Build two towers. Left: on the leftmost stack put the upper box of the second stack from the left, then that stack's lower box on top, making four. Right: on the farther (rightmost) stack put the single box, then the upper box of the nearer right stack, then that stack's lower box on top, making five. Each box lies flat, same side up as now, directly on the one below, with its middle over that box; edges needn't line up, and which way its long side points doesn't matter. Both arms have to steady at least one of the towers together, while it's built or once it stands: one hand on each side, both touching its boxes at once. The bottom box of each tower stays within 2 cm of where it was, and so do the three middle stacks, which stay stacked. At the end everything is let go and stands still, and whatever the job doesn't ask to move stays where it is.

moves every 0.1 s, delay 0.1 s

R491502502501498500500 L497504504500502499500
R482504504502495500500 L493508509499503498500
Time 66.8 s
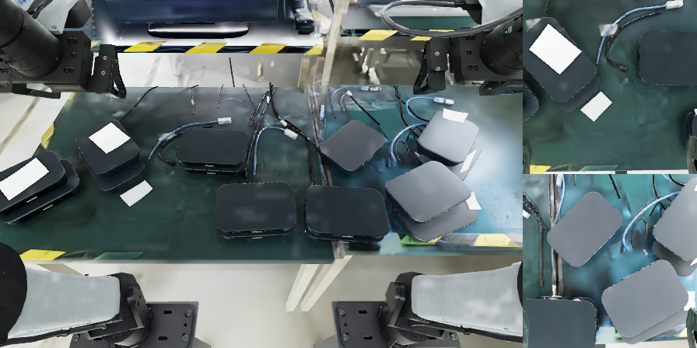C554 R572568337501589546600500498098 L434569335501590544600499500098

R473507507503492499500 L490512513499505498492
R467506508505491499500 L488514516499507497492
R465504508506491499493 L489513517500509497491
R465502508507492499493 L489512516501510497495
R466503509507492499493 L490511516502510497492
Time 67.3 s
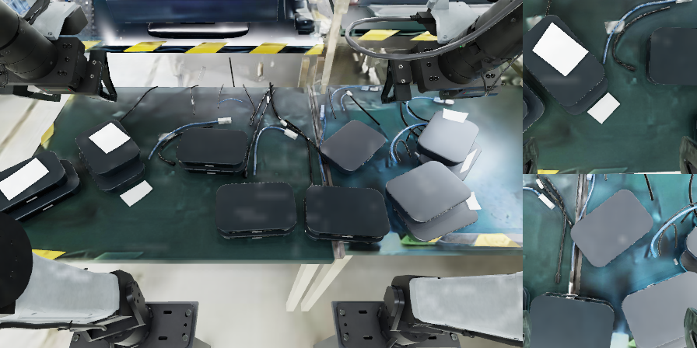C554 R558573340492589545599501514092 L428574339503591540600498497087

R466503509507493500500 L490511516502510496494
R466504510507493500495 L490511516502510496492
R465504511507493500500 L489511516502510496495
R464506512506492500495 L489508517503510496493
R464509513505492500500 L489506517504510497495
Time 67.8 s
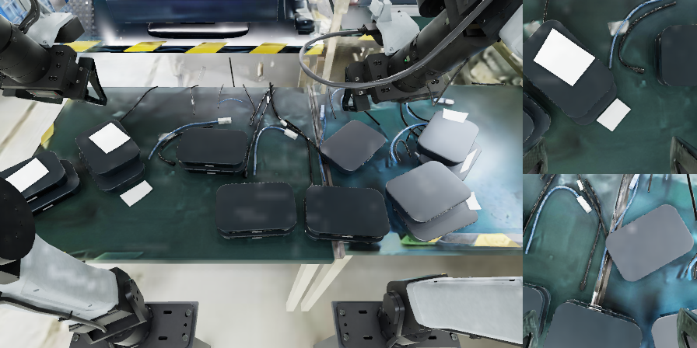C554 R542578342485587547596501529085 L422579343509592538599495489075

R463511514504492500495 L489504518505510497492
R462514514504492500500 L489502518506510497495
R462513514504492500500 L488502518507509497493
R462511513505492500500 L488504518506509496495
R462510513505492501494 L488504518506509496492
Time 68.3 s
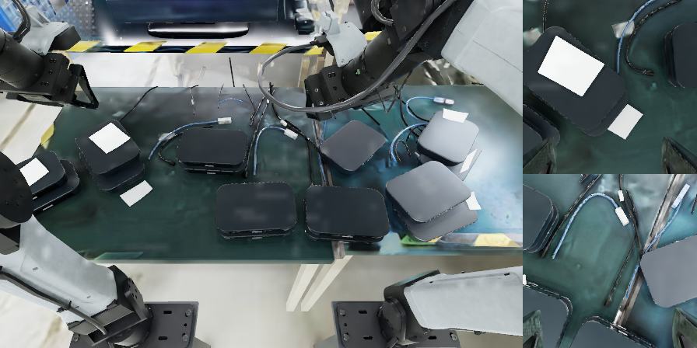C554 R528583344478586546591501542081 L417584347513592537598493483066

R461511512505492501494 L488505518506509496495
R461511511504492501494 L488504517506509496493
R459510511504491501500 L489504517506509496495
R459510510505491502500 L488504517507509496492
R458509510505490502500 L489505516507508496494
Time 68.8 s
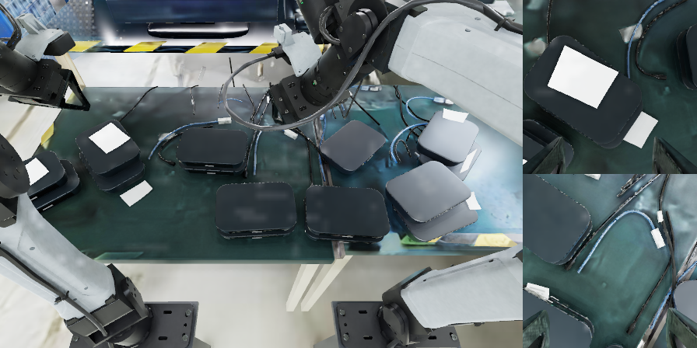C554 R511588347470585544583501556073 L410589352519591537596490475053

R456506509506489503494 L488505516507508496492
R454506509505488503494 L488505516507508496495
R452503509506487504494 L488505517507508496493
R450498509506486505500 L488506516507508495495
R448495509507486506500 L488506516507508495493
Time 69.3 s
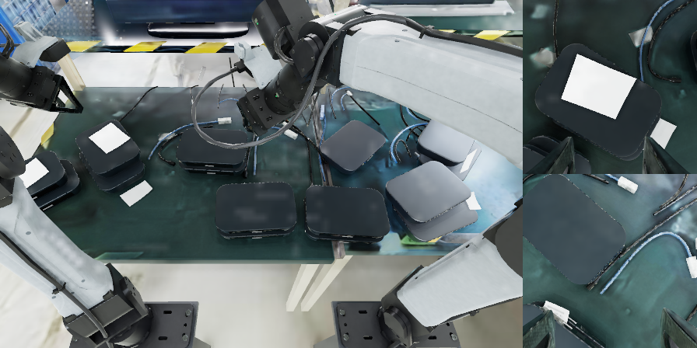C554 R497594348465584541576500565066 L404594355524589538594488469043

R448494508507486507500 L488506515507507495495
R449498506506486506494 L488506514507507495493
R449501505505486506494 L489506514507507495495
R449501505505486506495 L489507514508507495493
R448501504505486506500 L489507514508507495495
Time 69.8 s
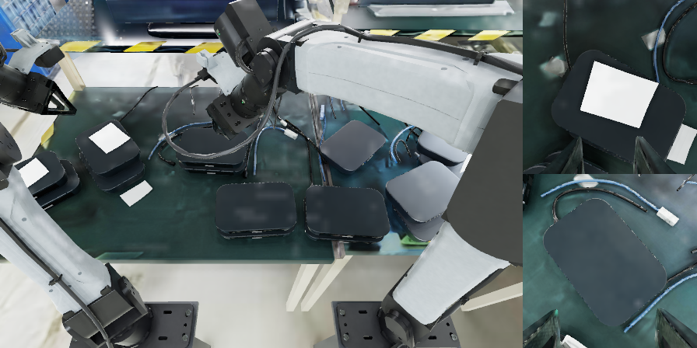C554 R481598350456582538565500576059 L398599359528587540592487463033

R448500504505486506495 L488507514508507495492
R448500503505486506500 L488507515508506495494
R449501502505486506495 L488507514508506495493
R449502501504485506500 L489508513508506494495
R449502501504485506500 L489507513508506494493
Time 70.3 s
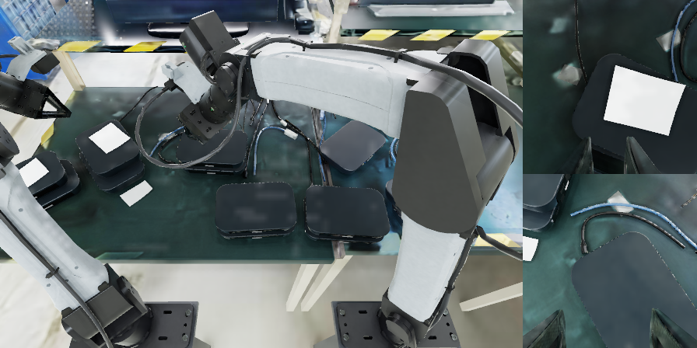C554 R464604351448579532552500585052 L391604364533584543589487457020

R448503500504485506500 L489508512508506494495
R449504498504485506494 L490508511508506494493
R449505497504485506494 L490508511508505494495
R450506496503485505495 L490509510508505493494
R450506496503485505500 L490509510508505493500
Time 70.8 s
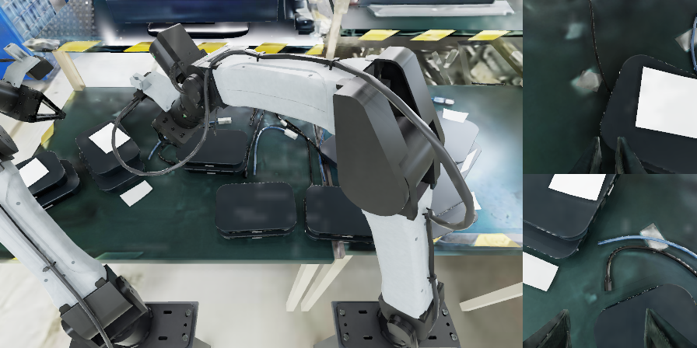C554 R449608352442577526540499592047 L385609367536581546587488453011

R452509494502485504495 L491510510508505493500
R456513491500485503500 L493511508507505492500
R469511490499489502500 L498507505506504493500
R478516489498491500500 L501508503504503492494
R484518490497492498500 L504510501502503491494
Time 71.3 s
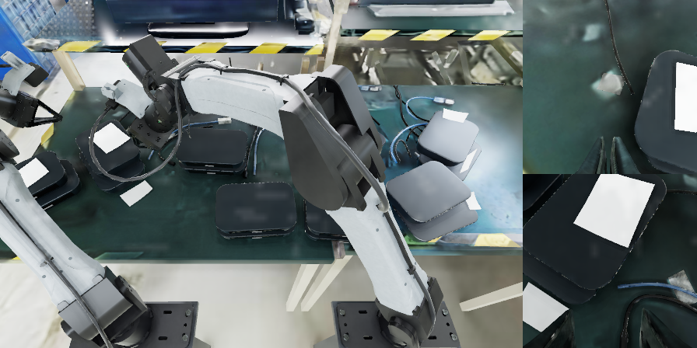C554 R434613352437575520527498596042 L380615370539578549585490449000

R486515492498493499500 L504509502502502492500
R491517491497495498500 L506511500500502491500
R496518491496496497500 L507509498499501491500
R496510491497497498500 L507506498500501492500
R496505491498497499500 L508503497500501492500
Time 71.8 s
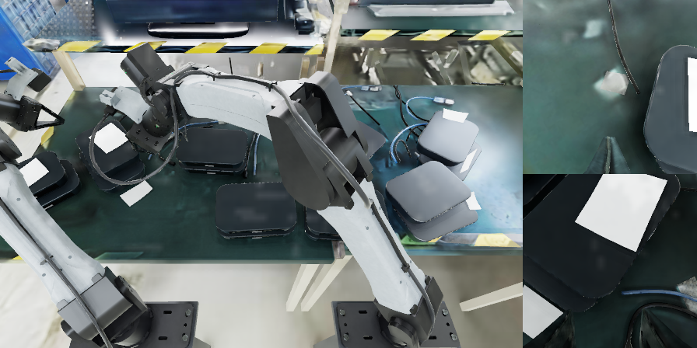C554 R432617353437576518525499597042 L379619371541577548584488447000

R496498492499497500500 L508500497500501493500
R496495493 L508500497500501493500
R496492493500497501500 L508499497500501493500
R496489493 L508499497500501493500
R496487493 L508499497500501493500
R496488493 L508499497500501493500
R496488493 L508499497500501493500
R496489494 L508500497500500493500
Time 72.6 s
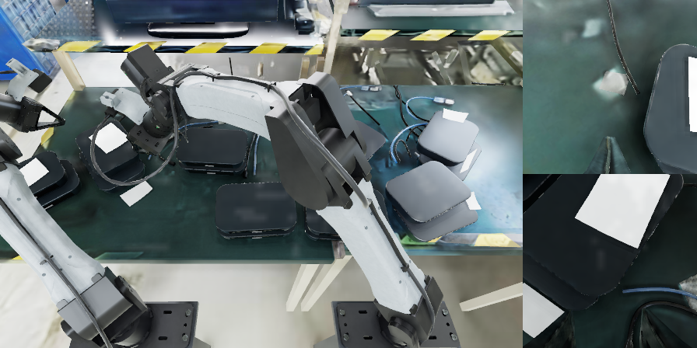C554 R432617352437576517525499597042 L379618371542577548584488447000

R496489494 L506500497500500495500
R496488493 L504500498500500496500
R496489493 L504501497499500497500
R496489494 L503501497
R496489494 L502502498
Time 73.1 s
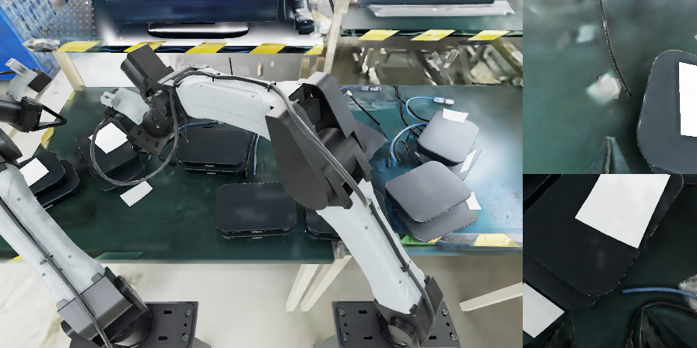C554 R432617352437576517525499597042 L380618371544575549583485447000

R496489494 L502502498
R496489493 L502502498
R496489494 L502501498
R496489494 L502501498
R496489494 L502501498
R496489494 L502501498
R496489494 L501501498
R496491494 L501501498
R496493493 L501501499
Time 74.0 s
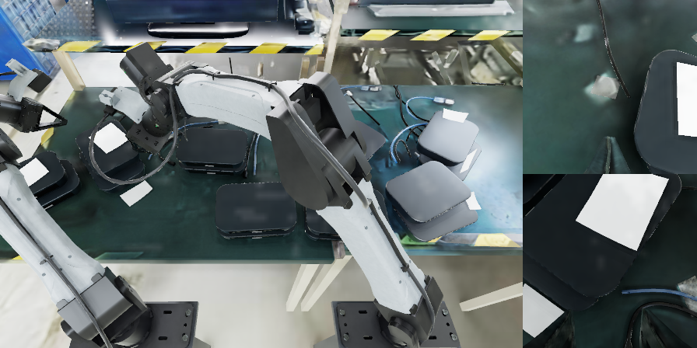C554 R432616353437576517525498597042 L381618371545575548583484447000

R496493493
R496493493
R496493493
R496492494
R497493494
R497493495
R498494496
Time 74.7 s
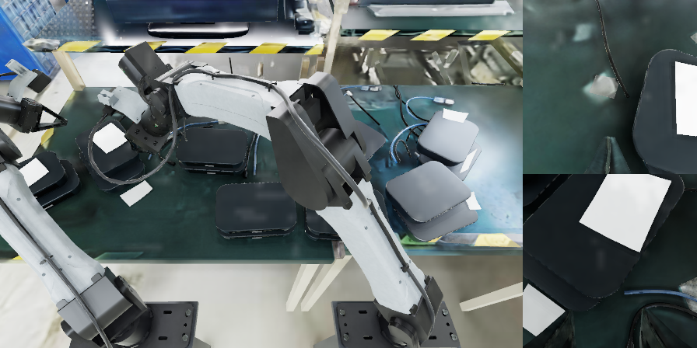C554 R432616352437576517524499597042 L381618371546575548583484447000

R498494496
R498494496
R498494496
R495501494 L501503500
R493507494 L501507500
R493512494 L501509499
R494516496499500500500 L501511499
R495527497 L500510501
R494536497498501499500 L499508502503500503500
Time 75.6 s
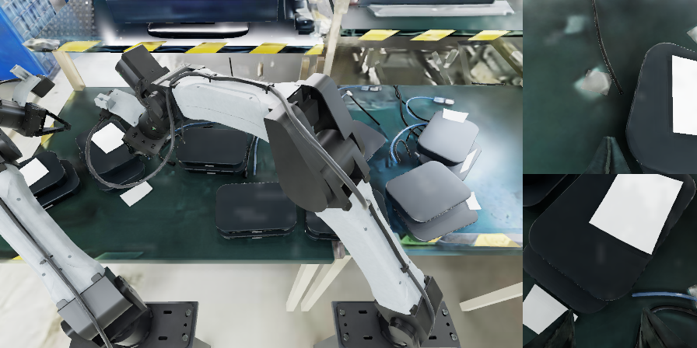C554 R431617350437576516523499597042 L383622369548575546582479447000

R495547496497501497500 L498507503504500503500
R494552495496502496500 L498504503505500504500
R495548497497502497500 L496500505505500505500
R496542499498503498500 L496498506506500506500
R497534502499503499500 L494496507506500506500
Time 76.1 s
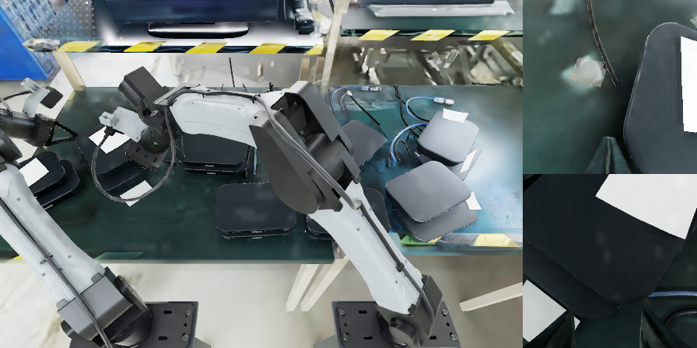C554 R430628348439578513522501598042 L384628368550574545582477448000

R497530503 L495497506506500506500
R497531503 L496495506506500506500
R498534503 L497496505505500505500
R497534503 L497495506505500505500
R496533503500503499500 L496494507506500506500
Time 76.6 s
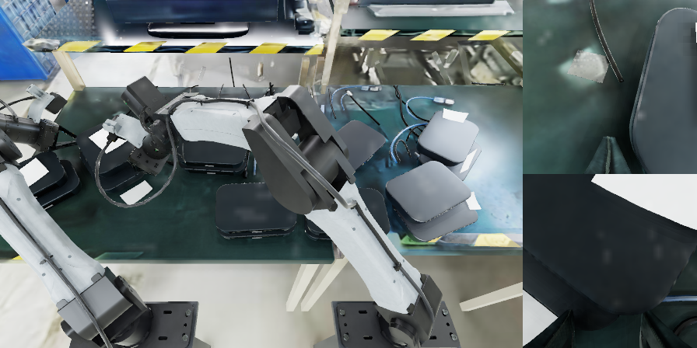C554 R428631349437577514522500598042 L384631368550574545582477448000

R495533503499503498500 L502493504505500505500
R494532503498503496500 L508491503504500505500
R493531503498503496500 L512491500503500504500
R493530502498502496500 L515492498501500502500
R493527499498502497500 L517493498499501500500
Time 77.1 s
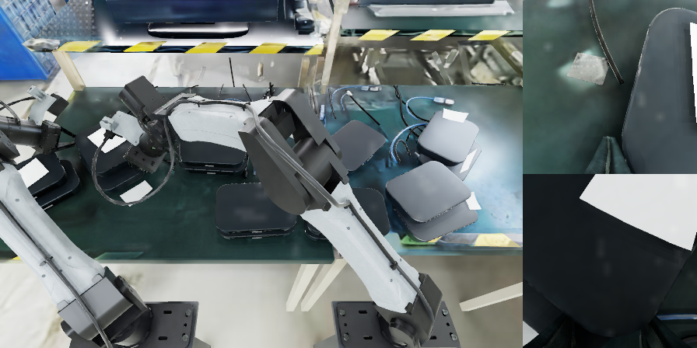C554 R425631351436576515523500597042 L385632368547573549583482447000

R491524499500501499500 L521494497497502497500
R489519499 L524494496496502496500
R487515500502500502500 L527494495495503495500
R486511500502500502500 L528494495495503494500
R485506500503500503500 L529494494495503494500
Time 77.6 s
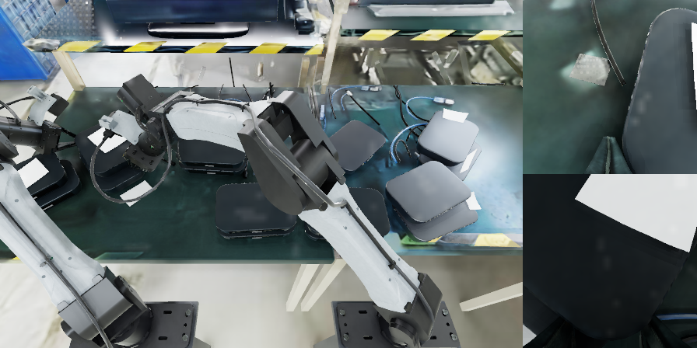C554 R425631351437576515524501597042 L385632368547573549583482447000

R484499501503500504500 L528487496497503495500
R483493501504500505500 L527480498499503496500
R482486502504500505500 L527472499499503495500
R481479502505500505500 L527464499500503495500
R481473503505500505500 L526457499501504494500
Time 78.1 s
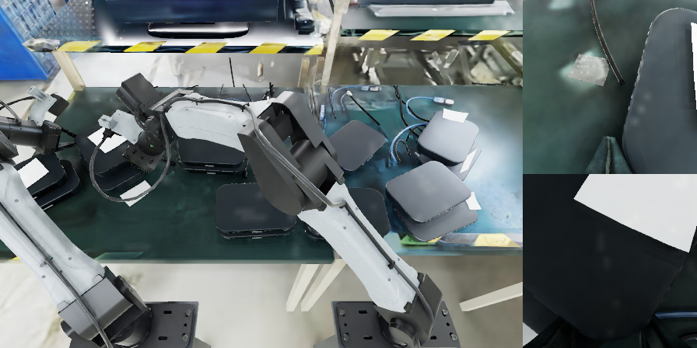C554 R426630351439578514524501597042 L385632368547573549583482447000

R480470503505499505500 L525451499502504494500
R479470501505498504500 L521447496503503495500
R478474498505497503500 L519449492503502494500
R480483498505497504500 L520456491502502493500
R481491499505498505500 L522462492501503493500
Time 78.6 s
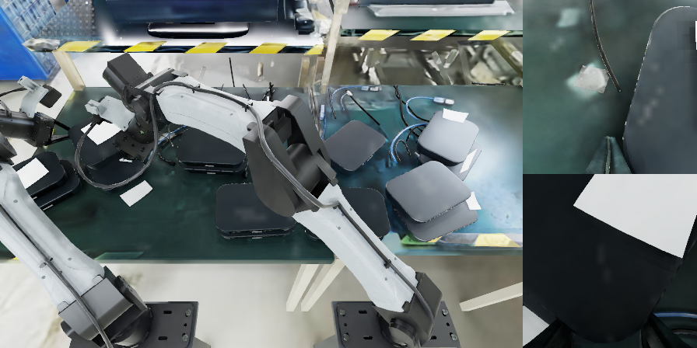C554 R424621351440579514523501597042 L383624368547572551583483448000

R483496500505499505500 L525467494501503494500
R484496502505499505500 L525468496501503494500
R483496504505499506500 L524470496502503495500
R483495504505499506500 L523470497502503495500
R482495504505499506500 L523470497502503495500
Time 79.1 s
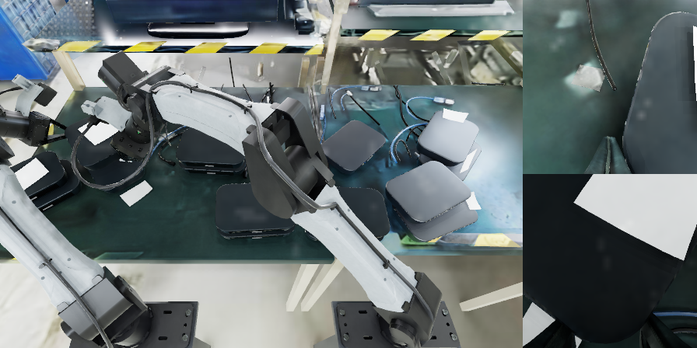C554 R424621350441580513522501597042 L384624367548572550583481448000

R482494505505499507500 L523470497502503496500
R482494505506499507500 L522470497502503496500
R482494505506499507500 L522470497502503496500
R482495505506499507500 L522470497502503496500
R479490502506498507500 L519464494502502495500
R476485499506496508500 L516459490503501495500
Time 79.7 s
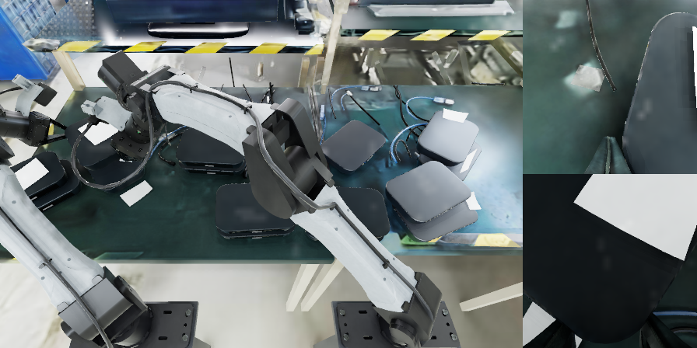C554 R424621350442580512522501597042 L384623367548572550583481447000

R468478495507493512500 L509457484503499494500
R459472492508490516500 L503458479503497493500
R454473490509489519500 L499465473502495492500
R451475489509487522500 L498472471502495492500
R452477488508487522500 L499479471501495492500
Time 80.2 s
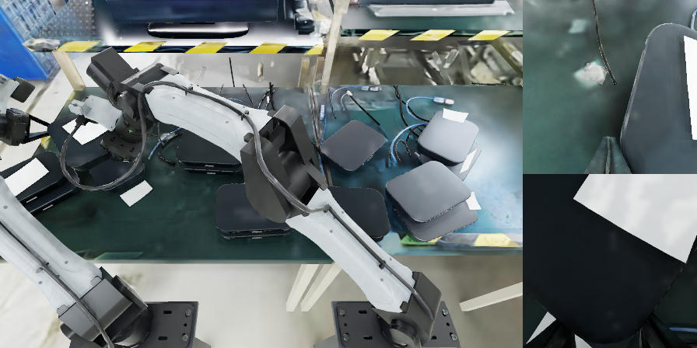C554 R419618346437577510515500599042 L378615361547568557586481452000

R451479487507487523500 L498484471501495493500
R453487486506487523500 L498487471501494493500
R454493485505486522500 L497487471501494494500
R454489484505486525500 L496486472501494494500
R454481485506487527500 L495484475502494495500
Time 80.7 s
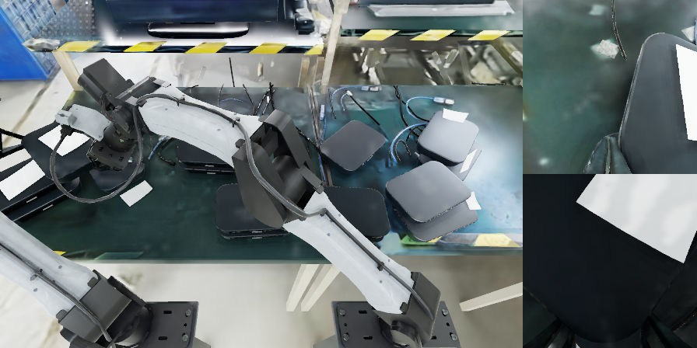C554 R411619340429570500502502600042 L370615350543565563590478461000

R455481484505487529500 L494486475502494495500
R456479482504487530500 L493487474502494495500
R456477481503487531500 L491489474502494495500
R457477480502487531500 L490491474502493496500
R458479479501488532500 L489493475502493496500
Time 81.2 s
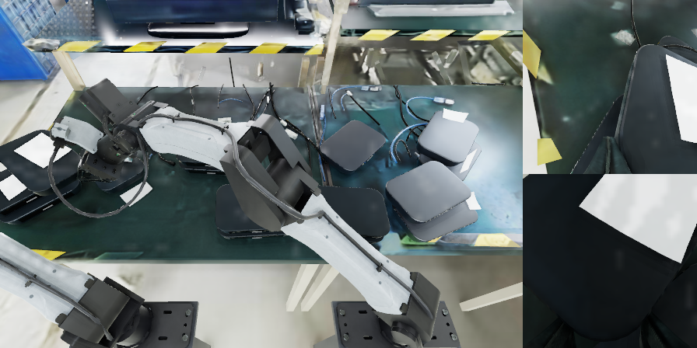C554 R402621334417555490490503599042 L361614340537561570593478470000

R460480480501488532500 L489495476502494495500
R463472482501489532500 L490496479501495496500
R465464484502490532500 L491498481500495496500
R473471488503493526500 L496513488499497496500
R480480491503495521500 L500526494498499496500
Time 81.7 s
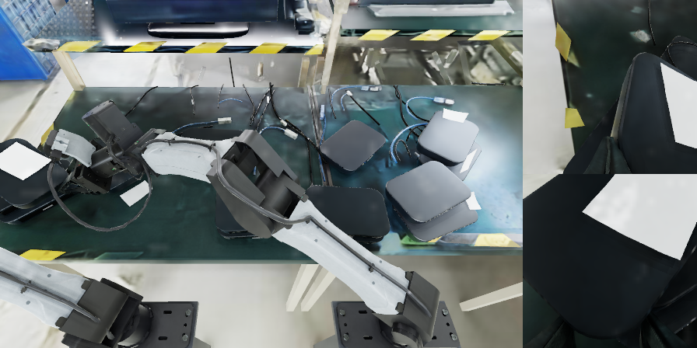C554 R393624329409535479479504598042 L354611332530558576595479478000

R485482492504497517500 L504530498497500496500
R487489493504498514500 L506536499497501496500
R489496493504499512500 L509538498496501495500
R489497494504499511500 L511535498495501493500
R490502494503499510500 L513533498494502492500
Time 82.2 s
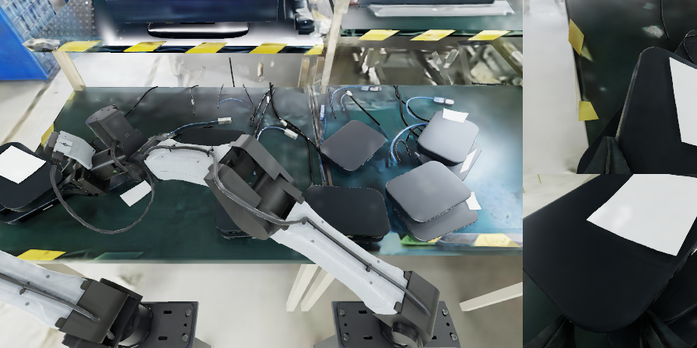C554 R392624329407530477477503597042 L352616332527557578596483479000

R490505494503500508500 L515530498494502492500
R490508494503500507500 L516528498494502492500
R491511494502501506500 L517527498493502492500
R491511494502501505500 L517525497493502491500
R492514494502501504500 L518526497493502491500
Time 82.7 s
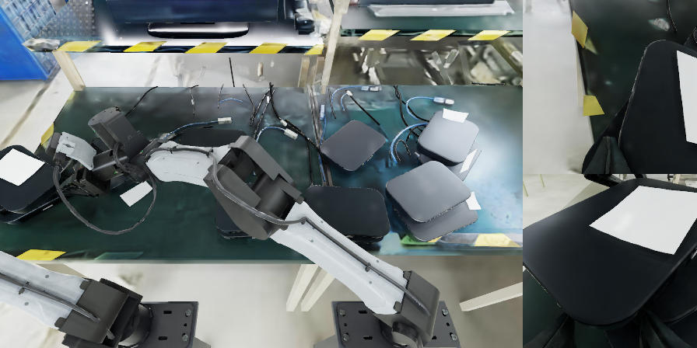C554 R392624329407528476475502597042 L351619332527557578596483479000

R492517494501501503500 L518527497492502491500
R493519494501502503500 L518527496492502491500
R493519494501502502500 L518526496492502491500
R493519494 L518525496492502491500
R493518494 L518524496492502491500
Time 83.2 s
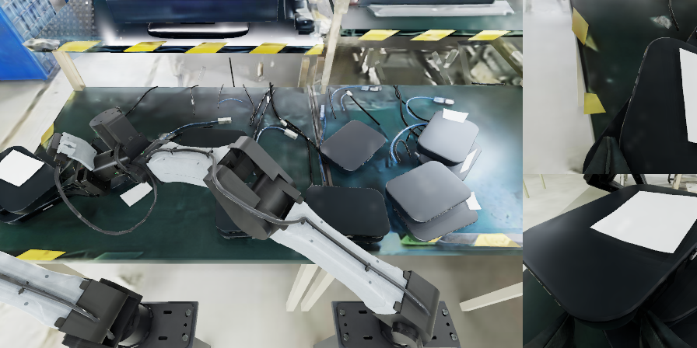C554 R392624329407527475475502597042 L351621332527557578596483479000

R493518494 L518523496492502491500
R493519494 L518523496492502491500
R493519494 L518523496492502491500
R493518494 L518523496492502491500
R493518494 L518523496492502491500
R494520496 L515525496492502492500
R496522498500502501500 L512527495493501494500
R498521501500503500500 L507525494493501495500
R500521504499503500500 L503522493493500497500
R506507507500504501500 L496516492493500498500
R511494510501504503500 L490510492493500499500
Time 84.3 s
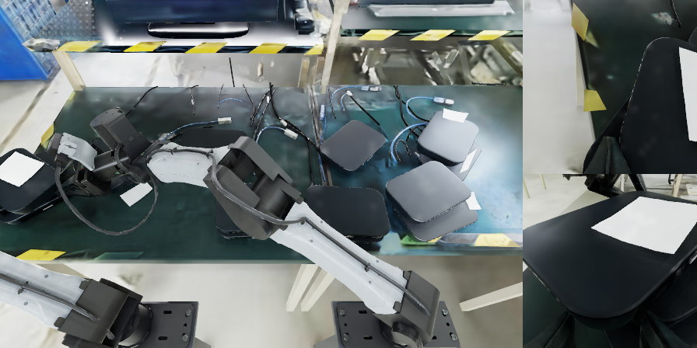C554 R392625329407526475475501597042 L351623332527557577596482479000

R511492510501504502500 L490508492494500499500
R512476514502505504500 L487503493494500500500
R515473515502505504500 L485501492494500500500
R518467517503505504500 L483495491495500501500
R517460519503505505500 L485492490494500500500
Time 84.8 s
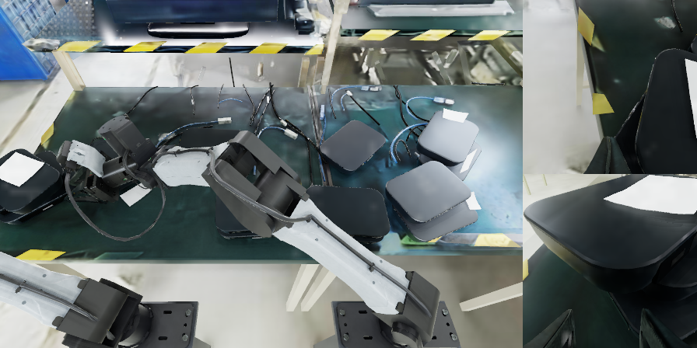C554 R397628327408529475475504597042 L346619333528557577596482478000

R513450517503504505500 L490480489495499503500
R510445512502503504500 L493470489496499506500
R509446508502503503500 L499471490496499507500
R510451506502504502500 L500468491496498511500
R511454507502505502500 L502465491495498513500
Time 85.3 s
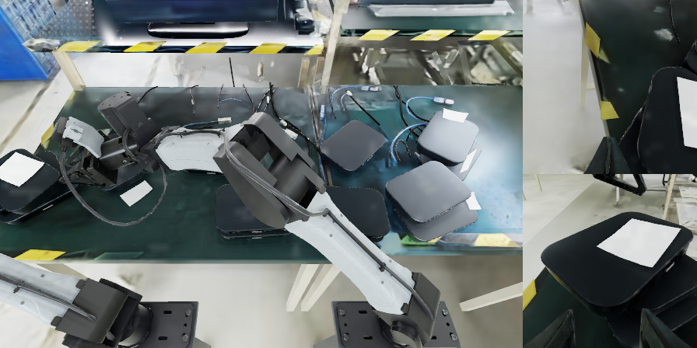C554 R399611330406525478477500597042 L345611332527558577596483479000

R512457508502506503500 L503463492495497514500
R513457509502508503500 L502467493495497514500
R514456510502509503500 L501473494495497514500
R514453510502509503500 L500477495495497515500
R515451509502509504500 L501476497496496516500
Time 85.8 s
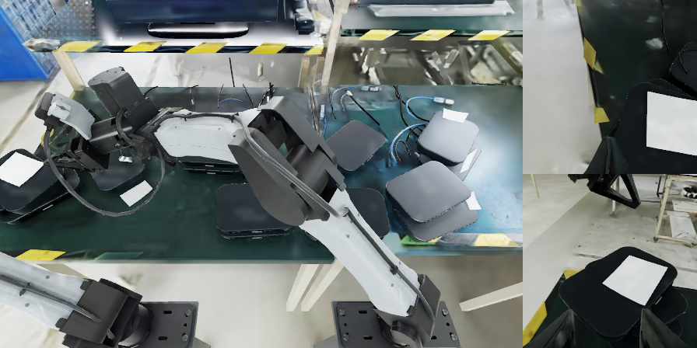C554 R402596329404522481480496598042 L349598330521561576598491480000

R517452507502509504500 L502474499497496516500
R518454506501509503500 L502472501497496517500
R519455506501509503500 L501471501498496517500
R519456505501509503500 L502473499498495517500
R521458504500509503500 L502474498498495517500
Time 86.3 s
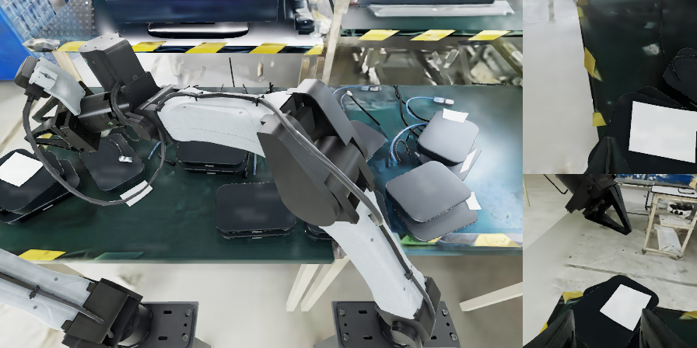C554 R407579328402517486484491598042 L355589330514563577598500482000

R522459503500509503500 L502474498499494517500
R523460502499509503500 L502474498499494517500
R523460502499510503500 L502474498500494517500
R524460502499510503500 L502474498500493517500
R525461502499510503500 L503475498500493517500
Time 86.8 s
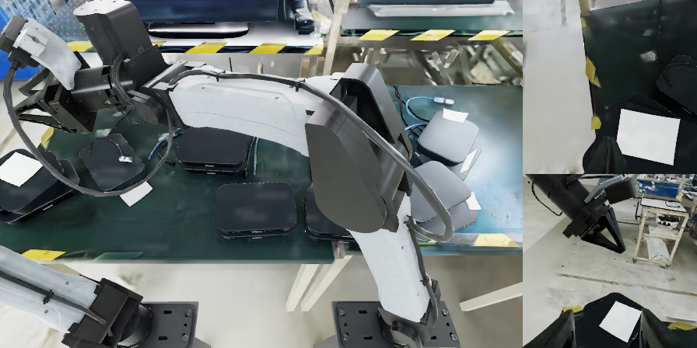C554 R414564326401513491490488599042 L362580329506563578599509485000

R527463501499510503500 L504475498501492518500
R528465501499510503500 L503475498501492518500
R529467500498511502500 L503475498502491518500
R530467500498511502500 L503475498503490518500
R532469500497512502505 L505477498504490517500
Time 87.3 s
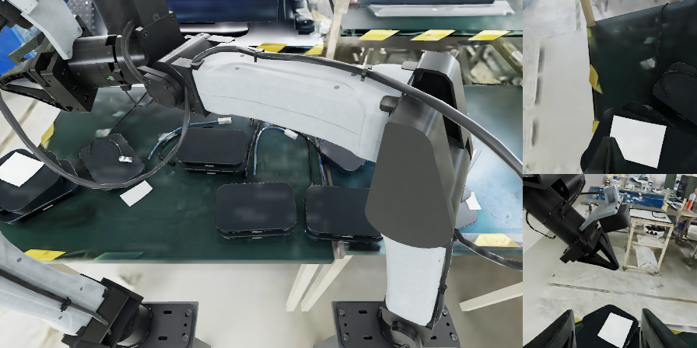C554 R423549323400508498496487599042 L371574328496561579598518490000

R533471500497512502505 L505477498504489517500
R535475499495513501500 L505478498506488517500
R536477498495514501500 L506479498507487517500
R538486499493516498500 L509485499509485516500
R540493499491518497500 L510488500512483515500
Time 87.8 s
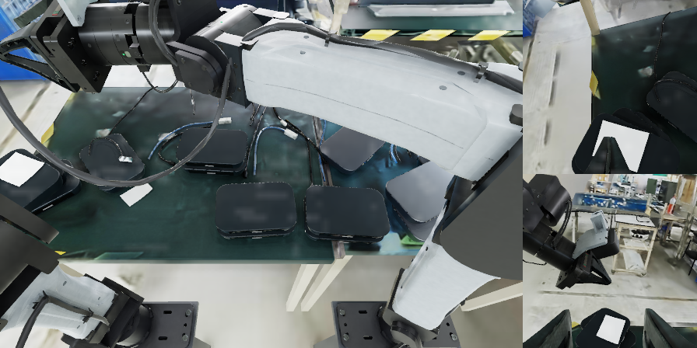C554 R436538319400506508507488599046 L382571326486556582597526498000

R535511503488519493505 L507498502514482511500
R530526506486520489505 L501502504515481508500
R520541513486519487505 L492506507514481505500
R514550516486518485500 L488507508513482504500
R509555518487516485500 L484504508512483504500
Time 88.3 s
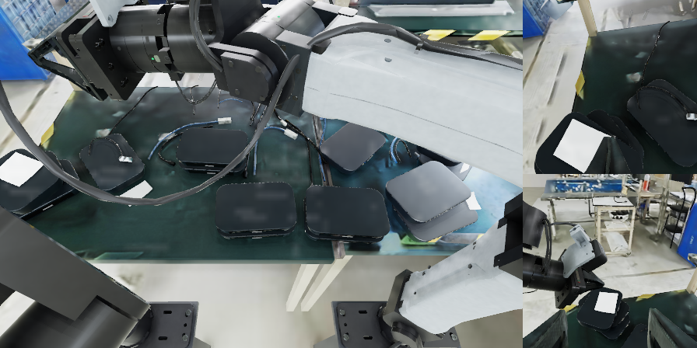C554 R445544319405519523523499597052 L393583327480550584597519512000

R506554517488515485500 L483501507512484505500
R504544514491512489500 L482492506511486507500
R501548514492511488500 L482492506510487507500
R498556515491511486500 L483493506510488507500
R498554514492510487500 L484494505509489507500
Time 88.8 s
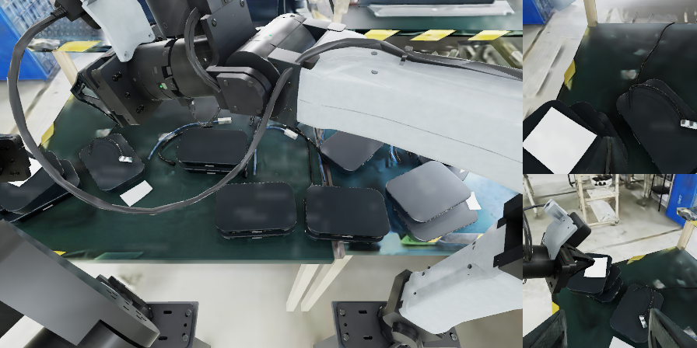C554 R447556322411534530533504594052 L395592329477549584597509521000

R500557513492510486500 L486498505508488506500
R502555512492510487500 L486499506508488505500
R503556512493511486500 L487504506508488503500
R503559511492511485500 L486507506507487502500
R504561510493510484500 L485508506507487502500
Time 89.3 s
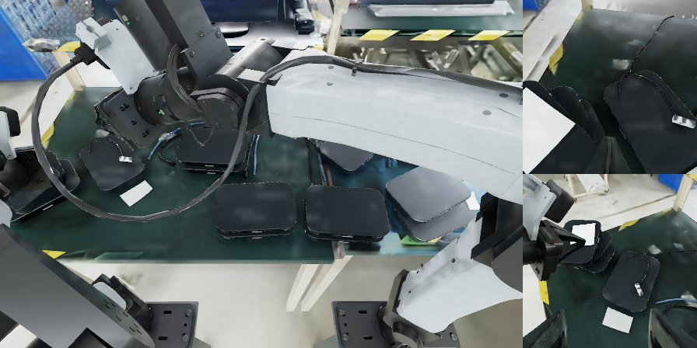C554 R446573324419549532540506591052 L398602330478551583597499526000

R506561510493510484500 L486511507506488502500
R507561509493510484505 L485512506505488502500
R508560508494510484505 L486510506505488502500
R509560507494509484500 L486508505505488502500
R510560506495509484500 L487508505505488503500
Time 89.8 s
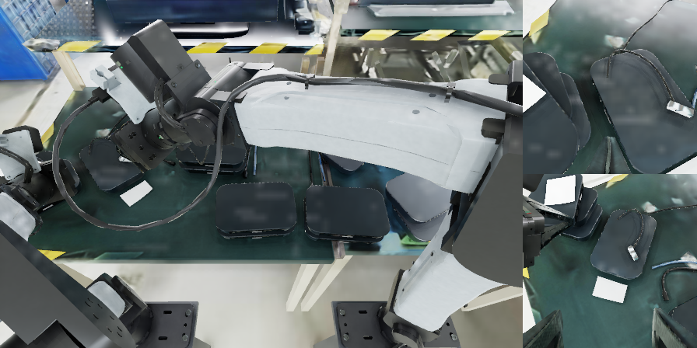C554 R447590326430564533546506588056 L401614330481556581594488531000

R512560506495509484500 L487509504505488503500
R512557505495509485500 L487508504505488503500
R511546504496507487500 L484500504505489505500
R511541504497507489500 L483498505505490506500
R510537504498506490500 L483498505505490506500
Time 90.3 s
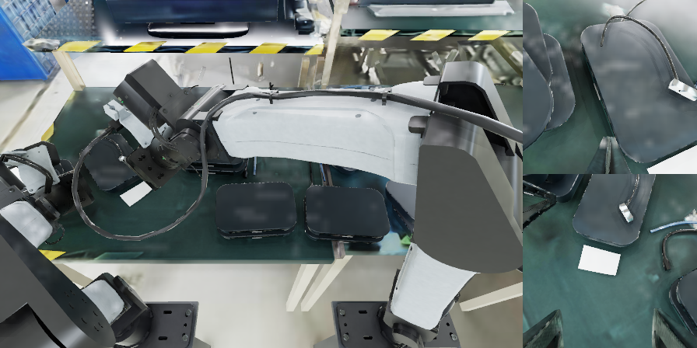C554 R449604327441574531551504586056 L404622330482560578591480535000

R509535503498506490500 L485500505504491506500
R509536503498505490500 L485499504503491506500
R509533502498505491500 L483496505504492507500
R508529503499505492500 L482495504504492507500
R508527503499504492500 L483496504504492507500
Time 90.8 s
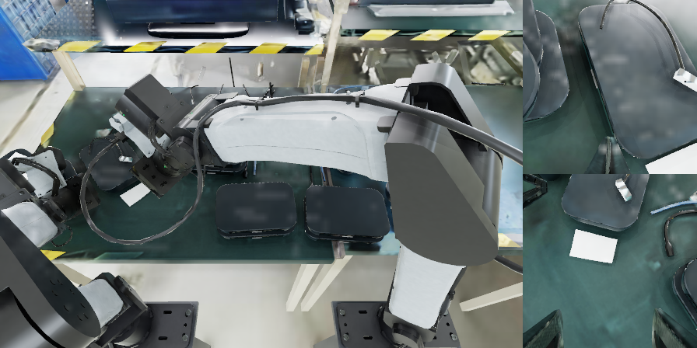C554 R449610327446578531552503585056 L406627330484563576590476538000

R508525503499504493500 L482494504504493508500
R507524503499504493500 L482494505504493508500
R505522503499503494500 L482495505503494508500
R505521503499503494500 L482494505503494508500
R505518503500503495500 L482492505504494509500
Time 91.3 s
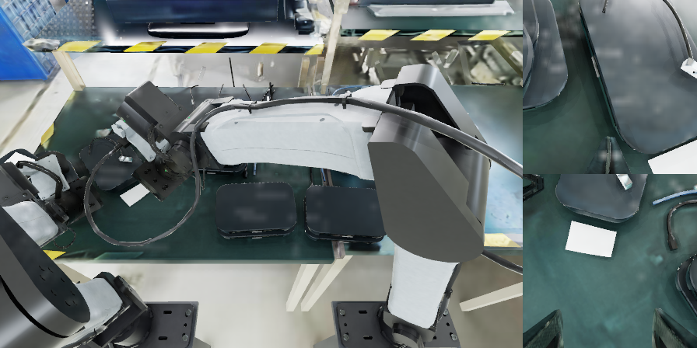C554 R449614327448580529552503585056 L407630329486565574588474539000

R505514503500503496500 L481489506505494509500
R505512504500503496500 L481488506505494510500
R505512504500503496500 L481487506505494510500
R505512504500503496500 L481487506505494510500
R504512504501503496500 L481487506505494510500
R504512504501503496500 L481487506505494510500
R504510504501503497500 L481487506505494510500
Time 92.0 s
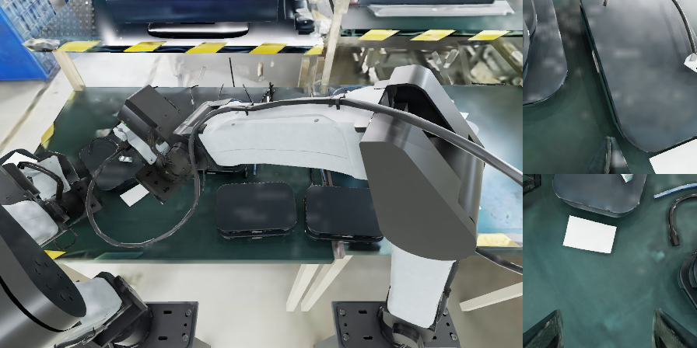C554 R450616327449581529552502585056 L407631329487566574588474539000

R504508503501503498500 L481487506505494510500
R504508503501503498500 L482487506505494510500
R504508503501503498500 L485488506505495509500
R504508503501503498500 L488489505505497507500
R504507503501503498500 L490490505505498506500
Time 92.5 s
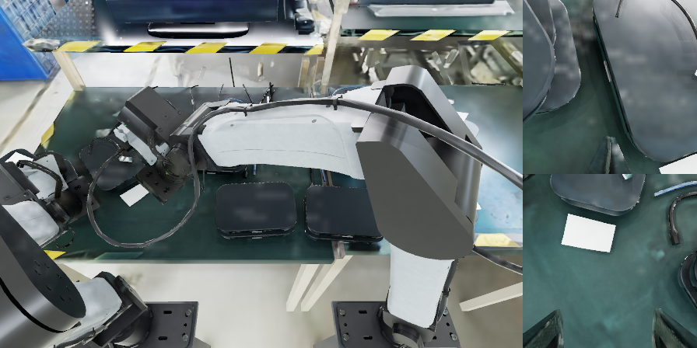C554 R450616327450581529553502585056 L404630329481565574588477542000

R504507503500503498500 L491490505504499505500
R503507502 L492491504504499505500
R502507501 L492491504504499505500
R502507501 L492491504504499505500
R502507501 L492491504504499505500
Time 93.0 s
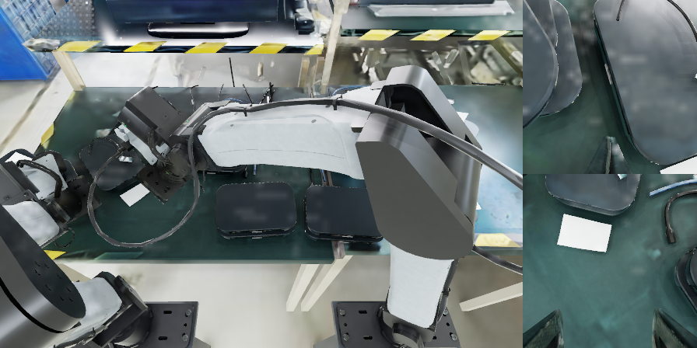C554 R450616328450581530554501584056 L404630329481564574588477542000

R502506501 L492491504504499505500
R502506501 L492491504504499505500
R502505501 L493492504504499504500
R502504500 L495494503503499503500
R501503500 L497497501
R501503500 L498499500
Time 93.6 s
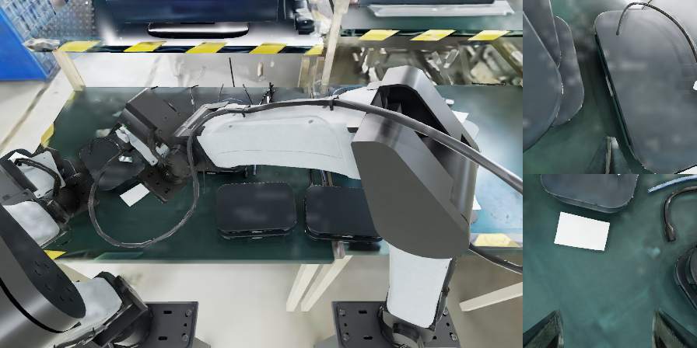C554 R450617328451582531555501584056 L403628331479561576589479542000

R501503500
R501503500 L498499500
R501503500 L498499500
R502503500 L498504502
R502504499501500499500 L498508503500499501500
R501503500 L499514504
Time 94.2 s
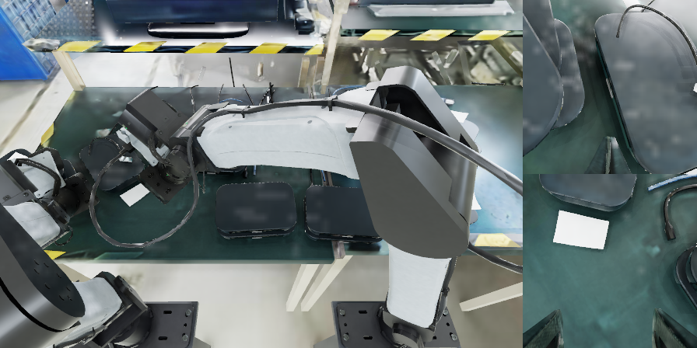C554 R451618328452582531555501584056 L402629331478561576588479542000

L500515504
R498498500 L501513505
R498498500 L500512505502499502500
R498498500 L500510505502499503500
R498498500 L500509505502499503500
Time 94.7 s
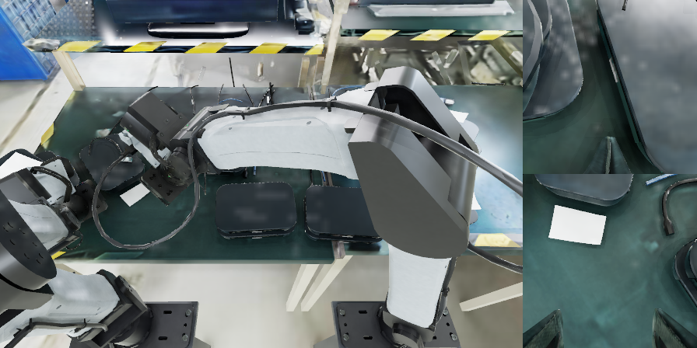C554 R451619328453583531555500583056 L404636331478563575588479543000

R498498500 L502503507502499503500
R498498500 L504500507502499502500
R498498500 L513497509503500501500
R498498500 L521496510503501500500
R498498500 L523496510
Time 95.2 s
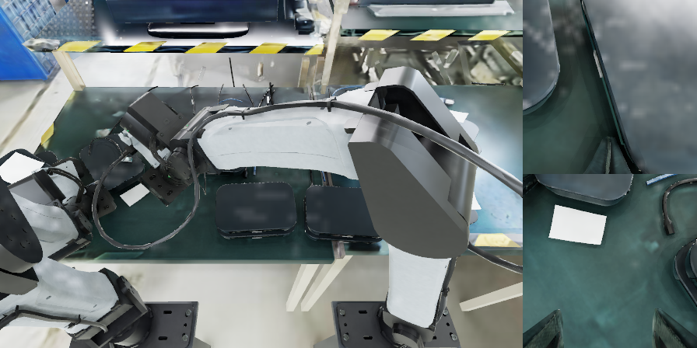C554 R451619328453583531555500583056 L408638334479561576589480541000

R498498500 L522495510
R499498500 L521494508502500499500
L520494507
L512494505
L505495503
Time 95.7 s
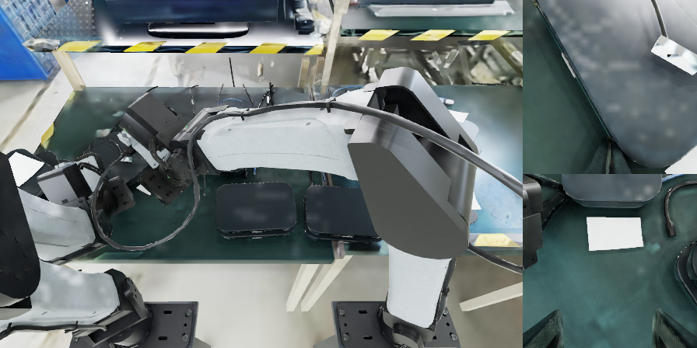C554 R451619328453582531555500584056 L416637336481561577590479539000

L492494499501497501500
L485493497501497501500
L482485496
L482478496
L490466500
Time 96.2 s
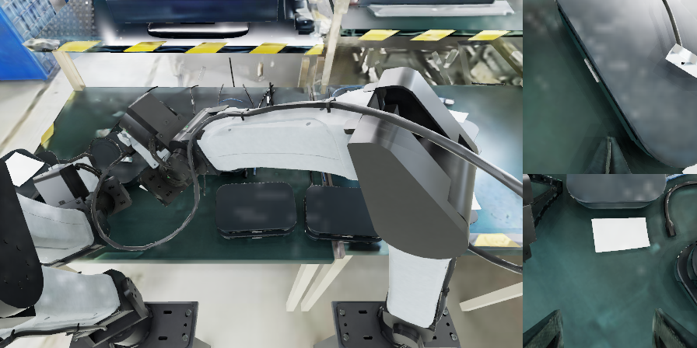C554 R451619328453582531555500584056 L412635335475559577587479544000

L495460501499504500500
R496485503502500503500 L498467505495509502500
R491470506503500506500 L497478508490513503500
R491470506503500507500 L500494506489512501500
R489462508504500508500 L499493508489515503500
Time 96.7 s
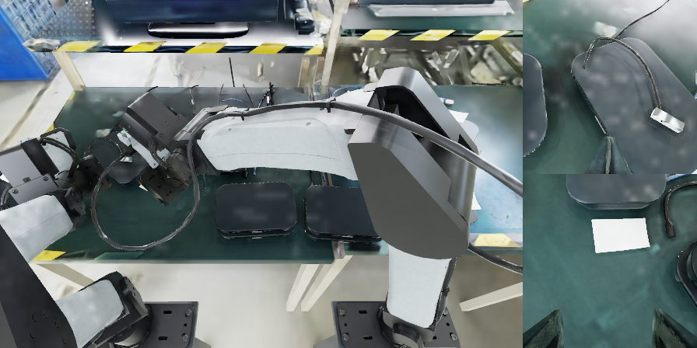C554 R450618328452582532555500584056 L408620338476556579591484539000

R489458508505500509500 L499490511489518505500
R487455509505500510500 L494481516489521508500
R488454509505500510500 L493476519490523509500
R488458509505500509500 L495480516489524508500
R488460510505500508500 L498485514488525506500
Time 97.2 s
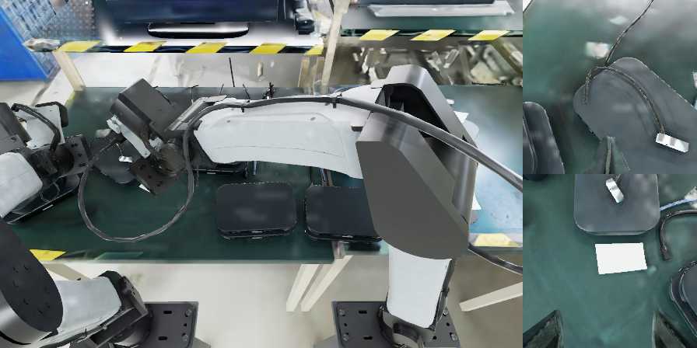C554 R447612330448578534555501584056 L403612346484562577597497523000

R488466510504500507500 L499489513488526505500
R488472510503500506500 L500490512488526503500
R489479510502500504500 L500492511489526502500
R490485511502500503500 L500494511489527501500
R489493511 L501498511489527499500
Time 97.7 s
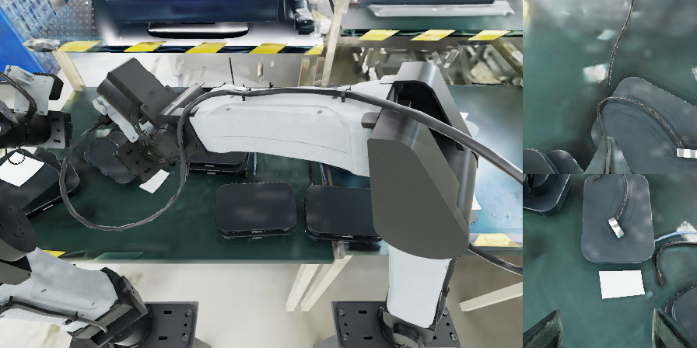C554 R442602332441572537555501584056 L397605355498570571599509493000

R490502511 L501501510489527497500
R489508512 L502505509490527495500
R489509512499500499500 L503508508490527493500
R488511513499500498500 L504512507491527491500
R487513513 L505515507492527489500
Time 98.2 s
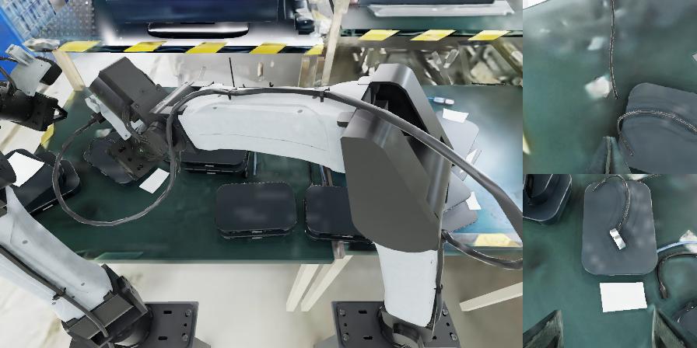C554 R438605335442573537555501584056 L390605365516577562593510464000

R488518512498500497500 L506520506492527487500
R489523511497500496500 L506522505493526485500
R489528511497500495500 L508528503493524482500
R492532510496500494500 L510531500494522480500
R496524507497500495500 L514521493494516482500
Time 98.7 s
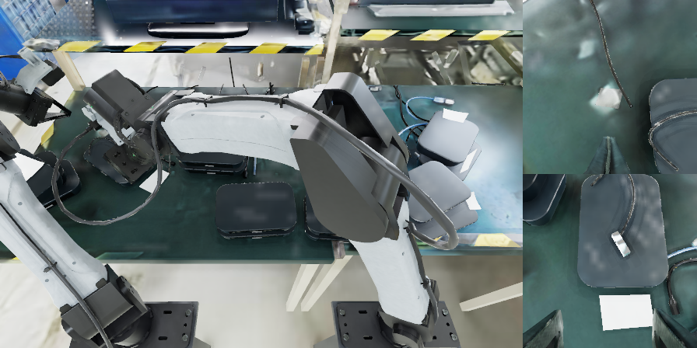C554 R433613337444575536555501584056 L385614373534579551580504441000

R499524505496500495500 L519519488494512483500
R501522503496500495500 L521513486493508484500
R501520503497500495500 L518510489495506485500
R503522502496500495500 L517513490494504486500
R504520502496500495500 L517513489493503487500
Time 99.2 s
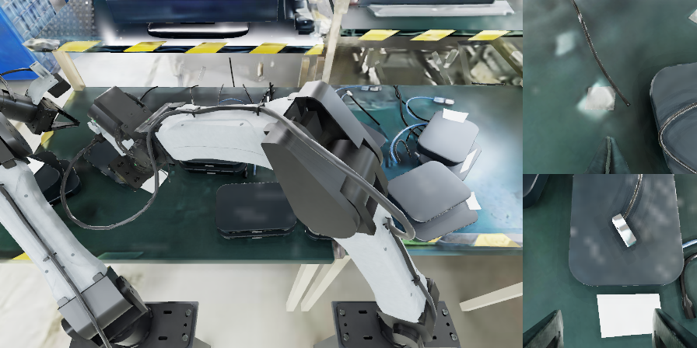C554 R432623338448579534555500584056 L385623374547577543572495431000

R504517502497500496500 L516510490494502488500
R503510501497500497500 L515505491495501489500
R503504502498500498500 L515502491495501490500
R503500502 L515502491495501490500
R503497502 L516502491495501490500
R503494502499500499500 L515502491495501490500
R503494502 L515502491495501490500
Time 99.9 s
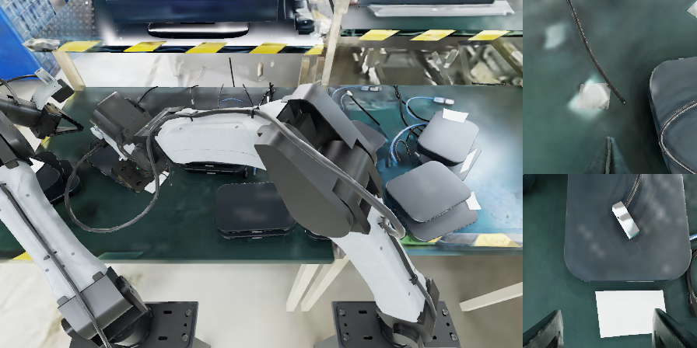C554 R433625338450580533555500584056 L386626373548577541572493431000

R503494503 L514502490495501490500
R503494503 L514502490495501490500
R503494503 L514502490495501490500
R503494503 L515503491495501490500
R502494503 L515503491495501490500
R501494502 L514501491496501491500
R501495502 L513500492496500491500
R501497501 L513499492496500491500
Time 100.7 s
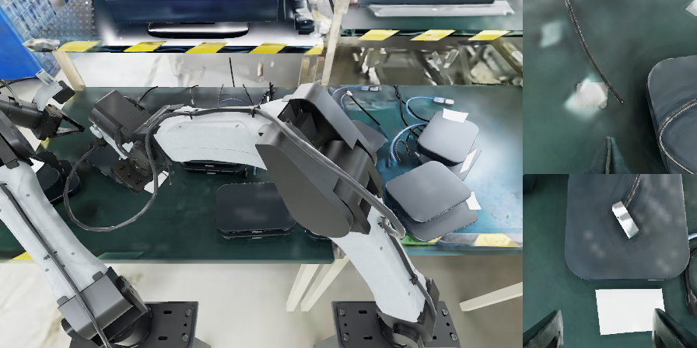C554 R433624337450580532554500584056 L386626373549577540571491431000

R501497502 L513499492496500491500
R500496502 L513499492496500491500
R500496502 L513499492496500491500
R500496502 L513499492496500491500
R500497502 L512500492496500492500
R500497502 L509500494497501494500
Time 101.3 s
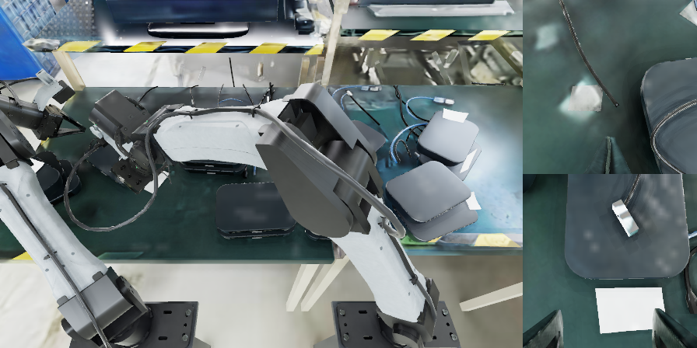C554 R433624337450581532554500584056 L388626372552576540571487431000

R500496502 L506500495498501496500
R500496502 L505500496498501497500
R500497502 L504499497
R500497502 L503499498
R501497502 L502499498
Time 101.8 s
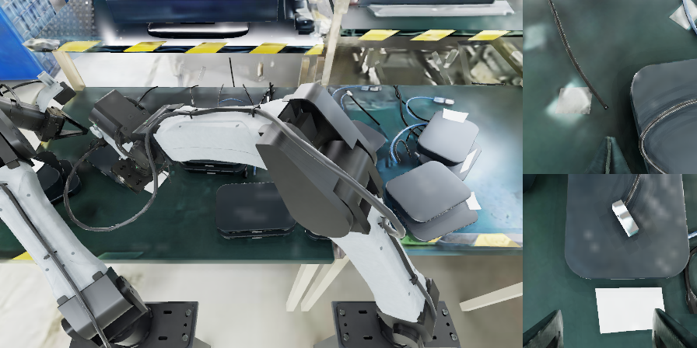C554 R433624337451581532554500584056 L389627372554575538570485431000

R500497502 L502499498
R500497502 L503498497
R500497502 L503498498
R500497502 L502498498
R500497502 L502498497
R501497502 L502499497
R501498501 L503499497
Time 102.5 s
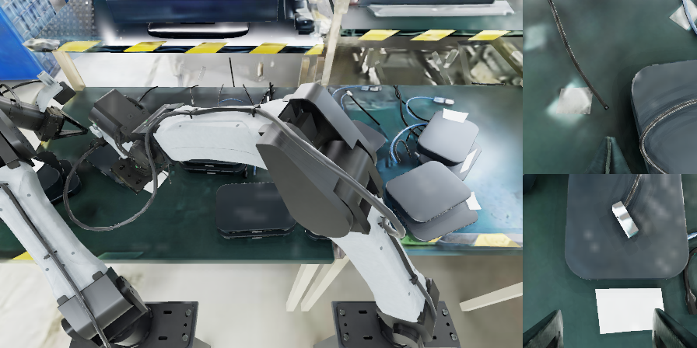C554 R433624338450580533554500584056 L389627372554575538570485431000

L503499498
L503499498
L502499497
R499507499498500500494 L508500503
R498515500497501498494 L514500509
R497518500497502498490 L515502513499501499500
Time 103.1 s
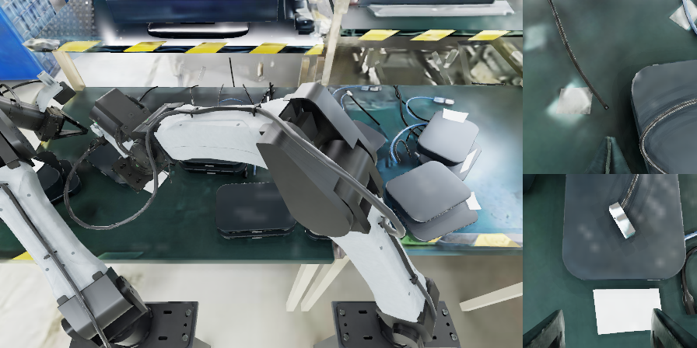C554 R433624338450580533555500584053 L389627372554575538570485431000

R496523500497502497493 L515504516
R497527500497502497494 L510509512
R497527500497502498500 L504513506
R494531502498502499500 L505515504
R491535504499503500500 L509517504
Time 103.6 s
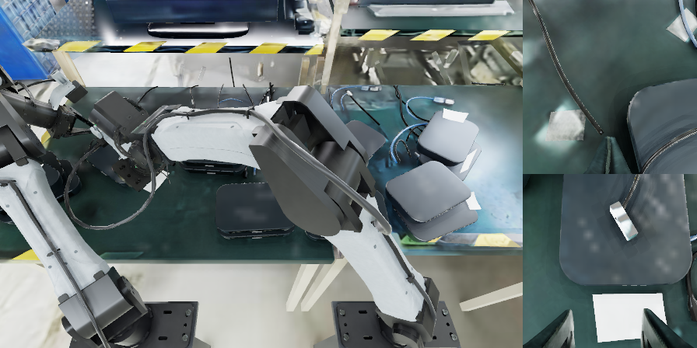C554 R432627339452581532555500584043 L394631374557574535568481429000

R491536505 L507512506
R491533505 L504505509504500503500
R493528504 L500502509504500504500
R495528503500502501500 L499502507504500503500
R497531502 L500505505503500502500
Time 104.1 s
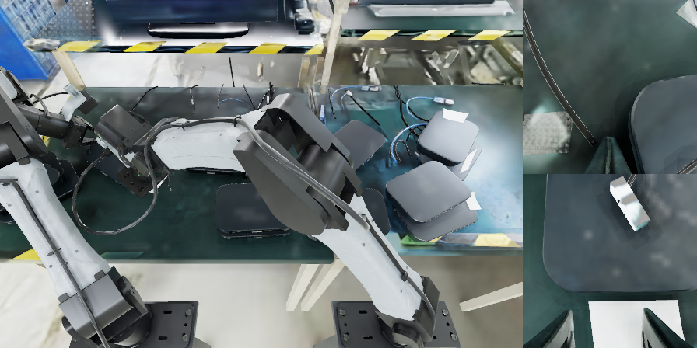C554 R430634340452581532555500583043 L396637375557574535568481430000

R499536501 L502509503
R498535502499502500500 L502510503
R497532503 L502511503
R497529505 L504511498500500503500
R498527506498502498500 L506511494499500504500
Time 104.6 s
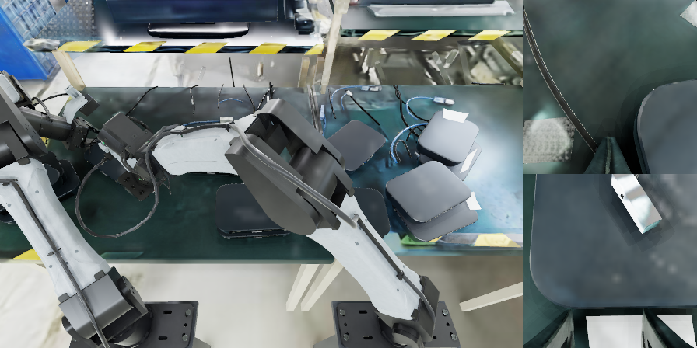C554 R429638340451581532555500583043 L397638375559571538568482429000

R497523509498502498500 L509512490497500504500
R498522510498503497500 L511513487495501503500
R499519509499503498500 L512513486492501502500
R498515511501503500500 L514514484490502501500
R496511514502503502500 L516514482489502500500
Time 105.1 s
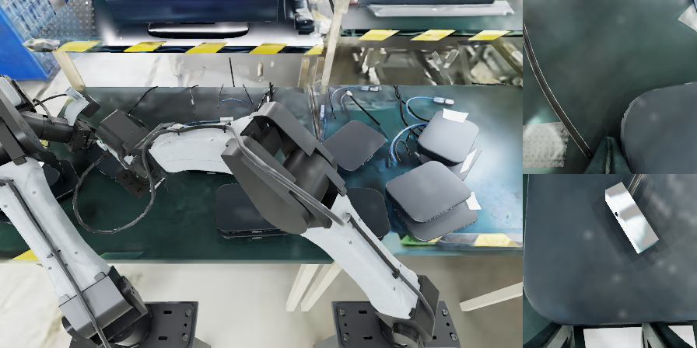C554 R427638342452582532556500583043 L398638375557571541569485429000

R495506516503504504500 L519514480488502499500
R494501517504504504500 L519511480487503498500
R493497518504504505500 L520509479486503498500
R492490519505504506500 L520500481487503498500
R491483520506504507500 L519491482488503498500
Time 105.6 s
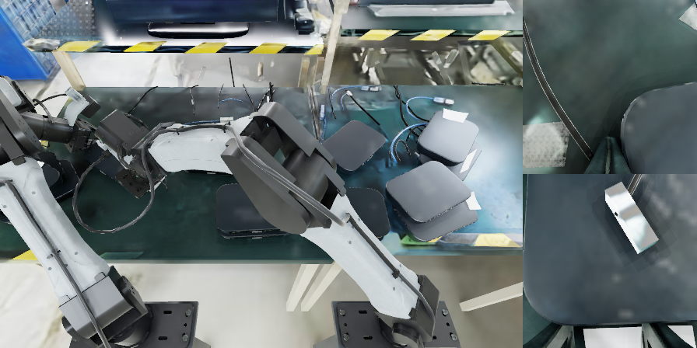C554 R428638342452582532556500583043 L398638375557571542569486429000

R489472519506504508500 L519482482489503497500
R486461519507503510500 L520474482489503497500
R485452518508503511500 L519467483491503496500
R485444519509503512500 L518462483493503495500
R485437519509503513500 L518459483494503495500
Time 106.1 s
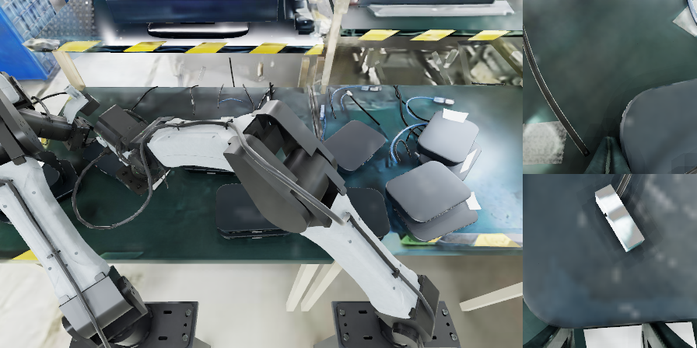C554 R428637342454583531556500583043 L398636375557572540569484429000

R485431518509503513500 L517455484495503495500
R485434519510503514500 L517460484495502495500
R485440519510503515500 L517465484496502496500
R485447519510503514500 L517471484496502496500
R484452519510503514500 L517474484495502495500
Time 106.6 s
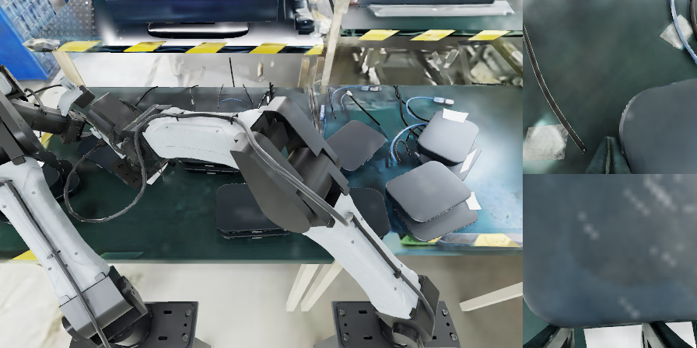C554 R429631342455584531556500583043 L398630374558572539568484429000

R484454519509503514500 L517476484495502495500
R484454519510503514500 L517476485495502495500
R483454519510503514500 L517476485495502495500
R483454520510503514500 L516476485495502496500
R483444519510503515500 L516468485496501495500
R483434519510503515500 L515460484497501495500
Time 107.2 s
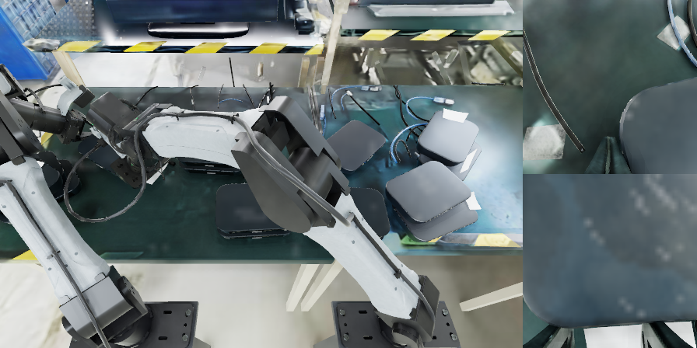C554 R429631342456584530556500583043 L398630374558571539568483429000

R481424517511502516500 L511450482498500494500
R481428517511502517500 L511452482498500494500
R480426515511500517500 L509448480499499493500
R478426510511497518500 L508448476500498493500
R474425506511495519500 L505445473501496493500
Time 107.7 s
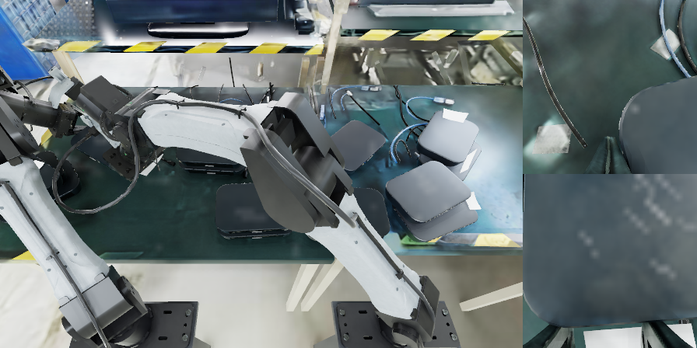C554 R428622342453583531555500584043 L397624374558570541569484429000

R470425504512493521500 L502445470502495493500
R473434505511496519500 L507454474501496493500
R470434503512494520500 L507460472500496492500
R467440501513493522500 L504467471500494491500
R463442498514490524500 L499467468500493490500
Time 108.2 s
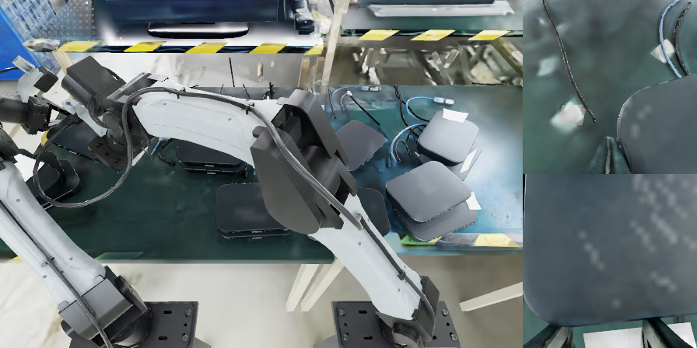C554 R424612340445579528547501588043 L390614368555566550575487435000

R459443497514489526500 L495468467501491489500
R457446497515487528500 L492469468501490489500
R457452496514487528500 L493473468500490489500
R457454494514486528500 L493476470500490488500
R456456493513486527500 L493477471500490488500
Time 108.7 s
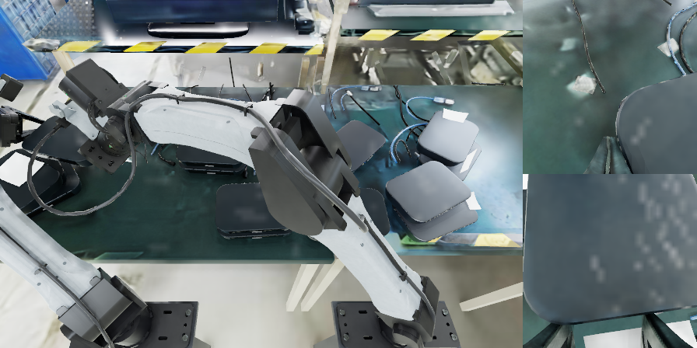C554 R418611338434571525536501593043 L380611360552561559582483445000

R455460492512485527500 L493477471500489488500
R453468490511484526500 L491479472501489489500
R453479489509484525500 L490480473502488490500
R453482489509484525500 L489480475504488492500
R453483488509484525500 L487479477505488494500
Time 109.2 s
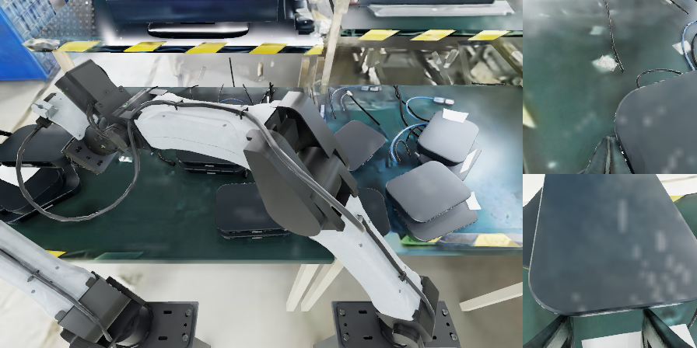C554 R409607335420558516520500598043 L368611349546556569589479459000

R453479487508484525500 L488476479506489495500
R453472487509484526500 L487473480507489495500
R454468485508483527500 L487474479508488495500
R455469482508483527500 L488475479507488495500
R458470481507483525500 L491476481506489496500
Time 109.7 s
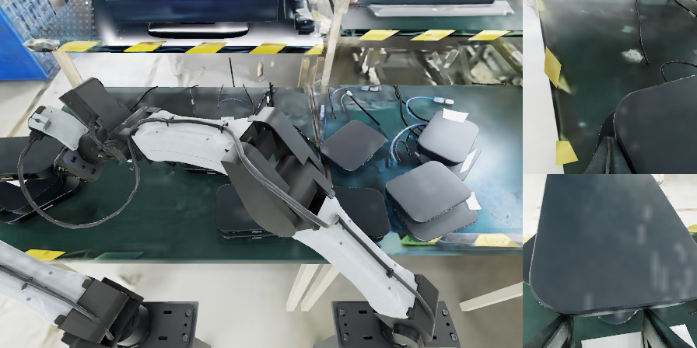C554 R398610332411546501502501600043 L356612339534550580594478474000

R461472481506485524500 L494475484504491497500
R470487483505489519500 L503484492503495496500
R478499485505492516500 L510492498502498496500
R483502486504495513500 L515494502502500495500
R484504487504495512500 L516499503502500495500
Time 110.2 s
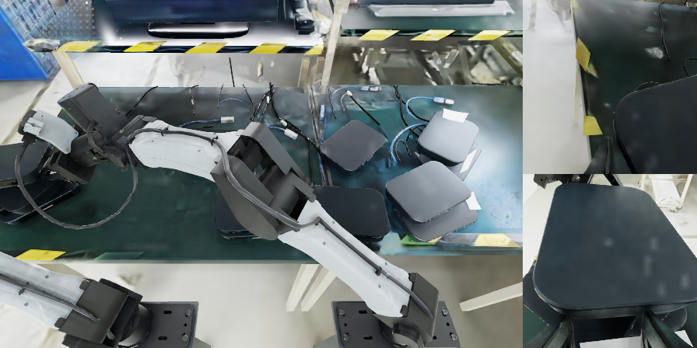C554 R392612330408538493493501600043 L350614334526548584596479482000

R485504487504495512500 L516501504502500494500
R485503487504495512500 L517500503501501494500
R486506486503496510500 L516501503499501494500
R487510486503496508500 L517504502498502494500
R488511486502496507500 L517507502497502494500
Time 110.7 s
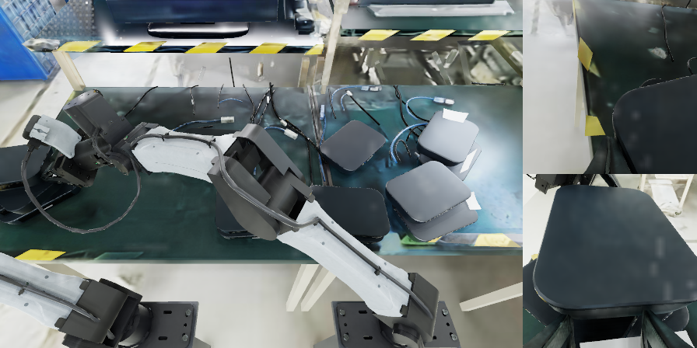C554 R392613331407536493492499600043 L350615334525546585596479482000

R488514486502496507500 L518509501496502493500
R488514485502496506500 L518510501496502493500
R489515486501496506500 L517511501496502493500
R489513487501497505500 L517513501496502493500
R490514487501498505500 L517514500495502493500
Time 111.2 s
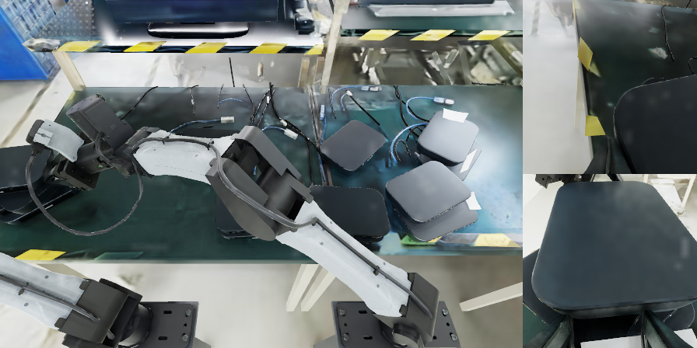C554 R392616330407536492491500600043 L350616334525545585596479482000

R490514487501498505500 L517514500495502493500
R490514487501498505500 L517514500495502493500
R490514488501498504500 L517513500495502493500
R491514488501498504500 L517513500495502493500
R491514488501498504500 L517513500495502493500
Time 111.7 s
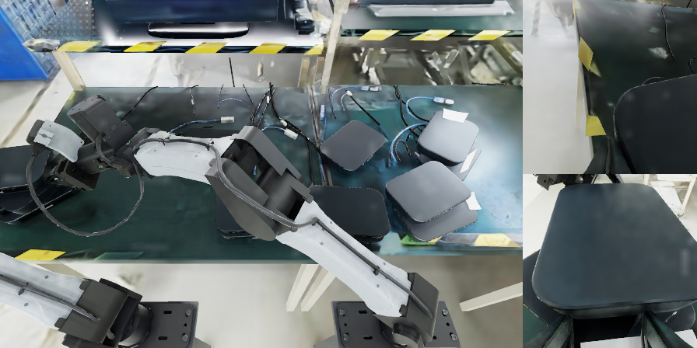C554 R392616330407535492491499600043 L350616334525545585596480482000

R490514488501498504500 L517513500495502493500
R490514488501498504500 L517513500495502493500
R491514488501498504500 L517513500495502493500
R491514488501498504500 L517513500495502493500
R494516490500498502500 L511512499496501495500
R497519493499499501500 L504511498496500497500
R503506494500499503500 L497509498496500498500
R509493495501499504500 L491506498496500498500
R515491496 L486500499496500499500
R518488496 L485492499497500500500
R517482496 L489485498497501500500
R516473499501499503500 L492482497496501499500
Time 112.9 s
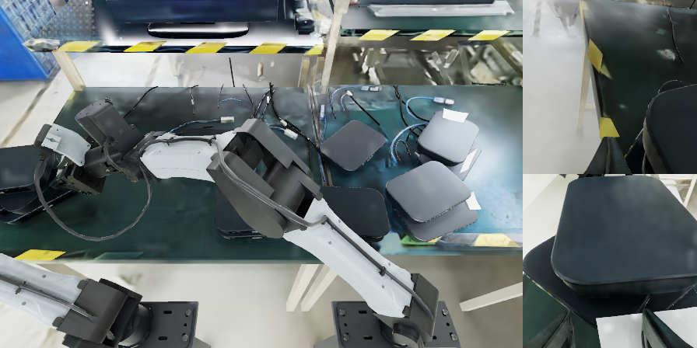C554 R397618328407537491491501600043 L344615336525545585596480482000

R511454500502499505500 L496476495496500498500
R506441499502499505500 L500471494496500497500
R514450501502500503500 L516474499493503499514
R523464504503501501500 L529480504490506501506
R523478505 L531490504490506500500
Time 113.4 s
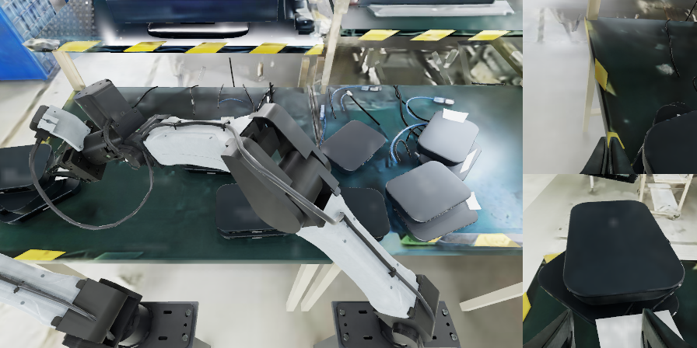C554 R401604330406534494493498600043 L343606336526547584596480481008

R529486509503503498495 L536484509490507504500
R531489510503504498495 L538478512491508507500
R537488510504505497500 L541476512491508508505
R538482514505506498500 L540477513492507508505
R538479516506506498500 L540482512492506508505
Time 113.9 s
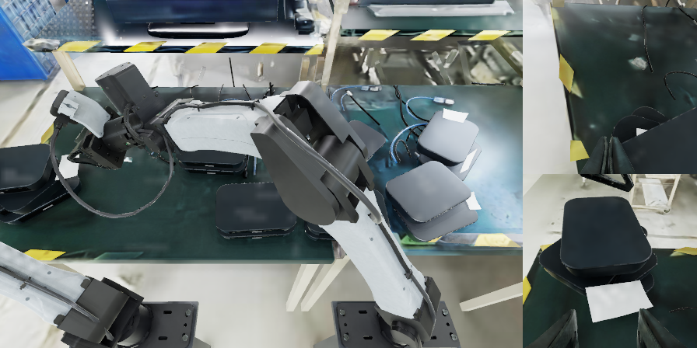C554 R413600335408538499497496600039 L358603342536554576593478472005

R539482516506506498500 L538485511492506508500
R539488514506506497495 L536486511492506509500
R539493512505506496495 L535487511493506510500
R539495512504506496500 L536488510493505511505
R539495512504505496500 L535488510494504511505
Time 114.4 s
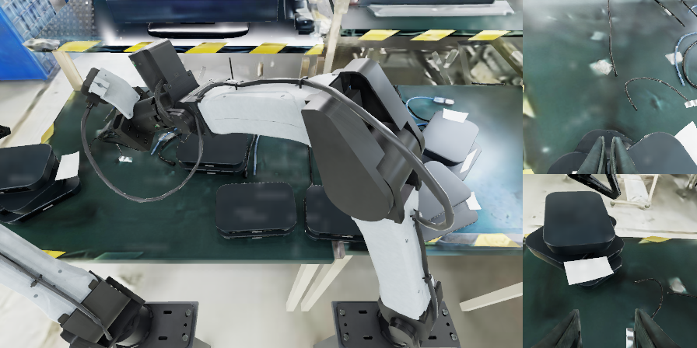C554 R428595341409541508504490599034 L375601348542561567590477464008

R540495512504505496500 L534488510495504512505
R540495511504505496500 L533488510495504512500
R539497509503504496500 L533490509495503511500
R538498508502504495500 L533491509496503511500
R538499508502504495494 L533492508496503511505
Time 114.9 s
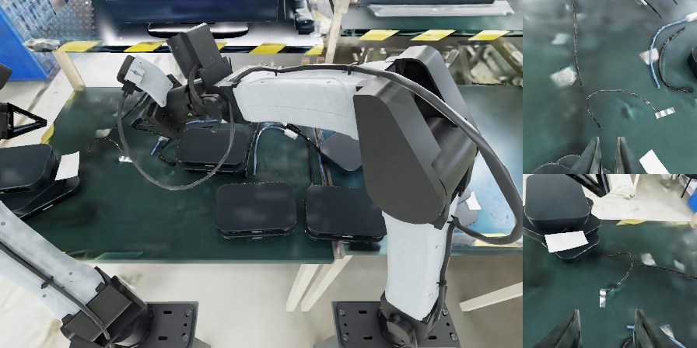C554 R443592348412544516511486598034 L391600353545568558588478458012

R539501507502503495494 L532491509497502512505
R539502506501503495500 L532491509498502512500
R539503505501502495500 L532491508499502511500
R538504503500501496500 L531491508499501511500
R537504501499500496500 L531492508499501511500
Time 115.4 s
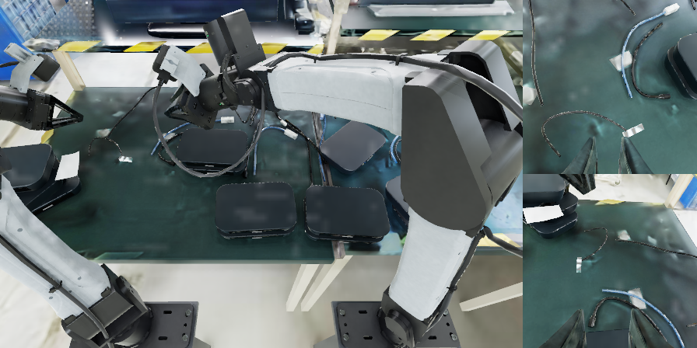C554 R458591354416549524517482597029 L408600356546573551585479452017

R536505500499500497500 L531493508500500511506
R535505499498500497500 L531493508501500511506
R535505499498499497494 L530493508501500511505
R535505499498499496494 L530492509502500511500
R535506499498499496500 L530492509503499511500
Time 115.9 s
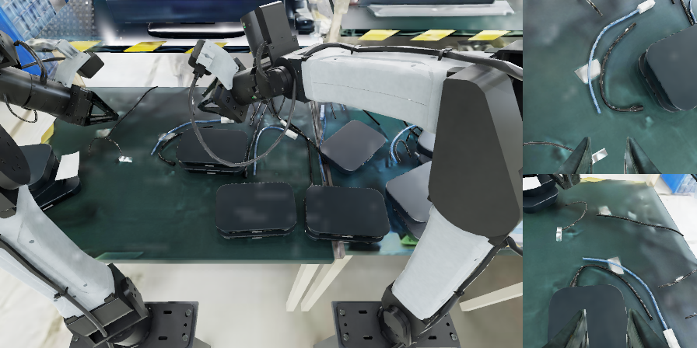C554 R473592359420553529521480596024 L425601359546577544582481447023

R534508498497499496500 L530492508503499510500
R534509497497499497500 L529491509504498510505
R534510498496499497500 L529491510505498510505
R534509498496499497500 L529492509505498509505
R533507498496499498500 L529491509505498509500
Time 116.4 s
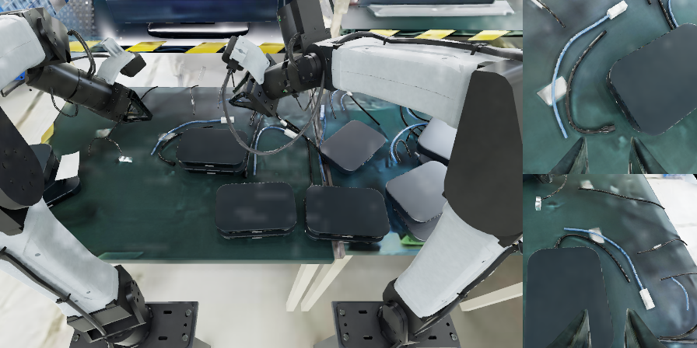C554 R488594364425558532525480595024 L442602360545581538580483442029

R531505499497499498494 L529491509506498509500
R530502500497499498494 L530490509506497508500
R530502501497499499500 L530490509507497508500
R530501503497499499500 L530490510508497507500
R529505505496499499500 L529490510508497507506
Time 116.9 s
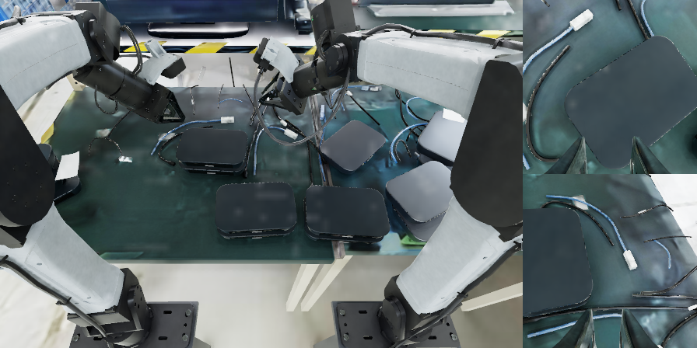C554 R503597369430563534529481594019 L458603360544583534577484438030

R529511505494499499500 L530490510508497507506
R528517504493498499500 L530490510508496506506
R529523503491499499500 L531492510508496506500
R529523502490499500494 L531494511508496506500
R528519502491499501494 L531496512508496505500
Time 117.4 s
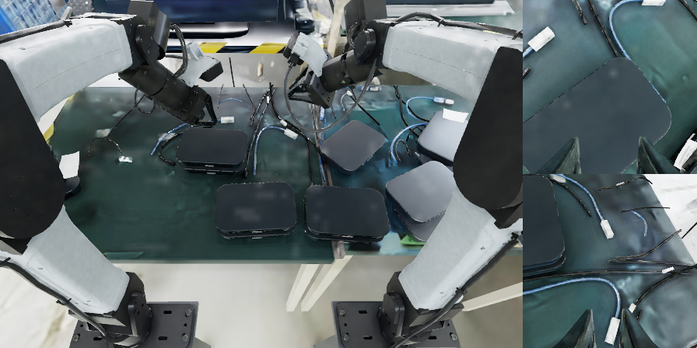C554 R518599374435567536533482593016 L475604360542585531575487435038

R528517503491498501500 L532497513508496505500
R528517502491498501500 L533499515508496505500
R528518501491498502500 L534499516508496505506
R527520499490499503500 L535496517509495504506
R527520499490499503500 L535491518510495503505
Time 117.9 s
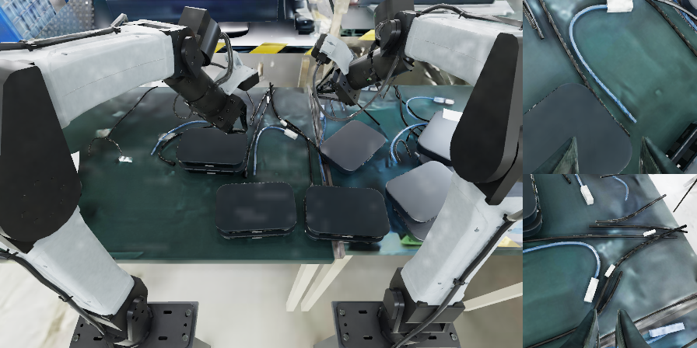C554 R534602379438570536536484592013 L490608357539588527573488432043

R526520500490499504500 L536489519511495502500
R527520500490499504500 L537490518512495502500
R527520499489499505500 L538492516511495502500
R526521499489500506495 L539493515511496502505
R525521499489500506495 L539493516511496501505
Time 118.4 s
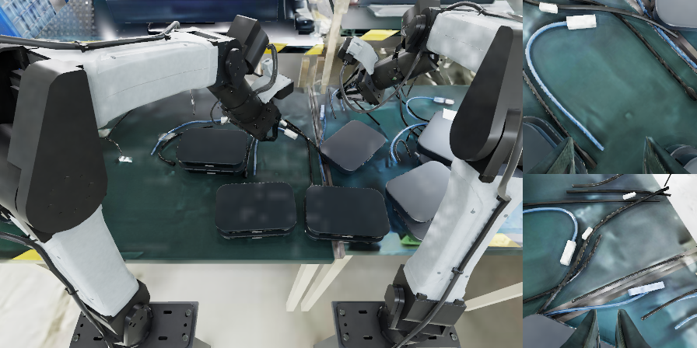C554 R549606384441573535540489591010 L506611355537589525571491430046

R525522498488500507500 L538494515512495501505
R525522499488500507500 L539494514512495500500
R525523498488500508500 L540495513512495500500
R524524496488500509500 L541495513512496499500
R523525495487500510500 L541496512512496499500
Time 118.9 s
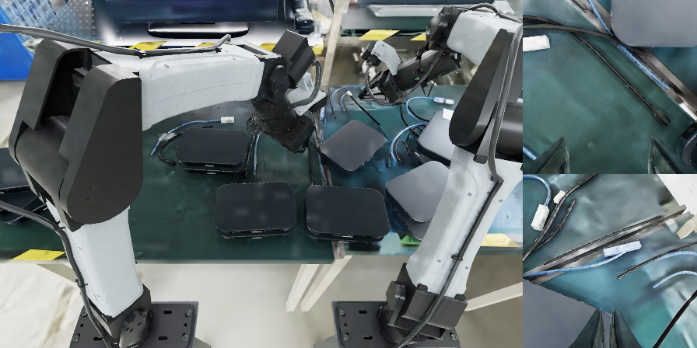C554 R564611388442574533543494590007 L522615351535590525568493427051

R522526494487501510500 L540497511512496499500
R520526493487501511500 L539499511511496499506
R516525490487500511500 L535499511511495499506
R508520490489500510500 L527496513510495498500
R501520488489500510493 L521497514510495498500
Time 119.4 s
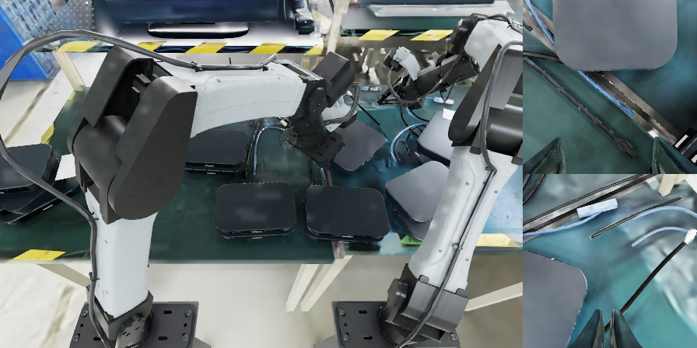C554 R578618391441575530547501588007 L534622347533591523566495425056

R496519487489499510493 L518496516510495498500
R496519490490499510500 L517497516510495498500
R496520490490500510500 L516496515509496498500
R495518489490500510500 L514492516510496498500
R492516489490500509500 L511491518510496497500
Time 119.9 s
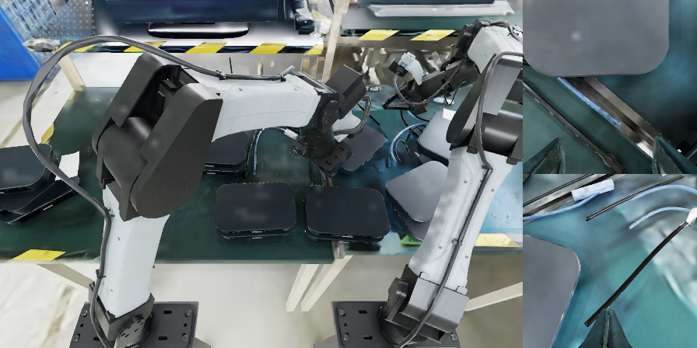C554 R580621390440575527547506588000 L537626346531592522566496425056

R490515490491500509500 L509492518509496498500
R488516489491500509500 L508495517508496498500
R488518489491500509500 L508497517508496498500
R488519489490500509500 L507496516508496498500
R488519489490500509500 L507493516508496498500
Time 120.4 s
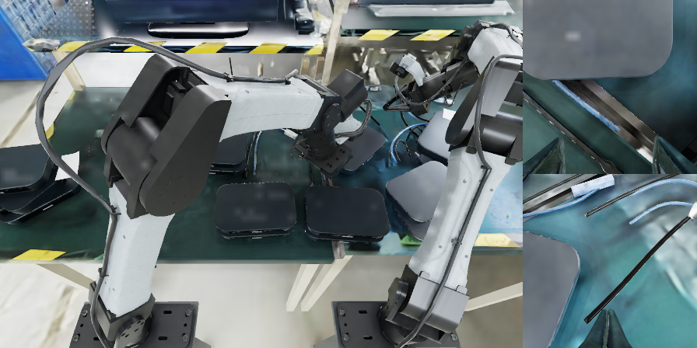C554 R581622390440575526547507588000 L538628346530593521566496425056

R488518489491500509500 L507491516509496498500
R489514490492500508500 L507490516509496497500
R489512490492500508500 L508490517509496497500
R489512490492500508500 L508489516509496497500
R489512490492500508500 L508489517509496497500
R489512490492500508500 L508489517509496497500
R489512490492500508500 L508489517509496497500
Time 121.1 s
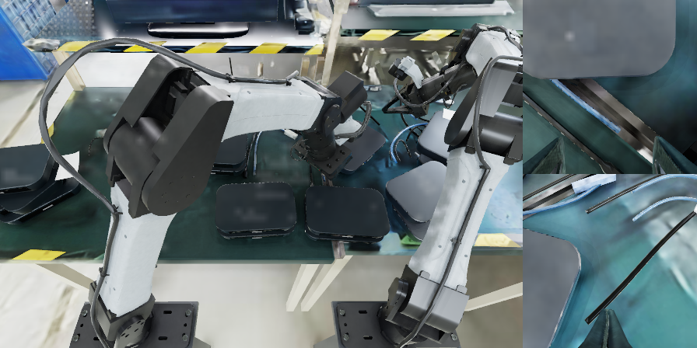C554 R580624389439575524546509588000 L538629346530593521567496425056

R490511492493500507500 L508489516509496497500
R492507494496500506500 L508489517509496497500
R495502497498500504500 L507490515508497497500
R496499498 L507490514508497498500
R496500498 L506491513508497498500
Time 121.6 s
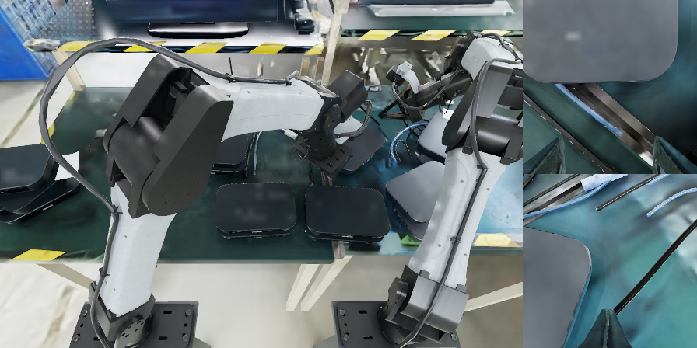C554 R579626387435573521546516587000 L538628347530593523567496426056

R497500498 L506491513507497498500
R497500498 L506491513507498498500
R497500498 L506491512507498498500
R497500498 L506492512507498498500
R497500498 L506492512507498498500
R497500498 L506492512507498498500
R497501498 L506492512507498498500
R498501498 L506492512507498498500
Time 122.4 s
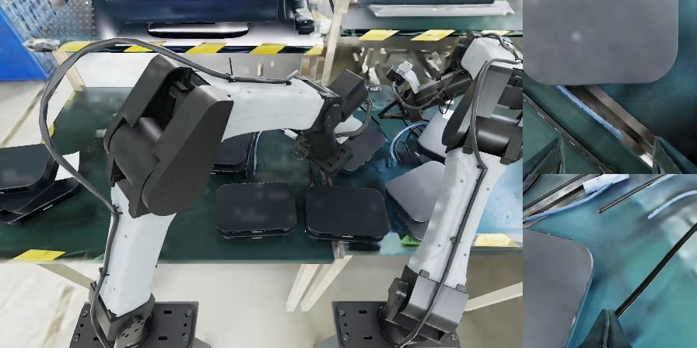C554 R578626387434572521546517587000 L538628347530592524568497426056

R499501498 L505493510506498498500
L504494507504498499500
L503496504503499499500
L502496503
L501498501
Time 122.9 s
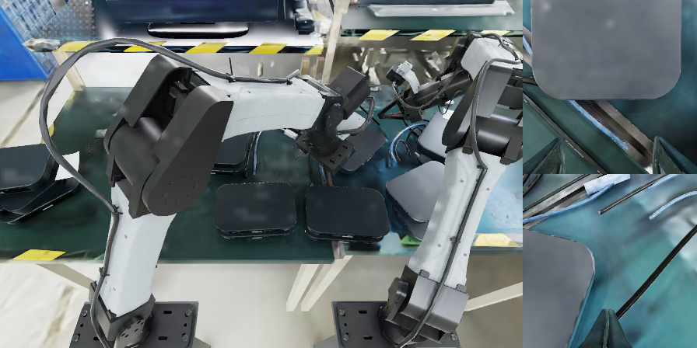C554 R578626387434572521546517587000 L539627350531591529569500427056

hold
hold
hold
hold
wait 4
R499506499 L500505501
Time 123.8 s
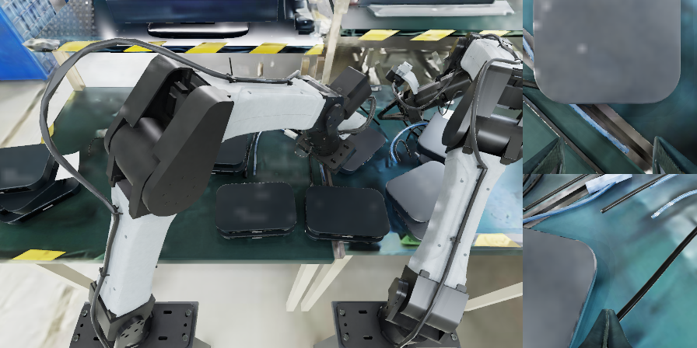C554 R578626387434572520546518587000 L540626350531590530569500427056

R498512498 L501511502
R498516499502501499500 L500519501499501501500
R500513505506502496500 L498528499498501502500
R503506510508502495500 L496533498497501504500
R506496516511502494500 L496532498497501504500
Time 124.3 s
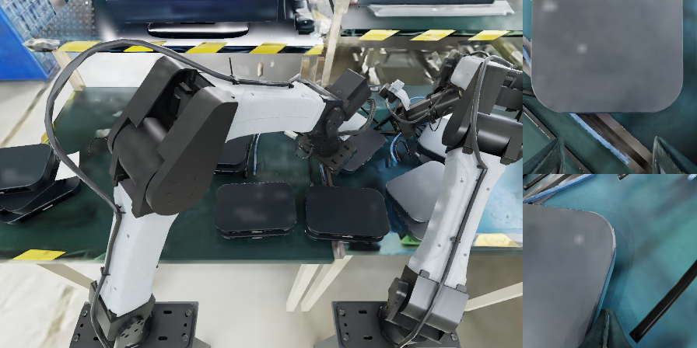C554 R575638381431571514545528585000 L541630351531590530569500427056

R507491518511501494500 L498527500498501502500
R506495516510501494500 L498524500
R506499514509501494500 L499523501
R505503513508501494500 L500523502
R505507512507501494500 L502521504499501501500
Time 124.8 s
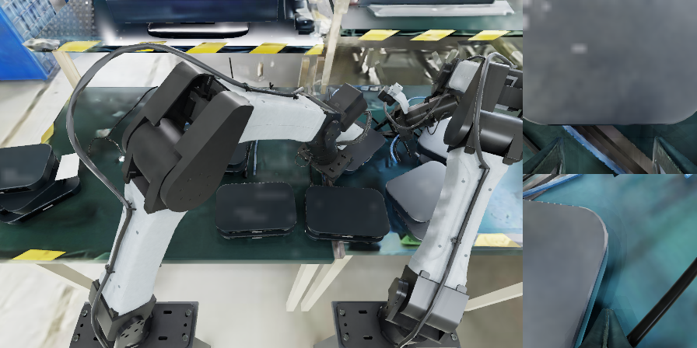C554 R575638382431570518546523586000 L541636351531590529569500427056

R505511511506501494500 L504518505500501500500
R502511508505501494500 L504512506
R498511504504500493500 L504511505499501501500
R494512500502500493500 L505509507
R491512497499499494500 L507507509500501501500
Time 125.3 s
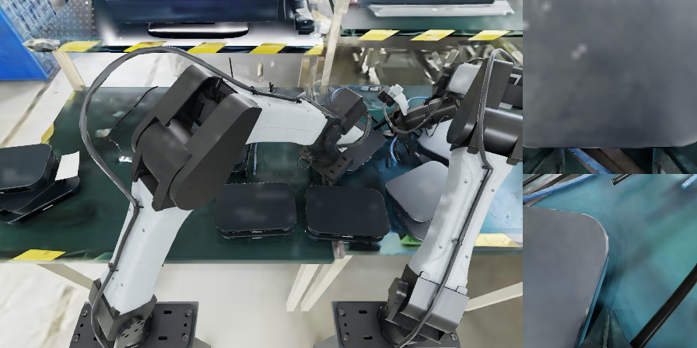C554 R574638383430568522546519586000 L543638353532590530569500427056

R489513495497498495500 L507504509501501499500
R486513493494497496500 L510501511503501497500
R484512491493496497500 L512498514504501496500
R481512489492496498500 L515493516505501495500
R481509488492496498500 L515489516505501494500
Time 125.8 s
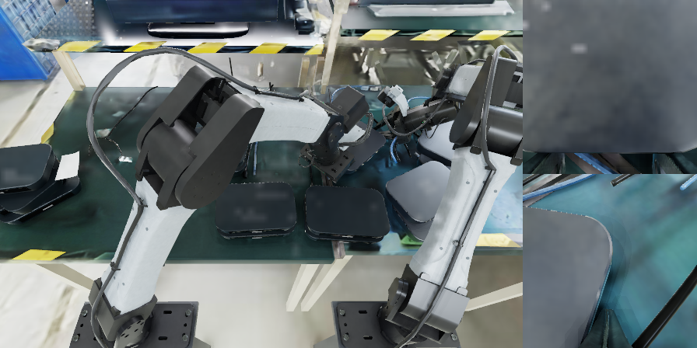C554 R574638383431568524547518586000 L543638353531591529569500427056

R480507488492496498500 L516484517506501493500
R480497489493496498500 L516479517507501493500
R480488491494496498500 L516474517507501493500
R476481493495496499500 L513468520506501493500
R472474495495496499500 L510461522506501493500
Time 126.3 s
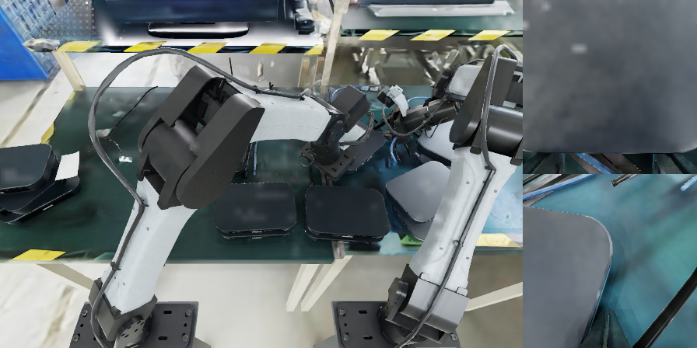C554 R574638383431568524547518586000 L543638353530591529569500428056

R470466496495496500500 L507459524505501494500
R470459496496497501500 L506457525504501494500
R474452495496498502500 L508454524503502495500
R477449492496498503500 L511455521503503496500
R479457489495498504500 L512465520504502495500
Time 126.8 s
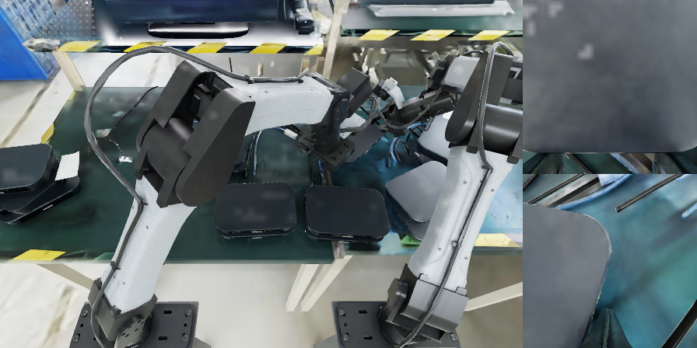C554 R571632385432570524547516587000 L540628355524594525569501428056

R478467487494498504500 L512477517504502494500
R477474485494498504500 L512486516505502493500
R478475487494498504500 L513488517505502492500
R479475488495498504500 L513488518505502492500
R478475488495498504500 L513488518505502492500
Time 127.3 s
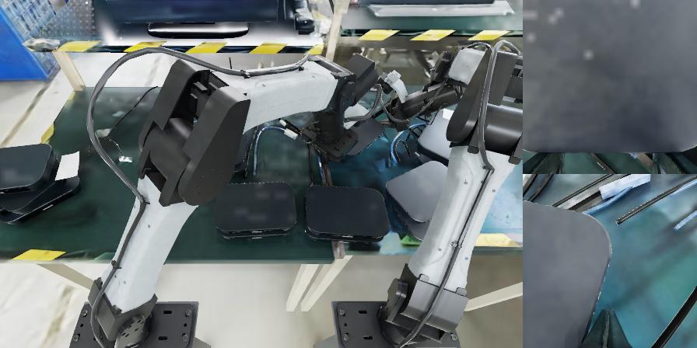C554 R571630385432570523547517587000 L540625354523594524569502428056

R479475488495497504500 L514488518505502492500
R479475489496497503500 L514487518506501492500
R479475489496498503500 L514487519506501491500
R479475490496498503500 L515486519506501491500
R479475490496498503500 L515486519506501491500
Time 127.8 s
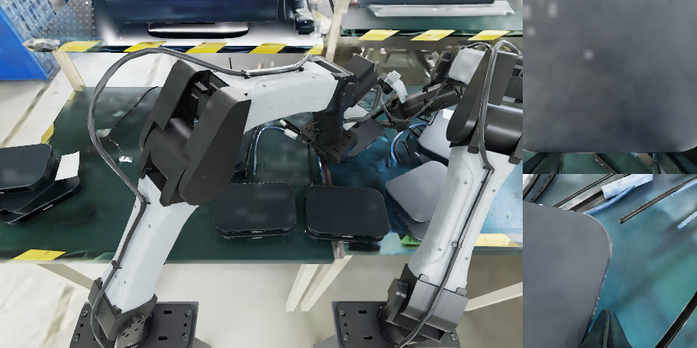C554 R571630384432570523547518587000 L540626354522595523569502427056

R484468489497499504500 L517480519505502492500
R489460489497500504500 L520474518504503492500
R496452487497503505500 L526467516505505491500
R503445486498505506500 L532463515505508490500
R510445483498507506500 L538464513507510488500
R513447483498508507500 L542467512508511487500
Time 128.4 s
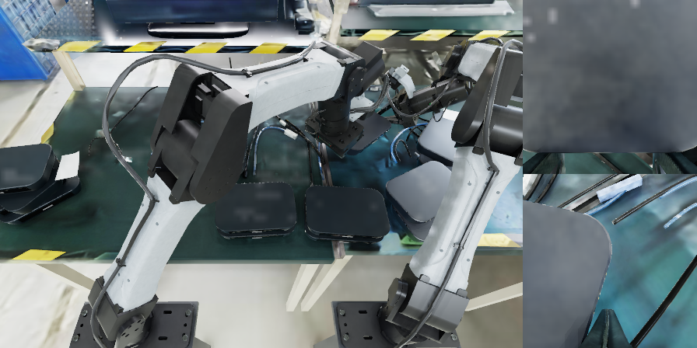C554 R576624384434570527551516584000 L544619356524595522565501424056

R513453482497509508500 L547470513511512483500
R513457484498509509500 L551471517513513480500
R515462486499510508500 L552478517514513478500
R519465490501510507500 L554481518515514477500
R521466491503510506500 L556483517515515475500
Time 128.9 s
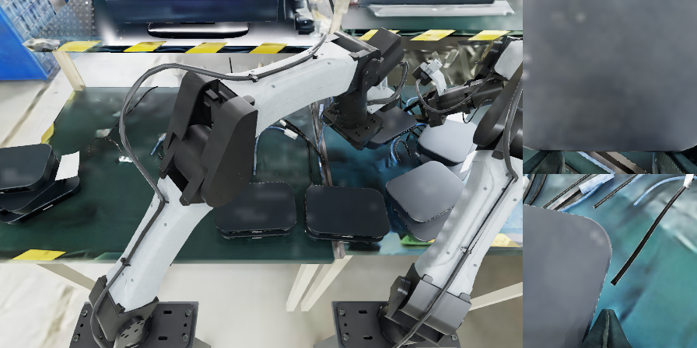C554 R589620380435568535562520576000 L554614356536590525556500417056

R520468492504510506500 L556483516515516475500
R520469494504510506500 L556481516515516474500
R521470495505511505500 L557479515515517473500
R522471496505511505500 L557480513515517472500
R523473497505511505500 L557480512515517472500
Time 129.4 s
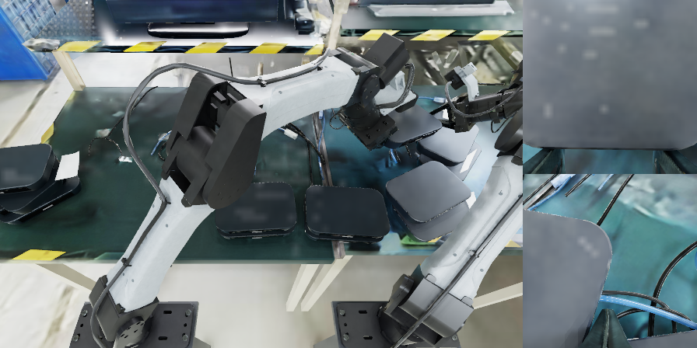C554 R603619377439565546572521566000 L566615358554580526544500410056

R523474498505511504500 L557475511515518471500
R524475499506511504500 L558469511516518470500
R524476500506511504500 L558465510516519468500
R525477501506511504500 L558460510516520468500
R526479501506511504500 L557457509515520467500
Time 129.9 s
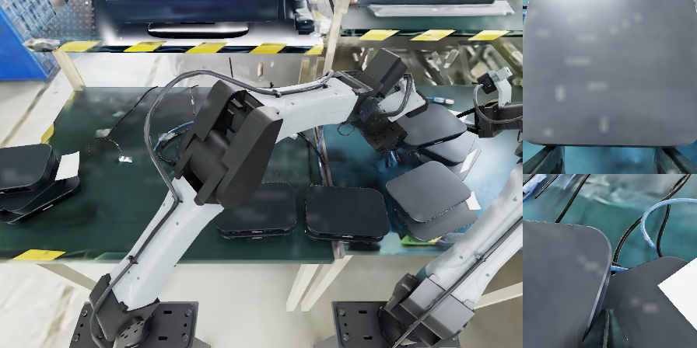C554 R617617373446563556581522554000 L578620361571567522531499405056

R527480502506511504500 L557452509515520466500
R523482504505510504500 L552448508515519467500
R520486505504509504500 L548446507514519468500
R506502506502505506500 L535459504512515473500
R495514506501502507500 L524470500511512478500
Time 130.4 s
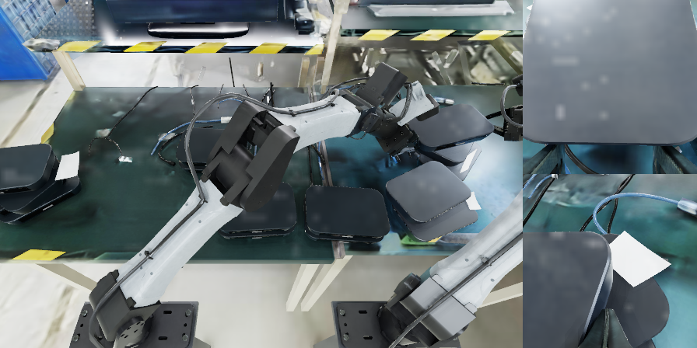C554 R631615371456561566589519542000 L592622364585551514517497402056

R488517506500499508500 L517471498510510482500
R486521506499498507500 L516475497509509484500
R486520506500498507500 L517475497509509485500
R485515505500498507500 L516477495509508485500
R484514505499498507500 L516481495508508487500
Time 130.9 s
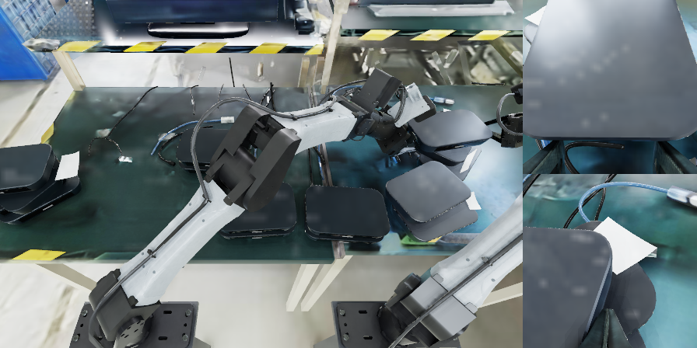C554 R632620371456560567589519541000 L592624365587548513516498401056

R483514504498498507500 L515485494507507488500
R482514503498498507500 L514487493506507490500
R482515503497498508500 L513490493506507490500
R481513503497498508500 L513491493506506491500
R481513503497498508500 L512494494505506492500
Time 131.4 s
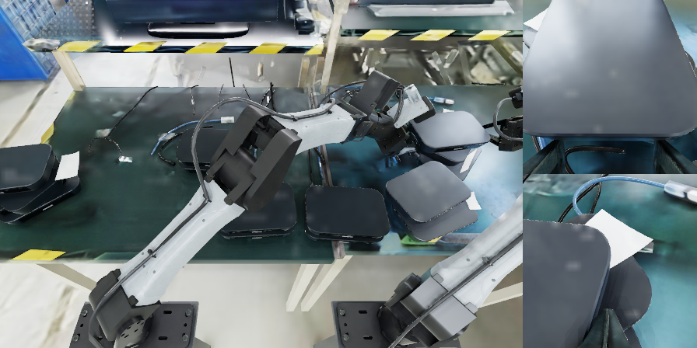C554 R633623371457560568590518540000 L593624365588545512514498401056

R481515502496498508500 L511496494505505493500
R481517502496498507500 L510499494504505493500
R481516502495498507500 L510500494504505494500
R481516502495498507500 L510499494504505494500
R481516502495498507500 L510499493504505494500
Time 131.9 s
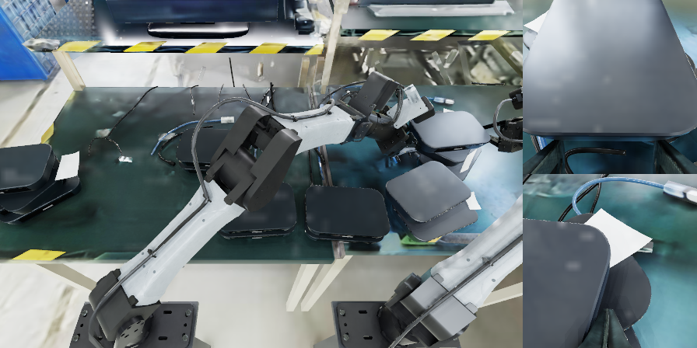C554 R633623372457559569590519540000 L593624365589544512514499401056

R481516502495497507500 L510499494504505494500
R481516502495497506500 L510499494504505494500
R481516502495498506500 L510499493504505494500
R481516502495498507500 L510499493504505494500
R481516502495498507500 L510499493504505494500
R481515502494497506500 L510499493504505494500
R481515502494497506500 L510499493503505495500
R490514501495499503500 L504502498503504496500
R500512501495500501500 L499505502502502497500
R506509501496500500500 L492493504503502496500
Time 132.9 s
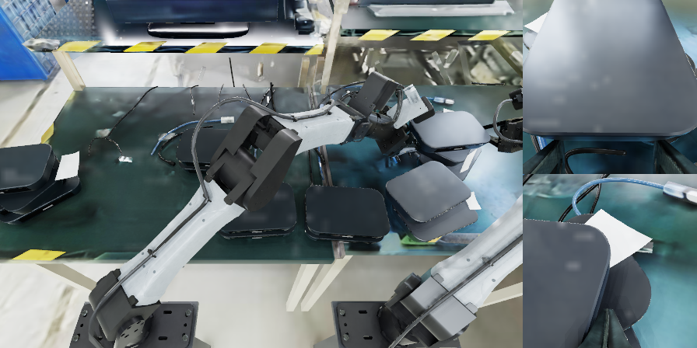C554 R633623372457558569590519540000 L593624365589544512514499401056

R513505502496500499500 L486481506504501496500
R518501503497500498500 L481474504503501496500
R521497503498500497500 L480457504505502494500
R519490502498500496500 L482440507507502492500
R519483499498501497500 L483435506507503492500
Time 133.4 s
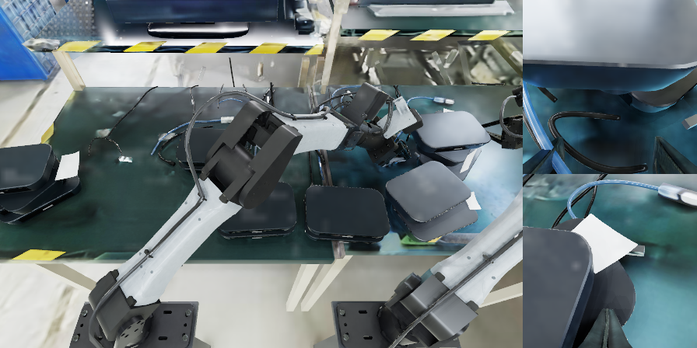C554 R636622374455558567588521541000 L587628364587547512516496401056

R516473497498501497500 L488431503506503493500
R512468496497501497500 L491431500505504494500
R503465492498500496500 L491440492502502497500
R495465489500499494500 L490448485499501500500
R492471486500498492500 L490448478498499500500
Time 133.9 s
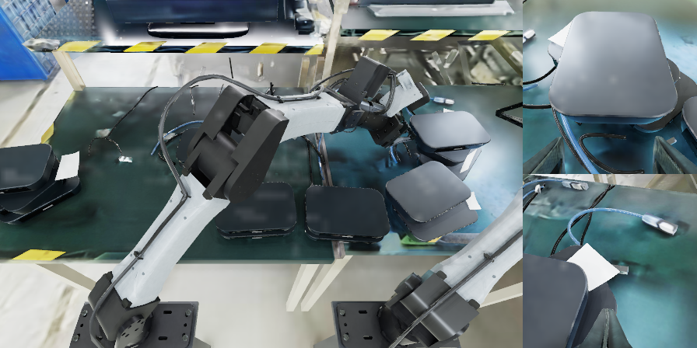C554 R639611374455559567589520542000 L585612365589543515516500401056

R493462487503498488500 L489450475497497501500
R495454488506497484500 L489454470496496502500
R494455488506497483500 L490457468495496503500
R494461488506497483500 L486461468494495504500
R494468488505496484500 L484464469494494504500
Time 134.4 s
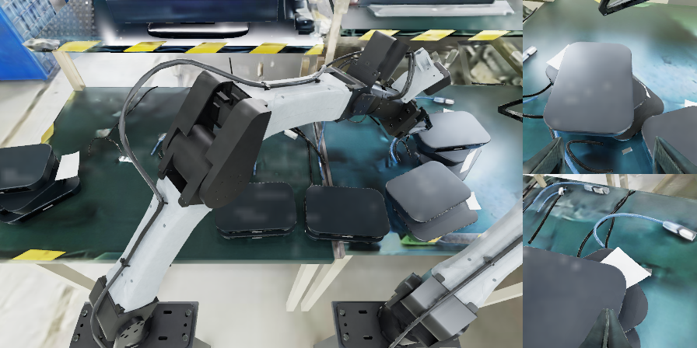C554 R632602368454559567587516546000 L583596355588545517520497402056

R494472489505496483500 L481468468493493506496
R493474488505495483500 L480471466492492506500
R490477486505494484500 L480476463491492508495
R489478486505494483500 L478481461490491509500
R487485485504493485500 L478488461490490511500
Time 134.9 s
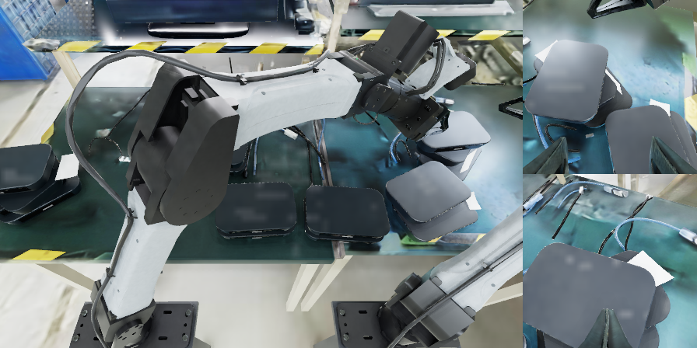C554 R625597363454560565585509552000 L580587342583552520528491405051

R487491485503493485500 L477496461490489513500
R489498486502493487500 L477505462490488515495
R489503486501493488500 L476512464490488516495
R491507487501492489500 L476519467491488517500
R491509488501492490500 L476522470492488518500
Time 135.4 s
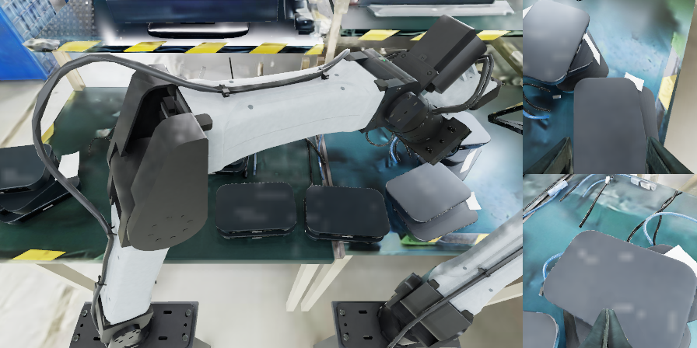C554 R617600356449562560580509559000 L577590327571566523541487410047

R492511488500492492500 L478526473493489518500
R491512488499493493500 L480530476494489519500
R491514488498493495500 L483533479495490519495
R489518488497493496500 L485537480496491519495
R491519490497494498500 L487540483496492518500
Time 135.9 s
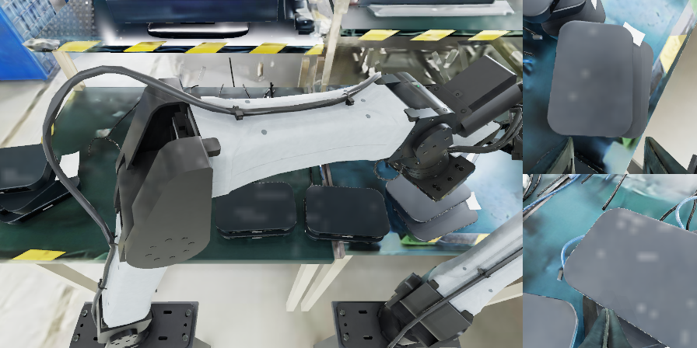C554 R612608351443562554575513565000 L574600316555580525552491415043

R492521491496494499500 L487539486497493517500
R495518494497495499500 L488530491498494514500
R497519495496496500500 L490523495499495511500
R498519496496497501500 L492519498499496509500
R499517497496498501500 L493517499499497508500
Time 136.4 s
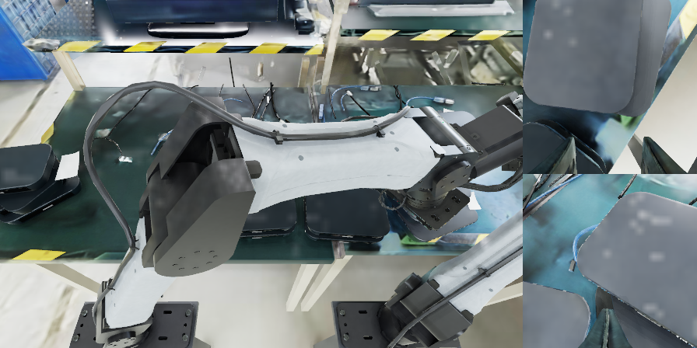C554 R610613349440561551572515567000 L572610311543587525557496418043

R499514497496498501500 L493517499499498508500
R499511497497498500500 L493514498499499507500
R500510498497499500500 L494513498499499506500
R500509498 L494512499499499506500
R501510499497499500500 L495514500499500506500
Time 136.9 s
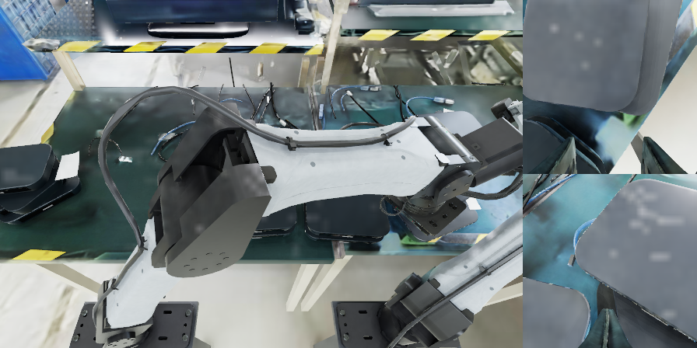C554 R609616349438560550571518568000 L572614310539588526559498419043

R501510499497500501500 L495515500499500506500
R502509499 L495512500499500505500
R502506499 L495508500499500505500
R502504500 L495506500499500504500
R502504500 L495506500499500504500
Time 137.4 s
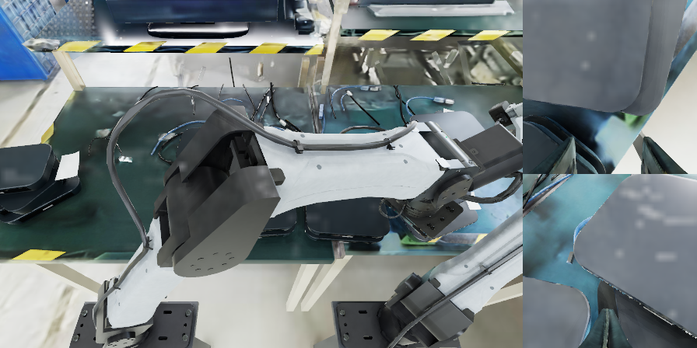C554 R609618349437560549571520567000 L572616311538589526559498419043

R502504500 L494506500499500504500
R502504500 L494506500499500504500
R502504500 L494506500499500504500
R502504500 L494506500499500504500
R502502500 L494506500499500504500
R502501500 L494506500499500504500
R502501500 L495505500499500504500
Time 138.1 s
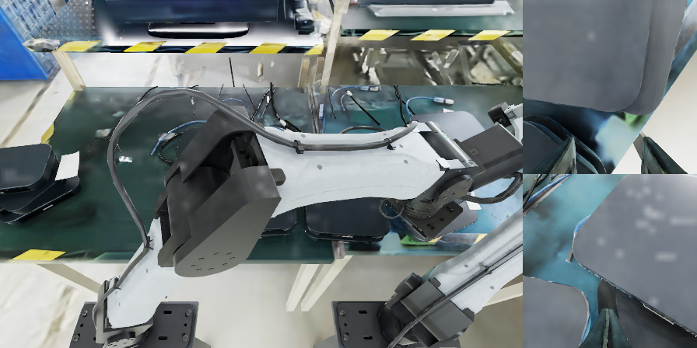C554 R609619349436560549571521567000 L572617310537590525559499419043

R502501500 L497503500
R502501500
R502501500
R502501500
R502501500
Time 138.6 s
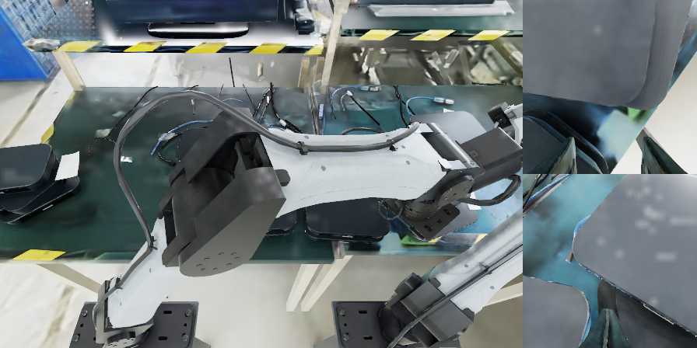C554 R609619349436560549571521567000 L571618310534591524559499419043

R502501500
R502501500
hold
hold
hold
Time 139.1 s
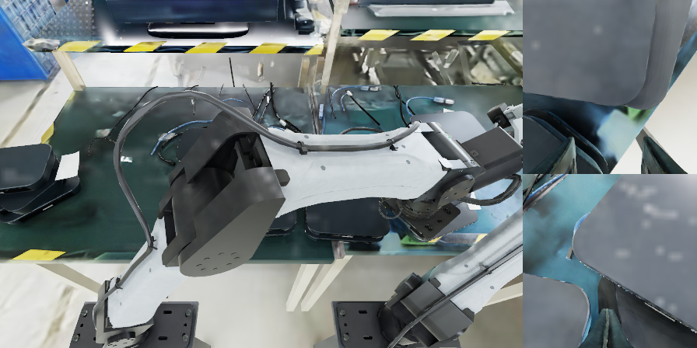C554 R609619348437561548571521567000 L571618310534591524559499419043

R501499501
R501499501
R501499501
R501499501
R501504501503499497500 L505504505501500499500
R501509501504499495500 L509508509501500498500
R499513498504500496500 L512513512501500497500
R495514494503500497500 L514514514502501497500
R496513495503500497500 L513513514502501496500
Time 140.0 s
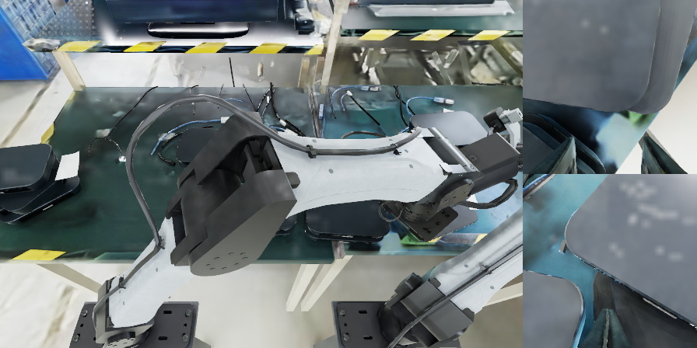C554 R608624348437561548571520567000 L572623311532592524559500419043

R499511498503500497500 L512511513502501495500
R501509500503500497500 L509511508502501495500
R501509500502500498500 L507512505501501496500
R499509499 L503513503
R498509498 L502513503
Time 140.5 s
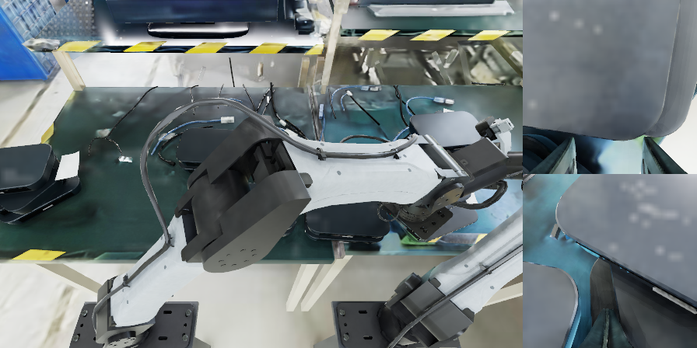C554 R609627348439562549572517568000 L574626313534591525559500419043

R498510497 L502512503
R497508497 L502511502
R496507496499499502500 L502510501500501499500
R495505495 L502510501
R495504495498500503500 L501510500500501500500
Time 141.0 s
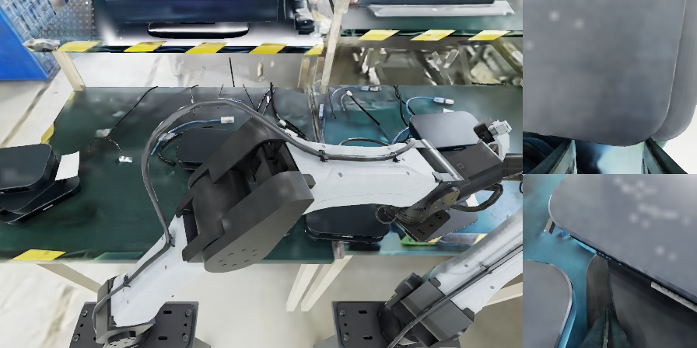C554 R609629348439562549572517568000 L574628313534591525559500419043

R494502495498500503500 L502507500
R494502494498500503500 L502504499
R493502494498500503500 L502502499
R493502494498500503500 L502502499
R493502494498500503500 L501502500
R494502494498500503500
R494502494498500503500
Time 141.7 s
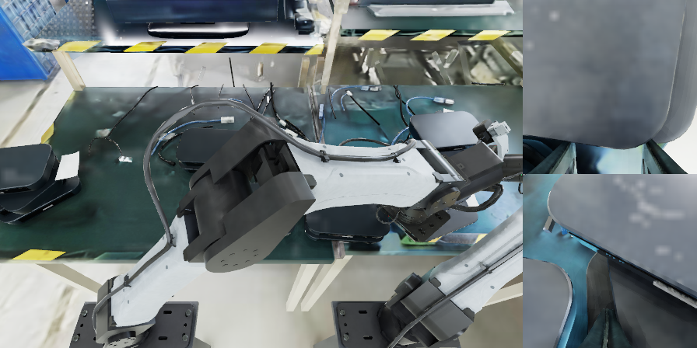C554 R608629347438562549572518567000 L574628313534591525559500419042

R495501495
R495500496
R495500496
R495500496
R495500496
R495500496
R495500496
R496500496
R496500496
R496500496
R496500497
R495500497
R496500497
R496499497
R497499497
R496499497
R496499497
R496499497
R497499498
R497499498
R497499498
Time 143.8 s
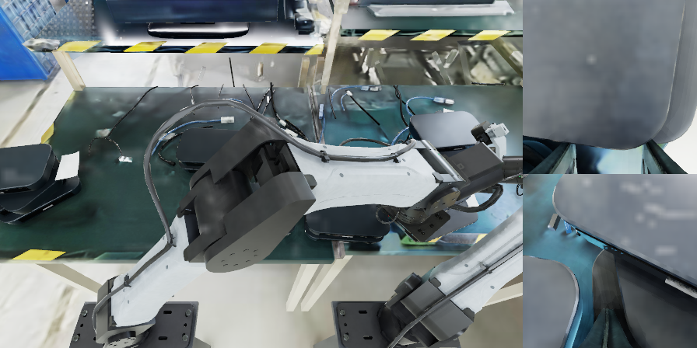C554 R607630347438561548571520567000 L574628313534591525559500419042

R498499498
R495500496 L503502501500500499500
R493501494 L505504502
R491502492 L508502507500500497500
R492501492500499500500 L512500511501499496500
R491502490498498500500 L512496514503498495500
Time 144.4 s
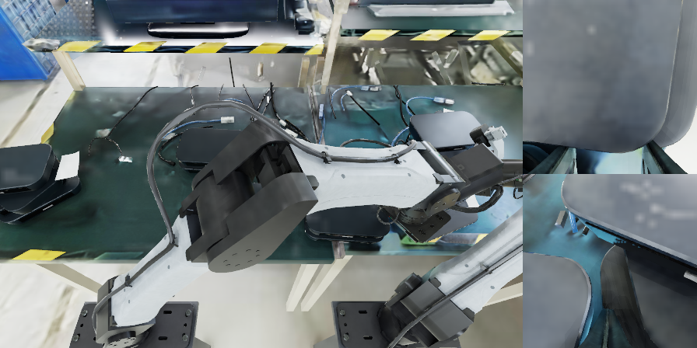C554 R606631345436559549572522566000 L575629313534591525558500419042

R490503490496497500500 L513492517504497493500
R488503487494496501500 L515488521505497491500
R485504485493496501500 L517484525506496490500
R486496486494496501500 L517480525506496489500
R486489487495496500500 L517476525507496489500
R488481485495496501500 L517472521506496490500
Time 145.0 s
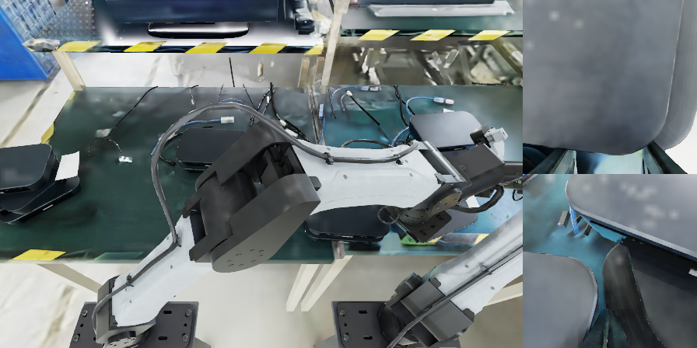C554 R606631345437559550572521566000 L575629313534591524558500419042

R490474482495496502500 L518468516506496491500
R490475482495497503500 L518468517506496490500
R490470481495497504500 L520462514507496489500
R490466479495497504500 L522456510507496489500
R490460481495496504500 L521448511508495488500
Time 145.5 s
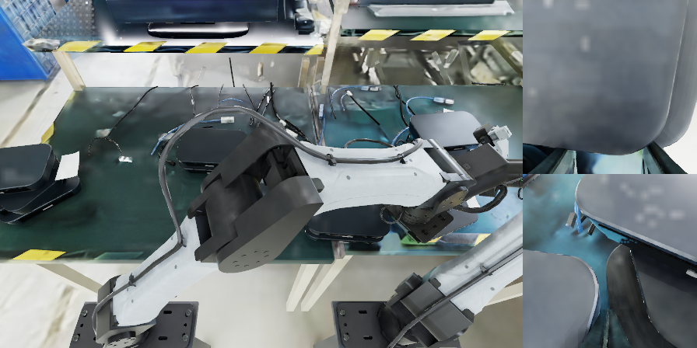C554 R607628344437560549571520567000 L576629312531592523558501418042

R488456483495496504500 L519444513508495488500
R485463485495496504500 L515450516508495488500
R484471486495496504500 L513458517508495489500
R484478486495497504500 L512464517508495490500
R484481487495497504500 L513465518508495489500
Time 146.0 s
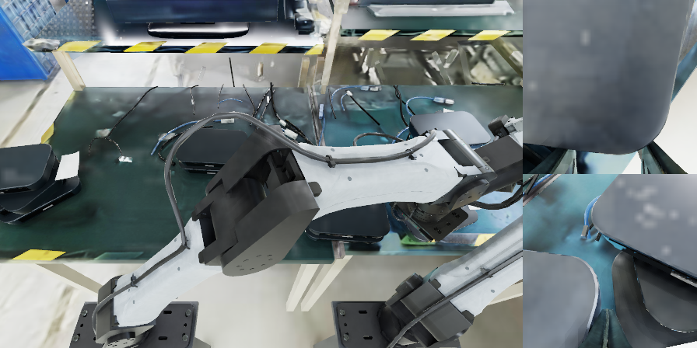C554 R608621342437560548571521567000 L577623311532592522558500418042

R486481488496497504500 L514464519508495488500
R486482488496497503500 L515465519508495488500
R486482489496497503500 L515465519508495488500
R486482489496497503500 L515465519508495488500
R487475490497498503500 L515457521509496488500
R488469492498498502500 L515448523509497487500
R491459497500500500500 L516437530511498485500
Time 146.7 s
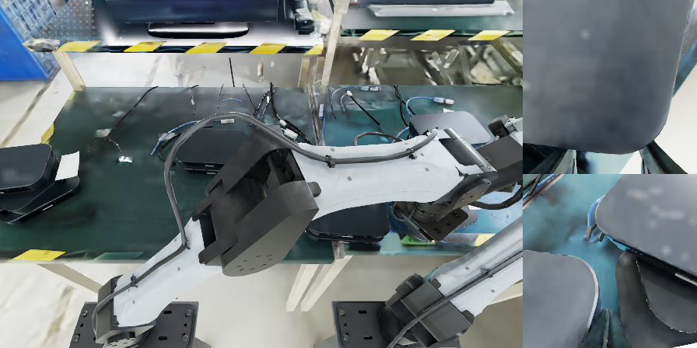C554 R608621342436560548571521567000 L577622311531592522558500418042

R493452501502501499500 L515431536511500483500
R496451508502504501500 L519429543513503478500
R492460505501503504500 L517439538512502480500
R492463509501504506500 L521434540513504475500
R488469506500503506500 L521435533512502476500
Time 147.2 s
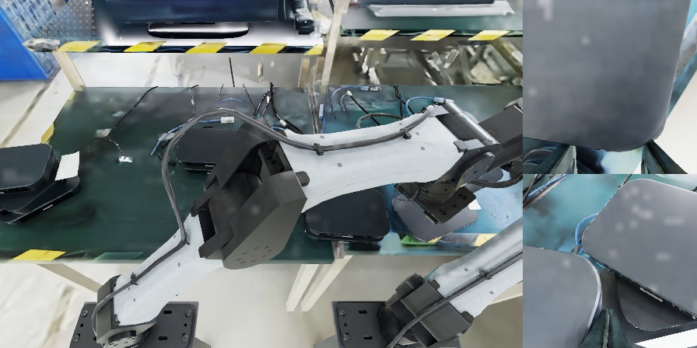C554 R612612346442562553574513566000 L579615317538590523553500415042

R487472504500502506500 L520436528511500477500
R484477501500500507500 L517434524511498478500
R490478507499502508500 L520427532514501474500
R490479507499502508500 L520427532514501474500
R488481506499502509500 L519426530513501475500
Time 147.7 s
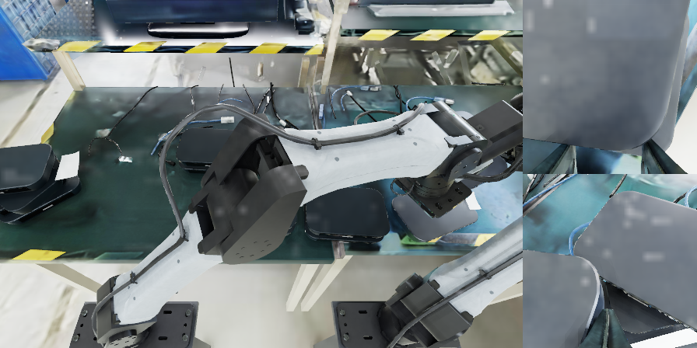C554 R614608348444562555576512564000 L580616320543587524549500413042

R485487502498501509500 L516427524511499477500
R484490500498500509500 L516428521511498478500
R484490500498499509500 L516428520511498478500
R484490500498499508500 L516428520511498478500
R484490500498499508500 L516428520511498477500
R484490500498499508500 L516428520511498478500
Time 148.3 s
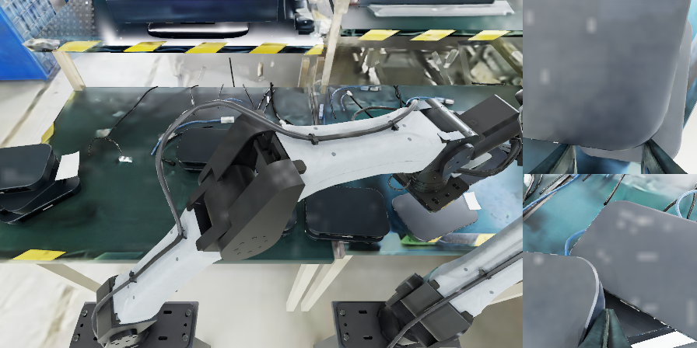C554 R614607349444561556577513563000 L581616321544587524548500412042

R484490500498499508500 L516428520511498478500
R484490500498499508500 L515427520510498478500
R485491500498499508500 L516427520510498478500
R486493498498500508500 L516427519510498478500
R488495497497500507500 L517427517510498478500
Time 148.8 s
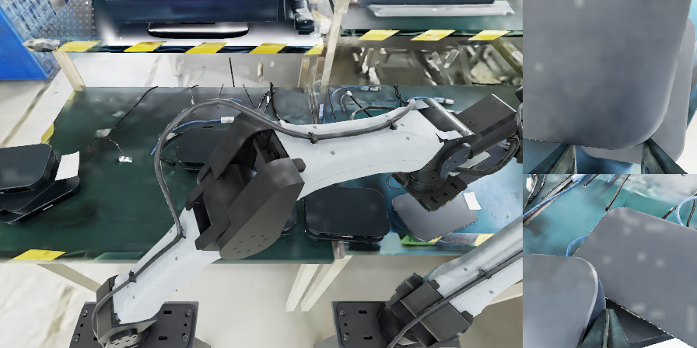C554 R613606350443560557577513563000 L580616322544587524549500413042

R500500500500500500500 L500500500500500500500
hold
L500498501
L501493501
R503501502 L501490501
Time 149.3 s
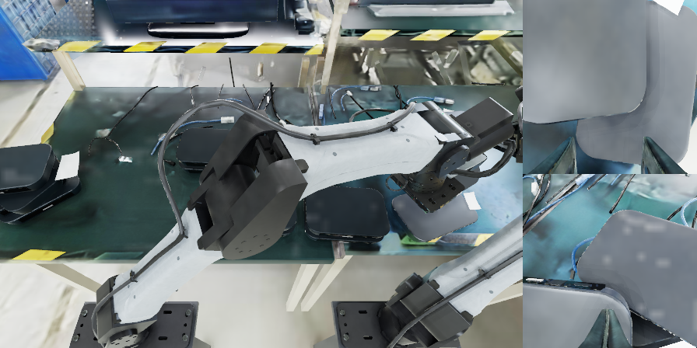C554 R612605349442559556576516563000 L580618322543587524549500413042

R503500501502500497500 L505486503503499494500
R502499499502499496500 L508481504505498491500
R501498498502498496500 L509477505507497487500
R500497497502498495500 L509468507509496485500
R499498496501498495500 L509454510509495484500
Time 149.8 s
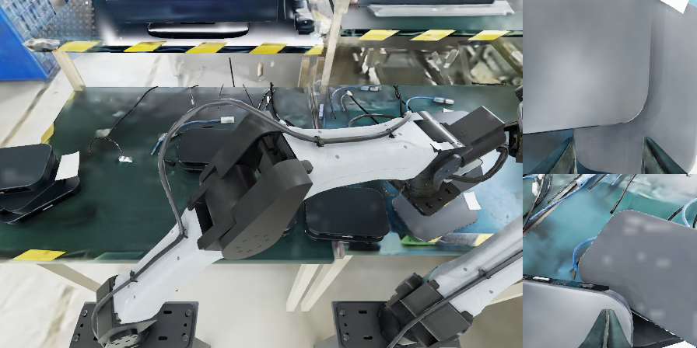C554 R612605349442559556576516563000 L580624323543587525549500413042

R498500495501498496500 L512438511509495483500
R497500495501498496500 L511433510509496484500
R498499496501498496500 L508437509508496486500
R498498496501498495500 L506441509507496487500
R499497497501498495500 L506442508506496488500
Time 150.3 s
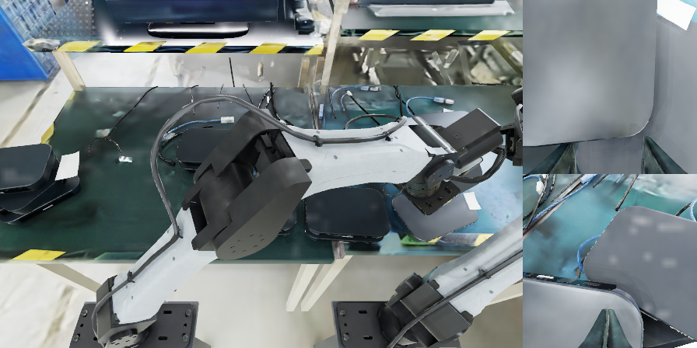C554 R611607348440559555575518563000 L582621324548583529551501414042

R499498497501498495500 L506440508506497488500
R501498497501498495500 L506437507506497488500
R501498497501498495500 L503441506506497490500
R501498497501498495500 L502445505505497490500
R501498497501499495500 L500448505505497491500
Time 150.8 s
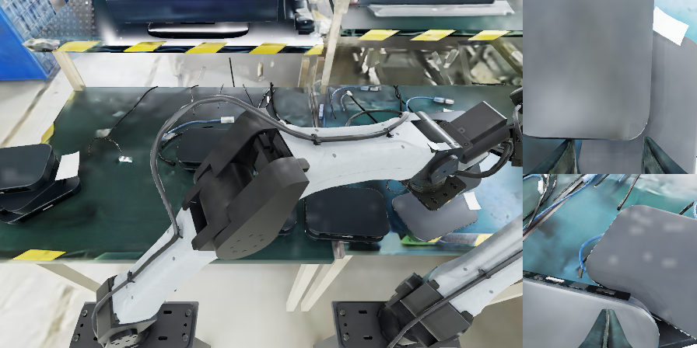C554 R610607348440559554575518564000 L584617325550581530551500414042

R501498498501499495500 L499451504504497492500
R502498498501499495500 L500451503504497492500
R502497498501499495500 L500451504504497492500
R502497498501499495500 L500452504504497491500
R502497498501499495500 L499454504504497492500
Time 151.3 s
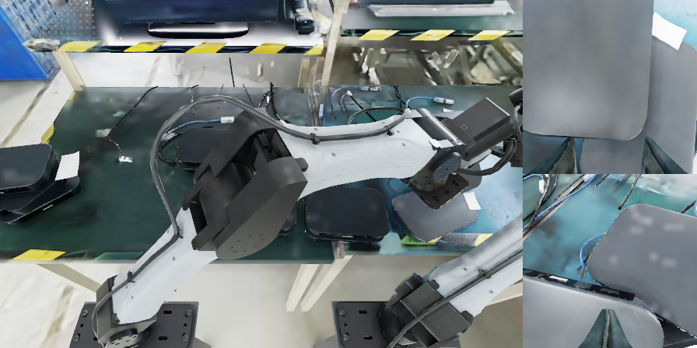C554 R610607348439559554575519564000 L584616325550581530551500414042

R502497498501499495500 L499455503504497492500
R502497498501499495500 L500455503504498492500
R502497499502499495500 L499455504504497492500
R502496499502499495500 L499455504504497492500
R502496500502499496500 L499455503504497492500
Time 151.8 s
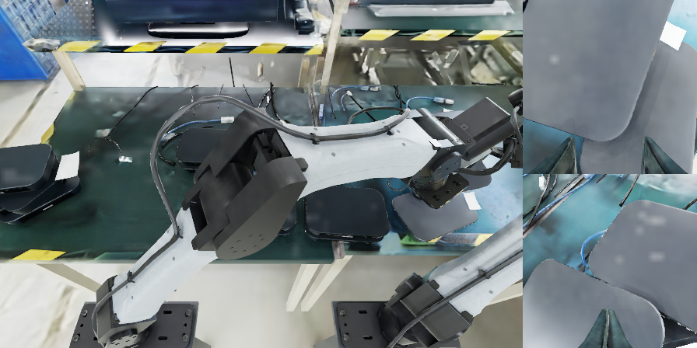C554 R610608347440560553575518564000 L584616325550581530551500414042

R503497501502499497500 L499455503504497492500
R503497501502499497500 L500455503504497492500
R503497501502500497500 L499455504504497492500
R503497501502500497500 L499455504504497492500
R503497502502500497500 L499455504504497492500
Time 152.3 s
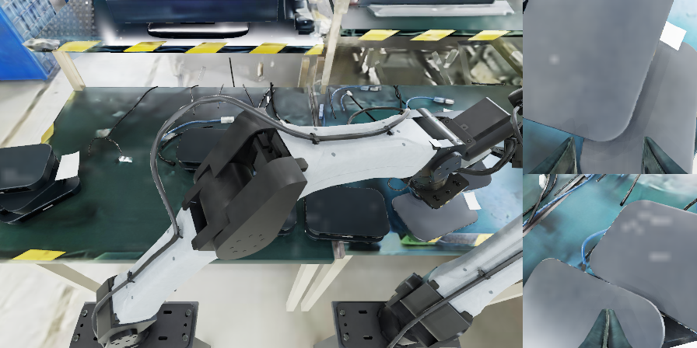C554 R610607347440560553574518564000 L584616325550581530551500414042

R503497502502500498500 L499455503504497492500
R503497502502500498500 L499455503504498492500
R503497502502500497500 L499457503504498492500
R503497502502500498500 L500460503504498493500
R503497502502500498500 L500463503504498493500
R503497502502500497500 L500464503504498493500
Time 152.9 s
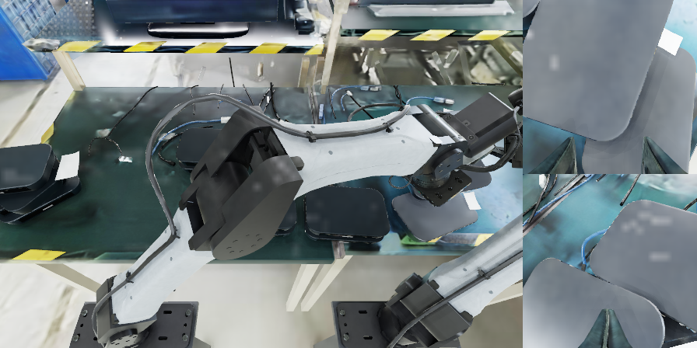C554 R610607347440561553574518564000 L584613326551580531552500415042

R503497502502500497500 L500465502503498493500
R503497502502500498500 L500465503503498493500
R506497506502501498500 L499450505504500492500
R508496510502502499500 L499435507505502490500
R511496513502503500500 L499425506505503488500
R515494520502506502500 L501433514507507485500
R518496526501508505500 L503446522509510483500
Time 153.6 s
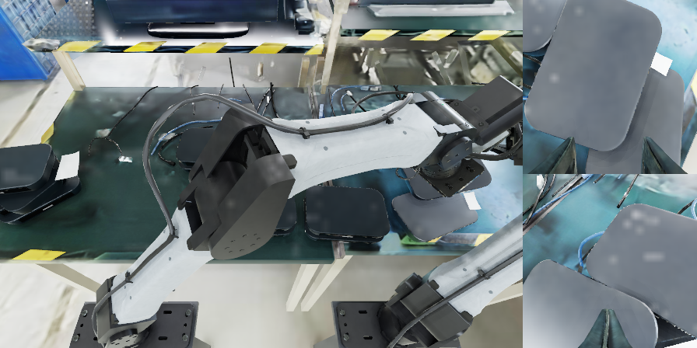C554 R611605349442561554575515564000 L586603328557575534551500414042

R520499530500509508500 L507459528510512482500
R521500533500510511500 L511469530511514481500
R520500534501511510500 L515476528511516481500
R520499533502511509500 L519479526511518480500
R520499533504511507500 L523481527511518479500
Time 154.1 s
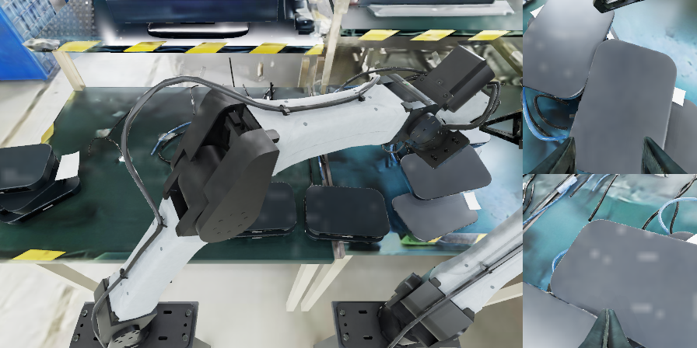C554 R618604357444560558580522556000 L587598341572561532541500409042

R524499535505511505500 L524489528511518480500
R526500535506511504500 L524496527510518481500
R527500535506510503500 L524494526509519481500
R527501535506510503500 L524483525510519479500
R527501535506510502500 L523474524510519478500
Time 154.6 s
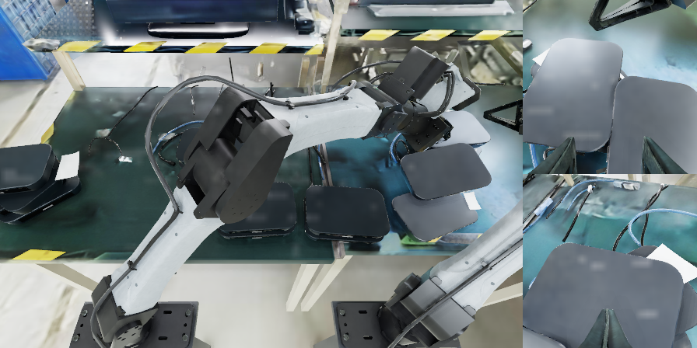C554 R624603366449558564585524546000 L594602354586545523526501403042

R525502532506509502500 L520474519509517479500
R524502530506509501500 L517480515508516482500
R519512523505506501500 L511499505505513488500
R513520517504504502500 L506512498503510493500
R510523513504502502500 L502516495502507496500
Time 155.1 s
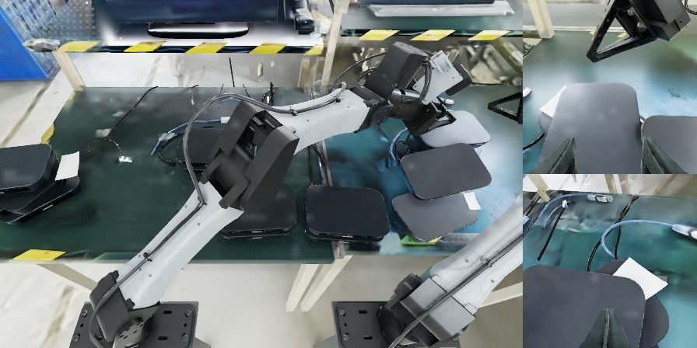C554 R629604372454557568589525539000 L599600362595529515514503401042

R508528511503501502500 L502517495502505497500
R507529511504501501500 L501518497502504497500
R507525510504501501500 L501514498502504497500
R507522510504500500500 L501516497501503498500
R508516510504500499500 L500515497500503499500
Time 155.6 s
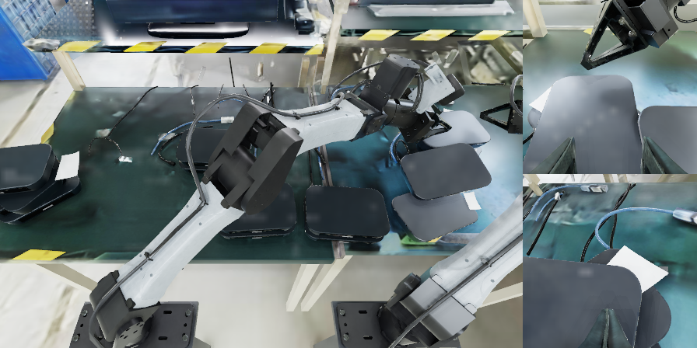C554 R629611372454557568589528537000 L600605361595527512512503401042

R508517510504500500500 L500516497
R507519509503500500500 L500516498500503500500
R506519508 L500514498
R506519508 L499515497499503501500
R507518508 L499515497
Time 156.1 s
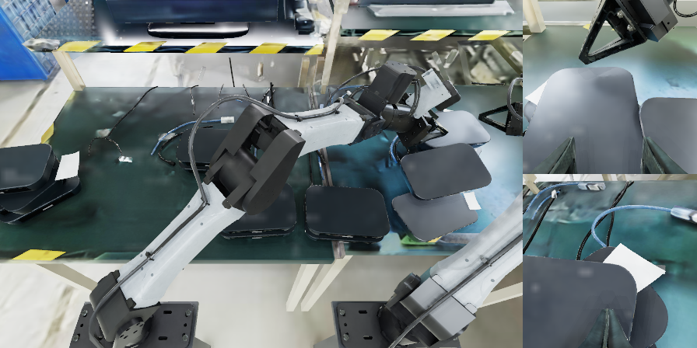C554 R629612373454557568589527537000 L600608361595528512512502401042

R508519507502501500500 L498516497
R507518507 L498515497
R507517507 L499514497
R507515507 L499510498
R507514508 L499508498
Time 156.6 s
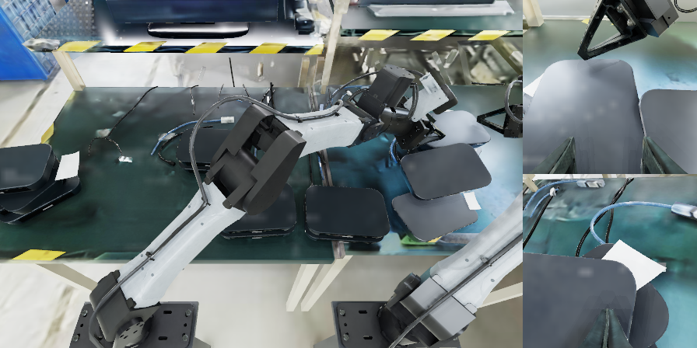C554 R629614373454557568589527537000 L599611361595529512512501401042

R507514507 L499507498
R507514507 L499507498
R507514507 L499507498
R507514507 L499507499
R507514507 L499506499
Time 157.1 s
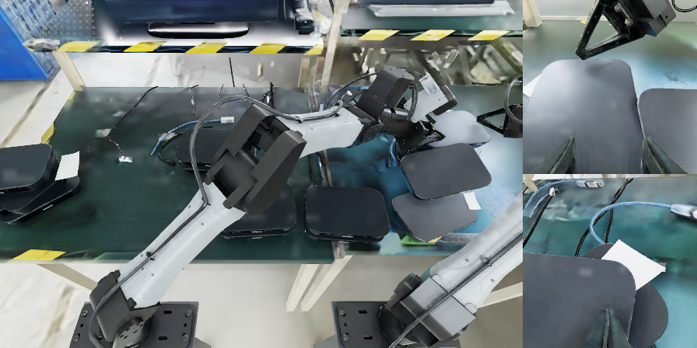C554 R630614373454557568589527537000 L599611360595529511511501401042

R506512506 L499506499
R504507505 L499506499
R504506504 L499506500
R504506504 L499506500
R504507504 L499505500
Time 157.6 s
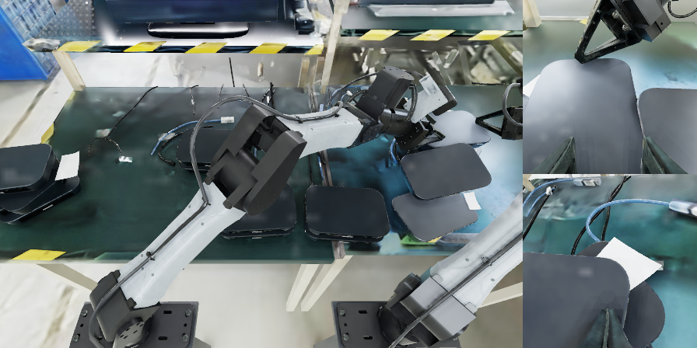C554 R630616373454556569589528537000 L600611360595529511511501401042

R504506504 L499504500
R504506504 L499504500
R504507504 L499503500
R504506504 L499503500
R504506504 L499503500
R504506504 L499503500
R504507504 L499503500
R504506504 L499503500
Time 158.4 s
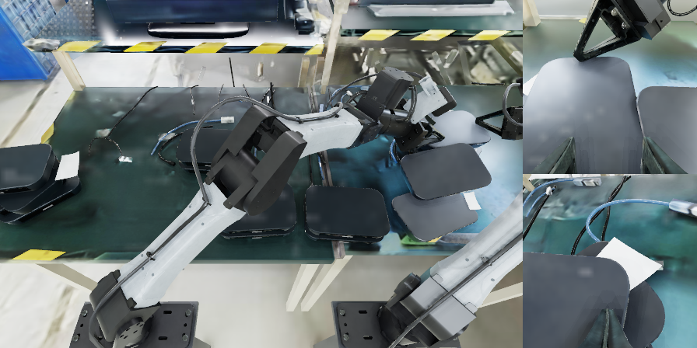C554 R630616373454556569589528537000 L600612360595529510510502401042

R503506504 L499503500
R503506503 L499502500
R503506503 L499502499
R503506503 L499502499
R503506503
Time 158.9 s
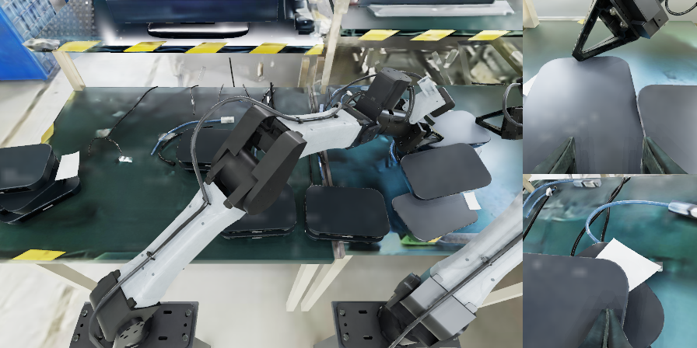C554 R630616373454556569589528537000 L599613360595529510509502400042

R503506503
R503506503
R502506502
R502506501
R502506500 L500498500
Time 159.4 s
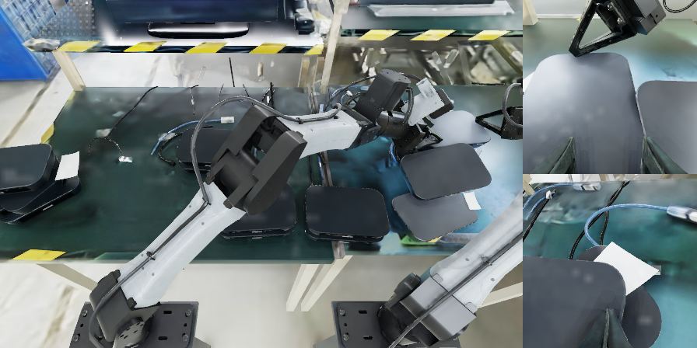C554 R631616374454554570589527537000 L599613360595529509509502400042

R502506500 L500498500
R502506500 L500498500
R498494501500499500500 L500489499500501498500
R495482503500499502500 L499481499499502496500
R497477503 L497470498499502496500
R499472503 L494459498499501497500
R498463489504499498500 L490452490501497501500
R498458476508499494500 L486444481502494505500
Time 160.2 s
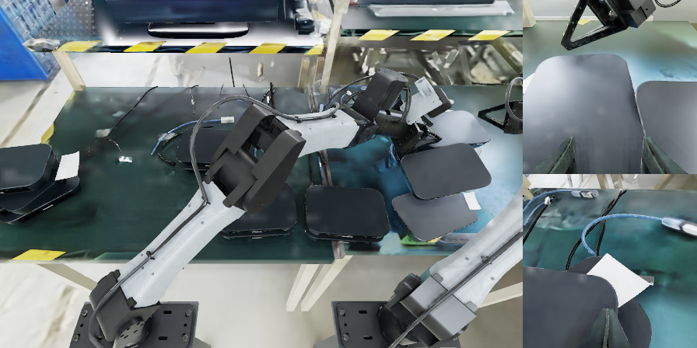C554 R632612377455554571589525538000 L598612360596528507508501400042

R494458465511498493500 L481442472503492508500
R495448461516498489500 L479443469504491510500
R498445462520498487500 L478460464504492514507
R497451464520497486500 L476478463503491518507
R495462466519496487500 L472496466502491522508
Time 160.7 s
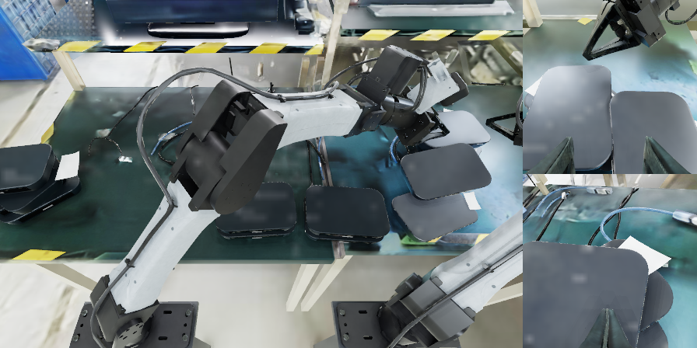C554 R629608363456551574589518541000 L590598349591538514513505401048

R494470467518496488500 L468504469502490524500
R494474467518497489500 L467508471502491525505
R495475468517498490500 L467509472503492525500
R496478471516498490500 L469511474503493524500
R496481475514498491500 L470513477503494523500
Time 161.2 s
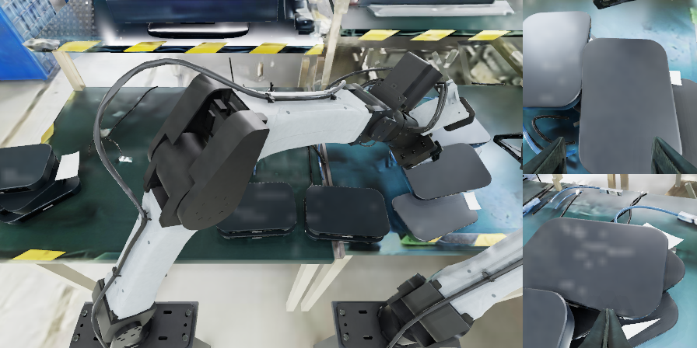C554 R627610352457545578589510544000 L583604340578559520518509402054

R496481482512499493500 L474508483503495518500
R497482488509499495500 L479506489502496514500
R498481493507499496500 L483503493502497511500
R500482494506500497500 L487500494502497508500
R500485494505500499500 L490501494501498508500
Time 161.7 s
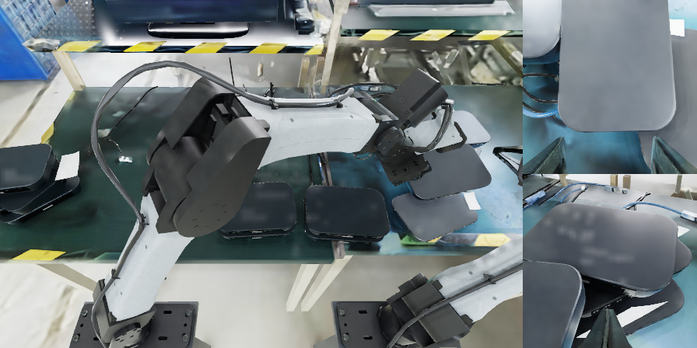C554 R626613347457542580589504546000 L577613336566572522519513403054

R500487494504501500500 L491503493501498507500
R499487494504501500500 L492502492500499507500
R499490494503501501500 L494503493500499506500
R500491495503501502500 L494506494500499506500
R501493495502501502500 L495508494500499506500
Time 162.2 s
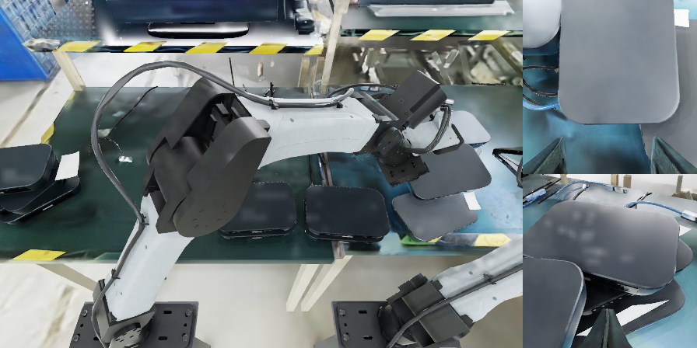C554 R626614346457542580589503546000 L576613336564573523520513403054

R501495495 L495510495500499506500
R501494495 L495510495500499506500
R501491495 L495510495500499506500
R501489495 L495510495500499506500
R501489495 L495510495500498506500
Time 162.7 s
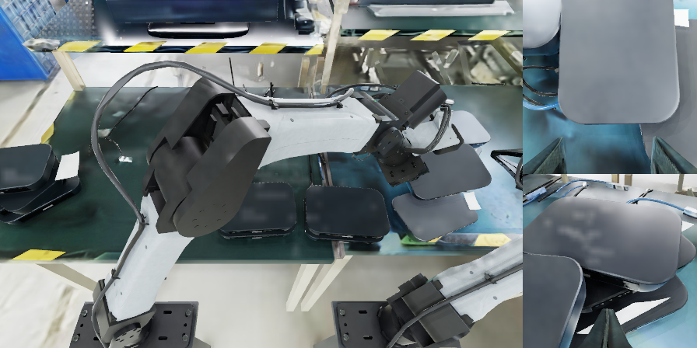C554 R626615346456542580589504546000 L576614336564573523520514403054

R500489496 L496509495499499506500
R499489497 L497507495499499505500
R498489498 L497504497499499503500
R498489498 L498500498
R498489498 L499498498
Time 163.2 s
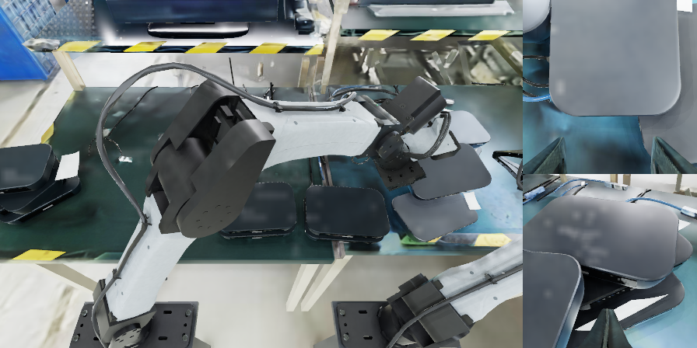C554 R627615346457542580589504546000 L575616335561576523519514403054

R498489498 L499498498
R498489498 L499498498
R498490497 L499498498
R498491497 L499498498
R498492497 L499498498
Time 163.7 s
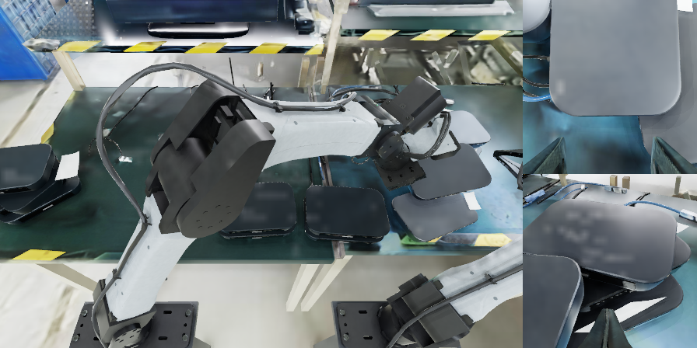C554 R627614346457540581589503546000 L575616335561576523520514403054

R497493498 L499498498
R497493498 L500497499
R497493498 L500497500
R497493498 L500497500
R497493498 L500496500
R497493498 L500496500
R497493498 L500496500
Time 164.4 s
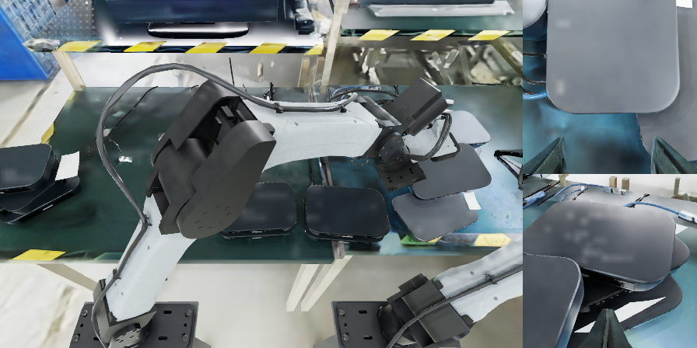C554 R627614346457540581589504546000 L575617335560577523519514403054

R498493498 L500496500
R498494499 L500496500
R499494499 L501496500
R500495500 L501496500
R500495500 L501496500
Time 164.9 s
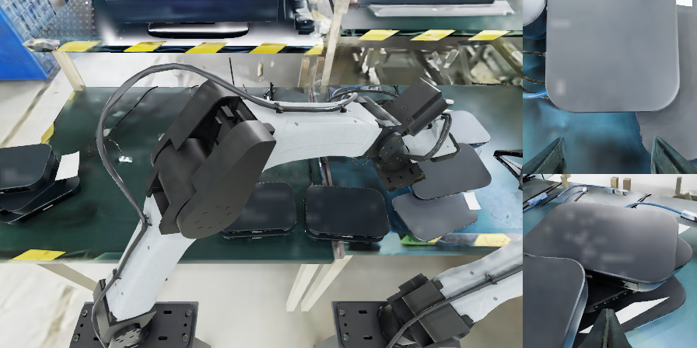C554 R626614345456540581589505546000 L575617335560577523519514403054

R500495500 L501496500
R498497499501500497500 L504503502502499499500
R496500498503499496500 L507509503504499499500
R495503499504499495500 L508515503504499498500
R498505500505499494500 L508520503504499498500
R502508503504500494500 L507519504503499498500
R506508504504500494500 L508513506503499497500
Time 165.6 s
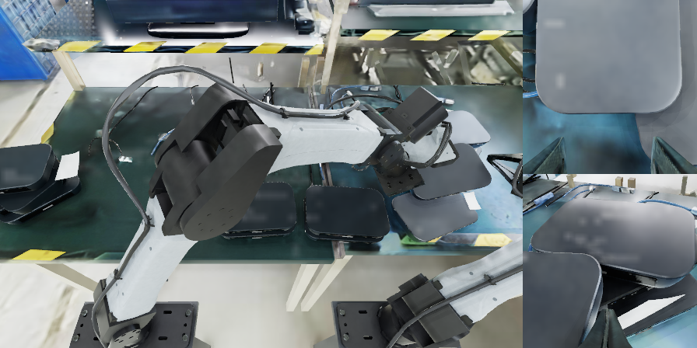C554 R623616344455538581588506546000 L575622334558577525520516403054

R507508505503500495500 L509507507503499496500
R507506505503500496500 L508504506502500496500
R505509505502500497500 L508506506502500497500
R503512505501500497500 L508508505
R502514505 L509507506
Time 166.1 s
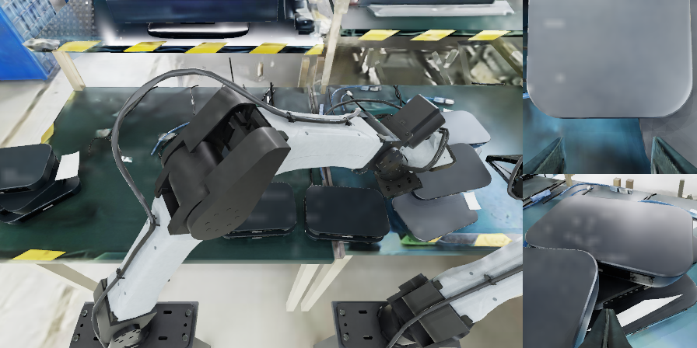C554 R624617344456538582589503546000 L576623335559577526520517404054

R502514505 L509505506501500497500
R503514505 L510503506501500497500
R503512504 L510498506501500496500
R503511504 L510495506502500495500
R503510503 L510492506502500495500
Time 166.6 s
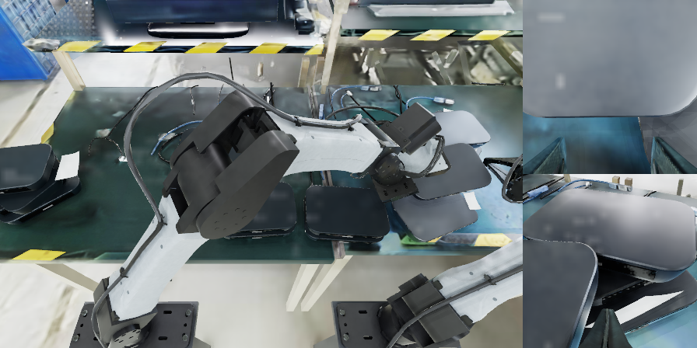C554 R624619344457538582589501546000 L576628335557579525520516403054

R503509503 L510491506502500495500
R502509503 L510492506502500495500
R502509504 L510492506502500495500
R502509503 L510492506502500495500
R503509503 L510491506502500495500
R503509503 L510491506502500495500
R502509504 L509492505502500495500
R502509504 L507494504502500496500
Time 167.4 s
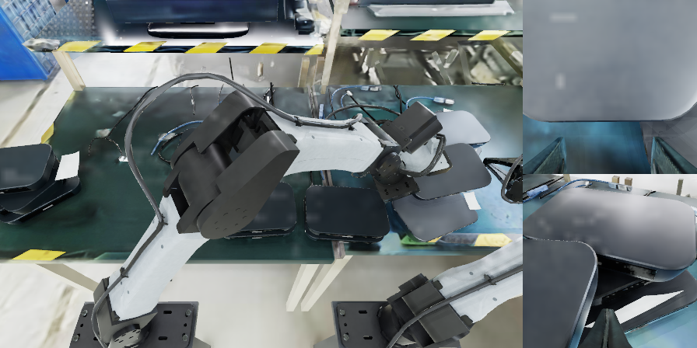C554 R624619344457538582589501546000 L577627335557578525520517403054

R503509503 L507495504501500496500
R503509503 L507495504501500496500
R503509503 L506496504501500497500
R502509504 L506495504501500497500
R502509504 L506495504501500497500
R502508503 L506495504501500497500
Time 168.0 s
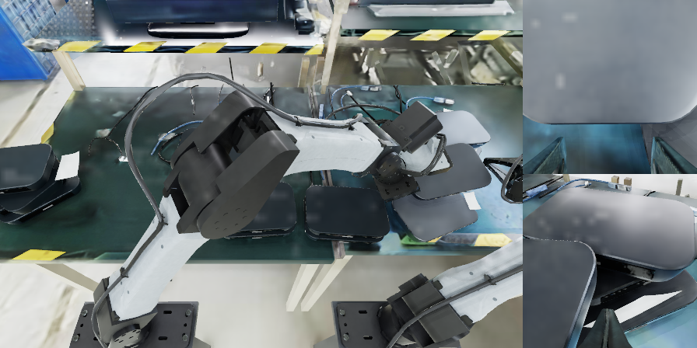C554 R624619345458538582589500546000 L577627335558578525520517403054

R501509503 L506496504501500497500
R501509502 L506496504501500497500
R501508502 L505497503501500497500
R501508502 L505497503501500497500
R501508502 L505497503501500497500
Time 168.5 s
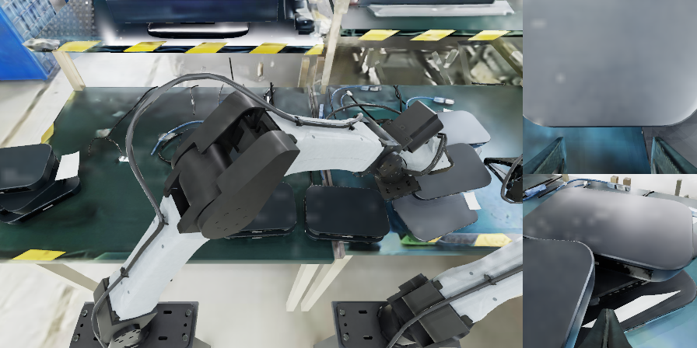C554 R624619345458538582589500546000 L578627336558577526520517404054

R501508502 L504497503
R501508502 L504497503
R501508502 L504497503
R501507502 L504498503
R500504502 L504497503
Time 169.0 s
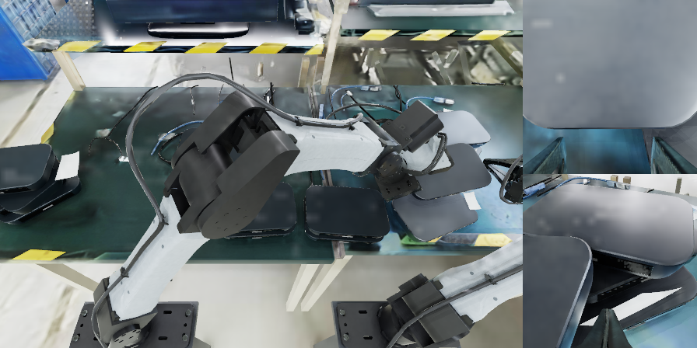C554 R624621345458538582589501546000 L578626336558577526520517404054

R500502502 L504497503
R499502501 L504497503
R499502501 L504498503
R497506502 L506503504
R495510502499499501500 L507509506
R493508502 L508509505
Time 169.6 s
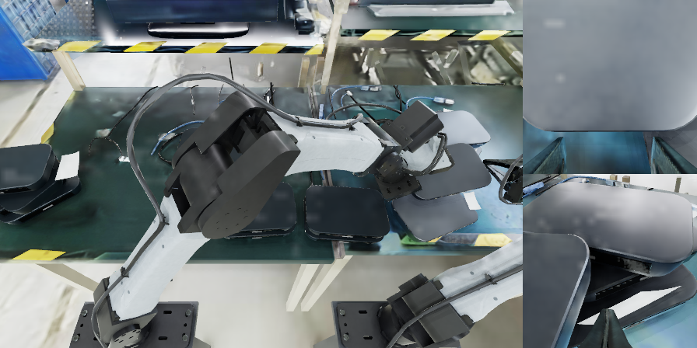C554 R624622345458538582589501545000 L578628336559577526520517404054

R492505503500499500500 L508506504500500500500
R489503503 L511497503501500498500
R488502503500499500500 L511497501
R489498503500498500500 L511494499501501497500
R489495503 L514489498501501495500
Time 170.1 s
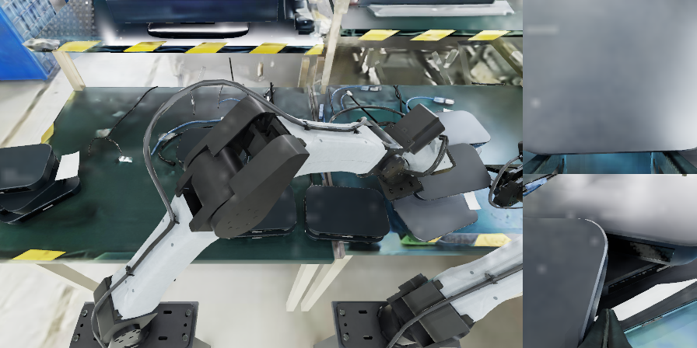C554 R622625345457538582589503545000 L581629337559576526520517404054

R485495502499497502500 L517484497502502493500
R482495502498497503500 L520479497502503491500
R482490502499497503500 L520474497503502491500
R482485502500497502500 L520470497503502490500
R484481499497497503500 L521461493500503489500
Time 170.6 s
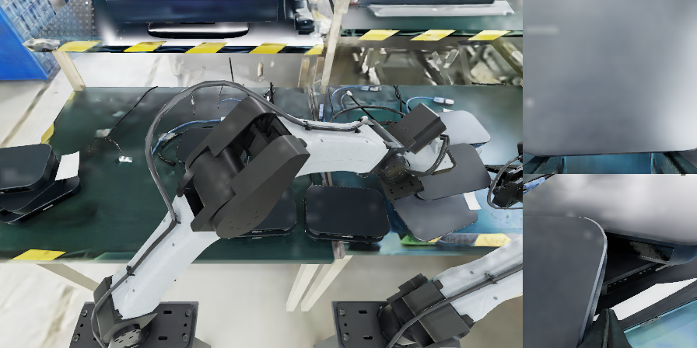C554 R622625345457538582589503545000 L581629337558577526520517404054

R486478497494497504500 L521454490498504488500
R486479496493497505500 L521453490498504488500
R487481492490498506500 L521453487495505488500
R487483487488498507500 L520453484493505489500
R487484488489498507500 L520456485494505489500
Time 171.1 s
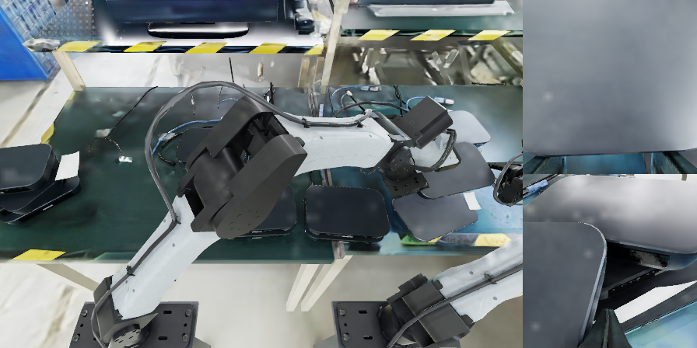C554 R622623344456541580589507545000 L581625336557579522520513403054

R487484486488499508500 L520459485492505489500
R485485485486499510500 L518464486491505490500
R485486487488498509500 L518468487492505490500
R485482488488498510500 L517469489493504490500
R483480489488498510500 L515468491493504491500
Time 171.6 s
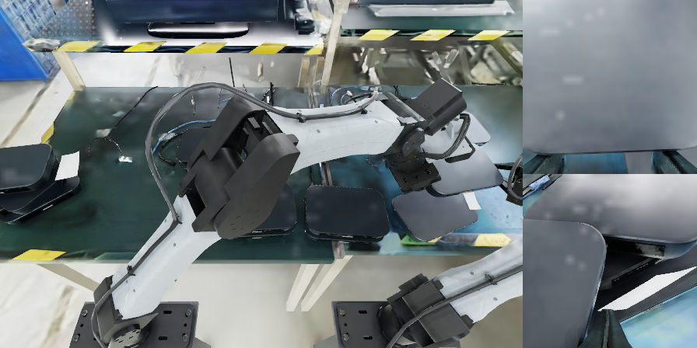C554 R623621342455546577589515543000 L582618333558580515519505402054

R483482490490498509500 L514470492494504491500
R483485491491498508500 L514475493496504490500
R483488492493498508500 L514479494497504490500
R484488493494498507500 L515480495498503490500
R484488493494499507500 L515479496498503490500
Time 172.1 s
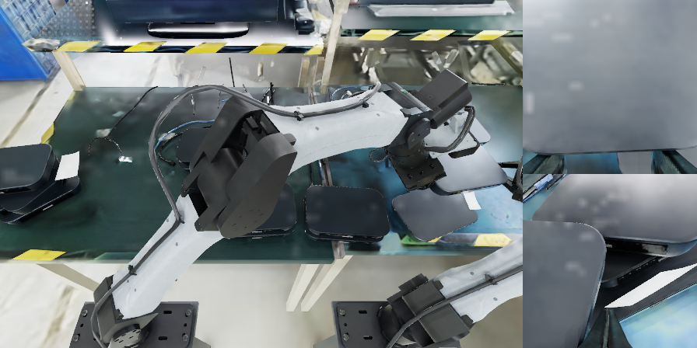C554 R623619341454548575588519543000 L582616332558581512519501402054

R484488494494499506500 L515479496499504490500
R485488494495499506500 L515479496499504490500
R485488494495498506500 L515479496499504490500
R485488494495498506500 L515479496499504490500
R485488494495498506500 L516479496499504490500
R485488494495498506500 L516479496499504490500
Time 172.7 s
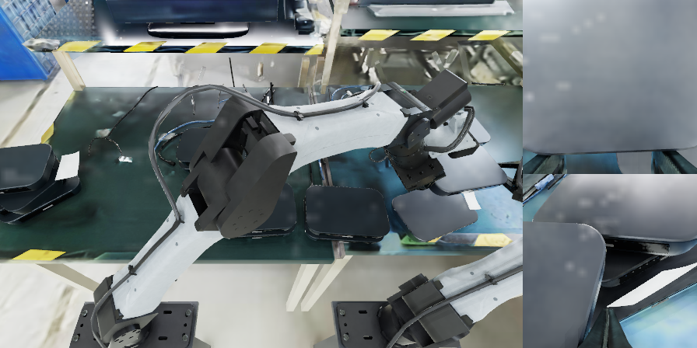C554 R622619340454548574588520542000 L582616332558581512519501402054

R485488494495498506500 L515479496499503490500
R485488494495498506500 L515481497500503490500
R485488494495498506500 L515482497500503490500
R484488494495498506500 L515481497500503490500
R484480494496498505500 L515474497500503490500
R484472494496498505500 L515467497500503489500
R484463497496498505500 L515461500501503489500
R483456500496498505500 L515458504501504488500
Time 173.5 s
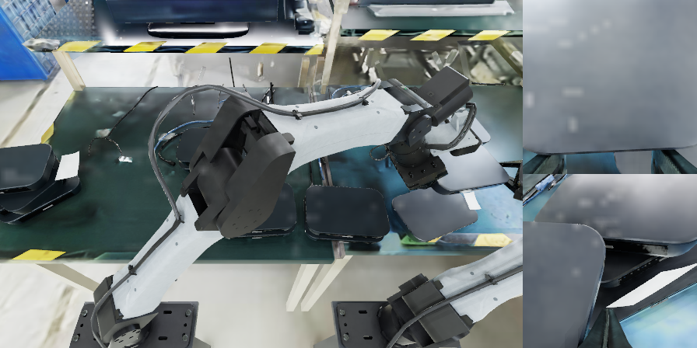C554 R623617341453548574588520542000 L582613332559580511519500402054

R483455508497498505500 L516457512502504486500
R482458515497498506500 L516463519503504485500
R485468523497498507500 L519471525504505484500
R489477529498498507500 L522476528505506483500
R492483530498499508500 L525478530506506480500
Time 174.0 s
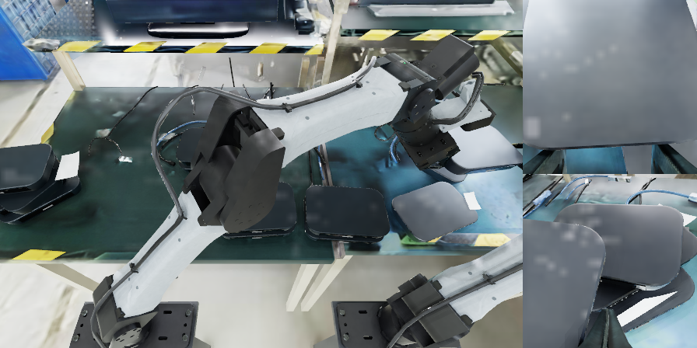C554 R626607347456549575589516542000 L585604339567573511517499401054

R493491531498499509500 L527477530507506478500
R495494532499500509500 L527480528507506477500
R498492533500500507500 L527482528507507475500
R499489534501500506500 L527479528508507473500
R499488535501499505500 L527477527508507472500
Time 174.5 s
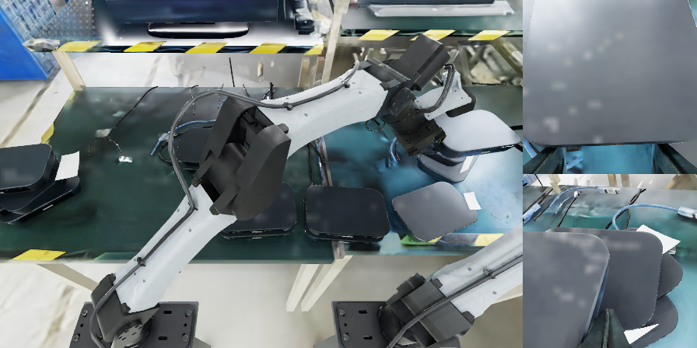C554 R629607358455549575589520541000 L589606351578562511516498401054

R498489534501499505500 L526480525507507472500
R498490533501499505500 L525483523506507472500
R497491530501499505500 L523484518506507472500
R496492528501499505500 L521483514506506472500
R493492524501498504500 L518481508506506473500
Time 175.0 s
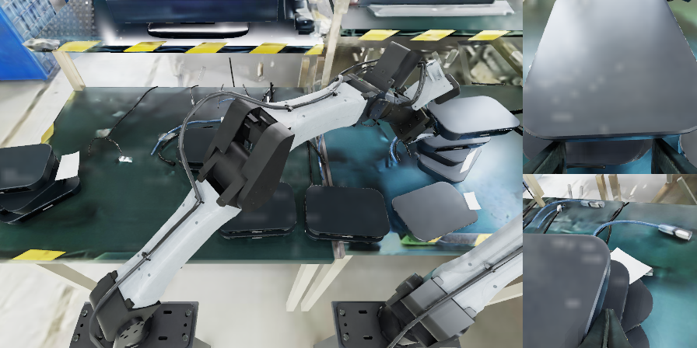C554 R634607368456548576590521539000 L594608362590541512513499401054

R492492520501498503500 L515479505506505474500
R487505514500497504500 L512486499505505480500
R484517510499497505500 L510492496505505485500
R483519508499497505500 L508492494505504489500
R481524507498496506500 L507496493505504490500
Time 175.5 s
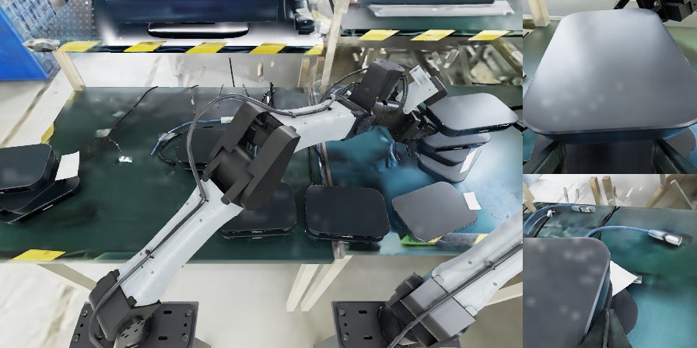C554 R636609371457547577590521537000 L596611365596527511512498401054

R481523507499496505500 L507497492505504491500
R481518507499496505500 L508494492505504491500
R481515506498496505500 L507496492504503493500
R481512506498496505500 L507496491503503494500
R480511505498496505500 L506496491503503495500
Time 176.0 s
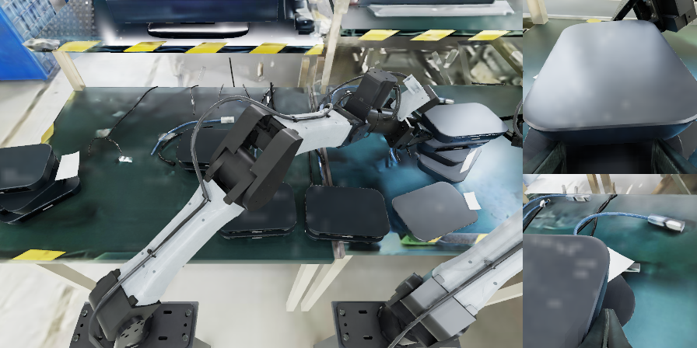C554 R636615371457547577590521537000 L596614366596525511512498401055

R480513505497496505500 L506499491502503496500
R480513504497496505500 L506501491502503496500
R480513504496496506500 L505504491501502497500
R480515503496496506500 L505506491501502498500
R480516503495496506500 L504508492
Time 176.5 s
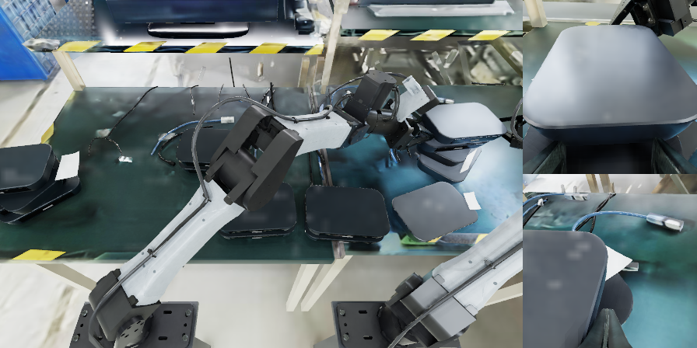C554 R636616371458547577591521537000 L597615365597524510511499401055

R480515503496496505500 L504507492
R480515503496496506500 L504507492
R480515503495496506500 L504507492
R480515503495496506500 L504507492
R480515503495496506500 L504507492
R480515503495496506500 L504507492
R480515503495496506500 L504507492
R480515503495496506500 L504507492
R484515502496497504500 L502514494499501499500
R487515501496498503500 L501521497499500500500
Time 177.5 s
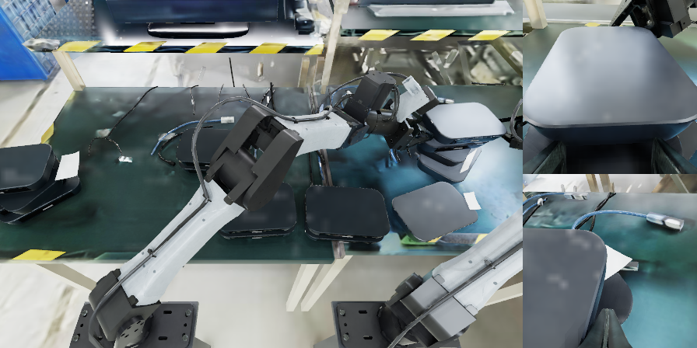C554 R636616371458547577591520537000 L597615365597523510511499401055

R493514501496499502500 L498521499
R498511500496499500500 L495521502498499501500
R506507500496500500500 L489507501499498501500
R513502499497500499500 L484493502500498500500
R513499499497500498500 L484493501
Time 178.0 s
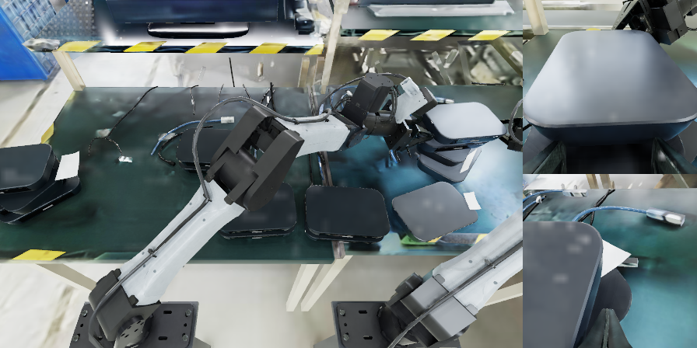C554 R637619372457548577590522537000 L596615365598519511511501401055

R515493498498500497500 L482489499498499502500
R516490496498500497500 L479484500
R519486495498500498500 L476478500
R518483493497501499500 L476471500499499502500
R511476492497501500500 L480455502
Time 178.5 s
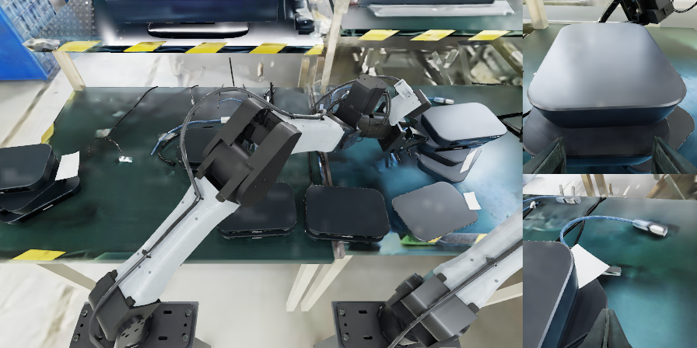C554 R644613374458548577591519537000 L592615364597522511511499401055

R504470492496500501500 L485441501
R488469494494498500500 L483445495501500502500
R475472495491497499500 L480452490
R472484494490498500500 L480465489501499503500
R467480495489497497500 L476472485500498504500
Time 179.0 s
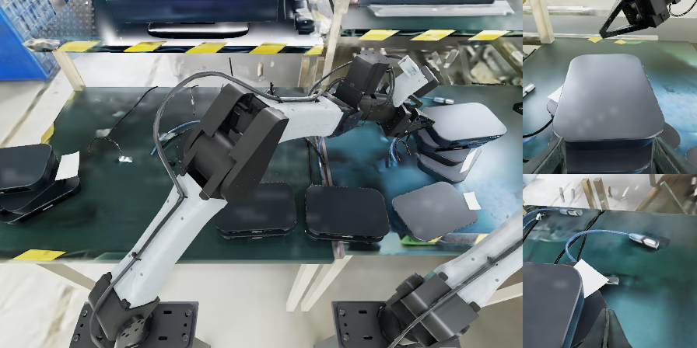C554 R643606373457550575590523537000 L588599362597521512512501401055

R462473496488497495500 L474475482500497505500
R459470495486497493500 L471474478501497506500
R457473493484497493500 L470466477502496505500
R456479490483498493500 L469465475503496505500
R456485486481499494500 L469469471503496505500
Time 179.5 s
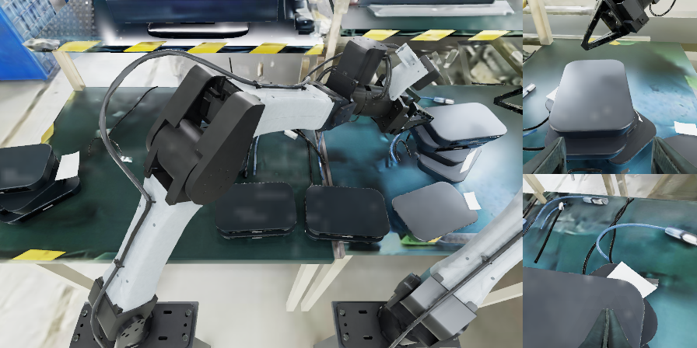C554 R628600373454561565589526539000 L580590355596524513513501401055

R457489483481499493500 L469478469502497506500
R460488483481499492500 L469485468501497507500
R461491480481499491500 L468490470500496508500
R461492478481499490500 L466493471500496509500
R462495475480500490500 L465496471500496510500
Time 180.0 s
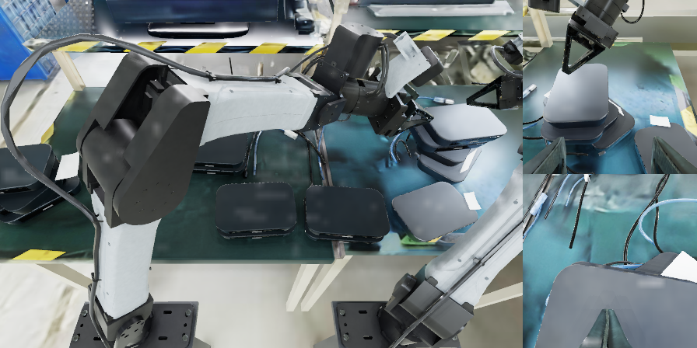C554 R612600370454574550588530536000 L572582345595527514514503401055

R464496474480500489500 L465498471500496510500
R466498473480500488500 L464503471499496511500
R467500471480500487500 L464508471499497511500
R469502469481500486500 L464512472499497512500
R471503468481500486500 L464516472498497513500
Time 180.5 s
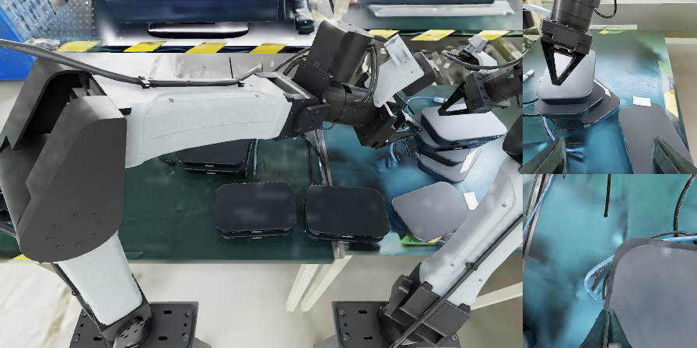C554 R594604363459587527589532532000 L561580334593535516515504401055

R475503468482500484500 L464518471498497514500
R478504469482499483500 L464520470498497514500
R479506467482499482500 L463523471498497515500
R481506465482499482500 L463526471497497516500
R483507463482499481500 L462529472497497517500
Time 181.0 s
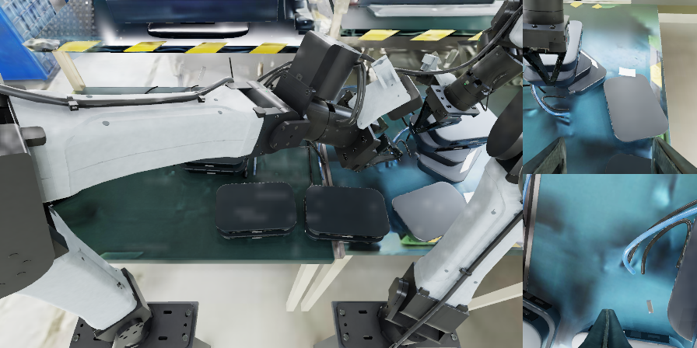C554 R582609355468595507591528529000 L552584325588544516516504401055

R485506463483498480500 L461532472497497517500
R487506462483497479500 L460535471497498518500
R489506462483496478500 L459536471496498519500
R492506462484496477500 L459536471496498519500
R495506462484495476500 L459537471496499520500
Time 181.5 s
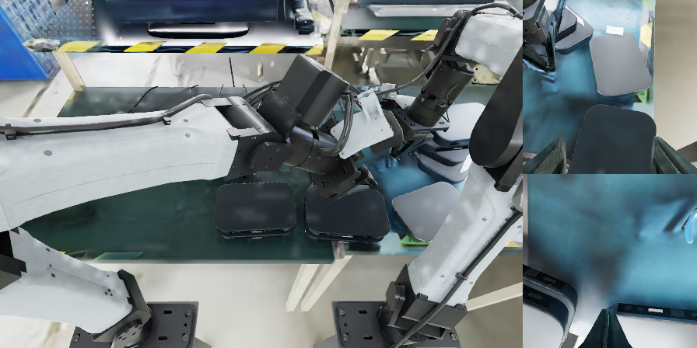C554 R570618343486597481594519529000 L542593314579559515517502401055

R502499471489497480500 L466530478497499516500
R504498474491497481500 L468529480498499516500
R505498475491497482500 L469528481498499515500
R504499475491496483500 L469526481498499515500
R504499479492495484500 L471525484498500514500
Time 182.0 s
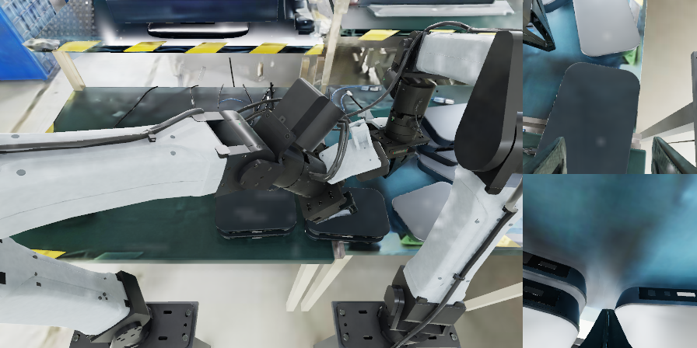C554 R566623334501595468594509532000 L536601308571570512516501401055

R507498481492496485500 L473524486498500513500
R508499483492496487500 L475523487498500512500
R509499484493496488500 L476522487498500512500
R509499485493496489500 L478519489499500510500
R509501487493497490500 L480520491499500510500
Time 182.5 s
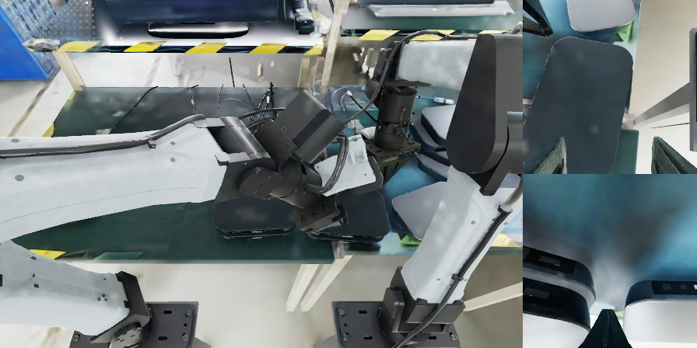C554 R565625331508593464594504533000 L533604306566574511516501401055

R509501490493497491500 L481521492498500510500
R510503491492497492500 L482522493498500510500
R510503491493497493500 L483523493498500510500
R510500492494497493500 L483523493498500510500
R510497492496496493500 L483522493498500510500
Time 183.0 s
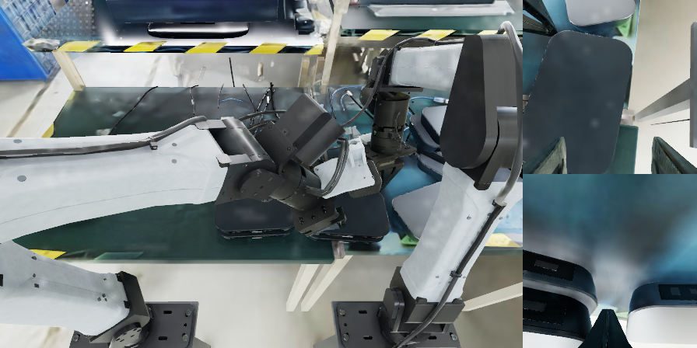C554 R564628330510591459595504532000 L533606305565576511516501401055

R510496493496496493500 L483520493498500509500
R510495493496496493500 L483520493498500509500
R510495493496496493500 L483520493498500509500
R510495493496496493500 L483520493498500509500
R510495493496496493500 L483520493498500509500
R510495493496496493500 L483520493498500509500
R510495493496496493500 L485517494498500508500
R508495493497497494500 L490510496499500505500
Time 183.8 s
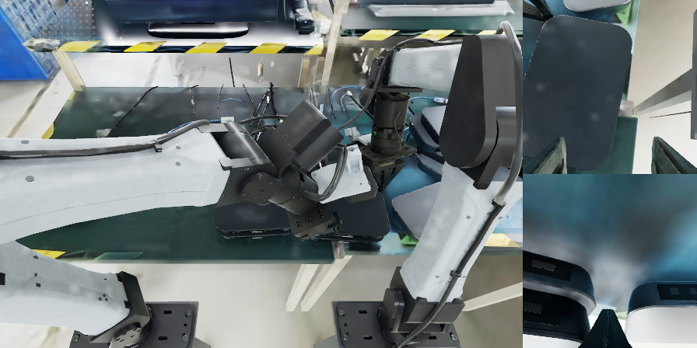C554 R565628330512590459594503533000 L530610304560579510516500401055

R506496493497498495500 L495504498
R504497494497499497500 L497502499
R503497495497499498500 L497501499
R503497495497499498500 L497501499
R502497495 L498500499
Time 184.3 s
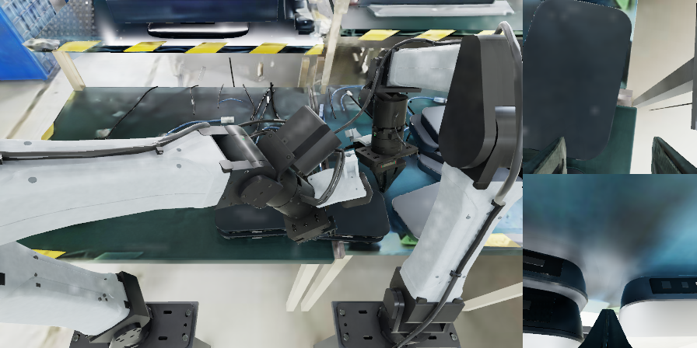C554 R566627329515590458594500535000 L529611304559580509516500401055

R502497496 L498500499
R502497496 L498500499
R502498496 L498500499
R502498496 L498500499
R502498496 L498500499
R502498496 L498500499
R502498496 L498500499
R501498497
R501498497
L500498500
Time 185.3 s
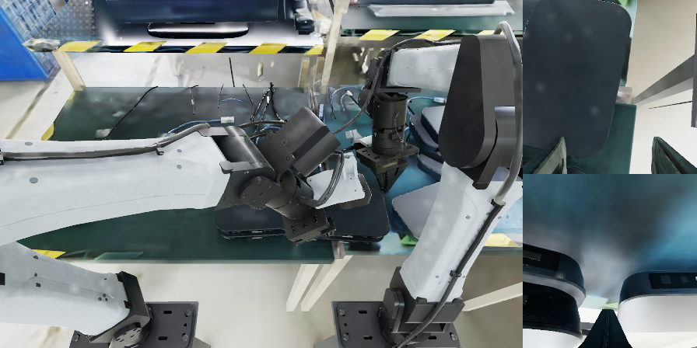C554 R567627328517589457594500535000 L529611304558581509516500401055

L500498500
L500498500
L500497500
R501506502501501500500 L499498500501500501500
R502513504502502500500 L499499499
R504518504 L499498500
R506521506503502500500 L500497501
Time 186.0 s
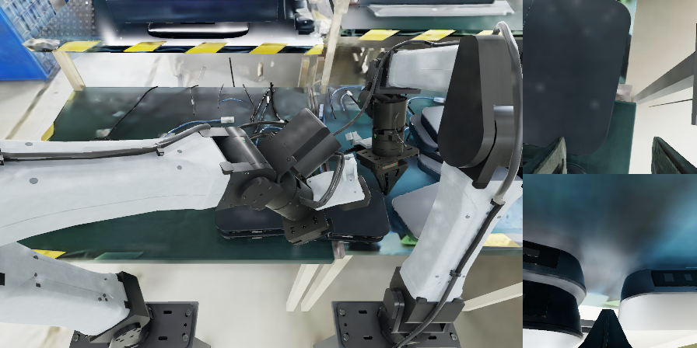C554 R567628327517587454594500535000 L528612303557582509516500401055

R507522508505501500500 L500497501
R508522509505501500500 L500497501
R509521509506501500500 L501496501
R510520510506501500500 L501496501
R509516509506500500500 L501496501
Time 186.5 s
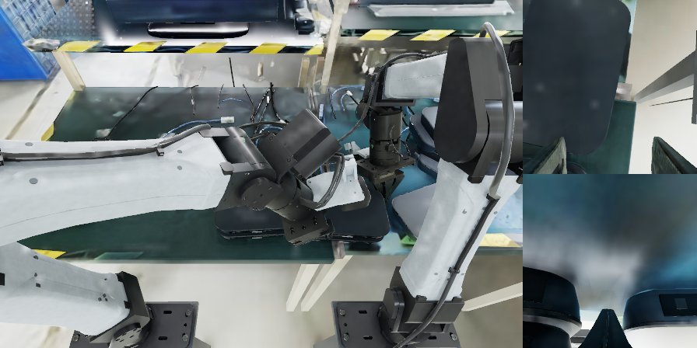C554 R568634326517587453594500534000 L528612303557582509516500401055

R509513510506500501500 L501496501
R514507507506499500500 L501496501
R519503504505499499500 L501496501
R523501506506499498500 L501496501
R524500511507498498500 L501496501
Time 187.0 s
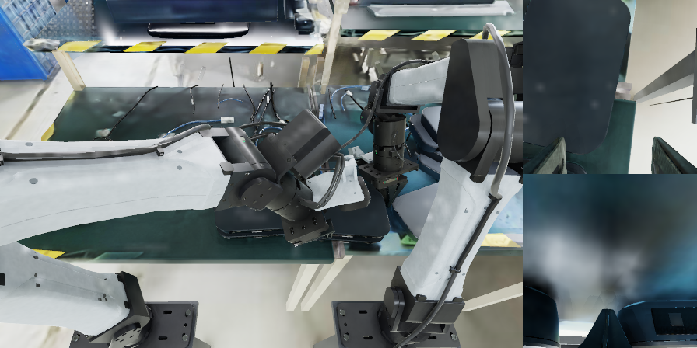C554 R571636325517587453594500534000 L528612303557582509516500401055

R528500514508498497500 L501496501
R531500516508498497500 L501496501
R533499517508498496500 L501496501
R534499519508498496500 L501496501
R535500520508497496500 L501497501
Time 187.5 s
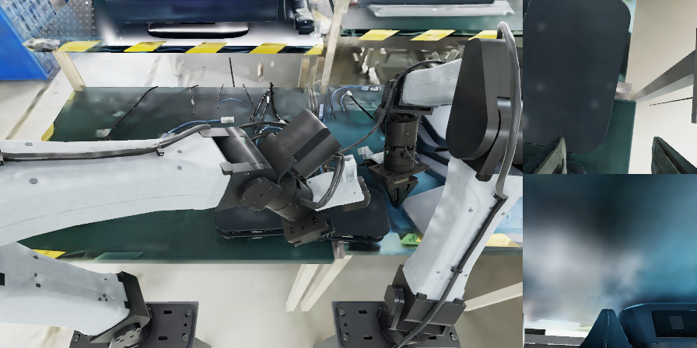C554 R577636325516587454594500533000 L528612303557582509516500401055

R534500519507497496500 L501497501
R533501517506497496500 L501498501
R533502516506497496500 L501498501
R534502516506497496500 L501498501
R535502516505498496500 L501498501
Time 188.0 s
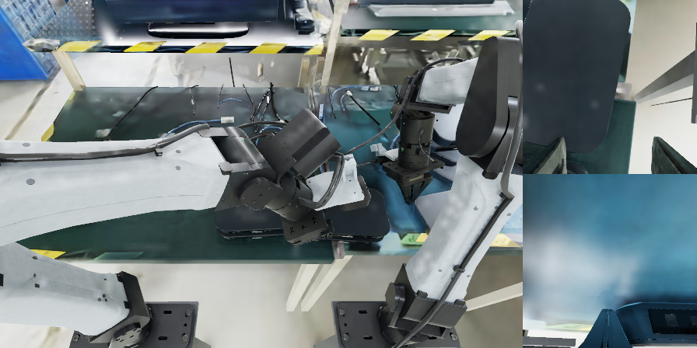C554 R585636327516588455594499533000 L528612303557582509516500401055

R534502516505498496500 L501498501
R533501515505498496500 L501498501
R525501512505498496500 L501498501
R520501511505498497500 L501498501
R505501508504498499500 L501498501
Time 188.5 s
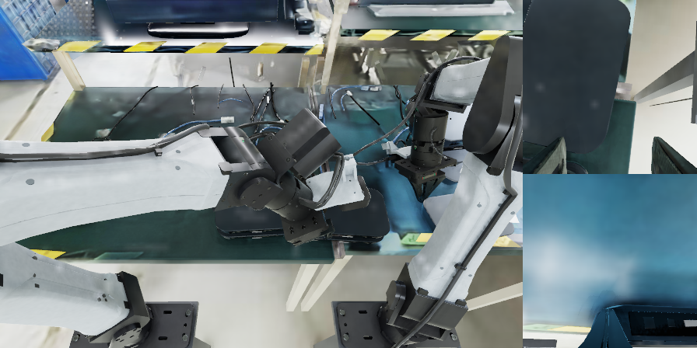C554 R591636328517588456594499534000 L528612303557582509516500401055

R494500506504499500500 L501498501
R489490504504500501500 L501498501
R485479502504501501500
R485467502504501502500
R487456502505502502500
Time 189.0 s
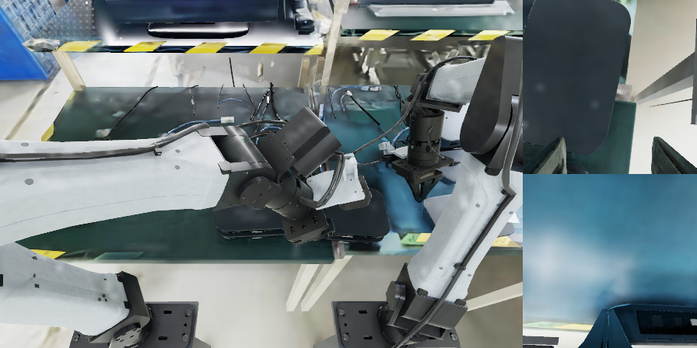C554 R588634327518587454593499536000 L528611303557581510516501401055

R495457505510503505500 L506486502502500496500
R500462505513504508500 L511471503504500492500
R503471504513504509500 L513464504506500489500
R507472506515503512500 L516460503506499488500
R510470509518502513500 L519462502506499488500
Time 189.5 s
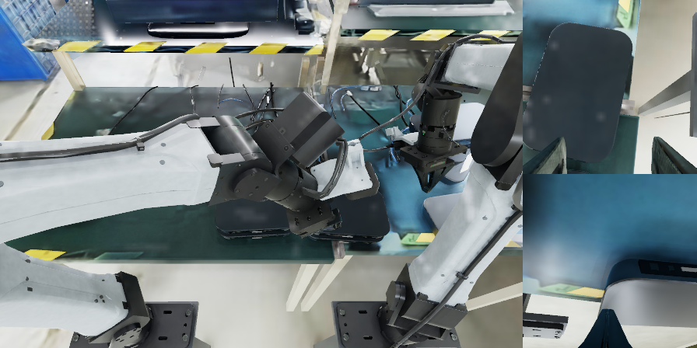C554 R588623327513591460595501532000 L531601305564575514516504401055

R512467511522501514500 L524460502505499487500
R513464512524500514500 L525458504505499486500
R513464512525498515500 L526457505505498485500
R513465513526497515500 L528457505505498485500
R515466513527496514500 L531460505504499486500
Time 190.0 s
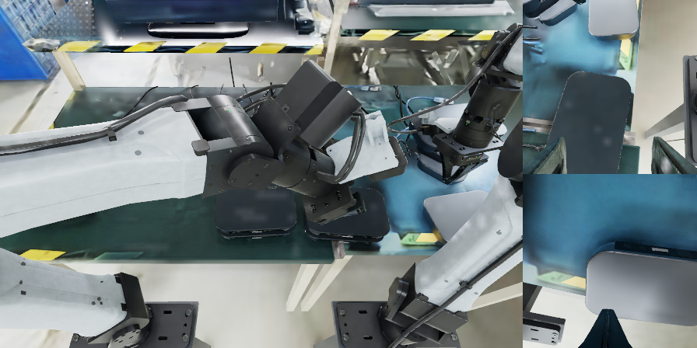C554 R596614328498598478595509529000 L538587305573566518516509402055

R517465514529495513500 L534464506503499487500
R520465514531494512500 L537470508502499489500
R522465515532493511500 L540477508501498491500
R525471515533493511500 L543486509500498494500
R528476516533492511500 L544489509499498495500
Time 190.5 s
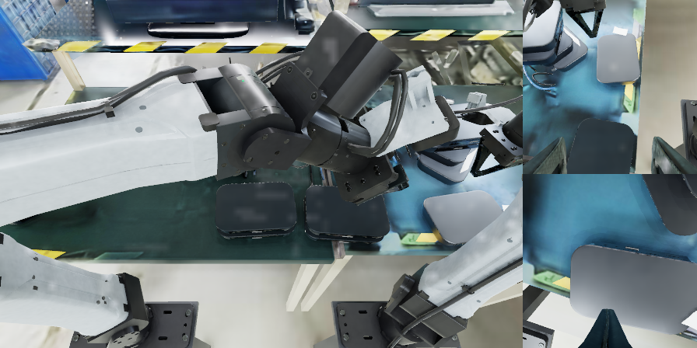C554 R605607327482598503593516532000 L549574306580556520516511402055

R530482516533492510500 L547500511498498497500
R533486517533492509500 L547510511497498499500
R533493517531493508500 L546522511496499502500
R534495516530494507500 L544529510496499503500
R533496516530496504500 L540534509495498505500
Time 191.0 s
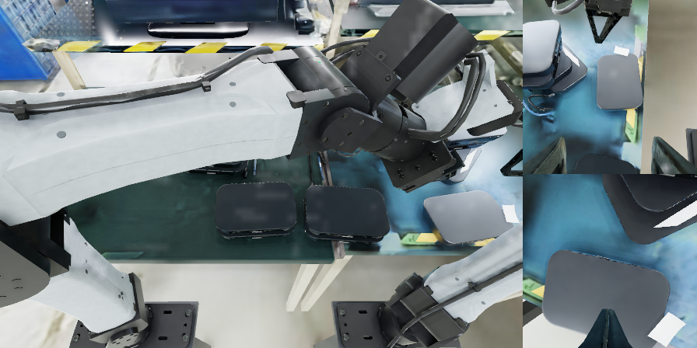C554 R616606327470592525591519538000 L563574310580557519516510402055

R533497515529497503500 L537538507495498506500
R533498514528498501500 L534542506495498507500
R536500514527499499500 L531548505494499509500
R536502513526500498500 L528553505494499510500
R537502512526501496500 L526555504494499510500
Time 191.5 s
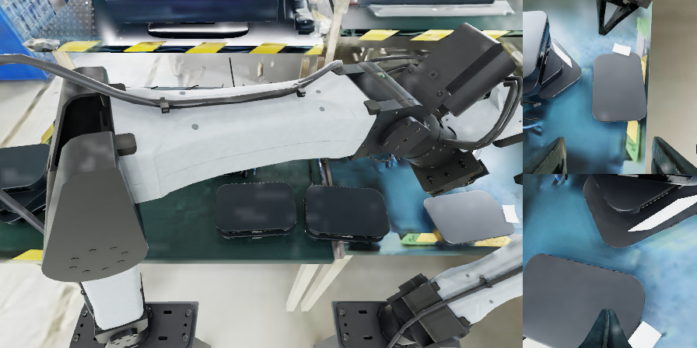C554 R626612326460581543588522541000 L576585313576563517516508402055

R536503511525502496500 L524557503494498510500
R536503509524502495500 L522557502494498510500
R535505508523503495500 L521558501494498510500
R534506507522503495500 L518560501494498510500
R532507507520504496500 L515562500494499510500
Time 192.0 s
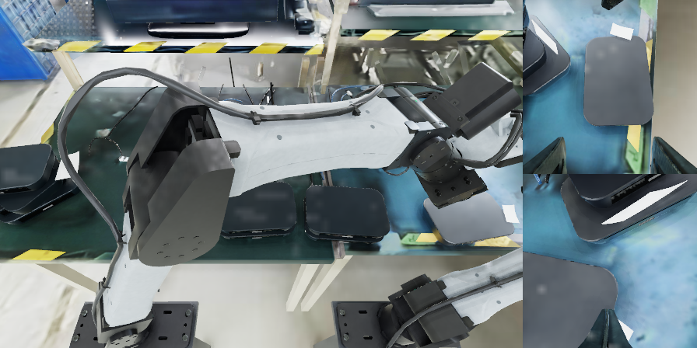C554 R633618324457571556589521541000 L584600315570570514515505401055

R530507507519504496500 L513563499494499511500
R526501508517503494500 L509550498495499509500
R521501508515503495500 L506547497495499508500
R519501508513502495500 L503545496496499508500
R517502507512502496500 L503542496496499507500
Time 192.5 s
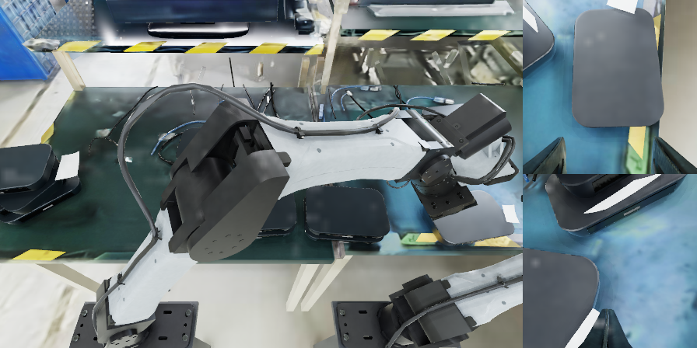C554 R636624323456566561589521541000 L587611316565575512515503401055

R515504507511502497500 L501545496496499507500
R514502506510502497500 L500544496496499507500
R514500507509503497500 L499540496496499506500
R513497507509503496500 L499534496496499505500
R513495507509503496500 L500527496497499504500
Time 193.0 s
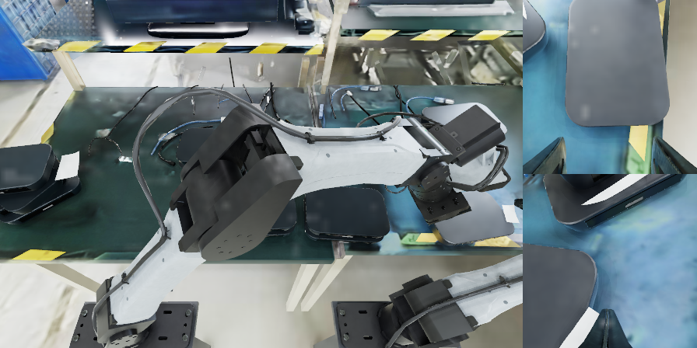C554 R636628323453564560587524542000 L587617316562577511515502401055

R513494507509503496500 L500524496497499503500
R512495507509502496500 L500521496497499503500
R511495506509502496500 L500518496498499502500
R511495506508502496500 L500516496498499502500
R511495506508502496500 L500517496498499502500
R511495506508502496500 L500517496498499502500
R511495506508502496500 L500517496498499502500
R511495506508502496500 L500517496498499502500
R511495506508502496500 L500517496498499502500
R511495506508502497500 L500517497498500502500
R510496505507502497500 L500515498
R508497504505502497500 L501512500
R506497503503502498500 L501512500
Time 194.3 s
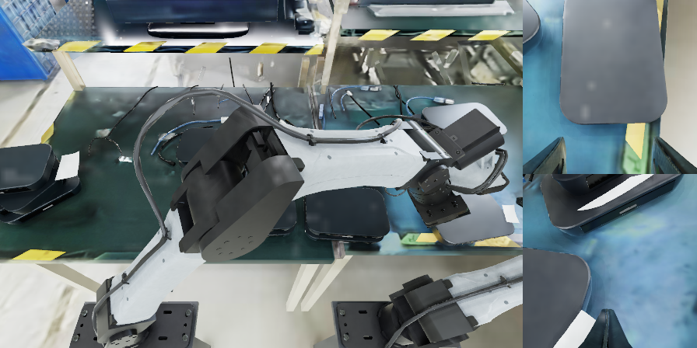C554 R637627324455562564588521542000 L587618315562578511515502401055

R505498502503501498500 L501512500
R504498502502501499500 L501512500
R504498502 L501512500
R504498502 L501512500
R504498502 L501512500
R504498502 L501511500
R504498502 L501509500
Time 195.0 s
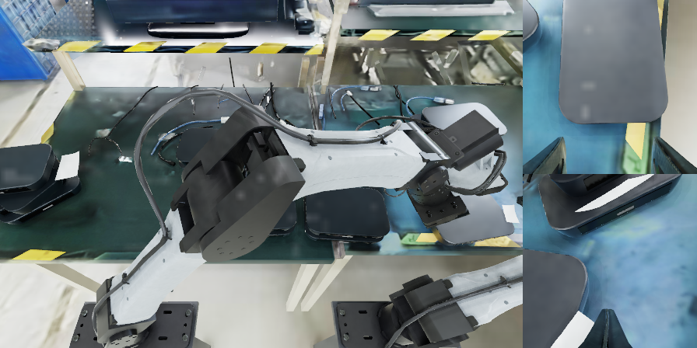C554 R638627324455562564588520542000 L587619315561578511515501401055

R504498501 L501505500
R503499501
R502500500
hold
hold
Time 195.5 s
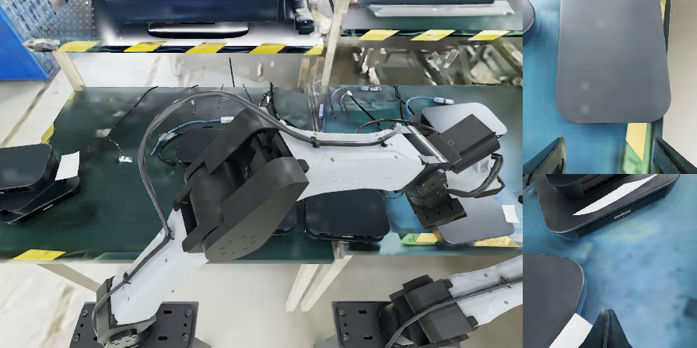C554 R638626325456561565589519542000 L587620315561579510515501401055

hold
hold
hold
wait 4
R497504498 L500508500
R495509497 L500517500500499499500
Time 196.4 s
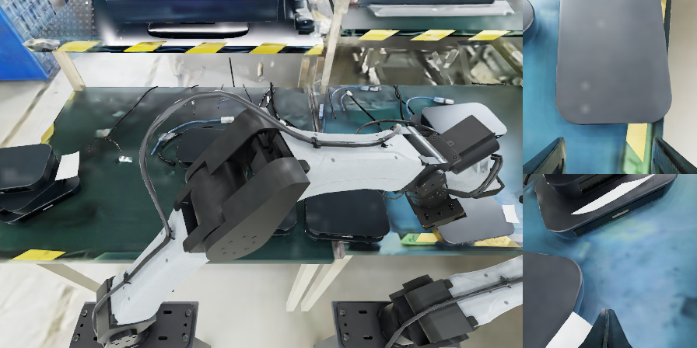C554 R639627325456561566589518542000 L587621315561578510515501401055

R492512496 L500523499
R490514495 L501524499500499498500
R490513494 L502524498500500496500
R489512493 L502524497500500496500
R491513495 L504522498500500496500
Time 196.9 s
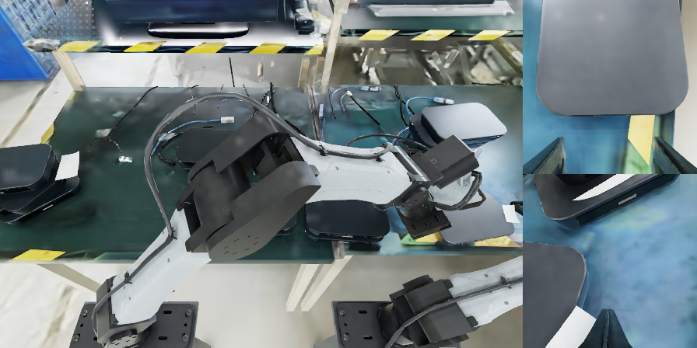C554 R636632323455561566589521541000 L585633314560579510516500401055

R494513497500499499500 L507518499500500497500
R498511499 L508513500500501497500
R498512499 L507511499
R495515498 L504516498
R493517498 L502517498
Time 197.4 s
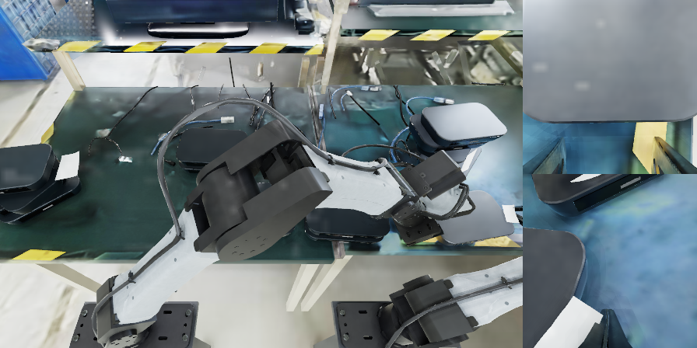C554 R635636323456561566589519541000 L588638314563577511516501401055

R493516498 L501518498499500500500
R494514498 L501520498
R490513498 L502519498499501503500
R485512497 L503518499498501505500
R481512496496498500500 L504517498498501506500
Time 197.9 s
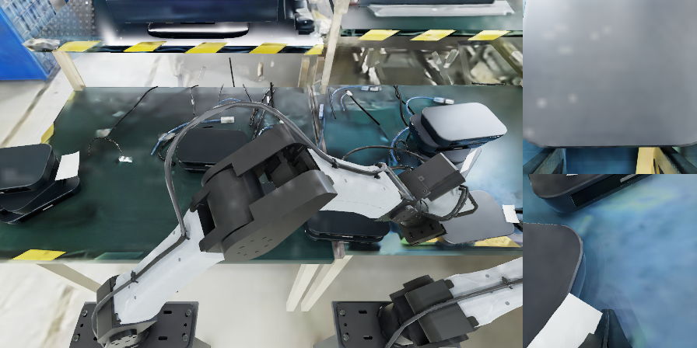C554 R635638323457558569590520540000 L591638315567573512517501401055

R478513494494496500500 L504516497498501506500
R478513493491494500500 L502512495499501505500
R476513492490493502500 L504509495499502503500
R474513491489493504500 L506504495500502501500
R471512490488493506500 L509500495501502499500
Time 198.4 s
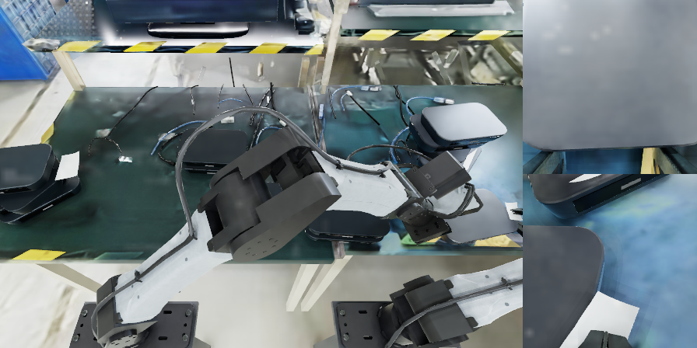C554 R634638323459555573591517539000 L593638316566574511517500401055

R470510490488493506500 L510495495
R470507490487492507500 L511490495501502498500
R471500491488493506500 L512483496501502497500
R471494491488493506500 L513476496502503495500
R471487492489493507500 L514469497502503495500
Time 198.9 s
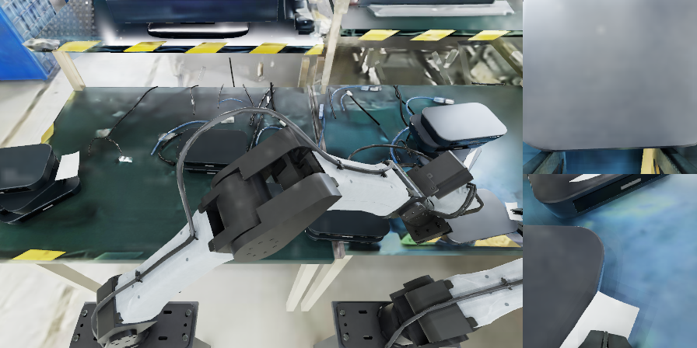C554 R634638323459556572591516539000 L593638316565575512517500401055

R470480492489493508500 L515461497503503494500
R472474493490494508500 L516455497503502495500
R474468495492495507500 L517449498503502494500
R476463497493495507500 L519444499503503493500
R475461497493495507500 L518443498503503492500
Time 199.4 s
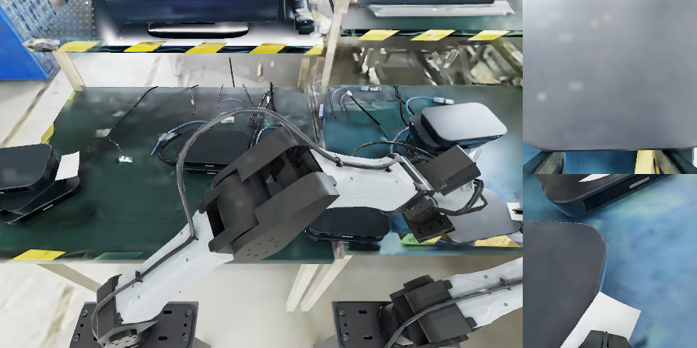C554 R633634322459559570590517540000 L592634315561578510517500402055

R474469496493495508500 L517451498503503492500
R472476496493495508500 L515458498504503492500
R472481496493495509500 L515462498504503491500
R473483497493495508500 L517463498504503490500
R474483497494496507500 L517462498504503490500
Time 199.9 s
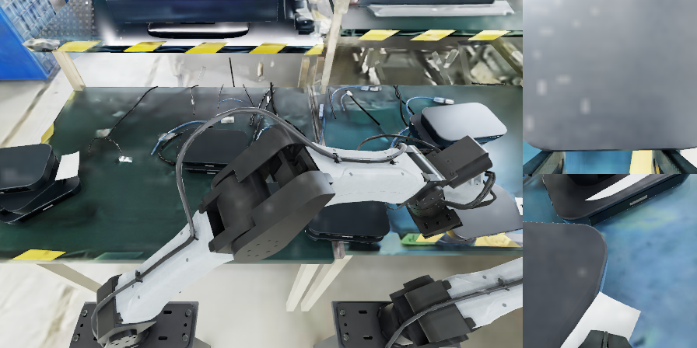C554 R633631322458559569590517540000 L592631315560580510517499402055

R474483497494496507500 L518462498504503490500
R474483497494496507500 L518462499504503489500
R474483497494496507500 L518462499504503489500
R474483497494496507500 L518462498504503490500
R474483497494496507500 L518462499504503490500
R475485497494496508500 L518461499504503489500
R477491497495497510500 L520460499504503488500
R480497496495498510500 L522458498504503487500
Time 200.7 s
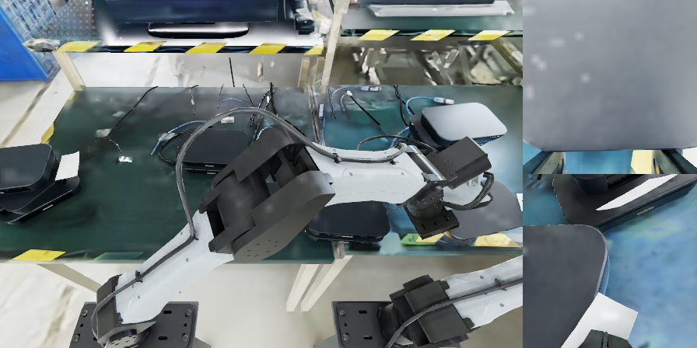C554 R631627322458561567589516542000 L590633315557581510518500402055

R482499496496499510500 L524457498504504486500
R483500496496499510500 L525457499505504486500
R483500496496499510500 L525457499505504486500
R483495497496499510500 L525452498504504487500
R483490497496499510500 L525448498504504488500
R484483498496499509500 L525441498504504489500
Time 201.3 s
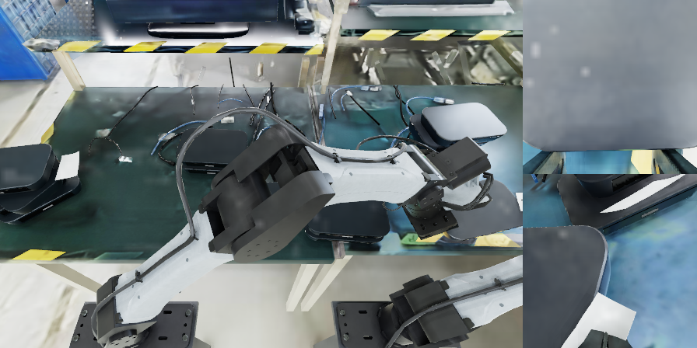C554 R631626322457561567589517542000 L589632315555583510518499402055

R484477499497499508500 L526437497504504488500
R484471501497499508500 L526432499505504487500
R483469502497499509500 L525430499505504486500
R482468504498499508500 L525431502505504484500
R481468506498499506500 L524433504504505483500
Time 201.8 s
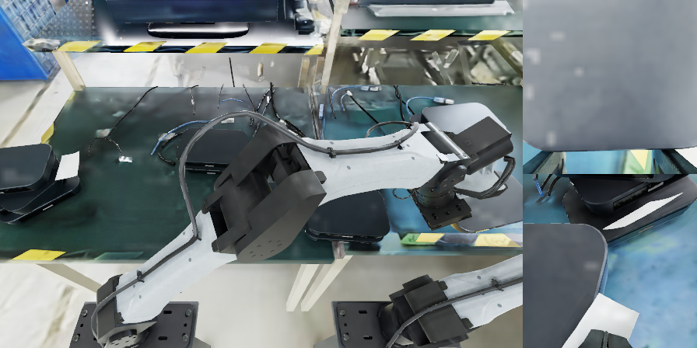C554 R631619323459562567590514542000 L590623316553584510519500402055

R481467508499499505500 L523435507504506482500
R482465511501499505500 L524434510504506480500
R484466512501500506500 L525435511504508479500
R485467513502501506500 L525435511504508478500
R486469517503501508500 L527435515504508476500
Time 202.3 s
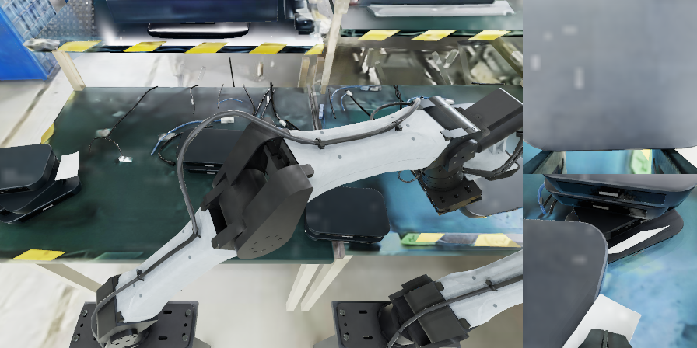C554 R631608327463564568590507543000 L589613320556582511519500402055

R486470521503501509500 L529434518505508474500
R488478525503501513500 L531436522507508472500
R488486528502502516500 L532438525508509471500
R489492529501502519500 L533441528509509471500
R491499531500503522500 L535442529510509470500
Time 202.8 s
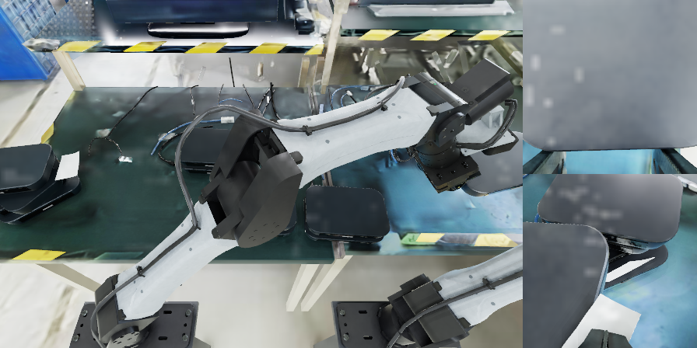C554 R631600336463562569590505543000 L590608328563577510518498402055

R492503532499503523500 L534448529509509470500
R492503532499503523500 L531452528509509471500
R494501533501503519500 L530450527510509470500
R495500534502502516500 L529450527511509469500
R497501535503502514500 L528451526511509469500
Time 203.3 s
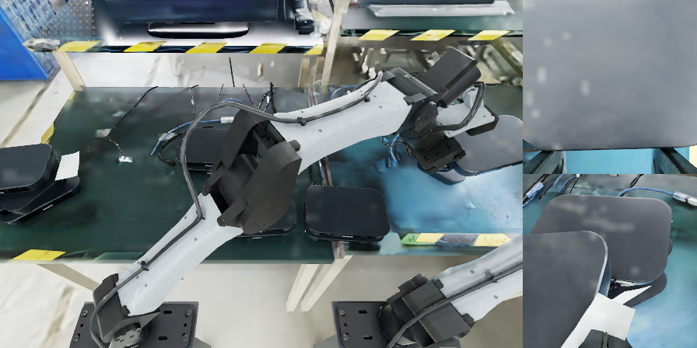C554 R632600347458557570590517541000 L592609340571569510517497402055

R498502537505502512500 L528450527511509468500
R499503538506502511500 L527448527512509468500
R498502538506501510500 L527450526511509468500
R498502539506501510500 L526450526511508468500
R498503540506501510500 L524450526511507467500
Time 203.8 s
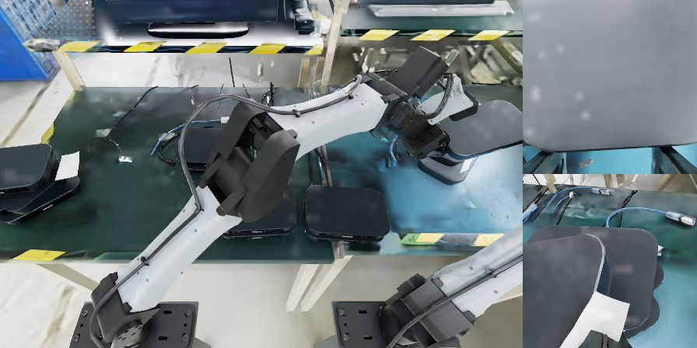C554 R632599358457553573590518540000 L594610351582556509514495401055

R498504540506500510500 L522448528512506467500
R498506540505500510500 L521447530512505466500
R497507538505499510500 L520443527513504466500
R496507535505499510500 L518437524514504467500
R494516526504499510500 L516450516513503473500
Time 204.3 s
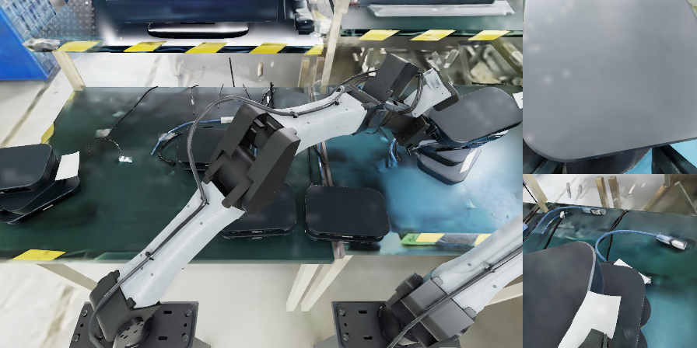C554 R634598369457550576590519539000 L597611361592538507510494401055

R492526517502499511500 L514461509512502478500
R491529511501498511500 L512466503511502482500
R489533509500498511500 L512471500510501485500
R488535508500497511500 L511475500510500487500
R487532507500497512500 L511476499509500488500
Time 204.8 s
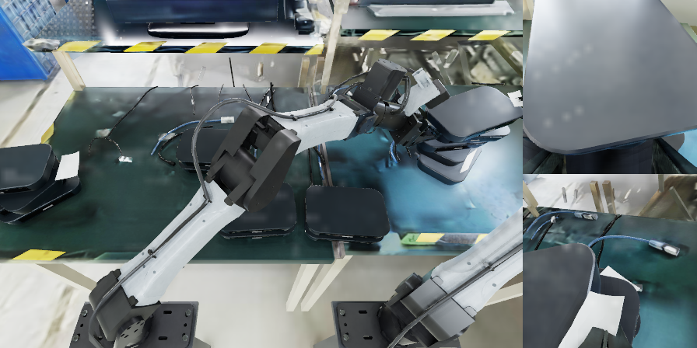C554 R635603371459548578591517538000 L598611363595529506508495400055

R485530506499497512500 L511480499508500490500
R484529505498497512500 L511484498507500491500
R484528504497497513500 L511487498507500492500
R483528504497497513500 L510490498506499493500
R483527504497497513500 L510491498506499494500
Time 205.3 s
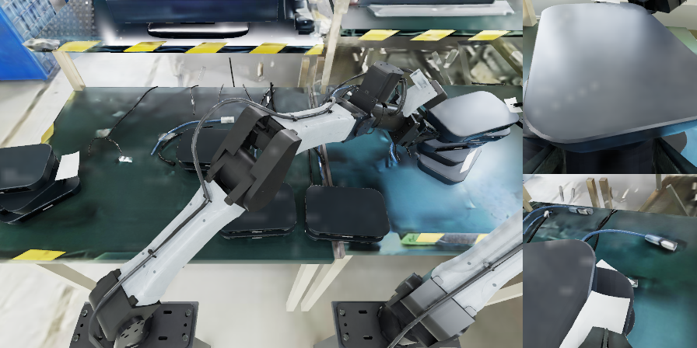C554 R636606371460548578591516537000 L598611363596527506507496400055

R483527503497497513500 L510493498506499495500
R483527503496497513500 L509496498505499496500
R483528502496497513500 L509499498504498496500
R483527502496497513500 L509499499505498496500
R483525502496497513500 L509499499504498496500
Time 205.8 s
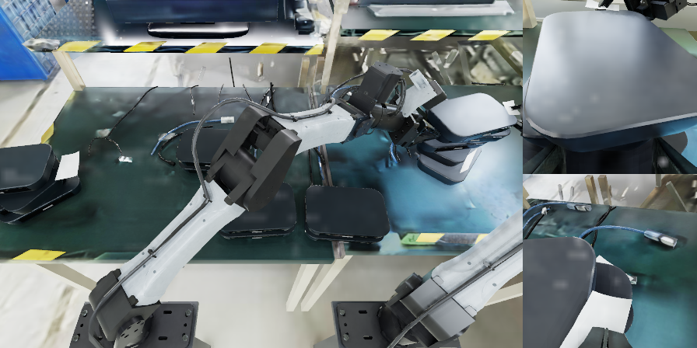C554 R636608371460549578591516537000 L598611363597525506507496400055

R483524502497497513500 L509499498504498497500
R483524502497497513500 L509499498504498497500
R483524502497497513500 L509499498504498497500
R483524502497497513500 L509499498504498497500
R483524502497497513500 L509499498504498497500
R483524502497497513500 L509499498504498497500
R483524502497497513500 L509499498504498497500
R491523500497499511500 L504503504504497498500
R500523498497500508500 L499507510503496499500
R508520498497501507500 L493494510504496497500
R515517497498501506500 L487481509506496496500
R523518497498501506500 L485480507505496497500
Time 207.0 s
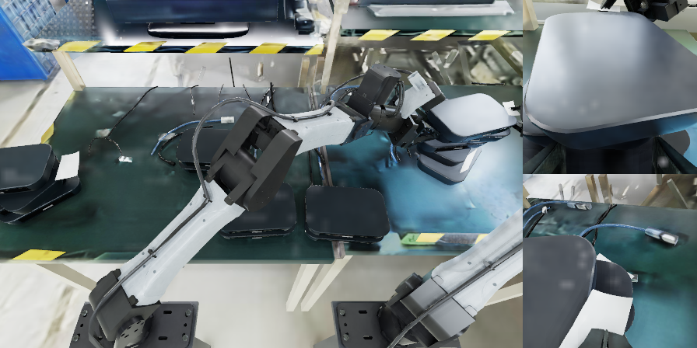C554 R636608371458549577591520537000 L597615364597525507508497400055

R530518496500502503500 L486469503505497496500
R525525497 L489474504504498497500
R521532495 L493478506504498497500
R518531496502502498500 L498481508503498497500
R515531496502502497500 L501484509503498498500
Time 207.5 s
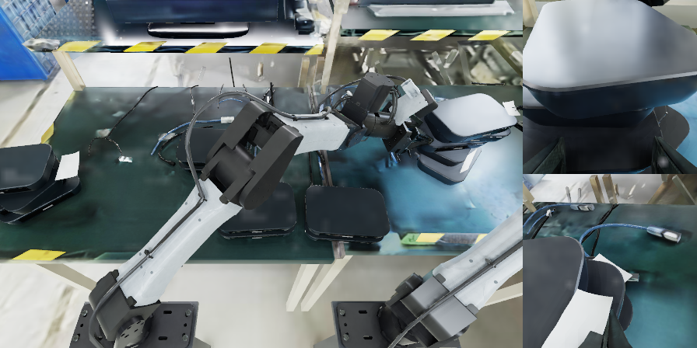C554 R638608372455546577589524538000 L595615362597524508508499400055

R512527496500502496500 L504492509502498499500
R509523496499502494500 L506500508501498501500
R504523496496502495500 L509504505
R499523496495502497500 L509507502498499503500
R496524497494502499500 L510504499498499503500
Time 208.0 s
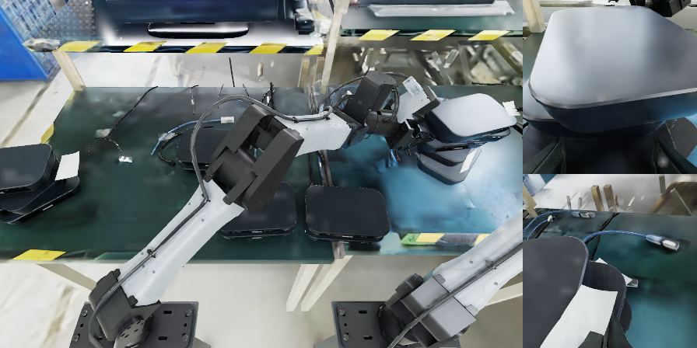C554 R637608371456543579590520539000 L597615365597522510510500400055

R497524498494501500500 L509501496498500503500
R497524501495501501500 L508501494498500503500
R495524502495500502500 L507500494499501502500
R492524503494499503500 L508499492
R491524503494499503500 L508499492
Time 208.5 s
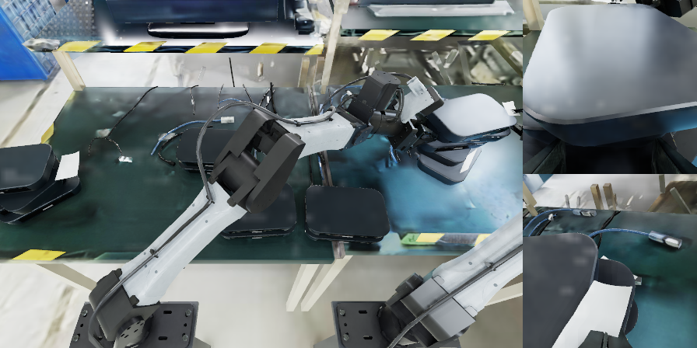C554 R636608370457543579590520538000 L599614365597524509510500400055

R489524503494498504500 L510498490
R486524504494498504500 L512497489500502500500
R485524504494497504500 L512497489
R486524504494498504500 L512497489
R487524504494498504500 L511497489
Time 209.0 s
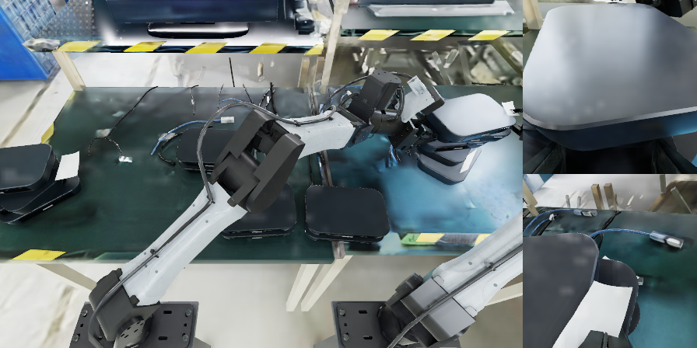C554 R636608370457543579590520538000 L599614365597524509509499400055

R487524504494498504500 L511497489
R488524504494498504500 L511497489
R489524504494498504500 L511497489
R489524504494498504500 L511497489
R489524504494498504500 L511497488
R489524504494498504500 L511497489
R489524504494498504500 L511497489
R489524504494498504500 L511497488
R489524504494498504500 L511497488
R489524504494498504500 L511497489
R497512502495500502500 L504497494501500499500
R506499500495501499500 L497496499501499499500
R508497500495502499500 L496496500
R518504500496502499500 L488488501501499499500
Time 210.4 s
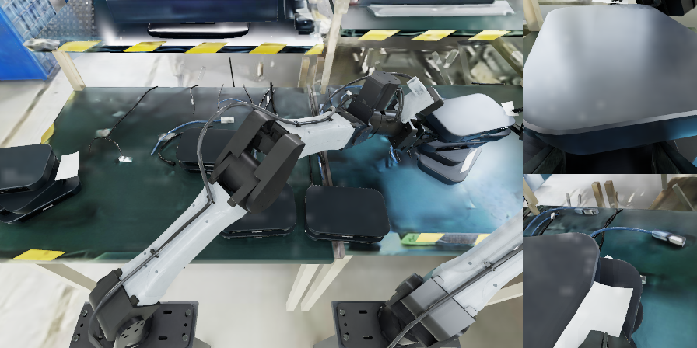C554 R635608370457545578590522538000 L599615365597523509510500400055

R528515501498502499500 L480480502501499499500
R534514502 L474478501
R536516500 L473476501
R532503498 L475467502501500500500
R530490496501502497500 L477458502500501501500
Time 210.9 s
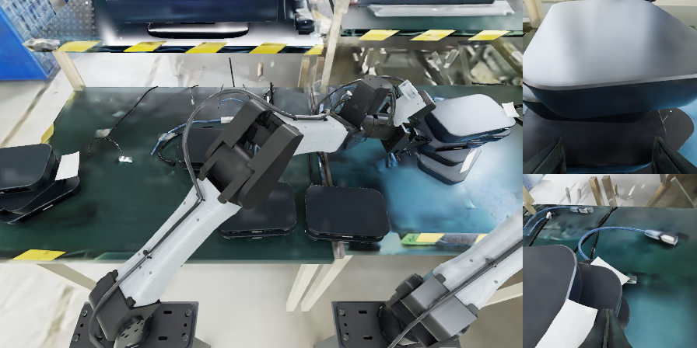C554 R640606372456548576590524537000 L593615363596524511512499401055

R524470496506502491500 L483439502502501499500
R519457496510502485500 L489419501503502497500
R516471496508501488523 L493424499504503496512
R513473492507502489523 L486434495505503495512
R511479487505502492516 L476448489505502496507
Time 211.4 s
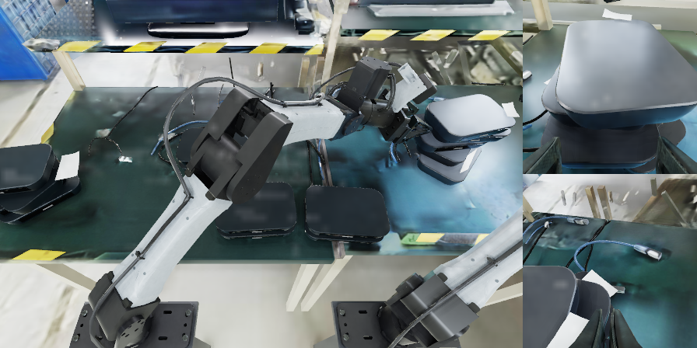C554 R642596372459548578591517538022 L590604364596524512512499401066

R509482483504502494525 L467457485504502497511
R510482483504502494525 L465454486506502496511
R511487486504502495512 L475450492508502493506
R512490489504502495524 L478448492509502492510
R513491490505501494524 L480450491509503493510
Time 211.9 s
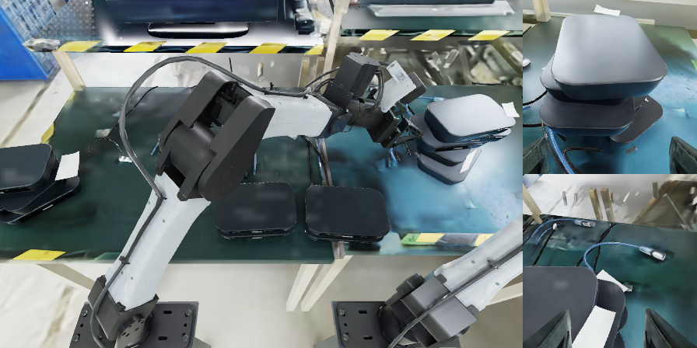C554 R640592368459548577591518538058 L581603359595528512513496401081

R513491491505501494512 L480455490507503494506
R514490491505501493518 L481455492507502494508
R514489492505502493518 L482456493507502494508
R514489493506502493510 L484458493507502494500
R514489493506502493500 L486459494507502494500
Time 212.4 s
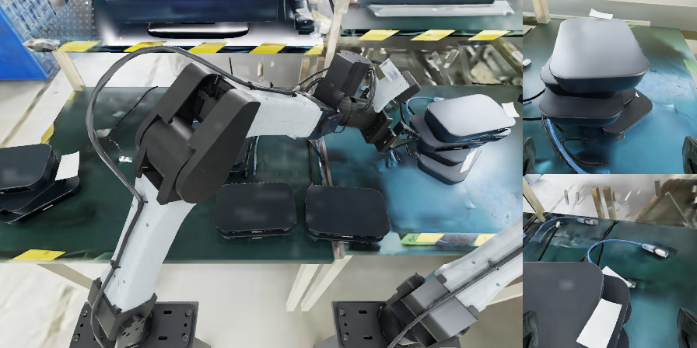C554 R640591366458548577591518538087 L575601355595529511513495401093

R516490495506502493500 L488460496507502494500
R517491496506502493511 L488461496507502494505
R517492496506501493511 L487461496507502494505
R517492496506501493506 L486462495507502494500
R517492496506502493500 L489461496507502494500
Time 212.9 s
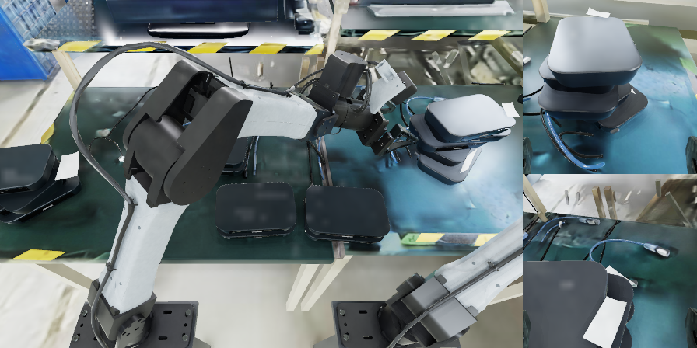C554 R639591365458548577591518538097 L573600353595529511513495401097

R517493497506502493500 L491460498507502494500
R517494497506502493500 L493461499507502494500
R517493498506502493500 L493462499507502494500
R518492498506502493500 L493463499507502494500
R518491498506502492500 L493463499507502494500
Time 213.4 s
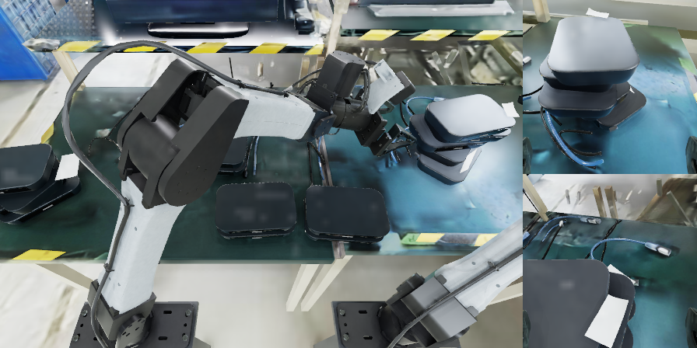C554 R639591365458548577591518538097 L573600353595529512513495401097

R518491498506502492500 L493462499507502494500
R518491498506502492500 L493463499507502494500
R518491498506502493500 L493463499507502494500
R518491498506502492500 L493463499507502494500
R516492499506502493500 L493463499507502494500
R514493501506501493500 L493463499507502494500
R513493501506501493500 L494465499506502494500
R513493501506501493500 L496475499505502496500
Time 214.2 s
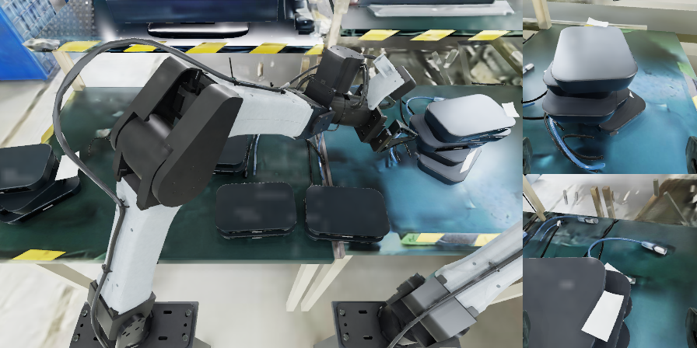C554 R640591364459548577591518537097 L571593353596525512513499401097

R513493501506501493500 L499490499502501498500
R513493501506501493500
R512493501506501493500 L501503499
R511493501505500494500 L501503499
R508495502504500496500 L501503499
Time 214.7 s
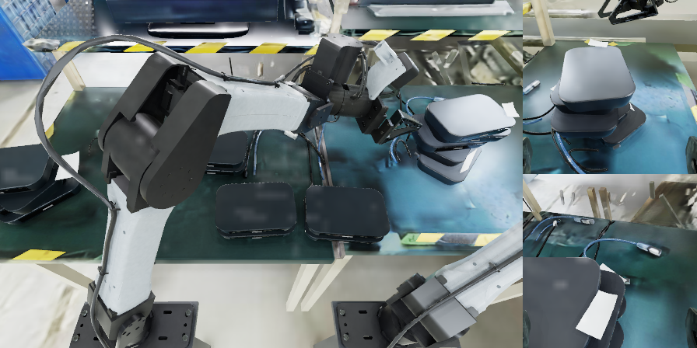C554 R642590363461548579592514537097 L571589353597523512512501401097

R506496503504500497500 L501504500
R505499503503500498500 L501504499
R505499503503500498500 L501503500
R504499502 L501503500
R504499502 L501504499
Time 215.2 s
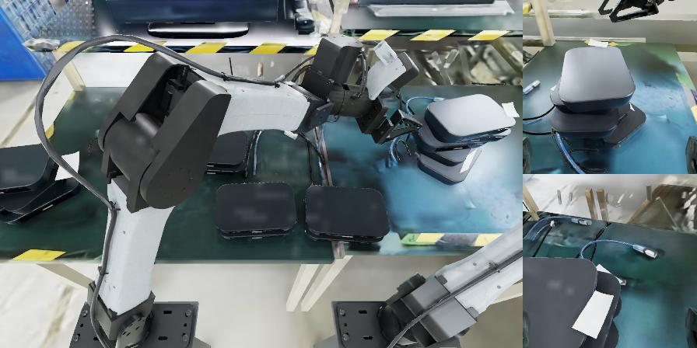C554 R643589363462548579592512537097 L571589353597522512512501401097

R504499502 L501503500
R504498502503500499500 L501504499
R504497502503500499500 L501503499
R504498502503500499500 L501503500
R504498502503500499500 L501504500
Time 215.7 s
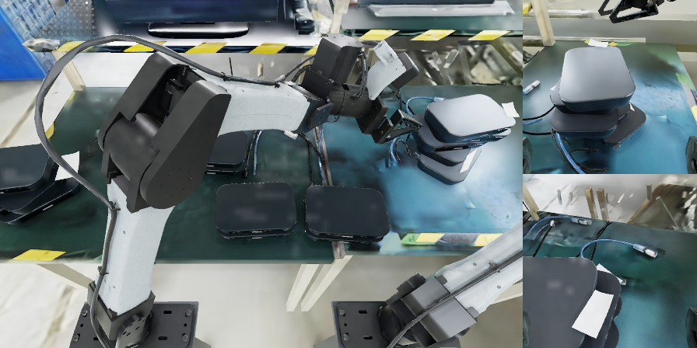C554 R643589363462548579592512537097 L571589353597522512512501401097

R504497502503500498500 L500503500
R504497502503500499500 L501503499
R504498502503500499500 L501504499
R504498502503500499500 L501504500
R504497502503500498500 L501504499
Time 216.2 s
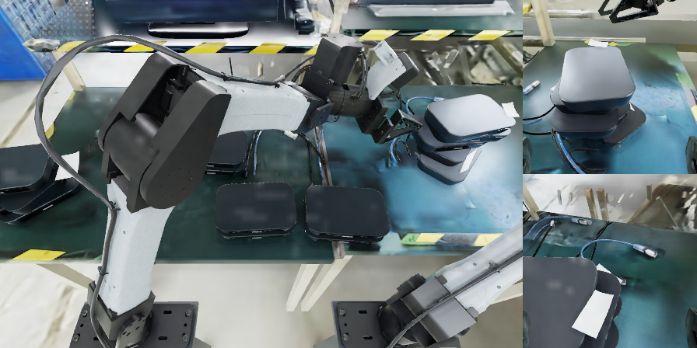C554 R643589363462548579592512537097 L571589353597522512512501401097

R504498502503500499500 L501503500
R504497502503500499500 L501503500
R504497502503500499500 L501503499
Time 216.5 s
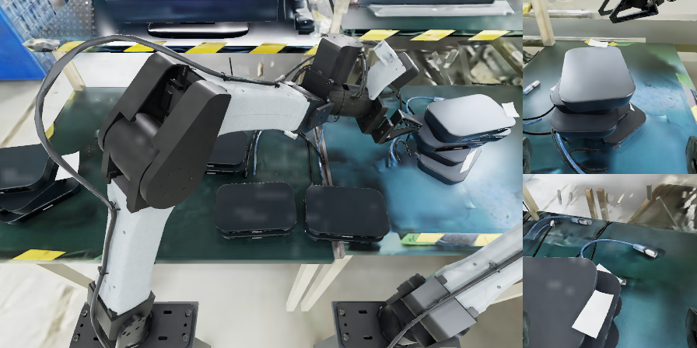C554 R643589363462548579592512537097 L571589353597522512512501401097

done
